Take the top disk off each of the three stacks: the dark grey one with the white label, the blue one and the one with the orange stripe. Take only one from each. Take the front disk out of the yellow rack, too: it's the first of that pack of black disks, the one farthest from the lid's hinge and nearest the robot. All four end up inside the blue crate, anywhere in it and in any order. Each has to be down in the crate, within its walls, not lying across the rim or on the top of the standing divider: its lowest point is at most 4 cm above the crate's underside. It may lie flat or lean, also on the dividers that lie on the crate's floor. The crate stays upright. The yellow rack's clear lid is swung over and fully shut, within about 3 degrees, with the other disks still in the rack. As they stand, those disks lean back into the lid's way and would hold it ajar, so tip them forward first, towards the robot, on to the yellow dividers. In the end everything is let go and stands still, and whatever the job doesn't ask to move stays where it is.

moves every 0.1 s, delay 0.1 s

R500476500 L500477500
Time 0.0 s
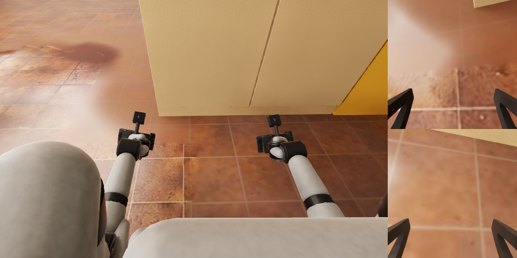C546 R583658386510566574598481504089e576604269 L444655387485564575597523500089e456603269

R502453499 L500448504
R502438502 L501435505
R505442500 L498433506
R505444499 L499437504
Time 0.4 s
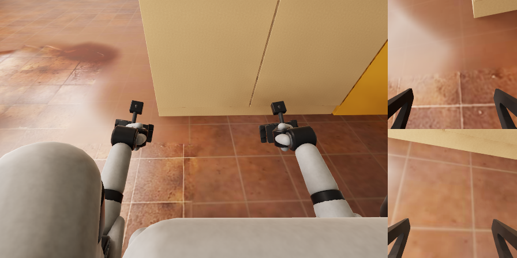C546 R582637386509566574598481504089e579603269 L444636386484565574597523500089e453602269

R504442500 L500437504
R504440502 L501436504
R503440502 L500435505
R502440501 L501434505
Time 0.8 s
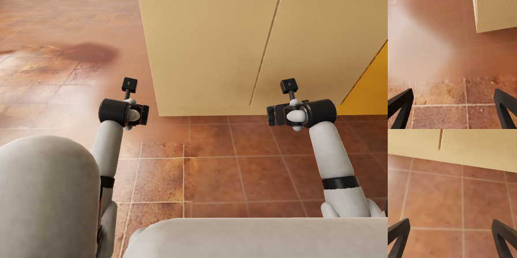C546 R583613386511567574598480504089e582599274 L443613386484566574597524500089e450598274

R502439501 L502434504
R501439502 L502433504
R501439502 L502434504
R500439502 L502433504
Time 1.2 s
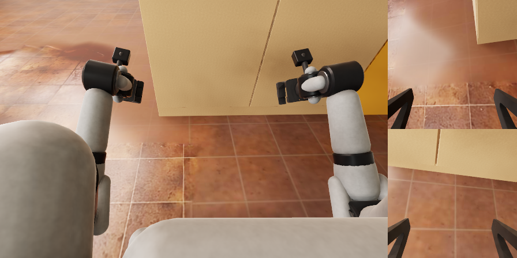C546 R582590386509567574598482505089e586591282 L443590387484566574597524500089e446590282

R505438502503499499500 L502433503
R508462500500501498500e511467505 L496456502
R508461500501501498500 L496457501
R502476499497502500500 L499470501
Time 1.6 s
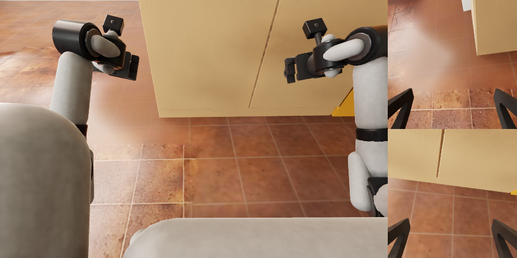C548 R579575378510564576598480503089e584582279 L440575382486564575597523498089e435580283

R503464500500499500500 L501456502
R503472499499501500500 L499465501
R503483499497503499500 L501477502
R503472499499501500500 L500464501
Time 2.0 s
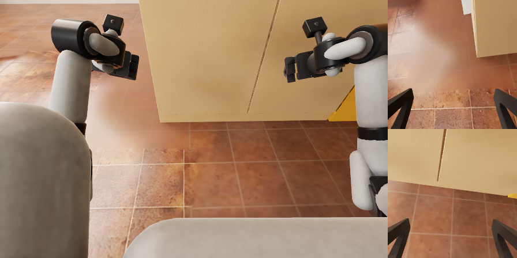C547 R578572382509564576598480505089e586580283 L438572382485564576597523500089e436578283

R501477498498501500500 L500470500
R503462500501499500500 L501455502
R503470499498502499500 L500464502
R504460500501499499500 L502454502
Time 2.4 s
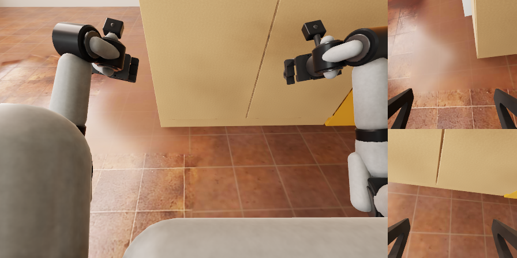C547 R585576386509565576598480505089e592583287 L445575387485565575597524499089e443581287

R502470500500501500500 L501464502
R501482499497503500500 L501478501
R502470500500500500500 L501464501
R501475498498502500500 L500469500
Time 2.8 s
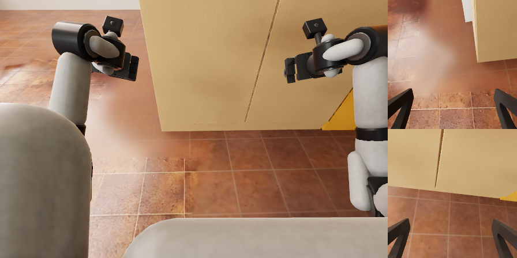C546 R584574383510565576598480504089e590581284 L444575385486565575597523499089e440579286

R502462500501499500500 L501454502
R501470499500500500500 L501464502
R502482498497502500500 L502477502
R502470500500500500500 L501465501
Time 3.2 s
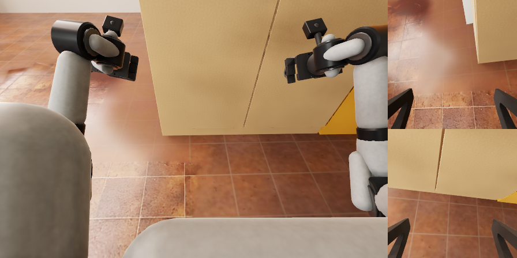C546 R580574384509564576598481505089e588581285 L441574386486564576597523499089e438579286

R502475499498502500500 L500470500
R503462500501500499500 L501454502
R502470499498502500500 L501464502e503470502
R503460500501499499500 L502453502
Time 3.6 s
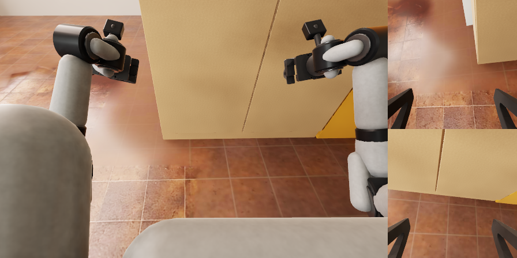C547 R580572378509564576598481505089e587580279 L440573380485565575597524499089e437578280

R503470499499501500500 L503465502
R503482499497503499500 L502479501
R503471500500501499500 L501464501
R502476498497502500500 L499470500
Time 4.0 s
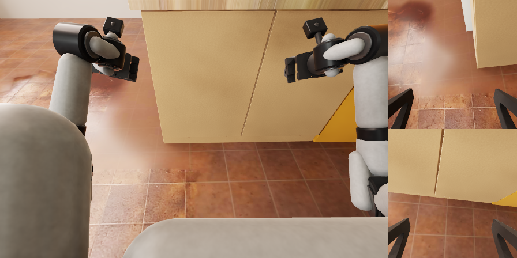C547 R582578378509564576598480505089e589584280 L442579379486565575597523499089e439583280

R503462500500499500500 L501454502
R502471499499500500500 L500463502e502470501
R504482499498504499500 L501477502
R505472499500502500500 L502465502
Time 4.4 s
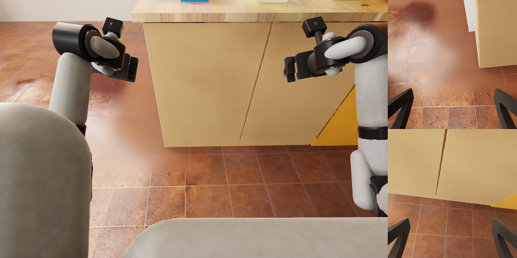C547 R582574384508564576598480506089e590582286 L442575385483564575597524501089e440580285

R500477498497501501500 L503470501
R503461500501499499500 L504453502
R504469499498502499500 L503464502e503470501
R504460501501500499500 L504454502
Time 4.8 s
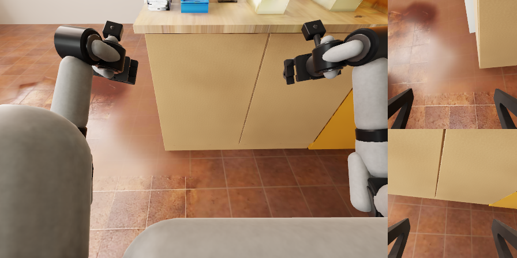C547 R582577384508565576598481506089e590584286 L441578385483565574597524501089e440583285

R503470500500501500500 L503464502
R503482498497503500500 L502477502
R504471499499501500500 L499463502
R502475498498502500500 L499471500
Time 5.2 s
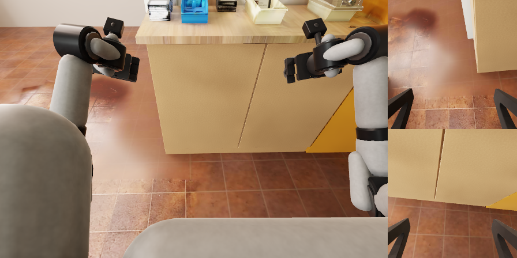C547 R580576378508565576598481506089e588583280 L441578379485565575597523500089e439581279

R503461501501500499500 L501455502e503466506
R503470500500501499500 L501464502e504471502
R503483498497503499500 L504478502
R504471499499501500500 L503464502
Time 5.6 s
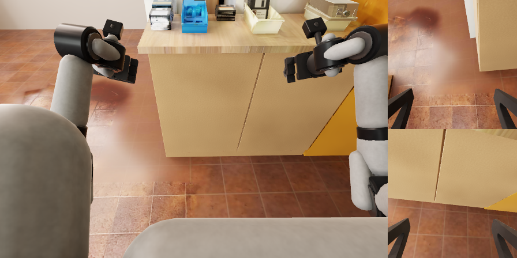C547 R580571385509564576598480505089e588578286 L439573386483564575597524501089e438577286

R501476498498501500500 L503470501
R503460501501499500500 L504454502
R503469499498502499500 L503464502e503470501
R504460500501500499500 L504454502
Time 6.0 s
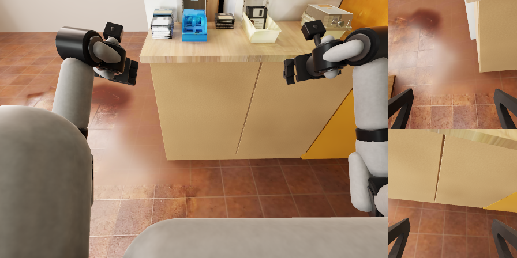C547 R579576384507565576598481507089e588584286 L439579384483565574597524501089e439583284

R504471499500501500500 L503464501
R502484498497503500500 L502477502
R503470500500501500500 L500464502
R502475498498502500500 L499470500
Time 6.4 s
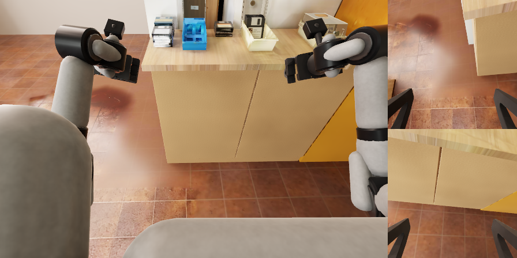C547 R583575382509565576598481505089e590582283 L444577384486564575597523499089e441582283

R503461500501499499500 L501454502
R503470499498503499500 L500464502e504470501
R503460501501500499500 L501453502
R502470500500501500500 L503465501
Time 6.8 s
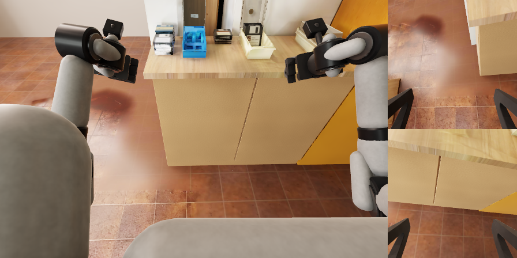C547 R580575383507564576598481507089e589583285 L441577383484565574597524500089e440582283

R502482498497503500500 L501478501
R503470499499501500500 L499464502
R502474498497502500500 L498470500e506474500
R503460500501499499500 L501454502e504465506
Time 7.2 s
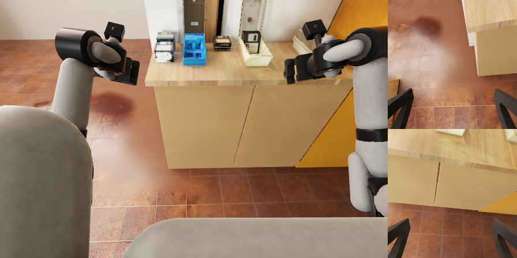C547 R582571384509564576598481505089e588579285 L442574387484564575597524499089e439579286

R503470499500501499500 L505465501
R503483499497504499500 L503478501
R503470500500501500500 L500463502
R500475498497501500500 L499470500
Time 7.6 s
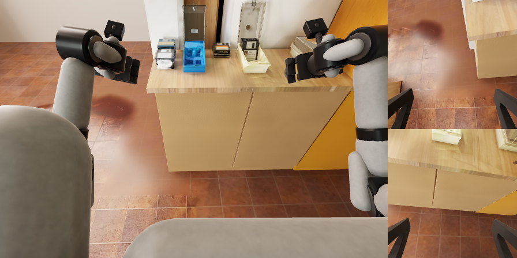C547 R582576384509565576598481505089e590584284 L443579385486565575597523499089e440584284

R501484490498496502500 L505479493502507498500e495484489
R501496482499490504500 L507490483502513495500e484495478
R502504478500487505500 L507500476500515494500
R501509478499486505500e531494466 L507502477499515494500
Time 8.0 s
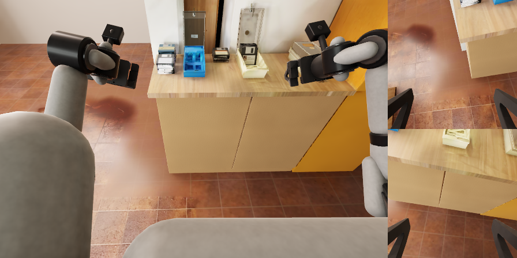C547 R579576374496565576597486518089e595581274 L442579375499565576598517486089e433583273

R499507479500485505500 L511499478501517494500
R499505479500485505500 L509499477501517494500
R500506486499491503500 L506501486500510497500e479488478
R499505488499492502500 L507501488500508497500e481486481
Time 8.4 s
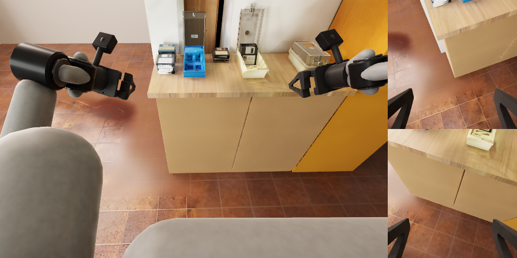C547 R579577367479564574594492534089e606577263 L445580366520564574594508468089e423581262

R496503487500490504500e520483475 L507498487501510496500
R500504486500491503500e520481474 L503499486500510497500
R502506491499495501500 L507500491500507498500
R500505493499495501500 L507498493501506498500
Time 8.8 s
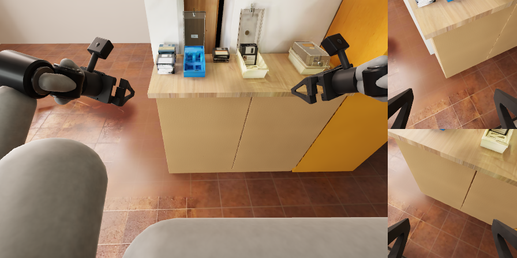C547 R578578363468562571590496544089e611573256 L446580362529563571591504459089e418577255

R498501493500494502500 L507496493501506498500e490488488
R499500492500495502500 L506497492501506498500e489486488
R498502492500495502500 L503498493501505499500
R497502493500495502500e506492488 L505499493500506498500
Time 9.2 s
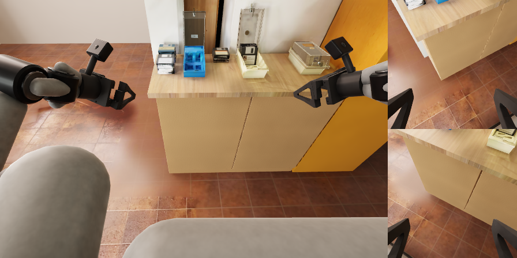C547 R578578361462561569587498550089e613572252 L447580359536562570588502453089e415575251

R498502493500495501500e506490489 L507499493500506497500
R500502495499496501500 L505496495501505498500
R500502497 L504497498501503499500
L504496500
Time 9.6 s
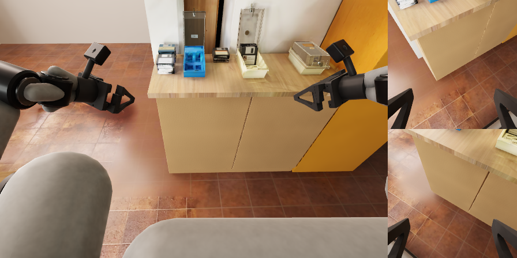C547 R576579358457561567584499555089e615570249 L448581357541562567585499448089e414574248

L504495500
L504495500
L504495500e498494499
L504495500e498494499
L501495501
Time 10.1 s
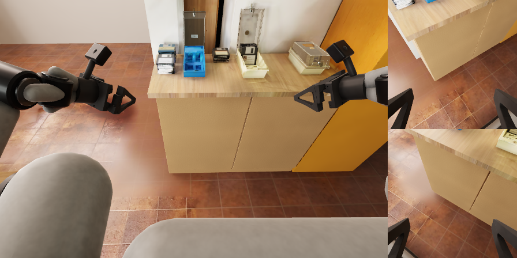C547 R577579358456561567584500555089e615570249 L449581357543561567585498447089e414574248

L501495502
L501495502
L502495502
L502495501
L502494501
L502495501
L501495502 B505500501
L501495502 B510501501
L502495501 B515501501
L502495501 B518501500
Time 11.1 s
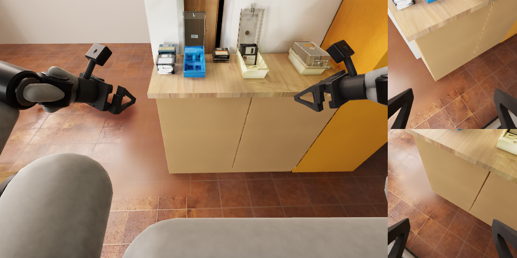C547 R577579359456561566584500555089e615570250 L449581358542561567585499447089e413573249

L502495501 B519502500
L502495501 B519502500
L502495501 B519502500
L501495502 B519502500
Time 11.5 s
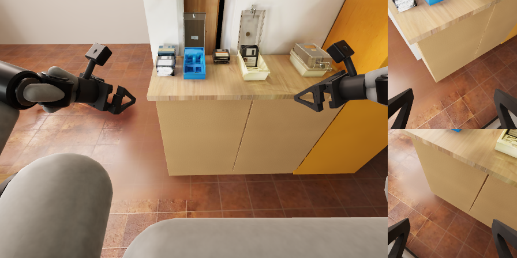C546 R579583364458561568585500553089e614574254 L451585366544561565583499445089e412577258

L501495502 B519502501
L501496501 B519502501
L502496501 B520502500
L501496501 B520502500
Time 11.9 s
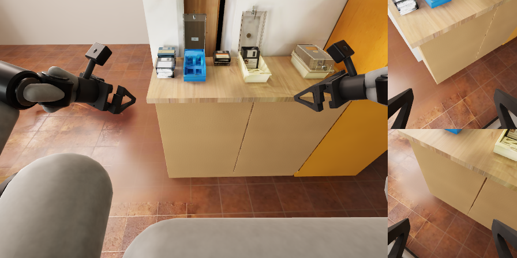C547 R575583364457561567584500554089e612574254 L447585363543561566584499446089e410577255

L501496501 B520503500
L501496501 B519503500
L501496501 B519503500
L501496501 B519502500
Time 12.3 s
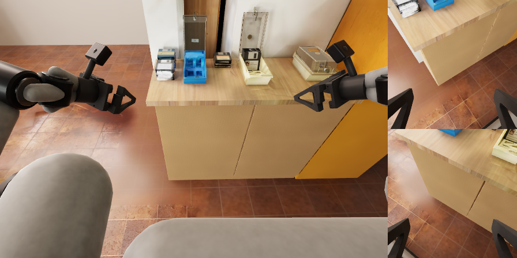C547 R578578362457561567584500555089e616569252 L451580360543561567585499447089e415572252

L501496501 B519502501
L501496501 B519502500
L501497501 B519502500
L500497501 B520502501
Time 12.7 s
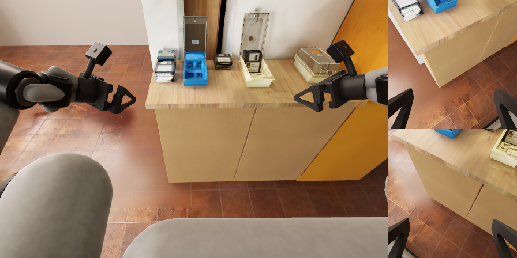C547 R578582362457561567584500554089e615573253 L450584362543561567584499446089e414576253

L500498500 B520502500
B520502500
L501498500 B519503501
L501498500 B519503501
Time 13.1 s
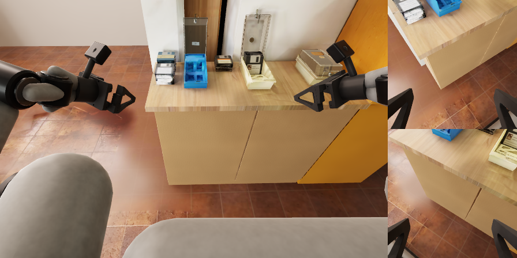C547 R575581362456561567584500555089e613571253 L447582361542561567585499447089e411575252

B519503500
B519502500
B520502500
B520502500
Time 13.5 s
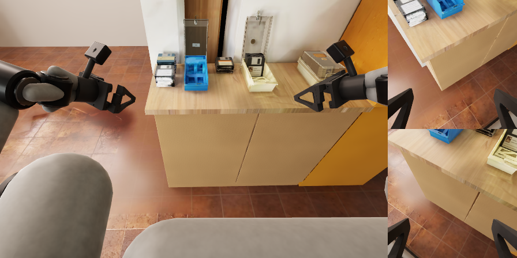C547 R581583364456561567584500555089e619574255 L453585363542561567585499447089e418577254

B520502501
B519502501
B519502500
B519502500
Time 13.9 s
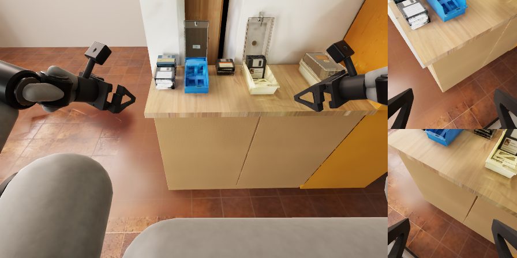C546 R581577368456561566583500556089e620568258 L453579365542561567585499448089e418571256

B519503500
B519503501
B519503501
B520502500
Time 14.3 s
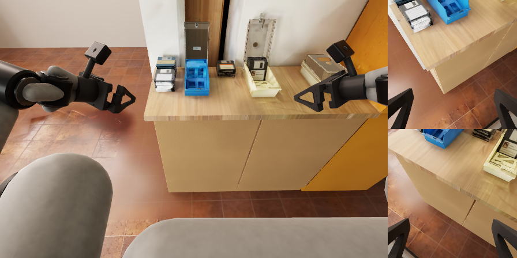C547 R579583361456561566583500555089e618573252 L451584359542561567585499447089e416577250

B520502500
B520502501
B519502501
B519502500
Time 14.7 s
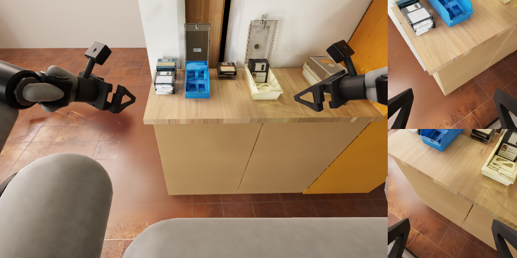C546 R579581364457561567584500555089e616572254 L451582363543561567585499447089e415575254

B519502500
B519502500
B520502500
B520503500
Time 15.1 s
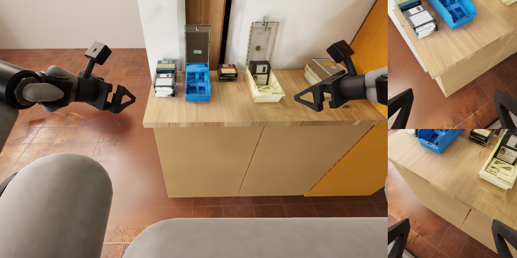C547 R576581364456561566583500555089e614572255 L448583363542561567585499447089e412575253

B520503501
B519503501
B519502500
B519502500
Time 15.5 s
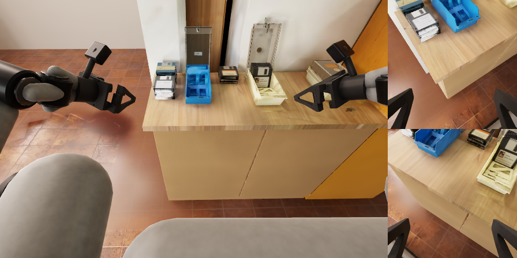C547 R578582363457561567584500555089e616573253 L450583362543561567585499447089e415576253

B519502501
B519502501
B520502500
B520502500
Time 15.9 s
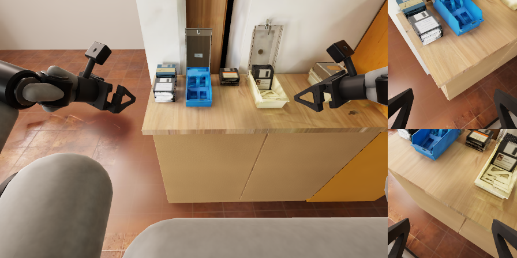C547 R576582367456561567584500555089e614573258 L448583366542561567585499447089e412576257

B520502501
B519503500
B519503500
B519503501
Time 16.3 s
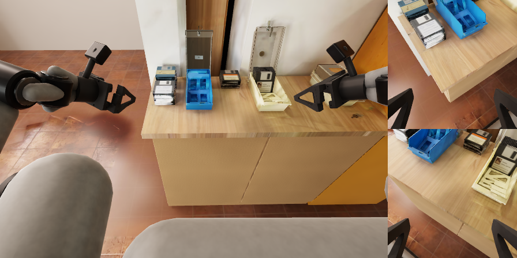C546 R581583364456561567584500555089e619574254 L453585363542561567585499447089e418577253

B519502501
B519502500
B519502500
B519502500
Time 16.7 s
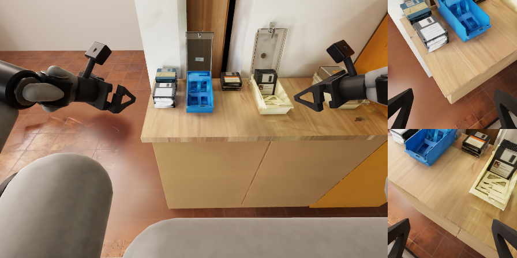C547 R577577359457561567584500554089e614568249 L449578358543561567585499447089e413571249

B520502501
B520502501
B520502500
B519502500
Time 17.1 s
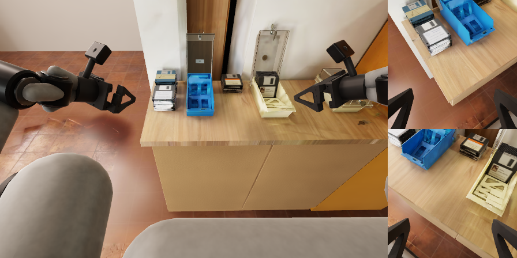C547 R579582360457561567584500555089e616573251 L451584360543561567585499447089e415576251

B519503500
B519503500
B519503501
B520502501
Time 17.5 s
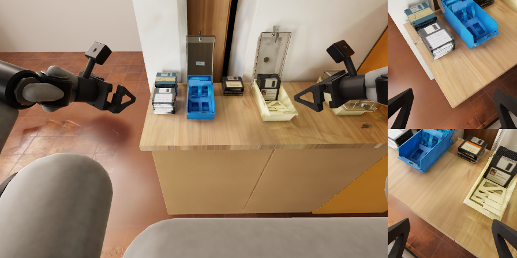C547 R578581363457561567584500555089e615572253 L450583362543561567585499447089e414575253

B520502500
B520502500
B519502501
B519502501
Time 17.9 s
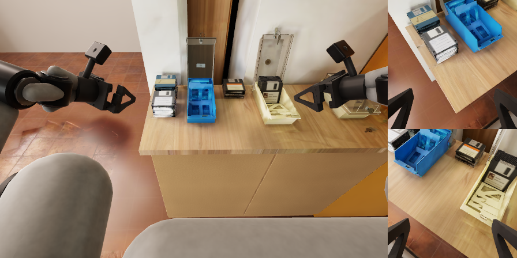C548 R579582361457561567584500554089e616573251 L451584360543561567584499446089e415576251

B519502500
B519502500
B519502500
B519503500
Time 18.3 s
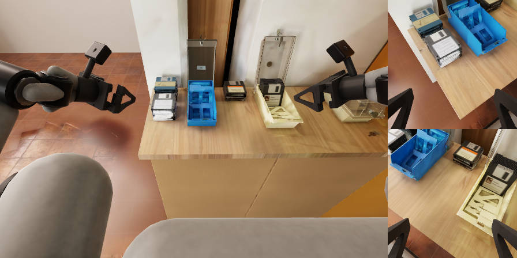C547 R578580364457561567584500554089e614571254 L450582364543561567584499446089e413574255

B519503501
B520503501
B520502500
B520502500
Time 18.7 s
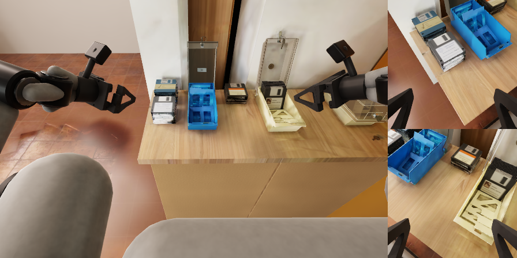C547 R578582364455561566583500556089e618573255 L450583361541561568586499448089e416576252

B520502501
B519502500
B519502500
B519502501
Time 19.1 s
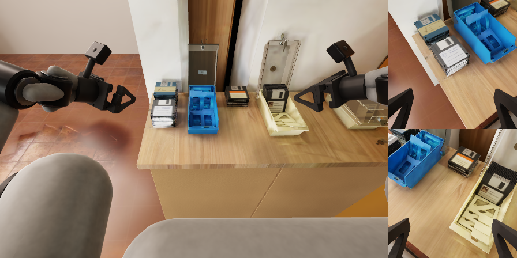C547 R581583364456561566583500555089e619574254 L453584362542561567585499447089e417577253

B519502501
B519503500
B519503500
B519503500
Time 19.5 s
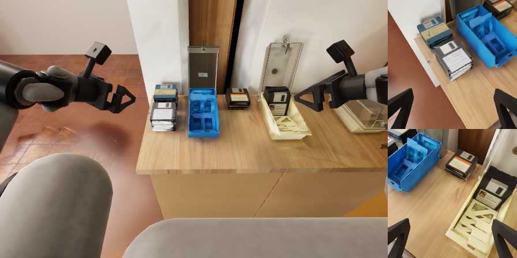C547 R578580363456561567584500555089e616571253 L451582362543561567585499447089e415574253

B520502500
B520502501
B520502501
B520502500
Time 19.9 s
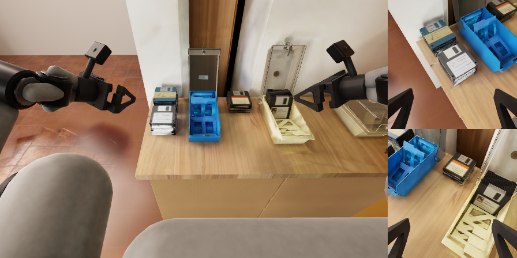C547 R576579363456561566583500555089e614569253 L448580361542561567585499447089e413572252

B519502500
B519502500
B519502501
B519502501
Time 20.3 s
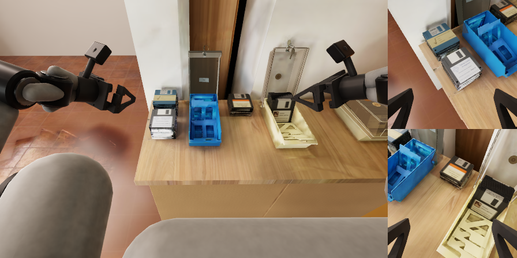C546 R578583364456561566583500555089e617574255 L450584362542561567585499447089e415577253

B519502500
B519503500
B519503500
B520503501
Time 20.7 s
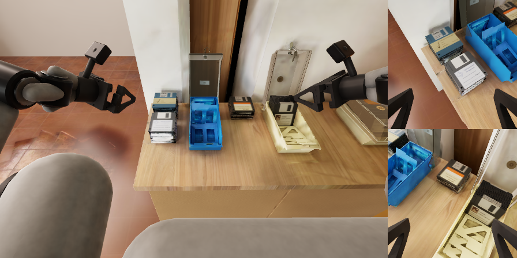C547 R578583360457561567584500555089e616573250 L451584359543561567585499447089e415577250

B520502501
B520502500
B520502500
B519502500
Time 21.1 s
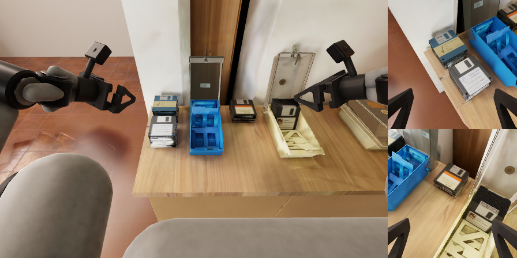C547 R577576363457561567584500554089e614567253 L449577362543561567584499446089e412570254

B519502500
B519502501
B519502501
B519502500
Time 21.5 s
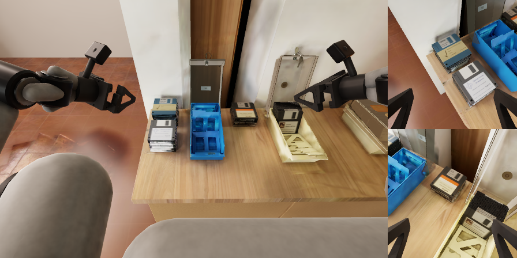C547 R579580361457561567584500554089e616571251 L451581361543561567584499446089e415574252

B519503500
B519503500
B515502500
B510502500
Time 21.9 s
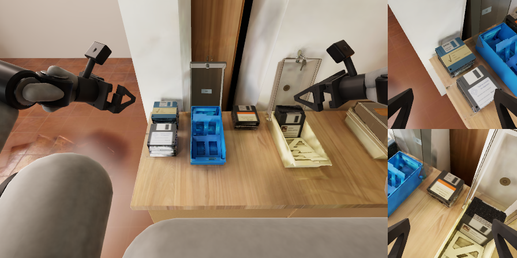C547 R577578364457561567584500554089e614569254 L449579364543561567584499446089e412572255

B505501500
hold
hold
hold
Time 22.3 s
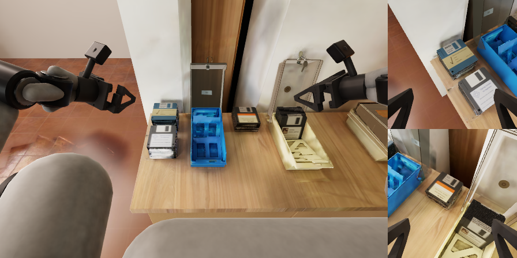C547 R576581362455561566583500556089e616572252 L448582359542561568585499448089e414575248

B496501500
B492501500
B487501500
B484500500
B483500500
B482500500
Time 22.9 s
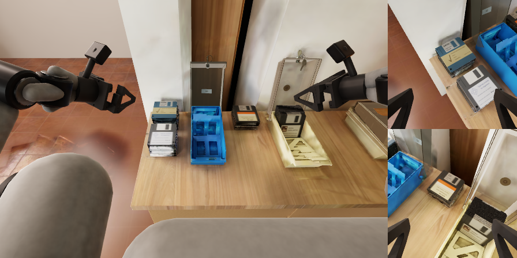C547 R577578362457561567584500554089e614569252 L449579362543561567584499446089e412572253

B482500500
B482499500
B482499501
B482499500
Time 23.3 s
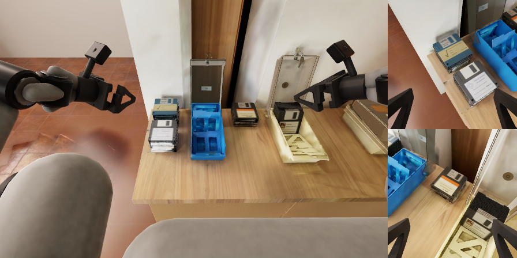C547 R579580359457561567584500554089e616571249 L451581359543561567584499446089e415574250

B482499500
B482498500
B487498500
B492498500
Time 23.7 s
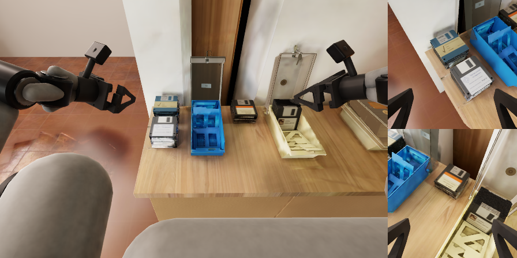C546 R579578366456561566583500555089e618569257 L451580364542561567585499447089e416572255

hold
hold
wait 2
L505506502504505505494
L510512503509510509494
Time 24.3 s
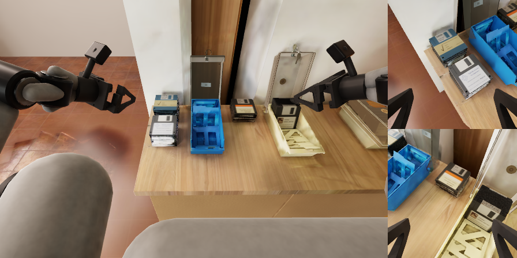C546 R579578367456561566583500555089e618569258 L451579366542559569584504446087e415572254

L512519501509512510491
L512522500508511510494
L513521500509512511491
L513520500509512510494e492485494
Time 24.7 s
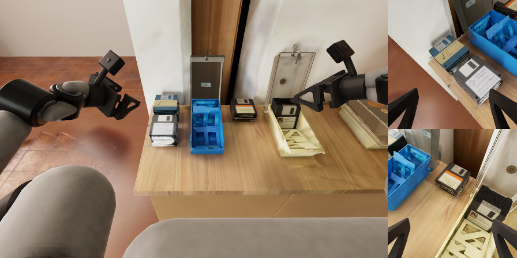C546 R579578367456561566583500555089e618569258 L456585368544555571572525435075e413568251

L512520500508512510491e492483497
L509520502509511511494
L507520503509510511491
L508519503510510511494
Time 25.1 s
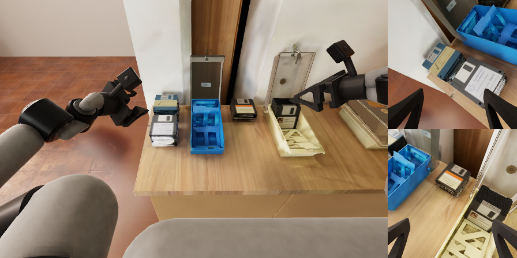C546 R579578367456561566583500555089e618569258 L463592368550552569554544428063e411563251

L508517504510511511491
L508516504510511511494
L507511506512511511491
L508510506512511511494e502498511
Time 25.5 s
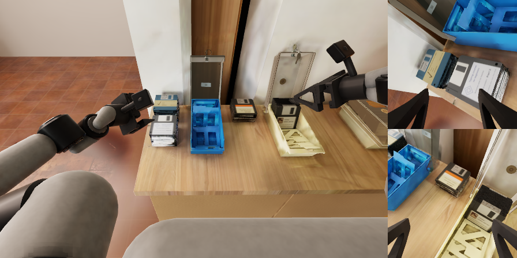C546 R579578367456561566583500555089e618569258 L467600368553551567536558427053e410560253

L508511507511510510492e505506509
L510508508512510509495
L510509507512511509491
L512512505511511509494
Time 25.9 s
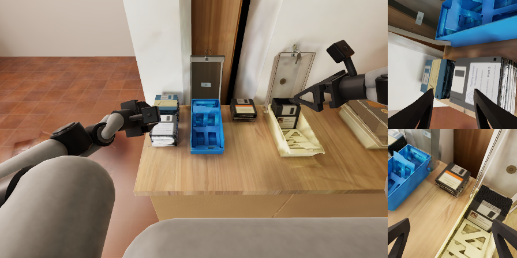C546 R579578367456561566583500555089e618569258 L471606370557549566511575435041e412564257

L511513505509510509491
L510510504508509507494
L507507504507507506500
L504503503504503503500
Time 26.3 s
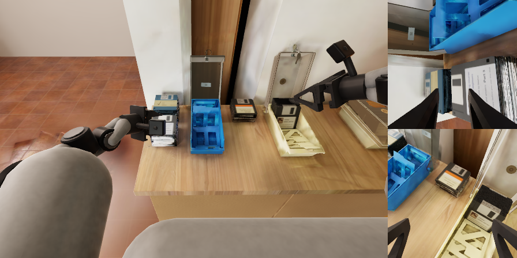C546 R579578367456561566583500555089e618569258 L474611371559548564495582443032e415569259

L505503502503503502494
L505504502504504503494
L505505502504504503500
L505504502504504503500
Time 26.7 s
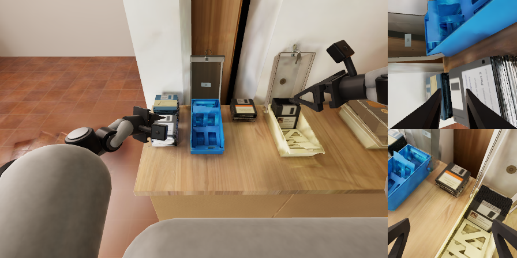C546 R579578367456561566583500555089e618569258 L476613371560548563487584448026e416571260

L506504503505504503500
L505503502504503502500
L503501501
L502499501
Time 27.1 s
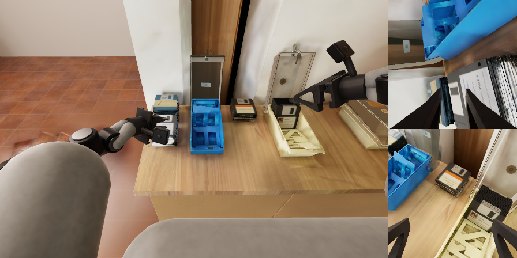C546 R579578367456561566583500555089e618569258 L477614372561548563482586452026e418573261

hold
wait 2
L500510500
L499520498
L496523494
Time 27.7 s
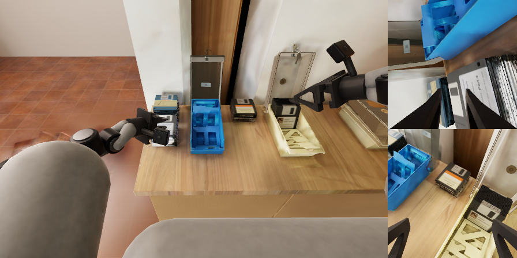C546 R579578367456561566583500555089e618569258 L476618372561548563482586453026e418574261

L495518492
L495513494
L496512495
L487511496497500501500
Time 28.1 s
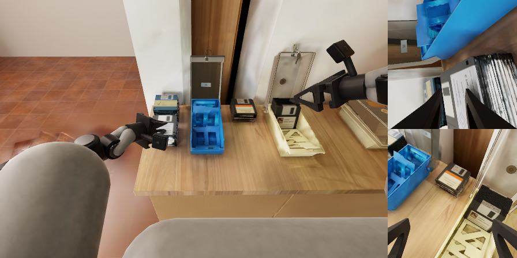C546 R579578367456561566583500555089e618569258 L476619371562545564483588456026e419575261

L478511496497500501500
L471511497497499501500
L469511498497498502500
L478511498497498503500
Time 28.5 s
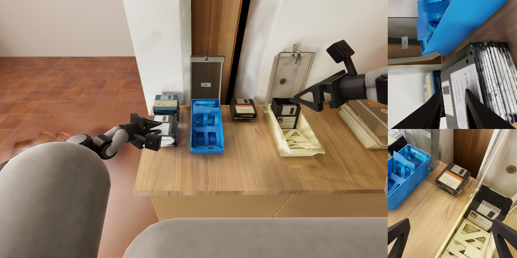C546 R579578367456561566583500555089e618569258 L470619371564543563484588456025e418573261

L488511497497499502500
L493496496497499502500
L492482497497498502500
L481481493498498498500
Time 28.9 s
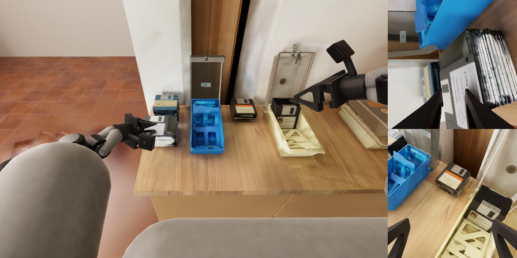C546 R579578367456561566583500555089e618569258 L467618370563545563483587454025e416571260

L472482492501498492500
L472491490500497492500
L478505489498497494507
L482509491499499495507
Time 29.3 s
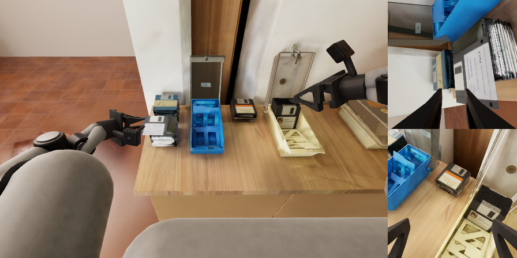C546 R579578367456561566583500555089e618569258 L458611367565539565493589454027e412564258

L483510495500498495505
L487507497501498495500
L492504497501499496500
L492504497500499497500
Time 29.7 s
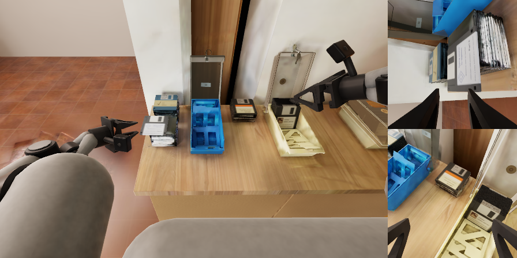C546 R579578367456561566583500555089e618569258 L453614365566534566499589454031e413566257

L492503498
L492503498501499498500
L493502499501499497500
L493504498
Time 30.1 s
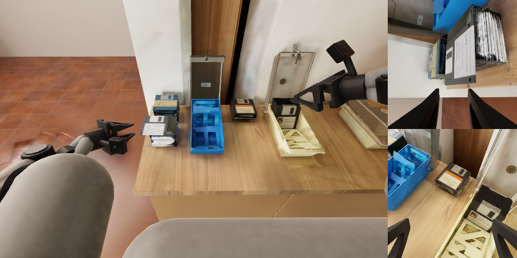C546 R579578367456561566583500555089e618569258 L450616364567532567502589455031e413567256

L496502499
hold
hold
hold
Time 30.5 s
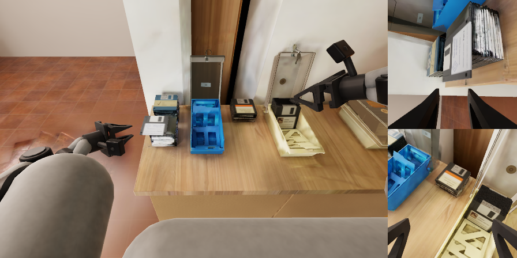C546 R579578367456561566583500555089e618569258 L449616364567532567503589455031e414569256

L502502501506502502500
L504505502512504506500
L505507503513504506500
L505505504513505506500
L505504506514505507500
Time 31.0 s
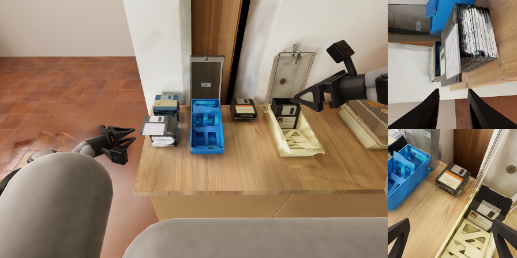C546 R579578367456561566583500555089e618569258 L451621364569527567491595470031e418576257

L506503508514504507500e522527506
L511503511509502503500e523526507
L515503513504500499500
L517506512500501499495
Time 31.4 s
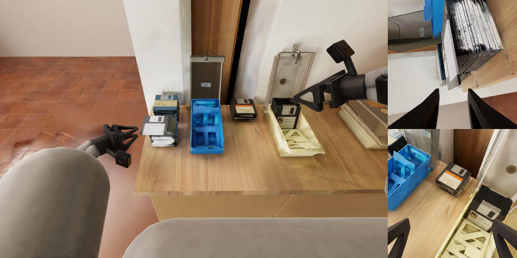C546 R579578367456561566583500555089e618569258 L453622367569523568483597484031e424583260

L515501515500500500495
L508498511e512509507
L503500504e509508502
L498501500500500500495
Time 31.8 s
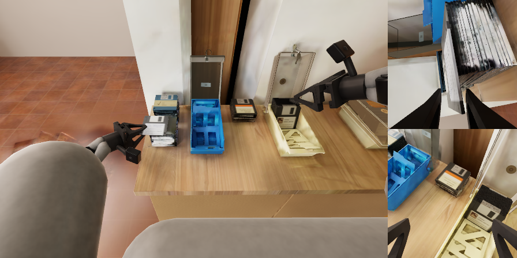C546 R579578367456561566583500555089e618569258 L458622372570521568485598486027e428586263

L498505497499500500495
L498495499500500500492
L500486500500500500492e503504494
L500482500499500500492e502504493
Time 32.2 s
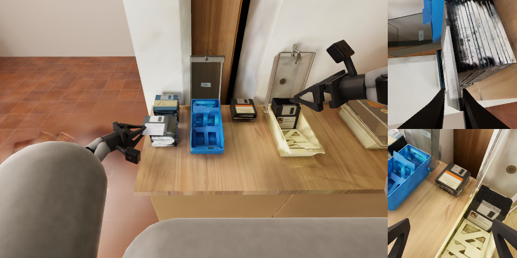C546 R579578367456561566583500555089e618569258 L457621371570523568483597484015e429587263

L502480501500500500494
L504490499500500500495
L500499498499500500495
L497502498498499500495
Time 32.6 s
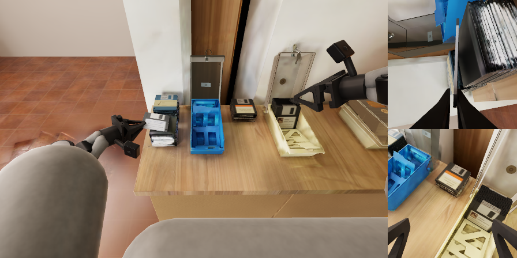C546 R579578367456561566583500555089e618569258 L459616372571521567484598485005e429588261

L497500500
L497501500
L498500500
L498500500500500501506
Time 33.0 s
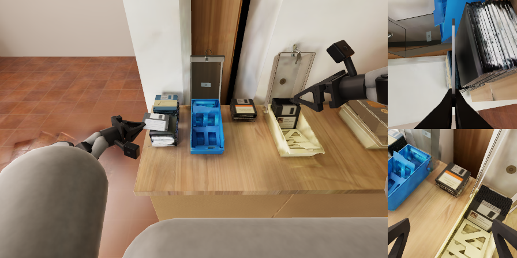C546 R579578367456561566583500555089e618569258 L459616371571522567485598484003e429588261

L498500500
L498500501
L498500501
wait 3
L504484496500500502500
L509468493500500505500
L521473494500501508500
L529491495499501510500
L535498495499501509500
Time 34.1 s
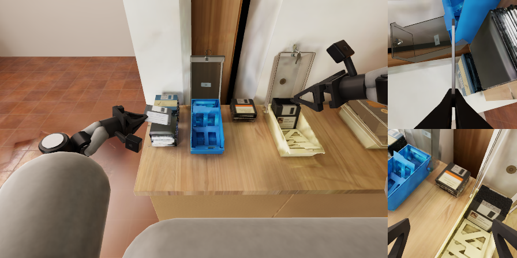C546 R579578367456561566583500555089e618569258 L465606370568528567474596486003e427587256

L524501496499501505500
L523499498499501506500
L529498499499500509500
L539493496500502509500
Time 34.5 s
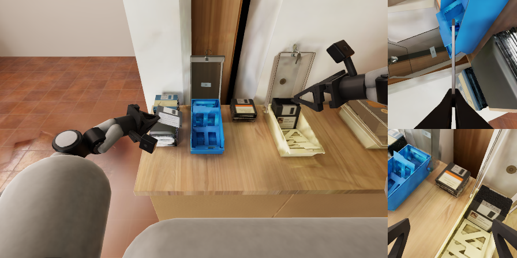C546 R579578367456561566583500555089e618569258 L477606369566537565463592486003e428588255

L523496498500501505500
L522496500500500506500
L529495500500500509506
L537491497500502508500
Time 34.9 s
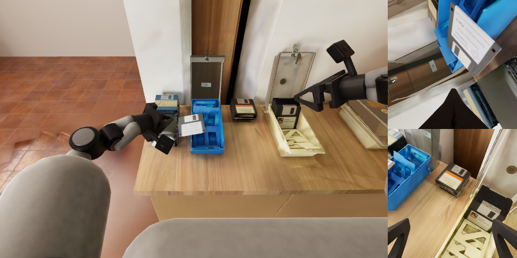C546 R579578367456561566583500555089e618569258 L488606367563544563453587485000e429589256

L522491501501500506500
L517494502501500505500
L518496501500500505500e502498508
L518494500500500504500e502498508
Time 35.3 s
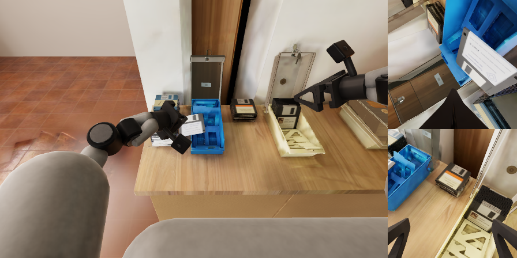C546 R579578367456561566583500555089e618569258 L496605367561549563447584486000e431590258

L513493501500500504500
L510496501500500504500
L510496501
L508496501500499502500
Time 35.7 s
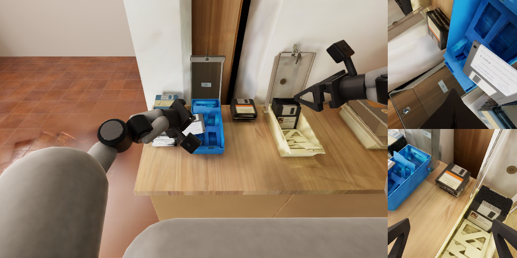C546 R579578367456561566583500555089e618569258 L502603367559552562442581487000e432590260

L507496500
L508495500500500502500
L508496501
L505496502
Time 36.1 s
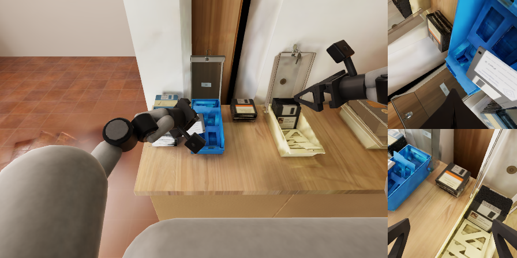C546 R579578367456561566583500555089e618569258 L505603367558553562440579487000e433590261

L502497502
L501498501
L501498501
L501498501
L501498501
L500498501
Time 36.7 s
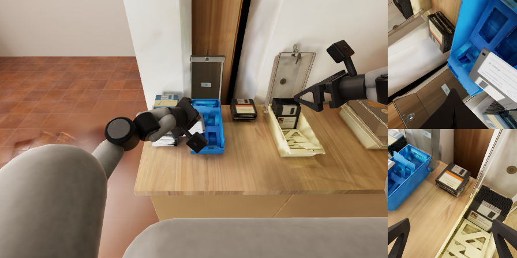C546 R579578367456561566583500555089e618569258 L505603367557554562440579487000e433591262

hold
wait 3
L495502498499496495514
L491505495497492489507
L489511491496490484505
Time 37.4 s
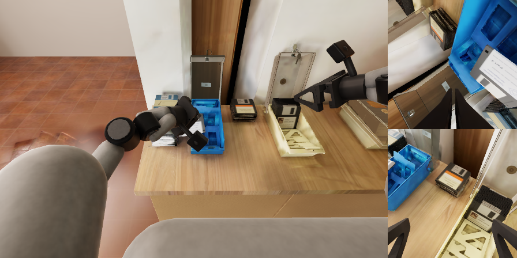C546 R579578367456561566583500555089e618569258 L504602367557552564443581485006e434592260

L490512490495490483500
L490510491495490483505
L490508492496491484500
L489509492496490484507
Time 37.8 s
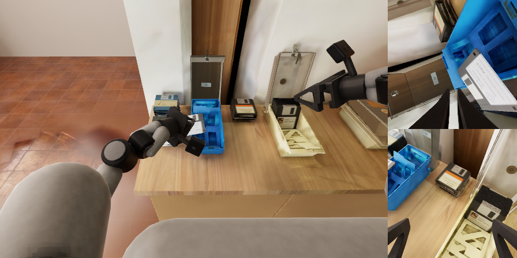C546 R579578367456561566583500555089e618569258 L499607364557542570468590472010e438597248

L489509492496490484505
L489508492496490483507
L488508492497490483505
L488508492497490484507
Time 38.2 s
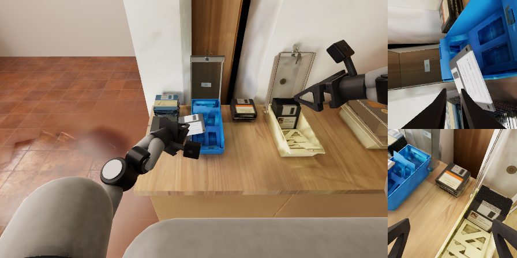C546 R579578367456561566583500555089e618569258 L495610361555533577492593465017e444600239

L487509492496490484505
L492504495498494490500
L493504496498494491505
L492504496498493490505
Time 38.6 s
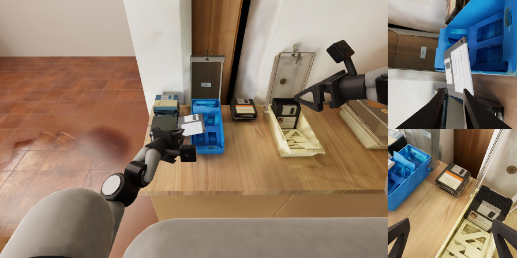C546 R579578367456561566583500555089e618569257 L492612359552528581510592461023e449602233

L491505495498493490500
L494504496499496494500
L494502498499496494505
L493502498499495493505
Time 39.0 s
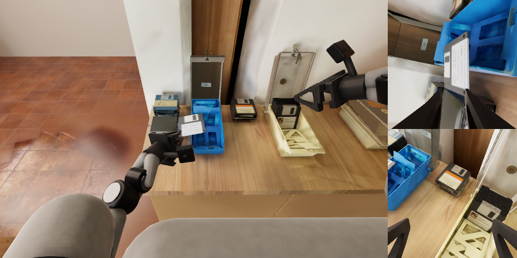C546 R579578367456561566583500555089e618569257 L490614358549525583521589460027e452603230

L492505496498495492500
L492505496498495492500
L493504497499495494500
L496502498499497496500
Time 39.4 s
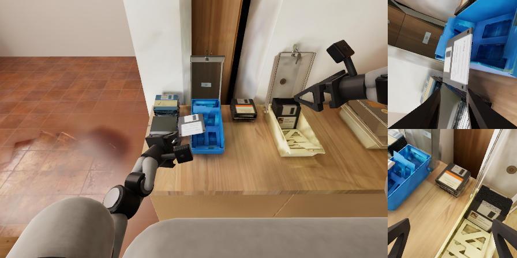C546 R579578367456561566583500555089e618569257 L488615357546523586531586460029e454603228

L498501499
L498501500
L498501500
hold
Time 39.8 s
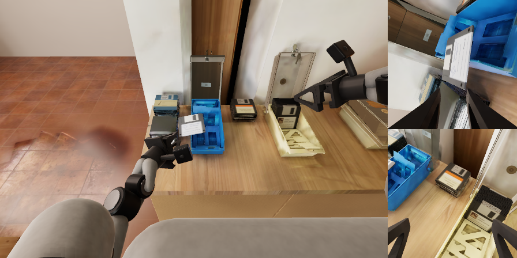C546 R579578367456561566583500555089e618569257 L488615357546522586533586460029e455604227

hold
hold
hold
hold
hold
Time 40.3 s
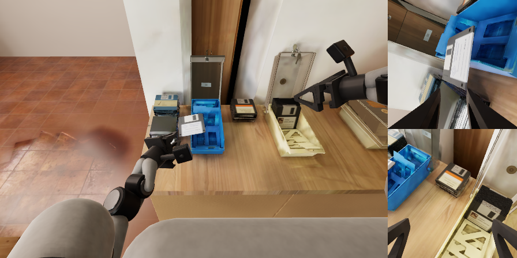C546 R579578367456561566583500555089e618569257 L488615357546522586533585460029e455604227

hold
L501503502507500504500
L503507504513500508500
L507511505514501511500
L510506506515502510500
L509504507515502509500
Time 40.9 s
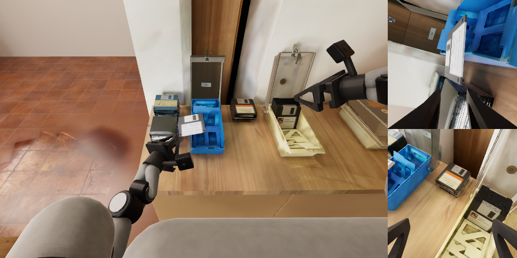C546 R579578367456561566583500555089e618569257 L487619358542513590525594475029e455604229

L509507507514501510500
L512503513510502507500
L513500517505502503500
L510495513503502501500
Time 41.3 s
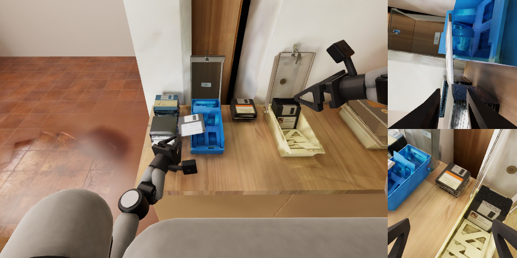C546 R579578367456561566583500555089e618569258 L490622363541503591514599491029e457605235

L510496510
L509500509
L509499510
L507498508
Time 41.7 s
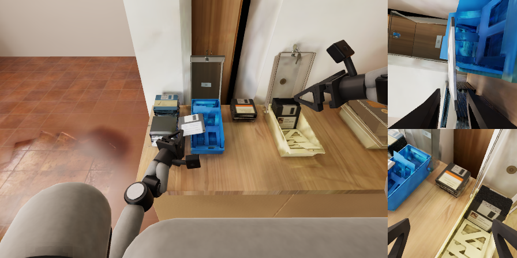C546 R579578367456561566583500555089e618569258 L492621367541502591515599492029e458606239

L506499504
L506500501
L505501500500501502495
L504500500500501501495
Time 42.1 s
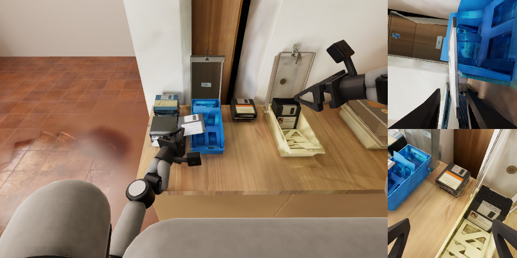C546 R579578367456561566583500555089e618569258 L492621368542501591514599492028e458606241

L503500500500501501492
L503500500500501501492e505501500
L502495500500501501492e505501498
L502489499500501501492
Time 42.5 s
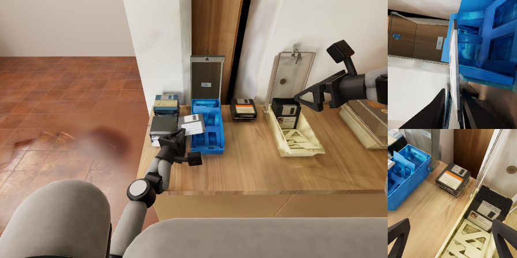C546 R579578367456561566583500555089e618569258 L493620368541501591515599492015e459607241

L501494499499501501494
L503498499500502501495
L503501499499502501495
L503500499499502501495
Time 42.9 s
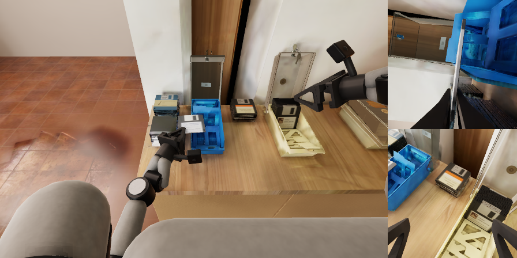C546 R579578367456561566583500555089e618569258 L493618368541501591514599493003e459607241

L503500499
L503501499
L503500499
L502500499500501501506
L503501499
L502500499
L502501499
L503501499
L503501499
L503485496498502502500
L503469493497503504500
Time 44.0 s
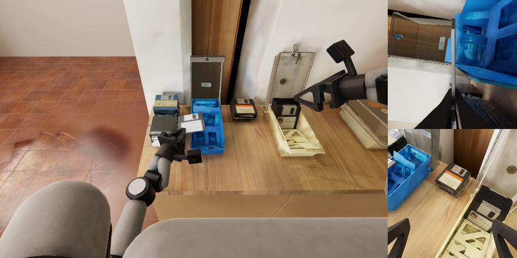C546 R579578367456561566583500555089e618569258 L493617368542503591513599491003e459606240

L508470495495505509500
L511486499492506514500
L514492501491507515500
L513490503492507515500
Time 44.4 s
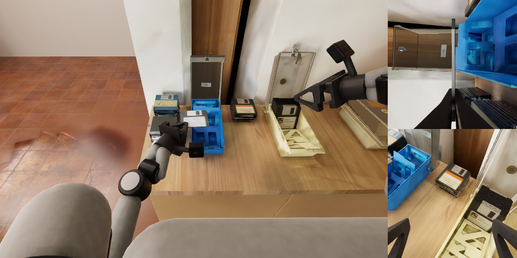C546 R579578367456561566583500555089e618569258 L495610367546519587498598480003e455605240

L515487504492507514500
L515490503492507515500
L515489503492507515500
L514489503492507515500
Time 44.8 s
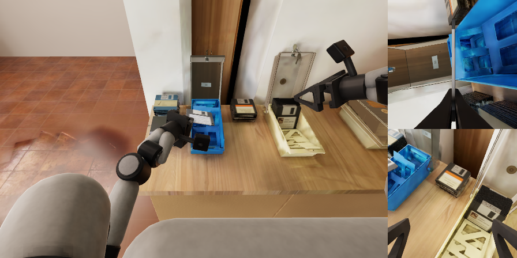C546 R579578367456561566583500555089e618569258 L501606369548539579477592469003e450603247

L513488503492507514500e482488529
L513488502492507514500e483486531
L513488502492507515500
L513488503492507515500
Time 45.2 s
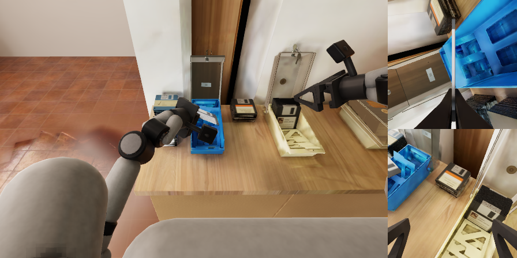C546 R579578367456561566583500555089e618569258 L506602370545557568457581460003e445600257

L507492502496505509500
L502495502499502504500
L500504498
L500504498
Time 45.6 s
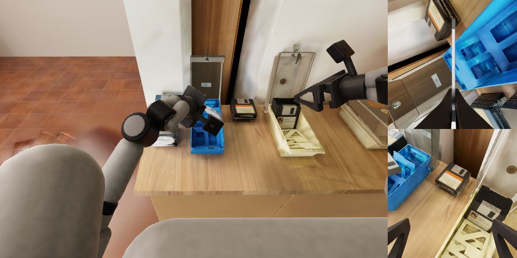C546 R579578367456561566583500555089e618569258 L508598371544561565451578461003e444597264

L500503498
L500503499
L500503498
L500503498
L500503498
L500502499
L500502499
L500503498
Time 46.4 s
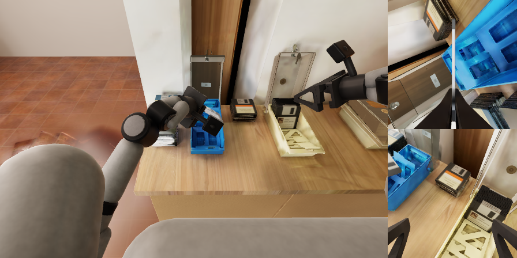C546 R579578367456561566583500555089e618569258 L508598371544562565450577460003e444597264

L500503498
L500503498
L502514498
L503526498
L503522498
L502519497
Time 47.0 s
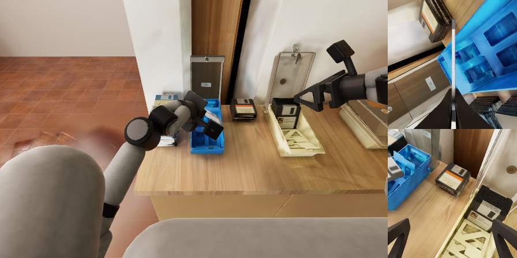C546 R579578367456561566583500555089e618569258 L508606371543563564451576458003e444598263

L502517499
L502518499
L502517498
L503512498
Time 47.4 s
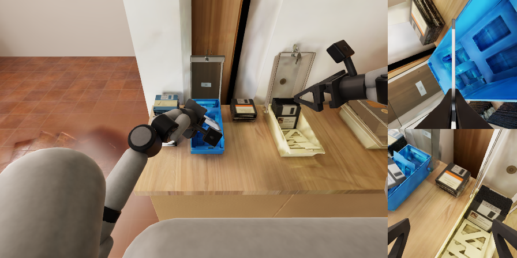C546 R579578367456561566583500555089e618569258 L508611371543563565450576459003e445598261

L502510498
L502510498e496497500
L502510498e495497500
L501510499
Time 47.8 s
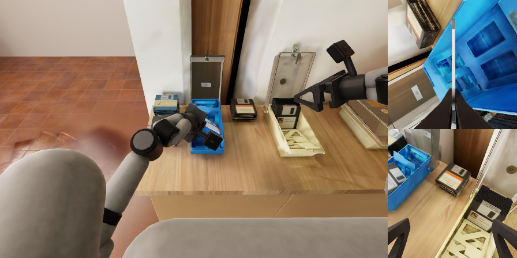C546 R579578367456561566583500555089e618569258 L509615370544563564450577459003e445598260

L499508500
L500506499
L500503500
hold
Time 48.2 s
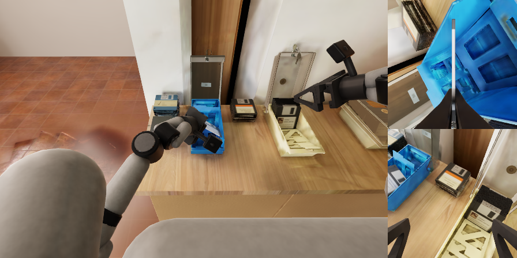C546 R579578367456561566583500555089e618569258 L509616370544563564450577460003e444598260

hold
hold
hold
hold
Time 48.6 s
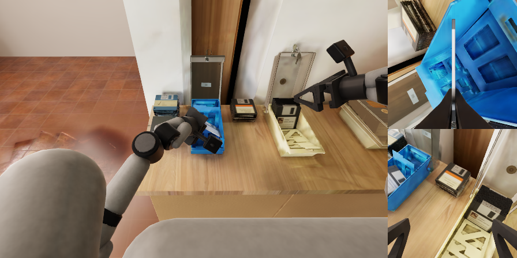C546 R579578367456561566583500555089e618569258 L509616370544563564450576460003e444598260

hold
hold
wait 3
L500499500500500500514
L500499500500500500514
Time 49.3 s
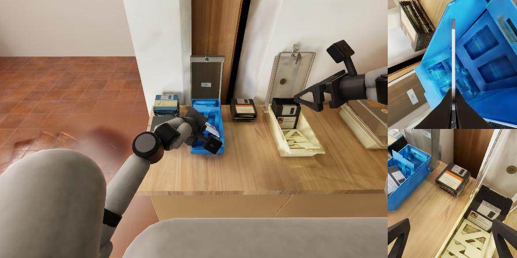C546 R579578367456561566583500555089e618569258 L509617370544563564449576460005e444598260

L500499500500500500509
hold
hold
hold
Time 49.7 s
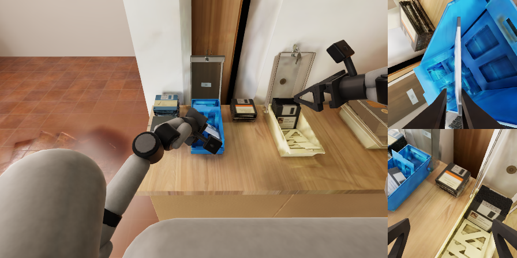C546 R579578367456561566583500555089e618569258 L509617370544563564449576460015e444598260

L494491492
L488482483
L487467482
L489460486
L487471505499498497500
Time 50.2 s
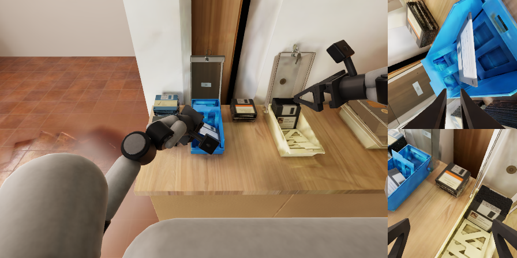C546 R579578367456561566583500555089e618569258 L505608365544563564449576460015e440597257

L482487522499497494500
L480498527499496494500e497494514
L485495528501497493505
L486500529500497492505
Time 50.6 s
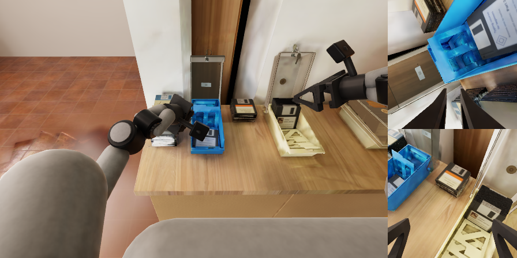C546 R579578367456561566583500555089e618569258 L499604371545561565456579456016e438595260

L481505533499496492500
L493499519500499495500
L493497520501499495500
L490499526501498493500
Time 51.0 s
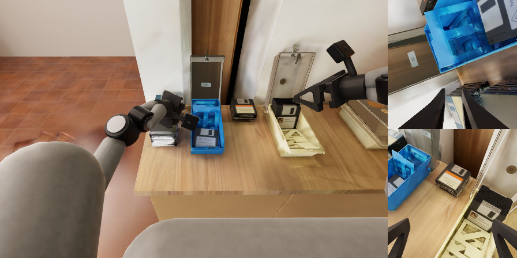C546 R579578367456561566583500555089e618569258 L493607382547558566465582454019e439593266

L482503533500496492500
L491498519501499494500
L493496519501499494505
L491499526501498493505
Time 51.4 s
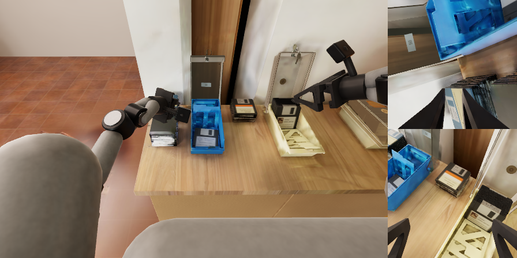C546 R579578367456561566583500555089e618569258 L486610391548556568473583451019e441592272

L485501531500497493500
L492496520501499495500e502491516
L496493516502499495500
L495497516501499495500
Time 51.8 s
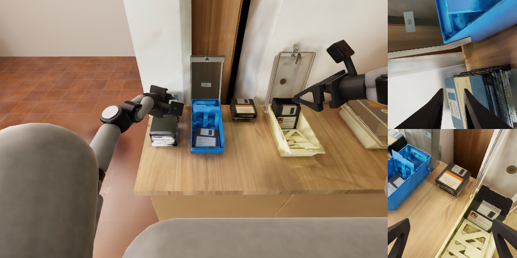C546 R579578367456561566583500555089e618569258 L481613400548553570481584450022e442589278

L495499515500499495500
L498497512501500495500
L500494511501500496500
L499494509501500497500
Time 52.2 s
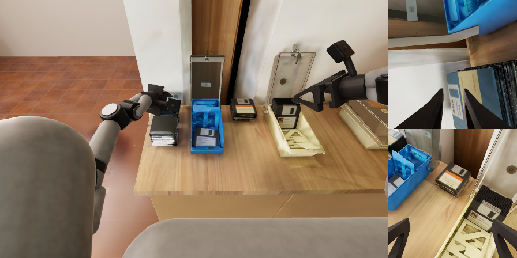C546 R579578367456561566583500555089e618569258 L478614405549551571485585449022e444587283

L500493508501500497500
L499494508501500497500
L500495508501500497500
L500494507502500497500
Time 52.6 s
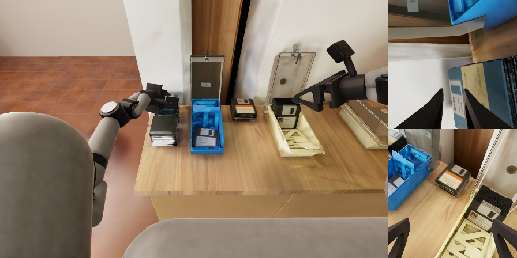C546 R579578367456561566583500555089e618569258 L476615408549550571488585449022e445586286

L501494505502501497500
L502494503
L503493502
L503493501
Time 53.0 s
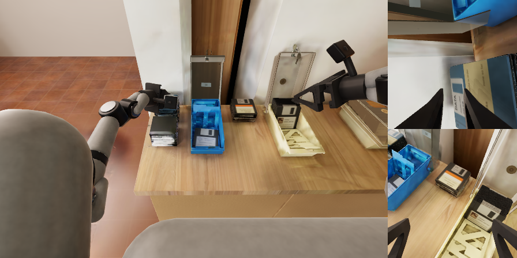C546 R579578367456561566583500555089e618569258 L476615409550549571489585449022e445585287

L503494501
L503494501
L503494501
L503494501
L503494501
L503493501
L503493501
L502495501
L502496501
L502495501
L502495501
L502495501
L502495501
L502495500
L502495500
L501498500
hold
L501498500
L502497500
L502497500
L501498500
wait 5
L499507498
L497515496
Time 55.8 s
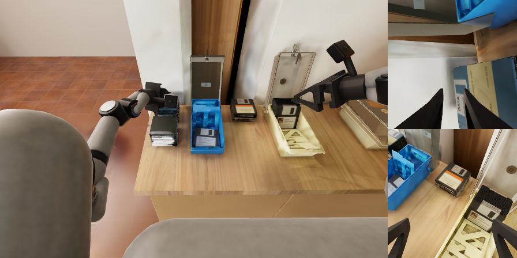C546 R579578367456561566583500555089e618569258 L477614409552547572490587451022e445585287

L495518494
L493519492
L494513494
L495509497
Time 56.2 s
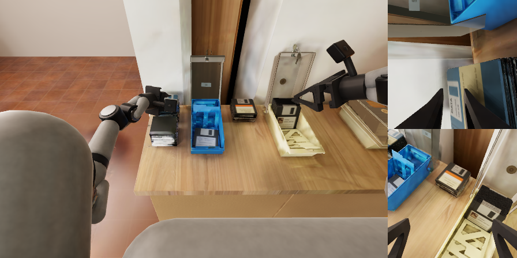C546 R579578367456561566583500555089e618569258 L476617408553545572491587452022e445585287

L486506498
L476506499498499502500
L469506500498498502500
L468506499498499502500
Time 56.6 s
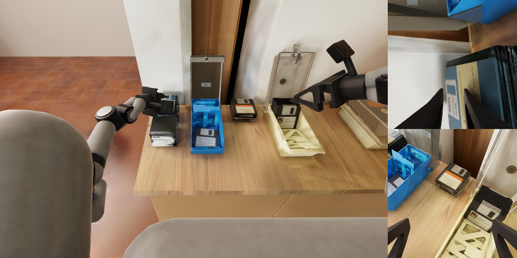C546 R579578367456561566583500555089e618569258 L472617408552545572491587452022e445585287

L481507498
L489506498498499502500
L496495498
L496483498
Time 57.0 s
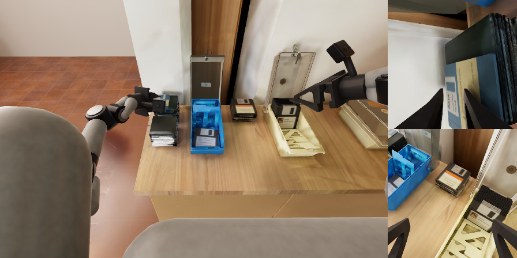C546 R579578367456561566583500555089e618569258 L467617407552546572491587451022e442583287

L487478492500498499507
L477478486501497496507
L470494479500497494507
L472507478499497494505
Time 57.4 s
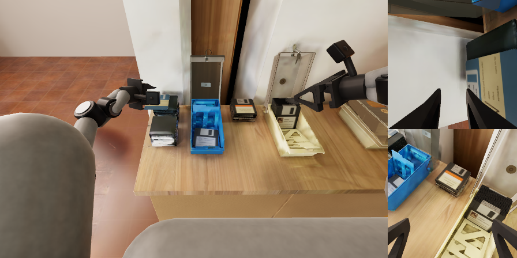C546 R579578367456561566583500555089e618569258 L462606405554540574497589454028e439584282

L477510479500498495500
L488506487
L491505492500499498500
L491507492500499498500
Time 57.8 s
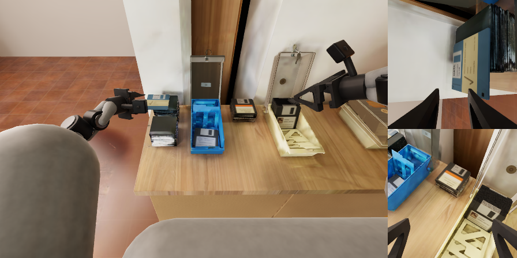C546 R579578367456561566583500555089e618569258 L454610398554536576505588454031e436587275

L489507492501499498500e493498494
L491510492
L492509494500500499500
L495509494
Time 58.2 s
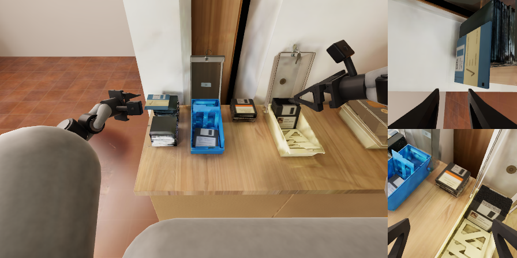C546 R579578367456561566583500555089e618569258 L451609396554532577508590457031e435587274

L494508494499499499500
L495507494499499498500
L494508494
L495504496
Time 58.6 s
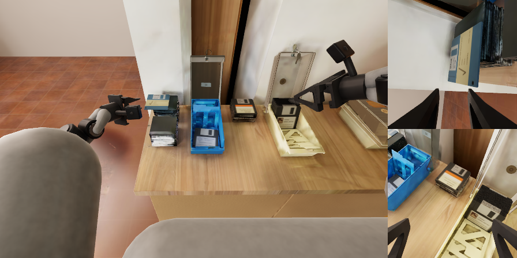C546 R579578367456561566583500555089e618569258 L450612394555531577511589456031e435587273

L495503498
L497502498
L497502498
L497502499
L497502499
L498502499
L498502499
L498502499
L498502499
L498502499
L498502499
L498502499
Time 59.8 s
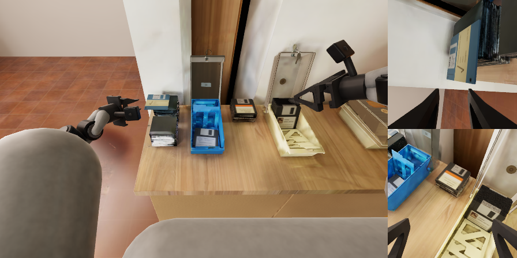C546 R579578367456561566583500555089e618569258 L449612394555531577511589456031e434587273

hold
hold
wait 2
L503507502506502503500
L504513505512504506500
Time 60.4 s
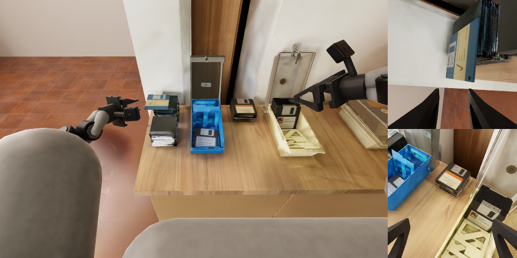C546 R579578367456561566583500555089e618569258 L448614393555530578508591460031e435586275

L507516509512504507500
L515510513512505506500
L516501518509503503500
L516498519504502501500
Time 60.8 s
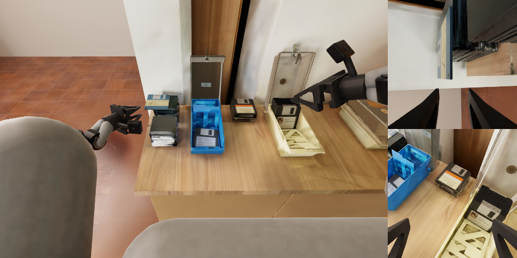C546 R579578367456561566583500555089e618569258 L449622396555524580499596472031e439583283

L517497519502501500496
L517497519
L513496513
L509494507
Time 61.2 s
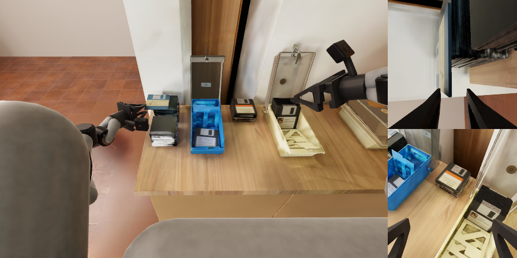C546 R579578367456561566583500555089e618569258 L453623402555523580499596473028e442579291

L505497502
L505498501500501500495
L504500499500501500495
L504492500500501500492
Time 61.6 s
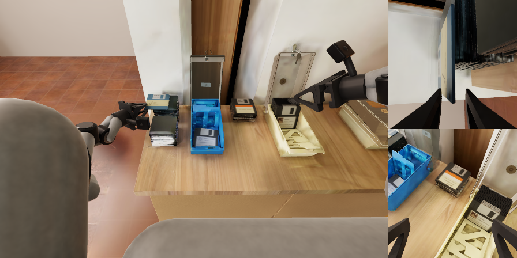C546 R579578367456561566583500555089e618569258 L453623402555523580499596473025e443578292

L504484502500501501492e501513489
L501484502500500501492e501512489
L500485501500499499493
L504493500499500500494
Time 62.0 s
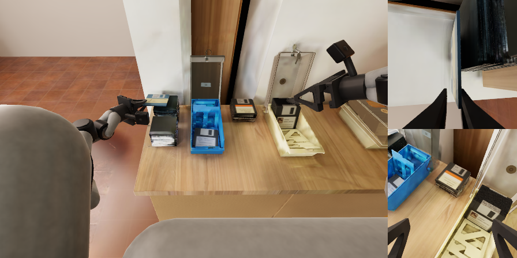C546 R579578367456561566583500555089e618569258 L455616403557522579499597474011e443582289

L501498500499500501495
L498501501499500501495
L499499502
L499498502
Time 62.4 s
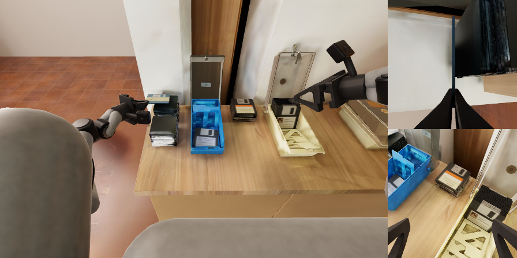C546 R579578367456561566583500555089e618569258 L456616402557523579498596473003e443583288

L499498502
L499499502
L500498502500499500506
L500498501
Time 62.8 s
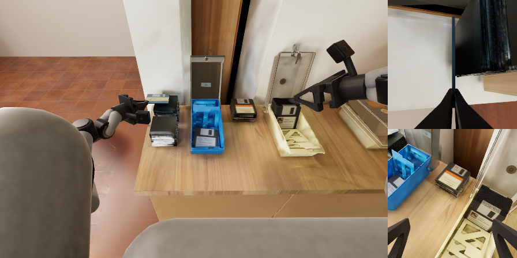C546 R579578367456561566583500555089e618569258 L456616402557523579499596473003e443583288

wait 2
L501499502
L501498502
L500498502
L501483496500500501500
L502469490500500502500
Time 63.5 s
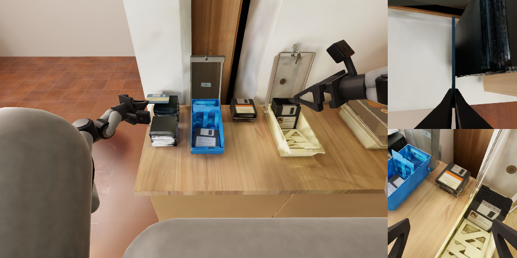C546 R579578367456561566583500555089e618569258 L457614402558523578498596473003e442585285

L508474481500500505500
L515491475498501507500
L520499475498502505500
L520498476498501505500
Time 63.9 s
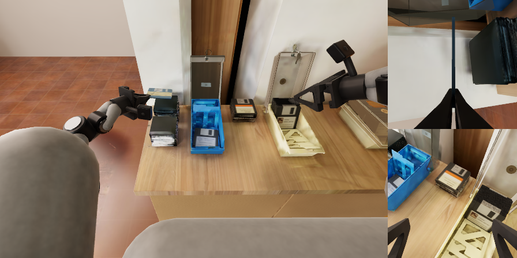C546 R579578367456561566583500555089e618569258 L461605395557526577491596474003e441591274

L522493476499501506500
L519492478499501506500
L519495479498501506500e496505478
L522494478499501507500e497504479
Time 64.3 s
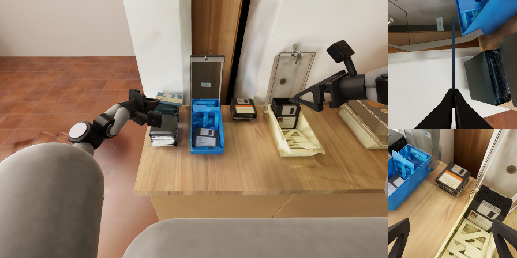C546 R579578367456561566583500555089e618569258 L471602386557532576482595473003e442596264

L523494479499501507500
L527498480498502507500
L527500482498502508500
L527499484499502508500
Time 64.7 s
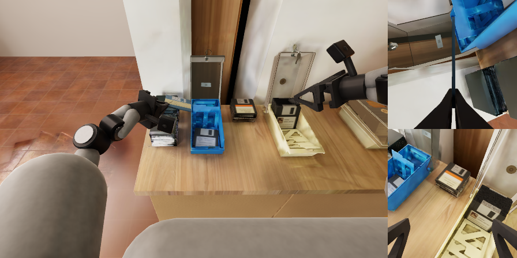C546 R579578367456561566583500555089e618569258 L482599377556539573471592473003e442598257

L528501487499502508500
L529502489499502509500
L528501491499502508500
L516499496500500505500
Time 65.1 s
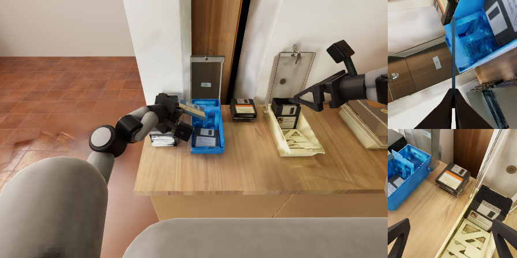C546 R579578367456561566583500555089e618569258 L495601371554547570459587473003e443599256

L512499499500499504500
L513498498500500504500
L516498497500501503500
L510497500500500503500
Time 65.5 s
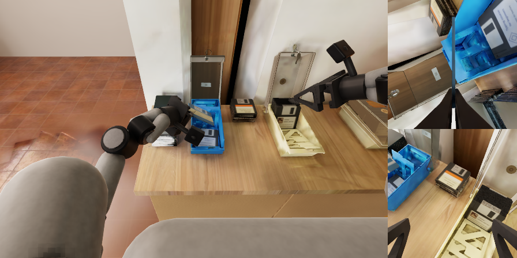C546 R579578367456561566583500555089e618569258 L500602369552551568454584473003e444600256

L509497500
L507495501501499502500
L507495501
L507496501501500502500
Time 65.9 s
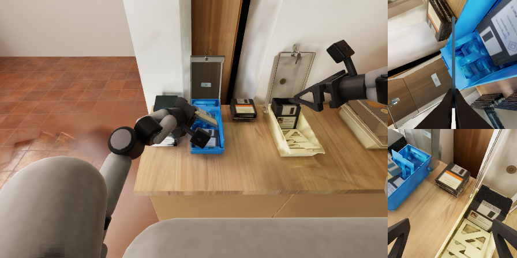C546 R579578367456561566583500555089e618569258 L503603369551553568452583472003e445600256

L507495501
L505495501501500502500
L502495502
L500495503
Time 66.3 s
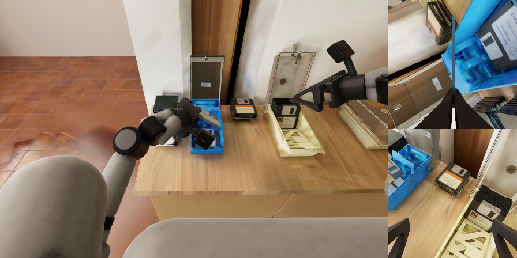C546 R579578367456561566583500555089e618569258 L506603368551554567449582473003e446600256

L500495502
L500495502
L500496502
L500497502
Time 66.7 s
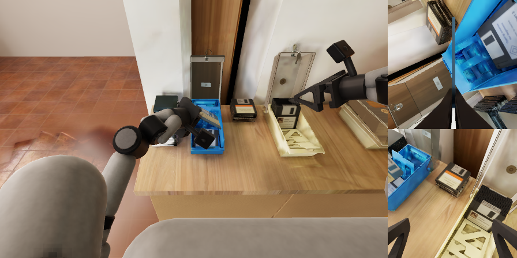C546 R579578367456561566583500555089e618569258 L506603368550554568449582473003e446600257

L500497502
L500497502
L500497502
L500498501
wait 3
L501508501
L503518502
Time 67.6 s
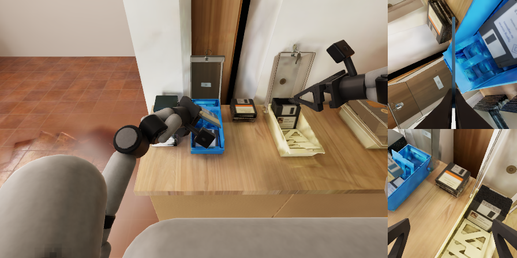C546 R579578367456561566583500555089e618569258 L506603369550554568448582474003e446600257

L503522500
L501522499
L501518498
L502515499
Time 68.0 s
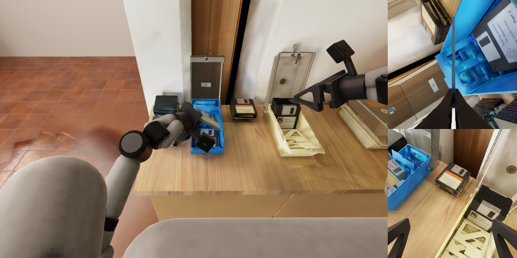C546 R579578367456561566583500555089e618569258 L506609370549553569449582474003e447601256

L501509499
L502508498
L502508498
L502511498
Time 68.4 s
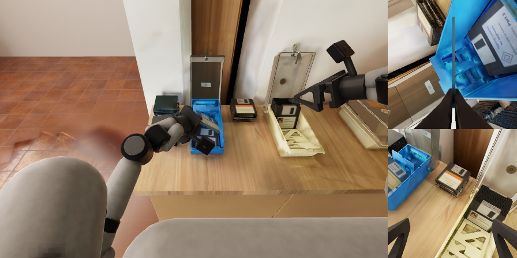C546 R579578367456561566583500555089e618569258 L506612370549553569449582474003e448601256

L501510498
L502510498
L502509498
L502506497
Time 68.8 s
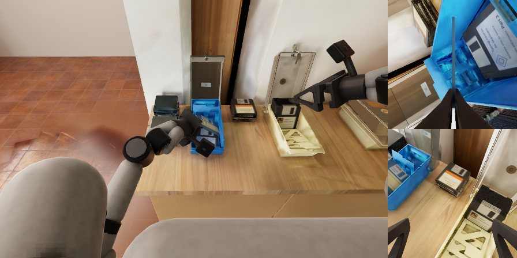C546 R579578367456561566583500555089e618569258 L506615370549553569449582474003e448601255

L501503497
L501503498
L501502498
L501502498
L501502498
L501502498
L501502498
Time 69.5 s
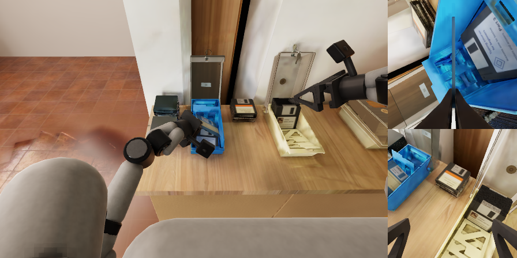C546 R579578367456561566583500555089e618569258 L506615370549552569449582474003e448602255

L501502498
hold
hold
hold
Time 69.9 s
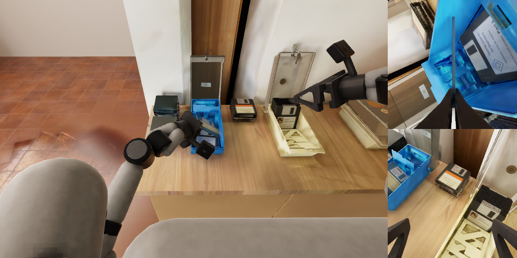C546 R579578367456561566583500555089e618569258 L507616369550553569449582474003e448602255

hold
R494509510504498493492 L500500500500500500514
R488518521507496487492 L500500500500499500514
R492513514504497491500 L500500500500499500510
R494506516506497490493 L494493492
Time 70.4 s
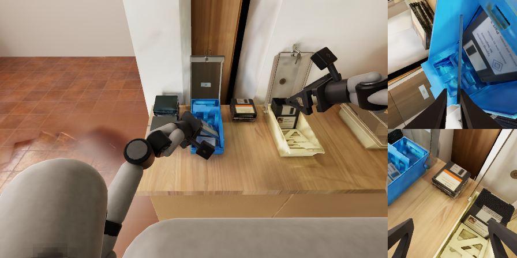C546 R574585371458562566580491559081e619566260 L506616369549553569449582474015e448602254

R492510525509496486493 L488485484
R493510516505497491500 L489489487
R497505517506498491493 L492486490
R494505524509497488493e498489518 L492474488
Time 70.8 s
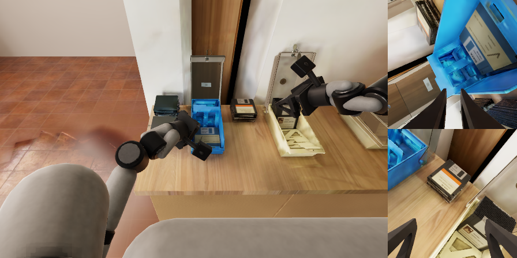C546 R572590378465562570574472561071e619562265 L504612365550553569450582473015e446601250

R492508517506497491500e497493515 L493473490
R494505518507498491493 L485479495
R492505523508497489493 L476480499
R489509519506497491500 L475482501
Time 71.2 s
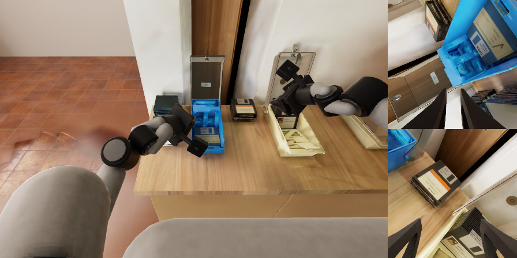C546 R568596385471561574566456561060e617561271 L497602363549552570451583473015e442600249

R489508519506496492493 L477486500
R488508520507496490493 L469491503
R487510518506496491500 L467493505
R486511518506496491494 L468495505
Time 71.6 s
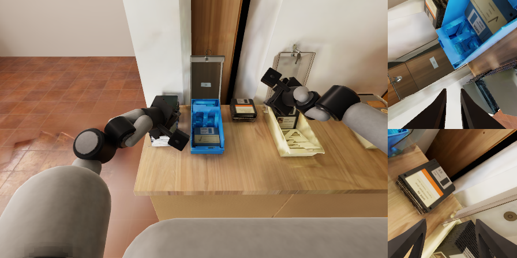C546 R565601391476559577557444560053e613564276 L487597363550552569450582473015e437597249

R488510520506496490494 L467492505
R487510519505496491500 L468491506
R486510519505495491493 L469491505
R486511519506495490493 L467490505
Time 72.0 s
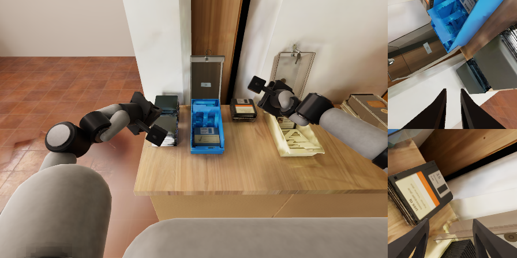C546 R561607399480555581543431558044e606568283 L472595365550553569450582473015e432592250

R487512518506496491500 L467491506
R486512518506496491493 L468490506
R487510519506496490493 L469490505
R486508518506496491500 L469489506
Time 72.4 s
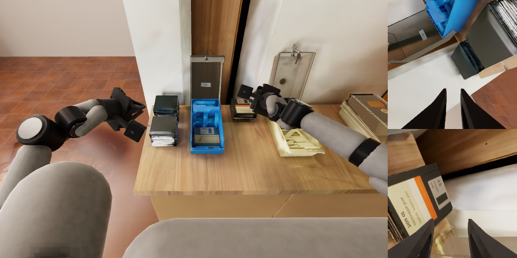C546 R557614405483553583531423555035e601570287 L460594367550553569450582473015e428589251

R489502512504497495500 L482491504
R491502509503498496493 L485492503
R493503510504498495493 L485492503
R492504509504498496500 L483492504
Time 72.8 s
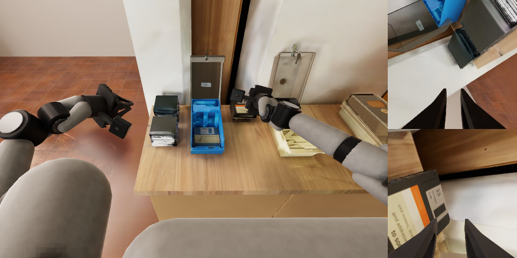C546 R555617411486549586521417551026e595571292 L450592368550553568450582472015e425585253

R491503507503498497500 L488491503
R493501506502498497500 L490492502
R494500505502498497500 L491493502
R495500505502498498500 L492493502
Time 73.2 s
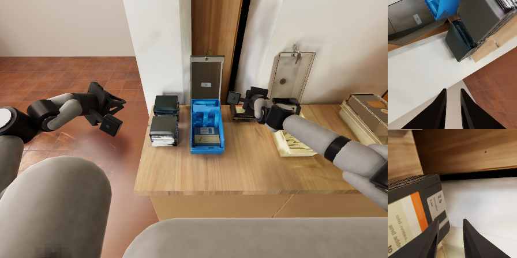C546 R553619413486548587517415550026e592572294 L446591369549553569450582472015e423583254

R495501505502499498500 L493492502
R495501505502499498500 L492492502
R494500504502499498500 L494492502
R495499502 L496494502
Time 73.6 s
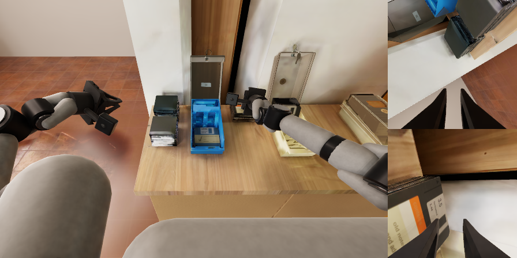C546 R552620414487547587514414549026e590572295 L444591369550553568450582472015e423582255

R497498501 L499494501
R499498501 L499495501
R498497501 L500495501
R498498501 L500495501
R498498500 L500495501
L500495501
L500495501
L500496500
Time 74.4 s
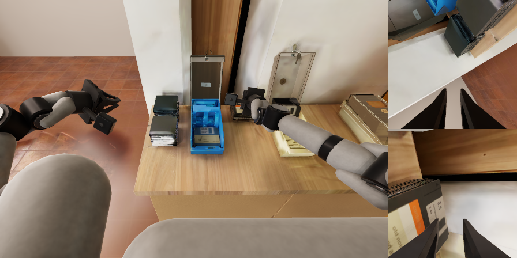C546 R551620414486547587514414548026e590572295 L443590370550553569450582473015e422582255

L500497500
L499498500
L499498500
hold
L499498500
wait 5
R501508497
R503516494
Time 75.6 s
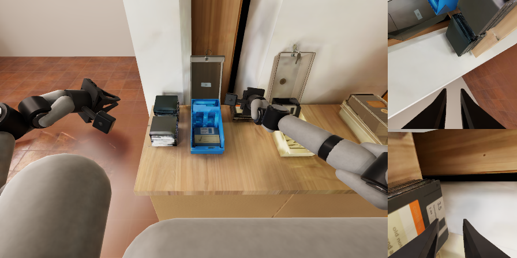C546 R551619414487546588513413547026e590573295 L443589370550553569450582473015e422581255

R502521490
R503524487
R501514492
R500512494
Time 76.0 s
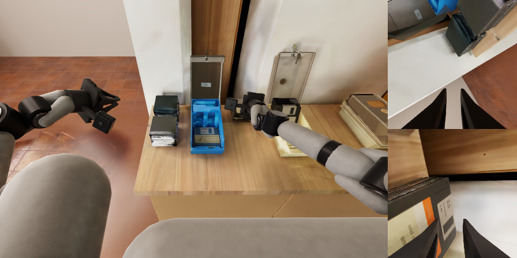C546 R552623413487543589513412545026e590574294 L443589370550553569450582473015e422581255

R501511485
R501512475497499500500
R503513470497500500500
R505512471497501501500
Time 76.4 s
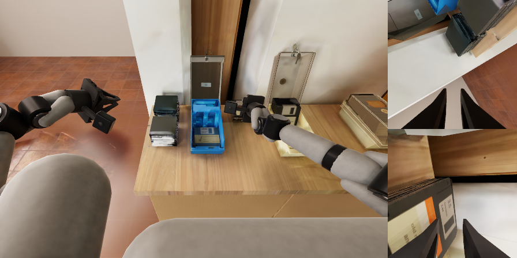C546 R551623407485543589512411545025e593575291 L443589370550553569450582473015e422581255

R505512480497501501500
R505513490496501500500
R503496494496501500500
R503482494496501500500
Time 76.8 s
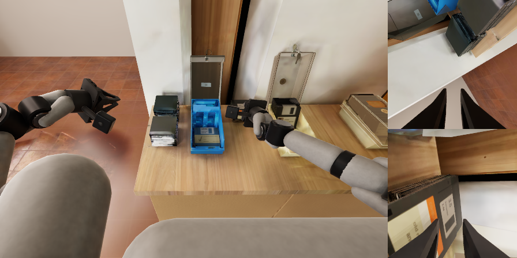C546 R551623402485544589513412546025e597574287 L443589369550553569450582473015e422581255

R506479483501502503500
R509479475506503506500
R511493471504503507500
R513510474502503505506
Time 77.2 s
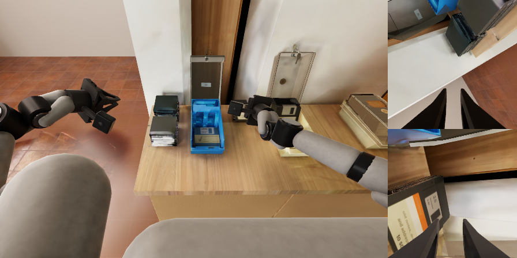C546 R552614394483539591519411541025e603572282 L443589370550553569450582473015e422581255

R512511481503503504506
R506511483502502504500
R503508486501501504500e501513482
R503505490501501503500e500515483
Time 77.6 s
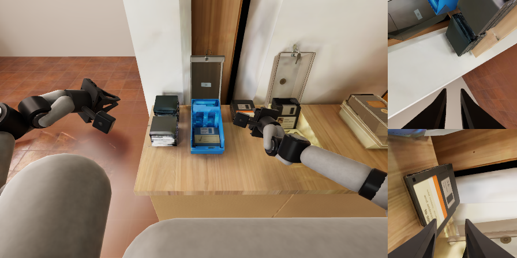C546 R556617388485533593525410536030e606574276 L443589369550553569450582473015e422581255

R502507490501500502500
R500509490500500502500
R502506492500500502500
R502502494501500502500e498511487
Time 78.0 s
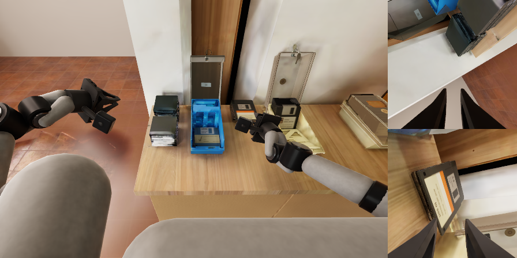C546 R556620384485532594527410535030e606578271 L443589369550553569450582473015e422581255

R503502494502501502500e497514484
R500507493
R496506494
R498500499
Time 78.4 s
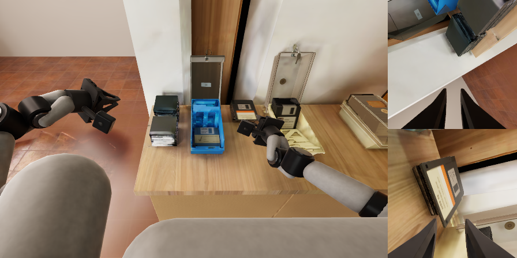C546 R558621383486530594529410533030e605581268 L443589369550553569450582473015e422581255

R498498500
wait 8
R499503502502498494500
R498506505504496488500
R499510506505495486500
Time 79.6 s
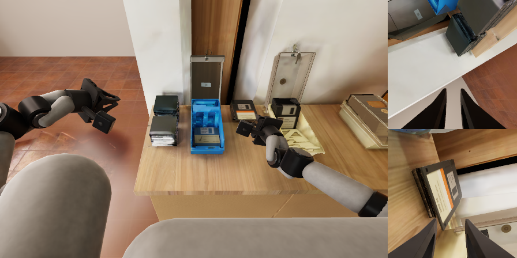C546 R556621383485528595521407530030e604582268 L443589369550553569450582473015e422581255

R500508507506495486500e491508501
R500507509507496486500e489511501
R499511508505497487500
R499512512502498492500
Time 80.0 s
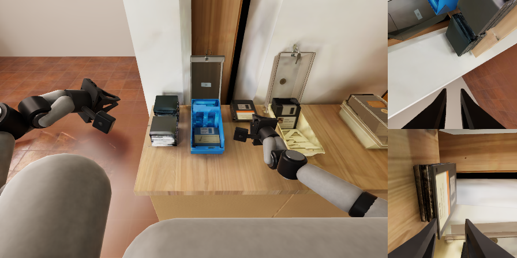C546 R556625386484523596500403523030e601584270 L443589369550553569450582473015e422581255

R497505518502499497500
R496500521502500499495e483510510
R497500520501500499495e483510508
R499503512
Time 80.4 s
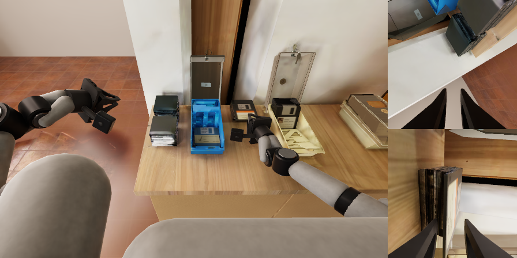C546 R554626393482521596497402520027e597586273 L443589369550553569450582473015e422581255

R501504503
R502502500
R502503499499501500495
R502503498500501500495
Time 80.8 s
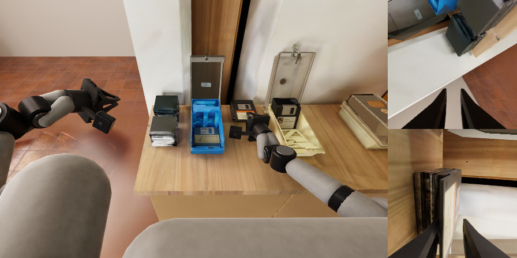C546 R554626395482521596497402521023e595587274 L443589369550553569450582473015e422581255

R503497499500500500492
R502491500500500500492
R503485501500501499492e503501494
R504485501499501499494e503501494
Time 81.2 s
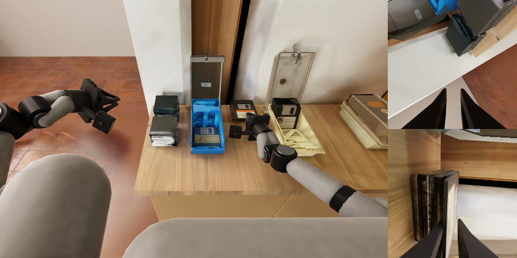C546 R553623395481521596497402521012e595587274 L443589369550553569450582473015e422581255

R504492500500501500495
R504501498499501500495
R505504499499501499495
R504502500
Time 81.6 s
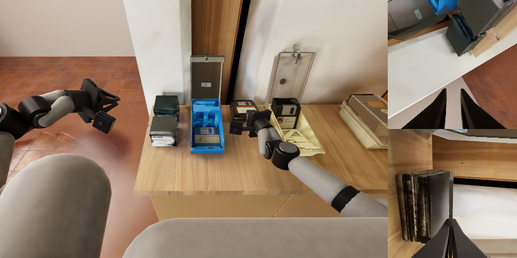C546 R553621395481521596497402521003e596588273 L443589369550553569450582473015e422581255

R504501500
R504502500
R504502500500501500506
R504501500
R504500500
R504501500
R504501500
R504501500
R504501500
R503485494499501499500
R502469487
R492464477499500496500
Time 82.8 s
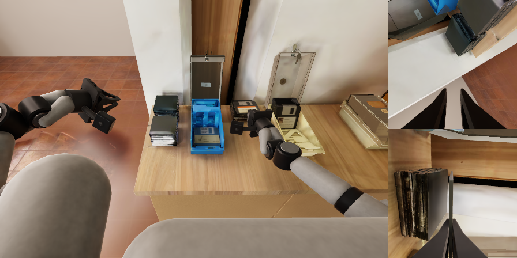C546 R553614392482521596496402521003e599586271 L443589369550553569450582473015e422581255

R485469470499499493500
R479482468497498492500
R481487474497499492500
R483487480498499493500
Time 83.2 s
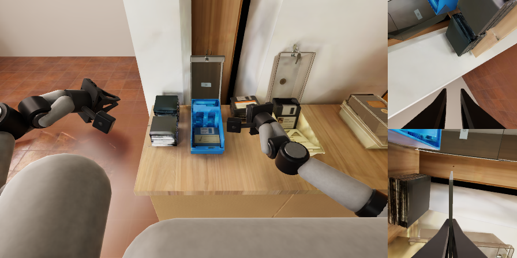C546 R545604381483525595487404523003e605581268 L443589369550553569450582473015e422581255

R477489483499498492500
R473492486499498489500
R471494487499498490500
R470494491499498491500
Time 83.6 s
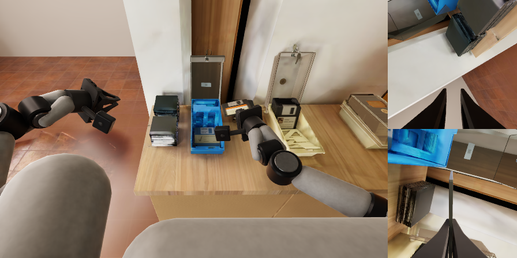C546 R535603373483531594472407525003e604579270 L443589369550553569450582473015e422581255

R470497493499498491500e489496520
R472500494499498491500e488497520
R484499498500500494500
R487497500501500495500
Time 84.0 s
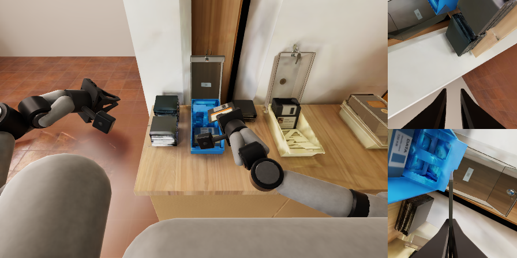C546 R523602370484534593462411526003e600579275 L443589369550553569450582473015e422581255

R487501498500500494500
R485503496499499495500
R489500498499500497500
R491500499500500497500
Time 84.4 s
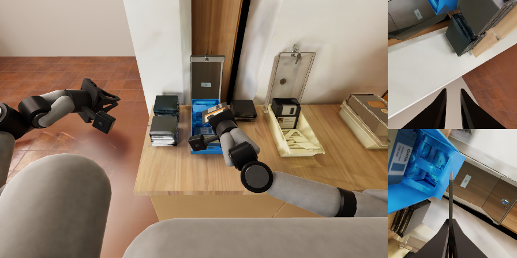C546 R518603368485536592456414526003e598580277 L443589369550553569450582473015e422581255

R493500499500500497500
R494501499500500497500
R494500499500500497500
R493501499
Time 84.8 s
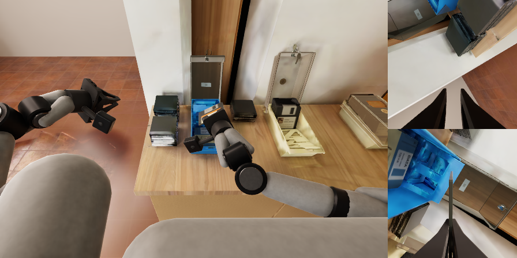C546 R515603368486537592452416526003e596580279 L443589369550553569450582473015e422581255

R494501499500499498500
R497500500
hold
hold
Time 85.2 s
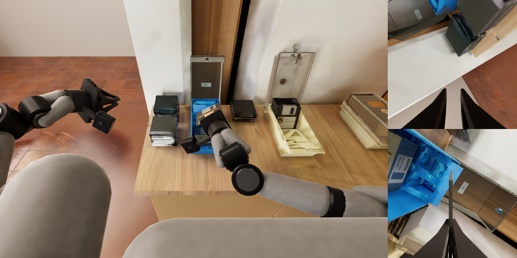C546 R514603367486537592451417526003e595581280 L443589369550553569450582473015e422581255

hold
hold
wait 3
R499511499
R498522499
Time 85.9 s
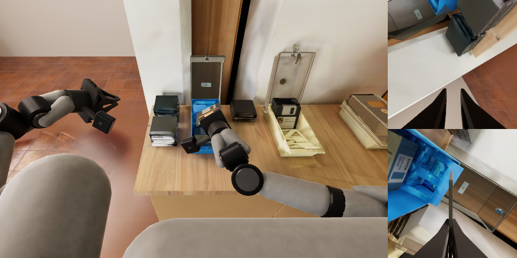C546 R514605368486537592450417526003e594581280 L443589369550553569450582473015e422581255

R498517498
R499515498
R499513500
R499516500
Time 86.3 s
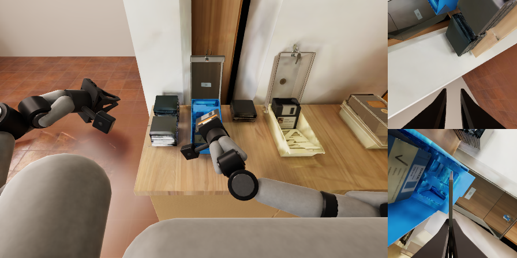C546 R513612367486537592449418525003e592584278 L443589369550553569450582473015e422581255

R501513500
R500508502
R501507502
R501507501
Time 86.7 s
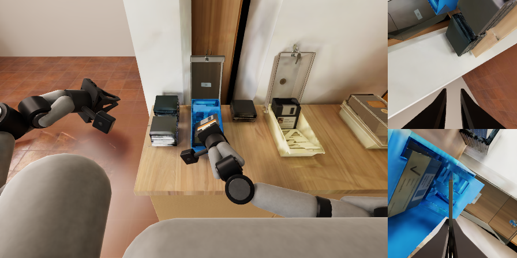C546 R513616367486537592449418526003e591585278 L443589369550553569450582473015e422581255

R500507500
R500507500
R500506501
R501504501
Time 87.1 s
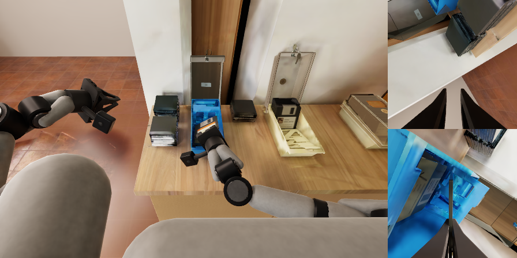C546 R512619367486537592449418526003e590587277 L443589369550553569450582473015e422581255

hold
hold
hold
R501499501500501501514
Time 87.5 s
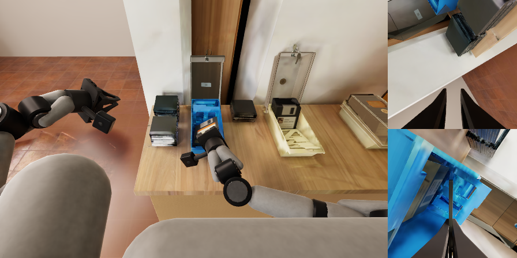C546 R512620367486537592450418526003e590587277 L443589369550553569450582473015e422581255

R500499500500501501513
R501499500500501500509
hold
hold
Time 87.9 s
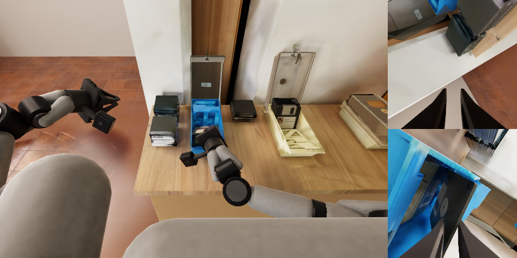C546 R512620367486537592450417526015e589587277 L443589369550553569450582473015e422581255

hold
R503495488
R504490476
R504474473
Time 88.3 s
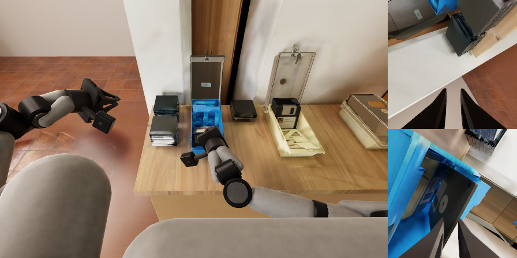C546 R513618365487537592450417526015e591586276 L443589369550553569450582473015e422581255

R507462479498500501500
R520466496496503502510
R533480508493506503510
R537494510491506502506
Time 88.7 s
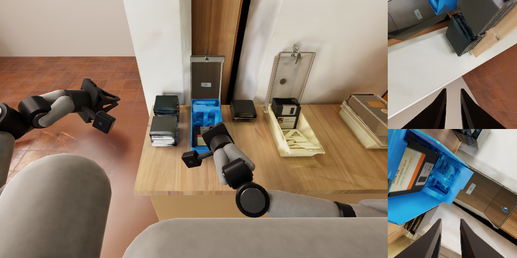C546 R519607359488543590454418533024e599579275 L443589369550553569450582473015e422581255

R536496510491506503512
R535499511490506504511
R535500511490506503506e518474502
R520499505494502501500e511479504
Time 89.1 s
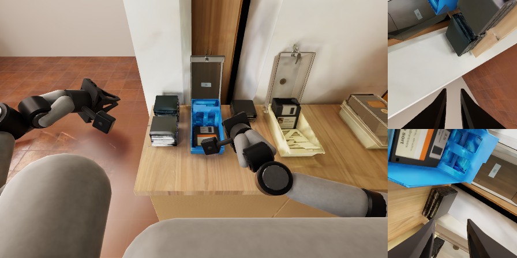C546 R532608363493554584460421547035e605573274 L443589369550553569450582473015e422581255

R521495508496503502511
R527497510493505504511
R535499512491506503506
R520499505495502502500
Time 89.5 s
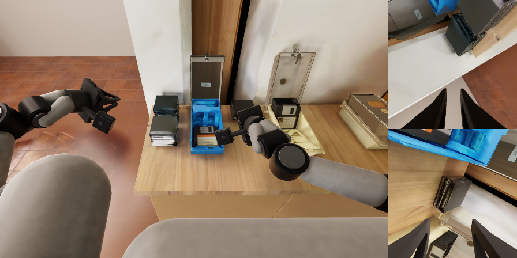C546 R545608368497564577468427560045e610565275 L443589369550553569450582473015e422581255

R519499505495502502511e509480502
R525501507491504504511e510476503
R536496514491506503506
R524495510496503501500
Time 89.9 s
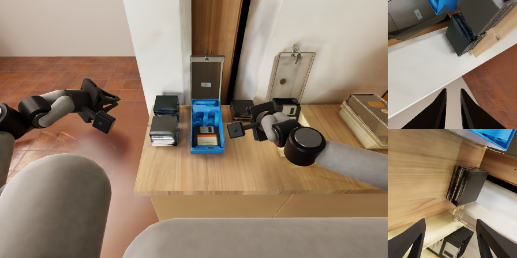C546 R552609370497571570474432568055e614560275 L443589369550553569450582473015e422581255

R521502505495503501511
R526504507491504503511
R538501513490506503506e506479502
R523499507494504501500e504482503
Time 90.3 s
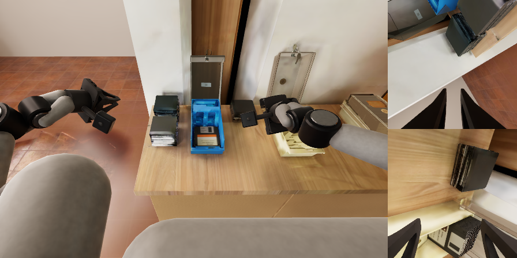C546 R565610374499579561482440578065e616554275 L443589369550553569450582473015e422581255

R522497508495503501511
R525500509492504504511
R534501511491506503506
R523499506494504501500
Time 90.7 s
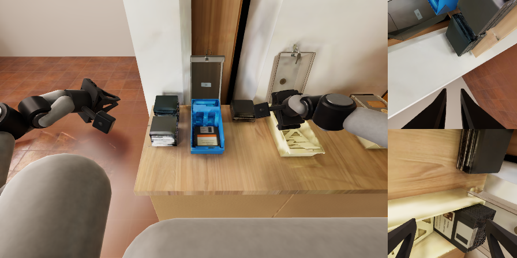C546 R576610378500585553489447584075e617550276 L443589369550553569450582473015e422581255

R515499504495502502511
R515500504495502503511
R518498507496503501506
R512498504496502501500
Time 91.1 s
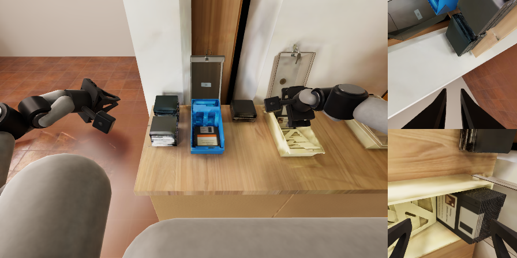C546 R583611380500588547493453588085e617549277 L443589369550553569450582473015e422581255

R508498503497501502500
R506498503497501502500
R506499503497501501500
R504498503
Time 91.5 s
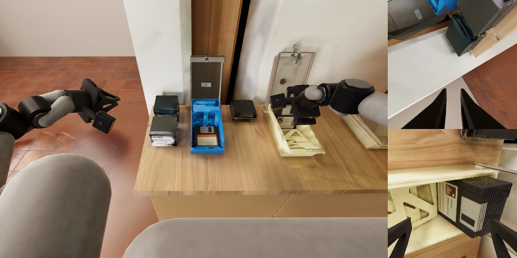C546 R586611381500590543496457590085e617548277 L443589369550553569450582473015e422581255

R504497503498501501500
R505498503498501502500
R503497503
R500497501
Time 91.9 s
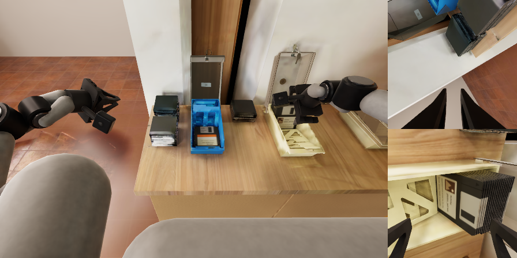C546 R588611382500591542498458591085e617548278 L443589369550553569450582473015e422581255

R498498500
R498498500
R499498500
R499498500
R498498500
R499498500
R499498500
R499498500
R499498500
R499498500
R499498500
R499498500
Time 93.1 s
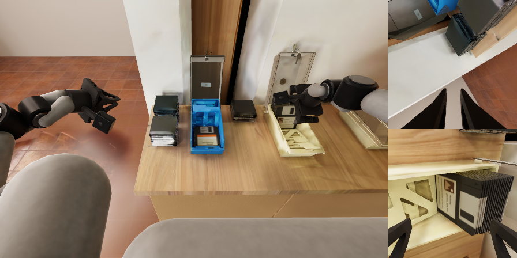C546 R588611382499591542498458591085e616549279 L443589369550553569450582473015e422581255

R499497515494500500500
R499496529489500499500
R496492527493500500500
R490491527493498501500
R497496528490499500500
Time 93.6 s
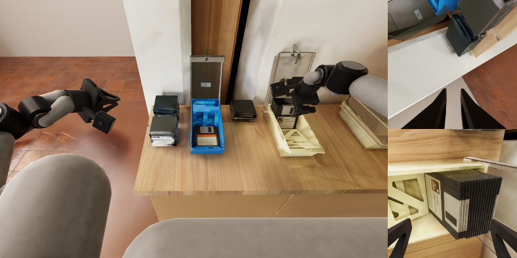C546 R588611391499596528497472596085e608551289 L443589369550553569450582473015e422581255

R499496525493500500500
R492501517497499500500
R495510509498499500500
R499516504497500500500
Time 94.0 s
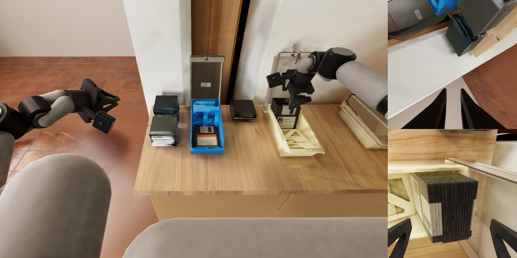C546 R588611399499598521497479598085e600552298 L443589370550553569450582473015e422581255

R500510502
R499507501
R499507500
R501509500
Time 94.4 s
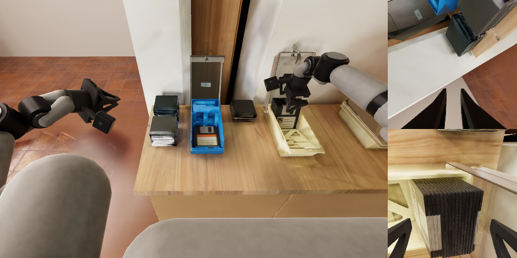C546 R588615400499598519497481598085e597553300 L443589370550553569450582473015e422581255

R501510500499500499500
R501510501
R500508501
R500506501
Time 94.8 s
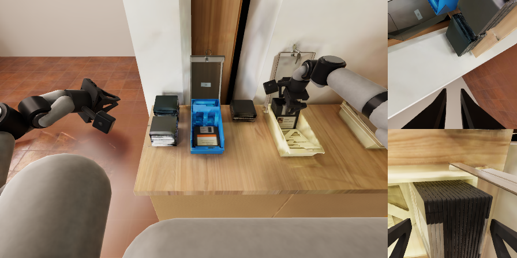C546 R588618399499598517497483598085e596554300 L443589370550553569450582473015e422581255

R501504501
R501503501
hold
hold
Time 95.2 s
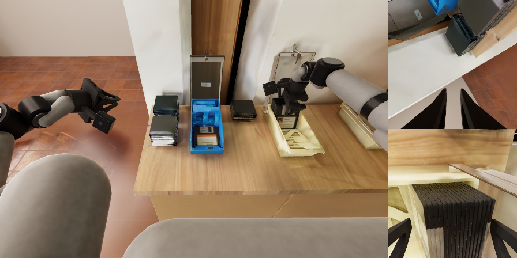C546 R588619399499598517497483598086e596554300 L443589370550553569450582473015e422581255

hold
hold
hold
hold
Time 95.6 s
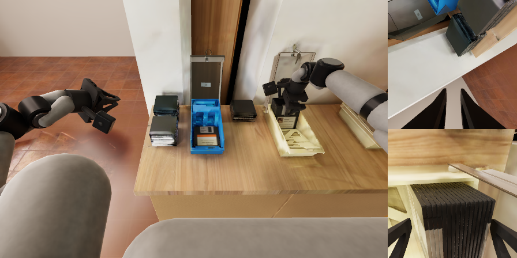C546 R588620400500598518497482598086e596555300 L443589370550553569450582473015e422581255

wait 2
R500500494
R500500488502500500500
R502501485
R503505484501500500500
R503506485502500500496
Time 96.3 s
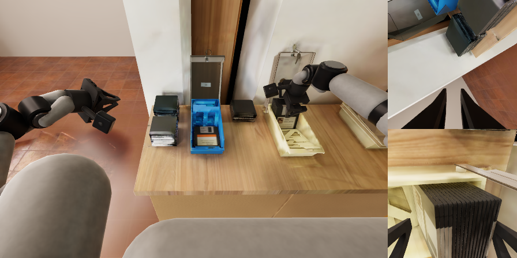C546 R588619396500598522496478598086e601555295 L443589370550553569450582473015e422581255

R501507485503501500500
R501506483503501500490
R501505483502500500492
R502503487502500500500
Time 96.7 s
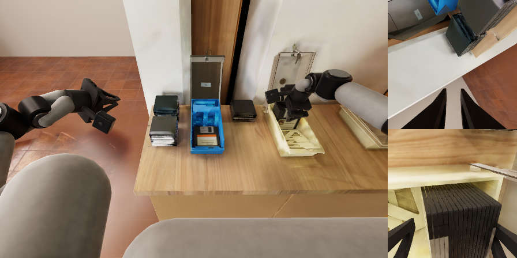C546 R588620392500596527496473596076e606556291 L443589370550553569450582473015e422581255

R501500490503501500493
R499498490503501501493
R499499490503500501500
R501499490503500500500
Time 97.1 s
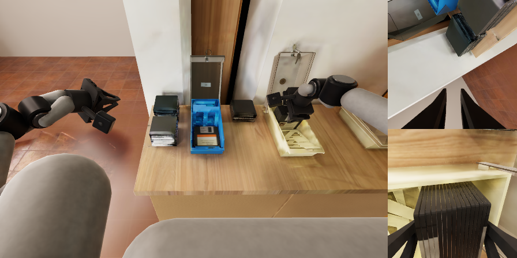C546 R588620389499595532497468595067e610555286 L443589370550553569450582473016e422581255

R501498491502500500500
R500498495
R500499498
R499499498
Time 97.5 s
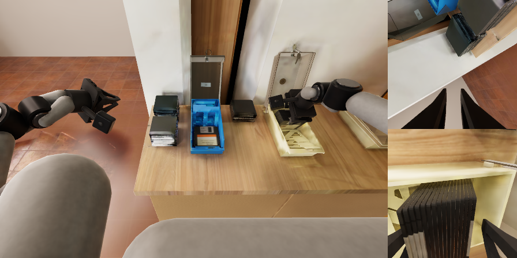C546 R589620386499594535496465594067e612554283 L443589369550553569450582473016e422581255

R499499498
R498500498
R498500499
R498499499
R499499498
R499499498
R498499499
R498499499
R498500499
R498499499
R499499498
hold
R498499499
R498498495506501501500
R498496492512501501500
R500500488512500500500
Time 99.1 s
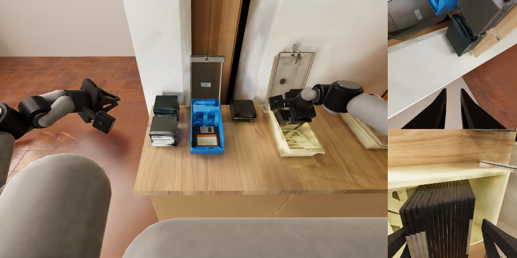C546 R588619386499591541497459591067e613554281 L443589369550553569450582473016e422581255

R503499489512501500500
R501497491512501500495
R501497492512501500495
R501496491507501500490
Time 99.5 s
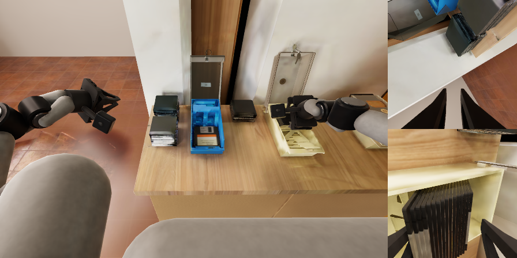C546 R588618382498581559497441580062e618553274 L443589369550553569450582473016e422581255

R501494489502501500493
R501490490501500500490
R501490491501500500494
R502491490501501500490
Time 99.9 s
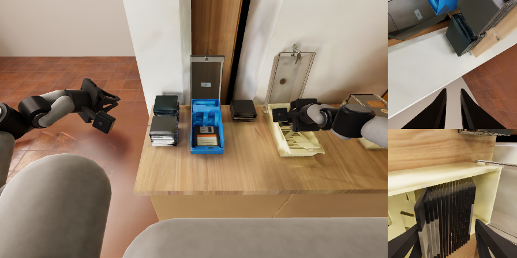C546 R588616378498579561497439579049e620550271 L443589369550553569450582473016e422581255

R501492489501501500493
R501492490500500500490
R501492490500500500494
R501493494
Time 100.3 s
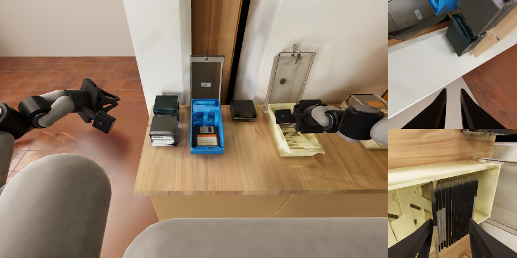C546 R588614375498579562497438579036e621546269 L443589369550553569450582473016e422581255

R501496498
R501498499
hold
hold
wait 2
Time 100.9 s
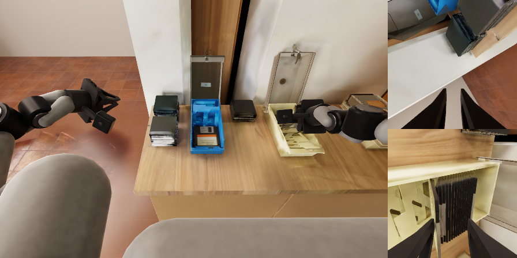C546 R588614374498579562497438579036e622544268 L443589369550553569450582473016e422581255

hold
hold
hold
R499501498500500500495
R500503495500500500495
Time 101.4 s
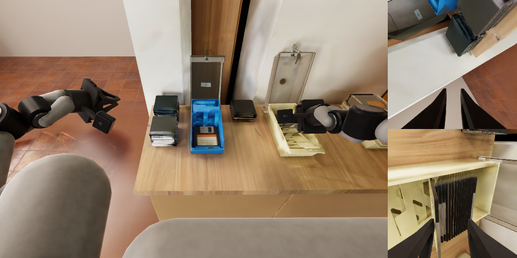C546 R588613374498579562497438578034e622544268 L443589369550553569450582473016e422581255

R500505494500500500492
R500506493499500500492
R500506493499500500492
R500506493499500500492
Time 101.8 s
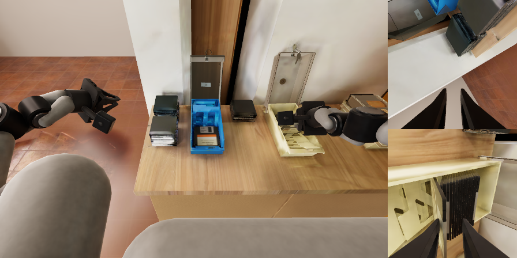C546 R589614373498578563497437578023e622543267 L443589369550553569450582473016e422581255

R499506494499500500492
R499505496499500500492
R499503497499500500494
R499502498499500500495
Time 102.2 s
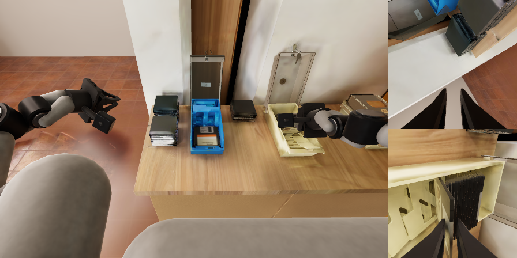C546 R589615371499578562497438578010e622543267 L443589369550553569450582473016e422581255

R499502498499500500495
R499502498499500500495
R499502498
R499502498
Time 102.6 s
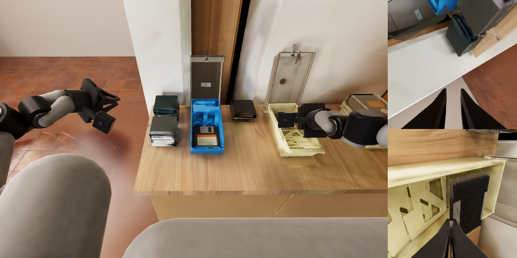C546 R589615371499578562497438578003e622543267 L443589369550553569450582473016e422581255

R499502498
R499502498500500500506
hold
hold
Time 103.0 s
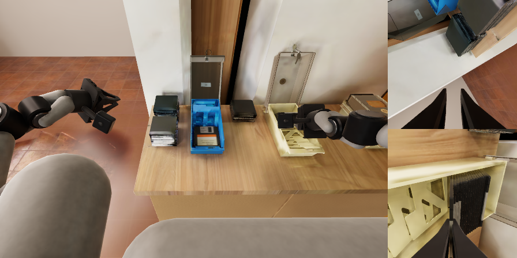C546 R589615371499578562498438578003e622542267 L443589369550553569450582473016e422581255

hold
hold
R500494487
R500489475499500500500
R503487469
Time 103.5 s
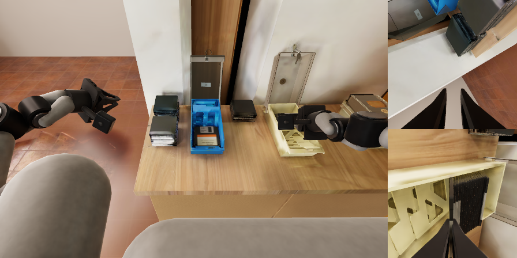C546 R588614367498578562498438578003e622539266 L443589369550553569450582473016e422581255

R504486470
R503481472499500499500
R503478473498500499500
R495467482496498499500
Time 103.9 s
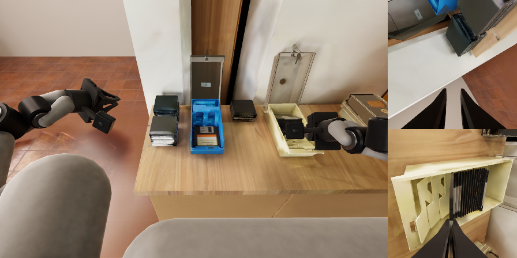C546 R588609354499580560498440580003e622523262 L443589369550553569450582473016e422581255

R487458490493496500500
R476465501496489501500
R470478507500483501500
R469493507500481502500
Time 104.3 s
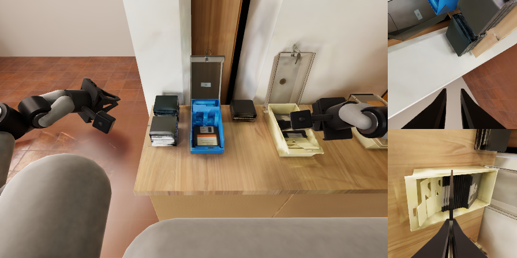C546 R580596351490583554488445582003e620511258 L443589369550553569450582473016e422581255

R469494510502481502500
R473497511502482502500
R473500509501481502500
R472499510501481502500
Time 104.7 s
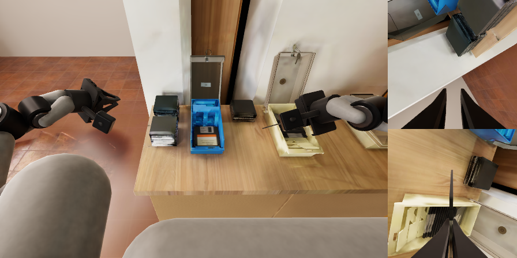C546 R567594355472581552468441574003e621517261 L443589369550553569450582473016e422581255

R472500510502481502500
R472501510502481502500
R472503509501482502500e496521517
R471503509502482503500e494520520
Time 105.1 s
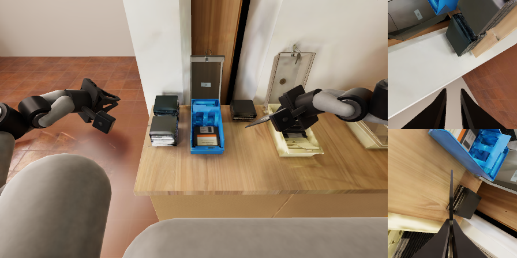C546 R556596357457579544452439563003e622527266 L443589369550553569450582473016e422581255

R467493515505480502500
R467490518506480502500
R471502511502481502500
R471507509501481502500
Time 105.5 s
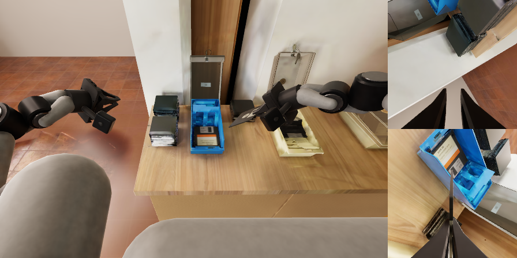C546 R544595361444575535441434546003e619536274 L443589369550553569450582473016e422581255

R470507510502481502500
R469507510503481502500
R470507510503481502500
R482501508502489501500
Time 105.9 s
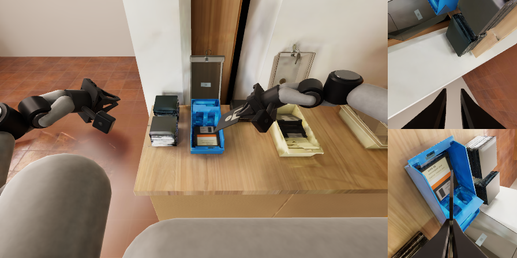C546 R531600364433572518432430524003e611550285 L443589369550553569450582473016e422581255

R483499508502491501500
R485502508502489500500
R482503508502488500500
R488500505502493500500
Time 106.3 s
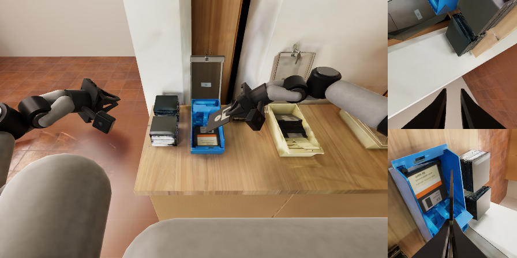C546 R524601366429570509431429513003e604556292 L443589369550553569450582473016e422581255

R492499506502495500500
R494501505501494500500
R492501505501494500500
R491499504501495500500
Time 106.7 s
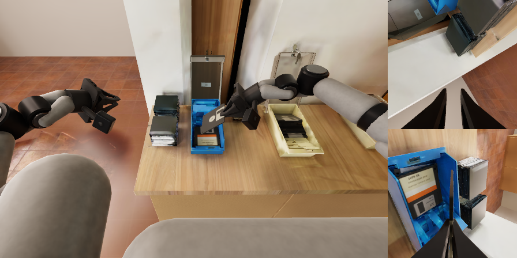C546 R521602367428570505431428507003e598558297 L443589369550553569450582473016e422581255

R493498505501495500500
R495499504501495500500
R494499504502496501500
R494499503501497501500
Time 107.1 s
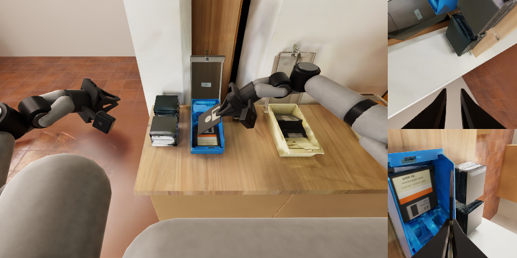C546 R518602368428569501431428501003e594559300 L443589370550553569450582473016e422581255

R497499502
hold
R502499501
hold
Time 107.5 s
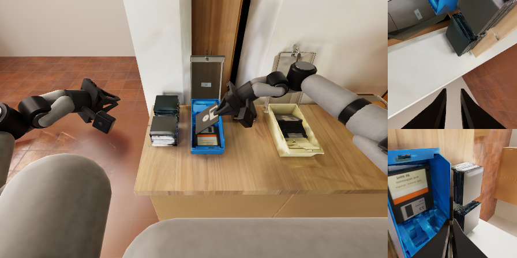C546 R517602369427569500431427501003e592559301 L443589370550553569450582473016e422581255

hold
hold
hold
hold
R500498501
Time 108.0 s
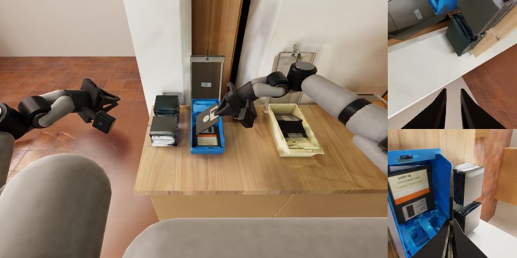C546 R518602369427569500431427501003e592559301 L443589370550553569450582473016e422581255

hold
hold
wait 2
R501502501
R502505501
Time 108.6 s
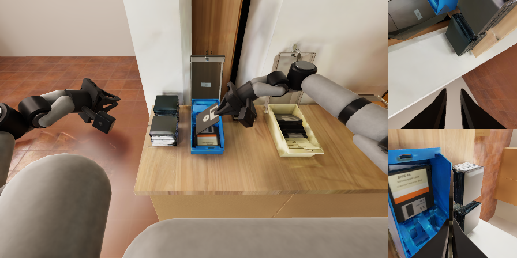C546 R518602369428569500431428500003e592560301 L443589370550553569450582473016e422581255

R501515500
R497522499
R495525496
R496514496
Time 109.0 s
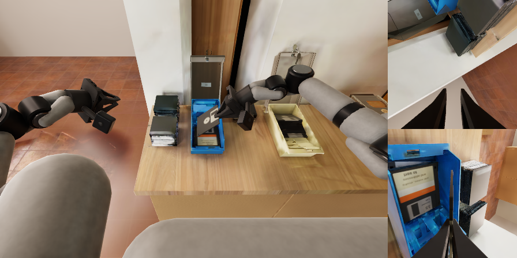C546 R518608370428570501430428500003e590562301 L443589370550553569450582473016e422581255

R497508499
R498508501
R497510499
R498511497
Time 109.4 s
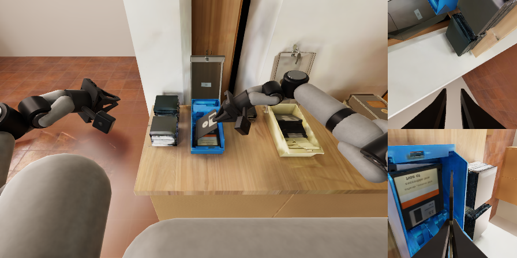C546 R517612370428569501431428500003e588565301 L443589370550553569450582473016e422581255

R498510498
R498508499e499498501
R498508498e499498501
R500508499
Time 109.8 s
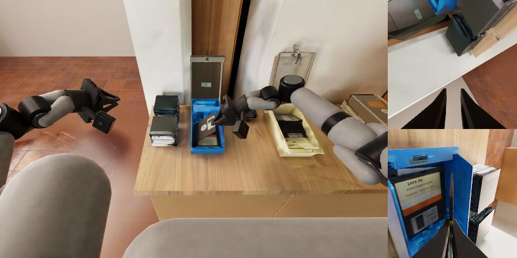C546 R516616369427569499431427500003e586567301 L443589370550553569450582473016e422581255

R500504501
hold
hold
hold
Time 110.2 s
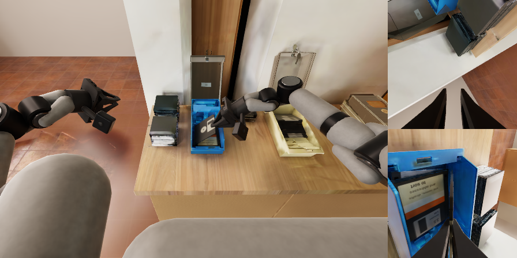C546 R516617369428569500431428500003e586567302 L443589370550553569450582473016e422581255

hold
R501501500500500500514
R501500500500500500513
R500499500500500500509
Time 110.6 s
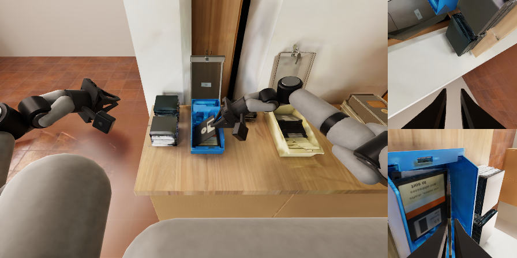C546 R516617369428569500431428500011e586567302 L443589370550553569450582473016e422581255

hold
hold
hold
R509489499
R519480499
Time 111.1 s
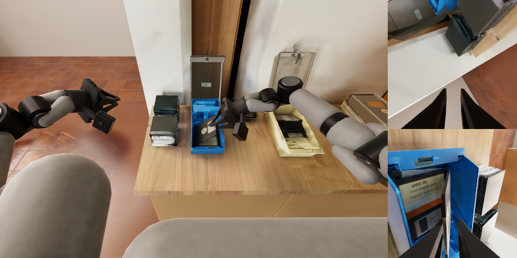C546 R516616369427568500432427501015e588565302 L443589369550553569450582473016e422581255

R524464501
R521453501501500498500
R522456507502508499500
R529466514502516499500
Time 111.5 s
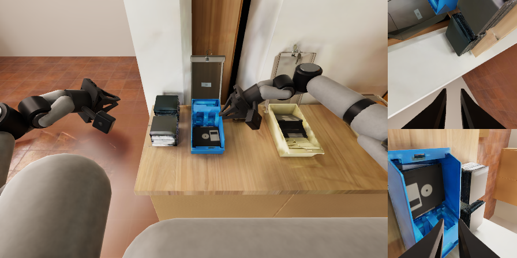C546 R523601370426567502433426502015e595557300 L443589369550553569450582473016e422581255

R534484511500519498508
R533493511500519498508
R528493510500518499508
R527493510500519501505
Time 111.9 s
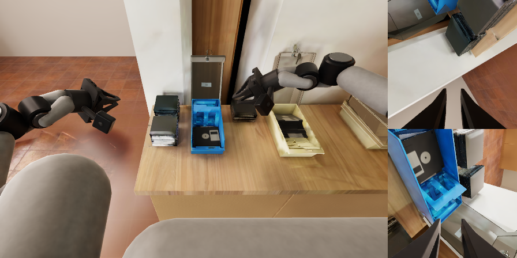C546 R535592377430567523435426518023e606550292 L443589370550553569450582473016e422581255

R527492510500519501507
R527492510500518501505
R527491510500518501507
R526490510501519501505
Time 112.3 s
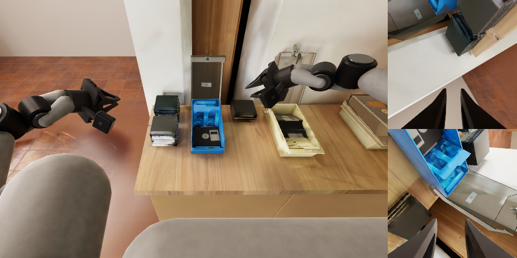C546 R547588383439566545445425536032e613544284 L443589369550553569450582473016e422581255

R526490510501519501507
R526491509500518501505
R526492510500518501506
R525491510500518501500
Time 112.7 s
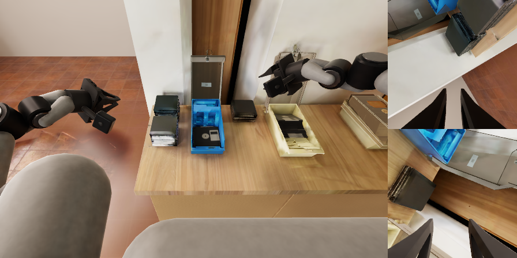C546 R558583389453564561458423548040e617539280 L443589369550553569450582473016e422581255

R524491510500518501507
R524490510500518501505
R524489511501518501507
R524487511501518501505
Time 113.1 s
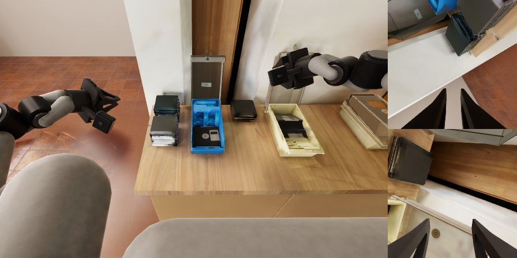C546 R568580394469563571471422556046e618537278 L443589369550553569450582473016e422581255

R512492505500511501500
R509494504500509501504
R512494506500511501500
R513494506500511501500
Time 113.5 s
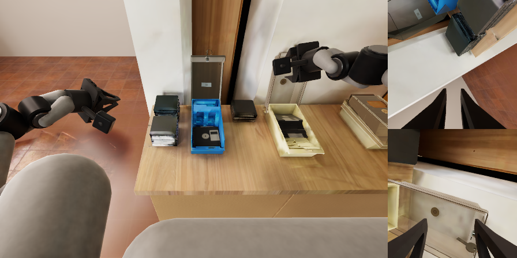C546 R576576398483561577484421559052e618536278 L443589369550553569450582473016e422581255

R504496503499505501500
R502498502499504501505
R505497502499505501505
R506497502499505501500
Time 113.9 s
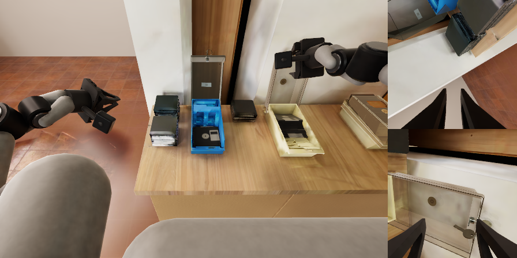C546 R580574400491560579491420560056e617537279 L443589369550553569450582473016e422581255

R505497502499505501500
R504498502499505501500
R505498503499505501500
R506498503499505500500
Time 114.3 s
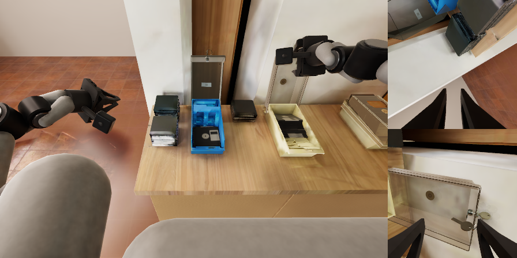C546 R581573401495560580495420560057e617537280 L443589369550553569450582473016e422581255

R505499502499503500500
hold
hold
hold
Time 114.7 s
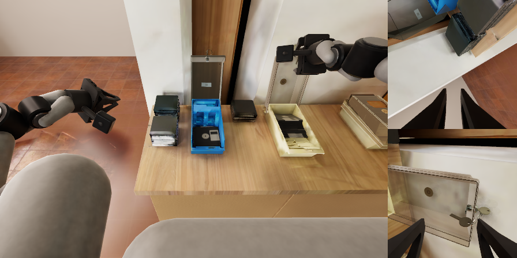C546 R583573402497560580498420560057e616537281 L443589369550553569450582473016e422581255

hold
hold
R496499514497500500500
R493498528495500500500
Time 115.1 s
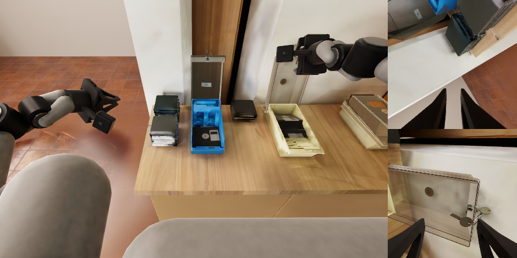C546 R584574403499563578499422563057e615538283 L443589370550553569450582473016e422581255

R490496524
R488502524497498501500
R493512528494499500500
R495508520496500500500
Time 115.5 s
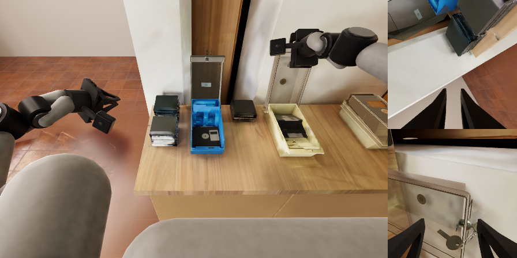C546 R582577414499568573498427568057e608542291 L443589370550553569450582473016e422581255

R491510512498499500500
R496517512498499500500
R500526504497500500500
R498527495
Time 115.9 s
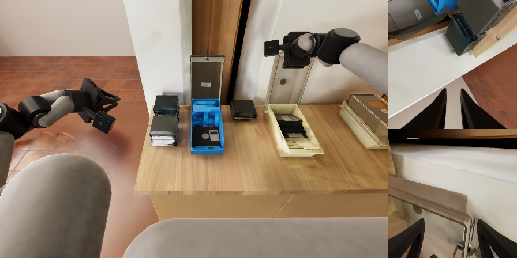C546 R581582419498571571499429571057e603544296 L443589370550553569450582473016e422581255

R499515496
R498510496
R499505484
R499500472
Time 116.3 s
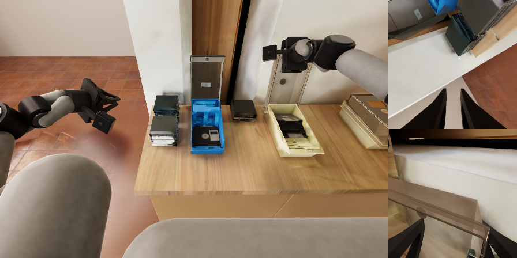C546 R580583418498570572498428570057e604545295 L443589370550553569450582473016e422581255

R501499465
R504499464
R504497465496500500500
R505493468494500500500
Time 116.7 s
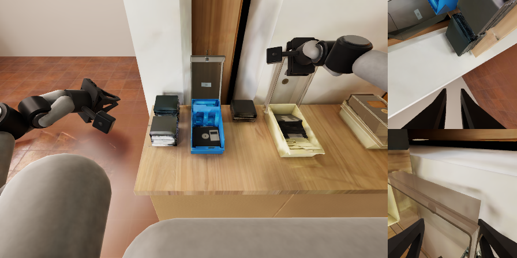C546 R580579406498570571498429570057e611541288 L443589370550553569450582473016e422581255

R504486482489501499512
R503482495484501499512
R500482505488500500515
R496489507492499500510
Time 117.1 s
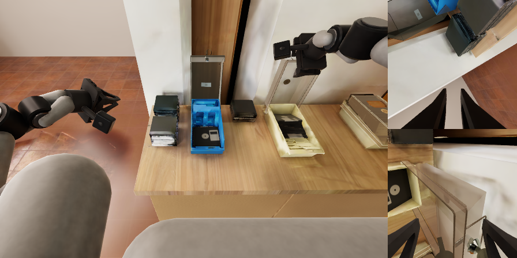C546 R582574400499582557498443582073e612534287 L443589370550553569450582473016e422581255

R496497506492499500505
R498496507492499500500
R497494507493499500500
R497494505
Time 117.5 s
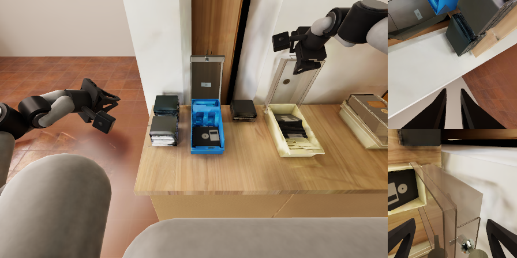C546 R581574402499589546498454589077e608533291 L443589370550553569450582473016e422581255

R498495503
R500498501
R501498500
R500498500
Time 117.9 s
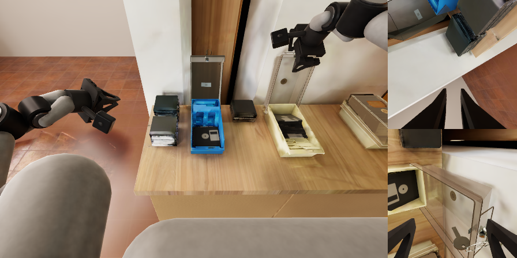C546 R580573402498589545498455589077e607533293 L443589370550553569450582473016e422581255

R500498500
R501498500
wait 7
R499500512508500500491
R498500524517500500492
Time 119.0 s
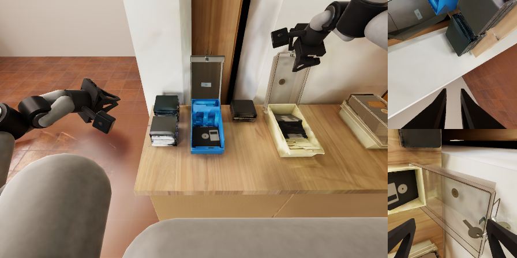C546 R581573403499588547497453588075e607534293 L443589370550553569450582473016e422581255

R496509531519500501487
R493518530516499501492
R495525524509500501494
R498530517504500501500
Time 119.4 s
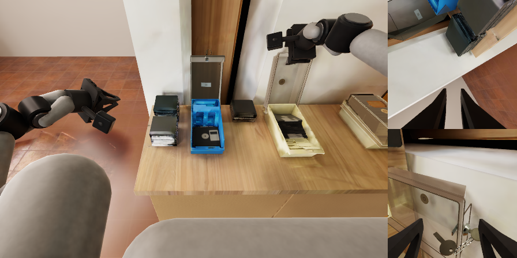C546 R580577416499574567497433574060e605541295 L443589370550553569450582473016e422581255

R497528506
R497527497
R498517496
R499511496
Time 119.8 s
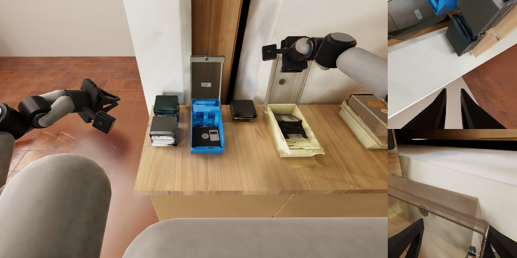C546 R580583418498571570497430571059e604546296 L443589370550553569450582473016e422581255

R499507487
R499504479
R501502473
R502503472
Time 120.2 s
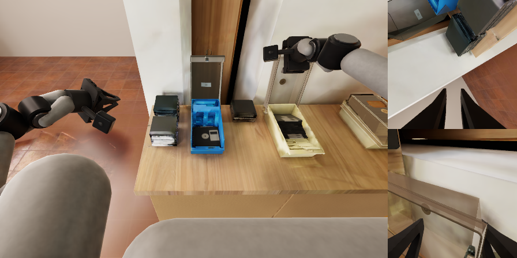C546 R580581412498571570497430571059e607544292 L443589370550553569450582473016e422581255

R502504469
R502505466
R502507467
R502509472
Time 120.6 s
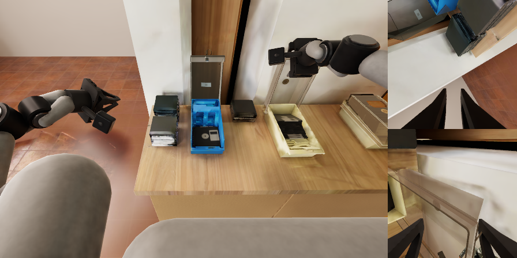C546 R580578401498571570496430571059e614540284 L443589370550553569450582473016e422581255

R502510477
R502511485
R502511487
R501510486
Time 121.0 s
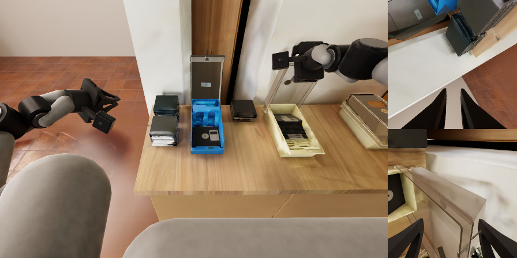C546 R580578395498571570496430571059e617536280 L443589369550553569450582473016e422581255

R502511485
R502510487
R501510488
R502510488
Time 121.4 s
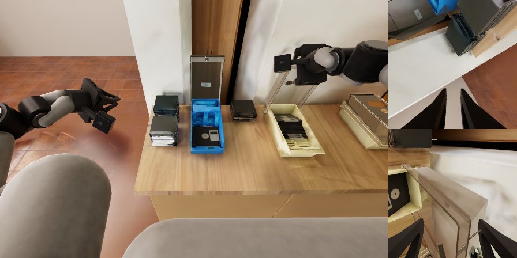C546 R580578392498571570496430571059e618535277 L443589369550553569450582473016e422581255

R502510488
R502510490
R501509493
R501509495
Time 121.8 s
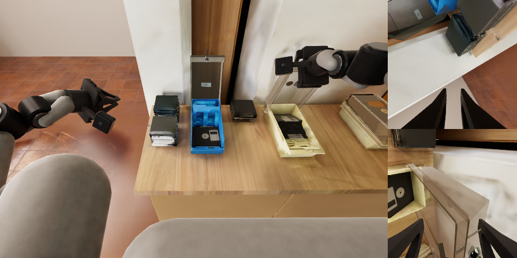C546 R580578389498571570496430571059e619533276 L443589369550553569450582473016e422581255

R501509496
R501509496
R501509496
R501509496
R501509496
R501508497
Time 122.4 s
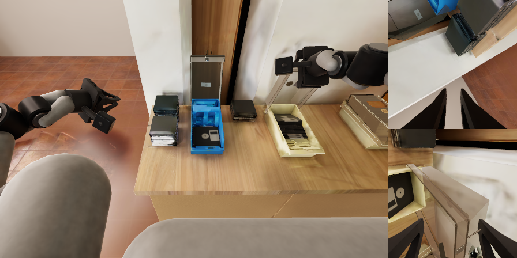C546 R580579389498571570496430571059e619533276 L443589369550553569450582473016e422581255

R501507497
R500507497
R500507497
R500507497
R500507497
R500507497
R500507497
R500507497
R500506497
R500506497
R499495499493501500513
R498484501488501500513
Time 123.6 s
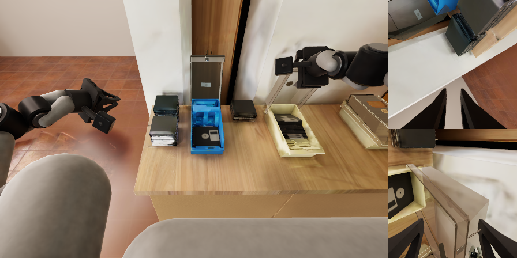C546 R580579389498574568497432573065e618533277 L443589369550553569450582473016e422581255

R499485511487500500519
R498488522489499500514
R495498516497499500509
R493506505
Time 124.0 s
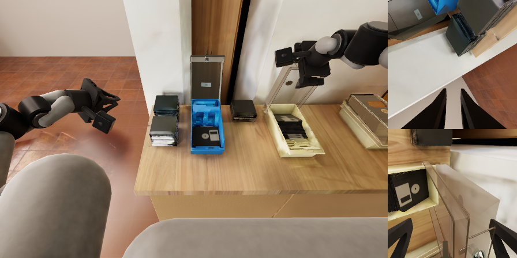C546 R581579392499585553499447585085e616533281 L443589369550553569450582473016e422581255

R496510487508498499500
R498511473510499499500
R500515464510499500500
R501516463510500501500
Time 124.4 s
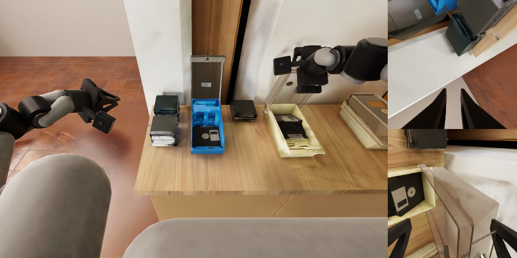C546 R580581385499575566497434575086e619532275 L443589369550553569450582473016e422581255

R501513474506500500500
R500514474506499500500
R500515469510499501500
R500513476506500500500
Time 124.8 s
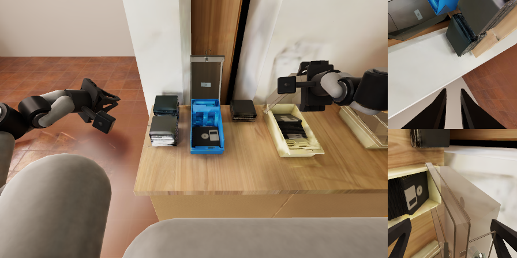C546 R580585375498566575497425566086e621527267 L443589369550553569450582473016e422581255

R501510479507500500500
R501510475513500500500
R500516473512500500500
R500515481509499499500
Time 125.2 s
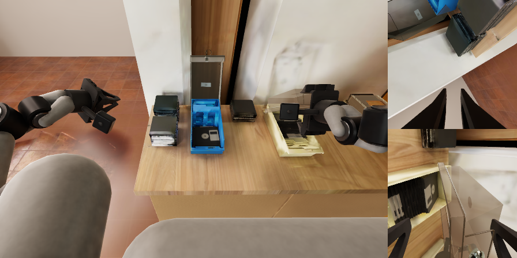C546 R581594362498556583500417556086e622524262 L443589369550553569450582473016e422581255

R500513487507499499500e498503499
R500515487506499500500e497504500
R499507498507499499500
R496500505508498499500
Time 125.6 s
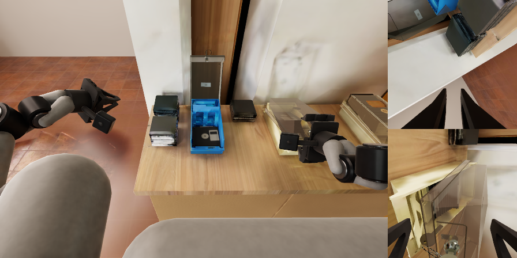C546 R582605353499554584500416554086e622527261 L443589369550553569450582473016e422581255

R496505501505498499500
R500509497
R499502499503499499500
R498499501503499500500
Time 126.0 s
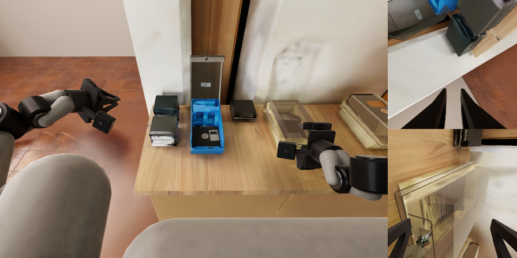C546 R582611350498553585500415553086e622530262 L443589369550553569450582473016e422581255

R499496499501498499500
R499495497500498499500
R499480500494499499500
R496467504489498500500
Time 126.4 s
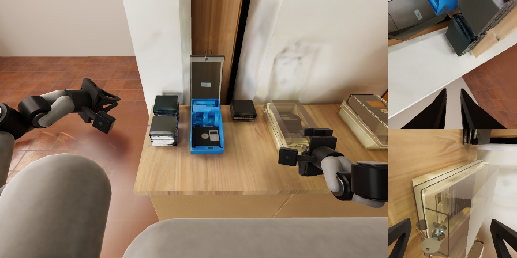C546 R582614346499560580499420560086e621527260 L443589369550553569450582473016e422581255

R498449518489498499500
R501444526488498498500
R497438534488498499500
R495438536489498499500
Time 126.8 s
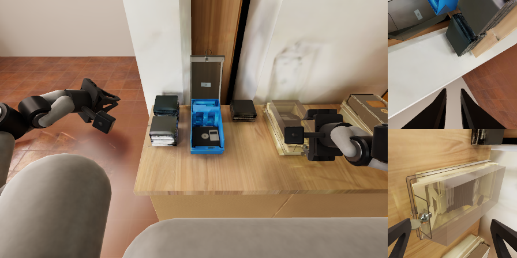C546 R583598351499579562499438579086e620516258 L443589369550553569450582473016e422581255

R494457527496498499500
R496479514e495493501
R497494505e495495500
R496481514506497499500
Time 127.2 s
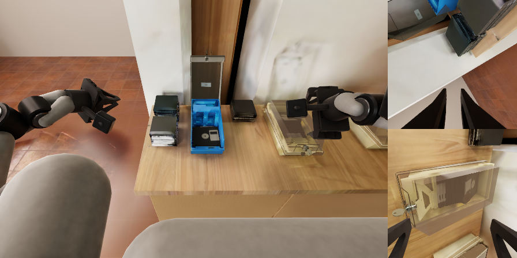C546 R583595352500585552501448585086e619513258 L443589370550553569450582473016e422581255

R494473519508497499500
R497485511505498499500
R497487509505498499500
R497488509505498499500
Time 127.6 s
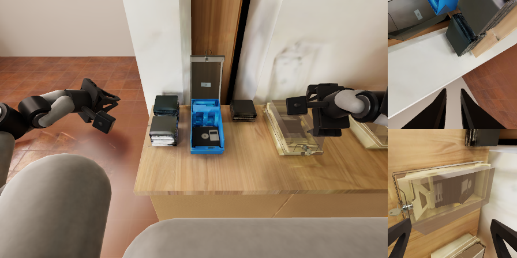C546 R581591355499583556499444583086e618512258 L443589369550553569450582473016e422581255

R498487510505498499500
R498487509504498499500
R498487509504498499500
R498488509504498499500
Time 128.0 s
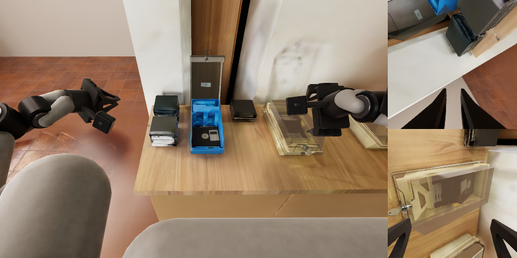C546 R581591355499583556499444583086e618512258 L443589369550553569450582473016e422581255

R497488509504498499500
R498488508504498499500
R498488509504498499500
R498488509504498499500
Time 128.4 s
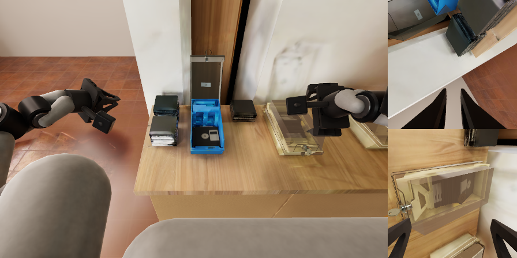C546 R581591355499583556499444583086e618512258 L443589369550553569450582473016e422581255

R498488509504498499500
R498488509504499499500
R498488508504499499500
R497488508504498499500
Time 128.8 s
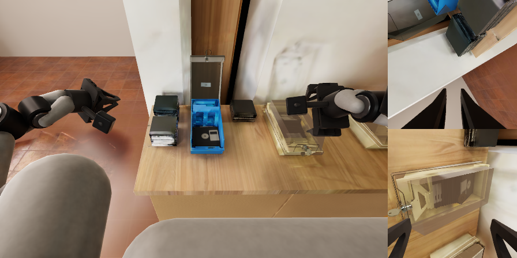C546 R581591355499583556499444583086e618512258 L443589369550553569450582473016e422581255

R498487509504498499500
R499487509504498499500
R498488508504499499500
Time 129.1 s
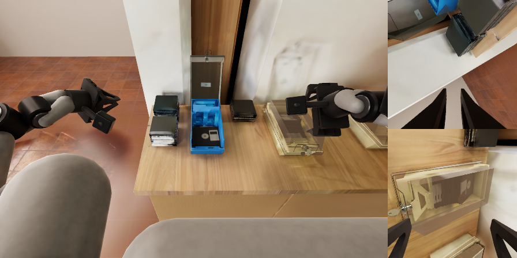C546 R581591355499583556499444583086e618512258 L443589369550553569450582473016e422581255

R498488509504498499500
R498488509504498499500
R499488508504499499500
done
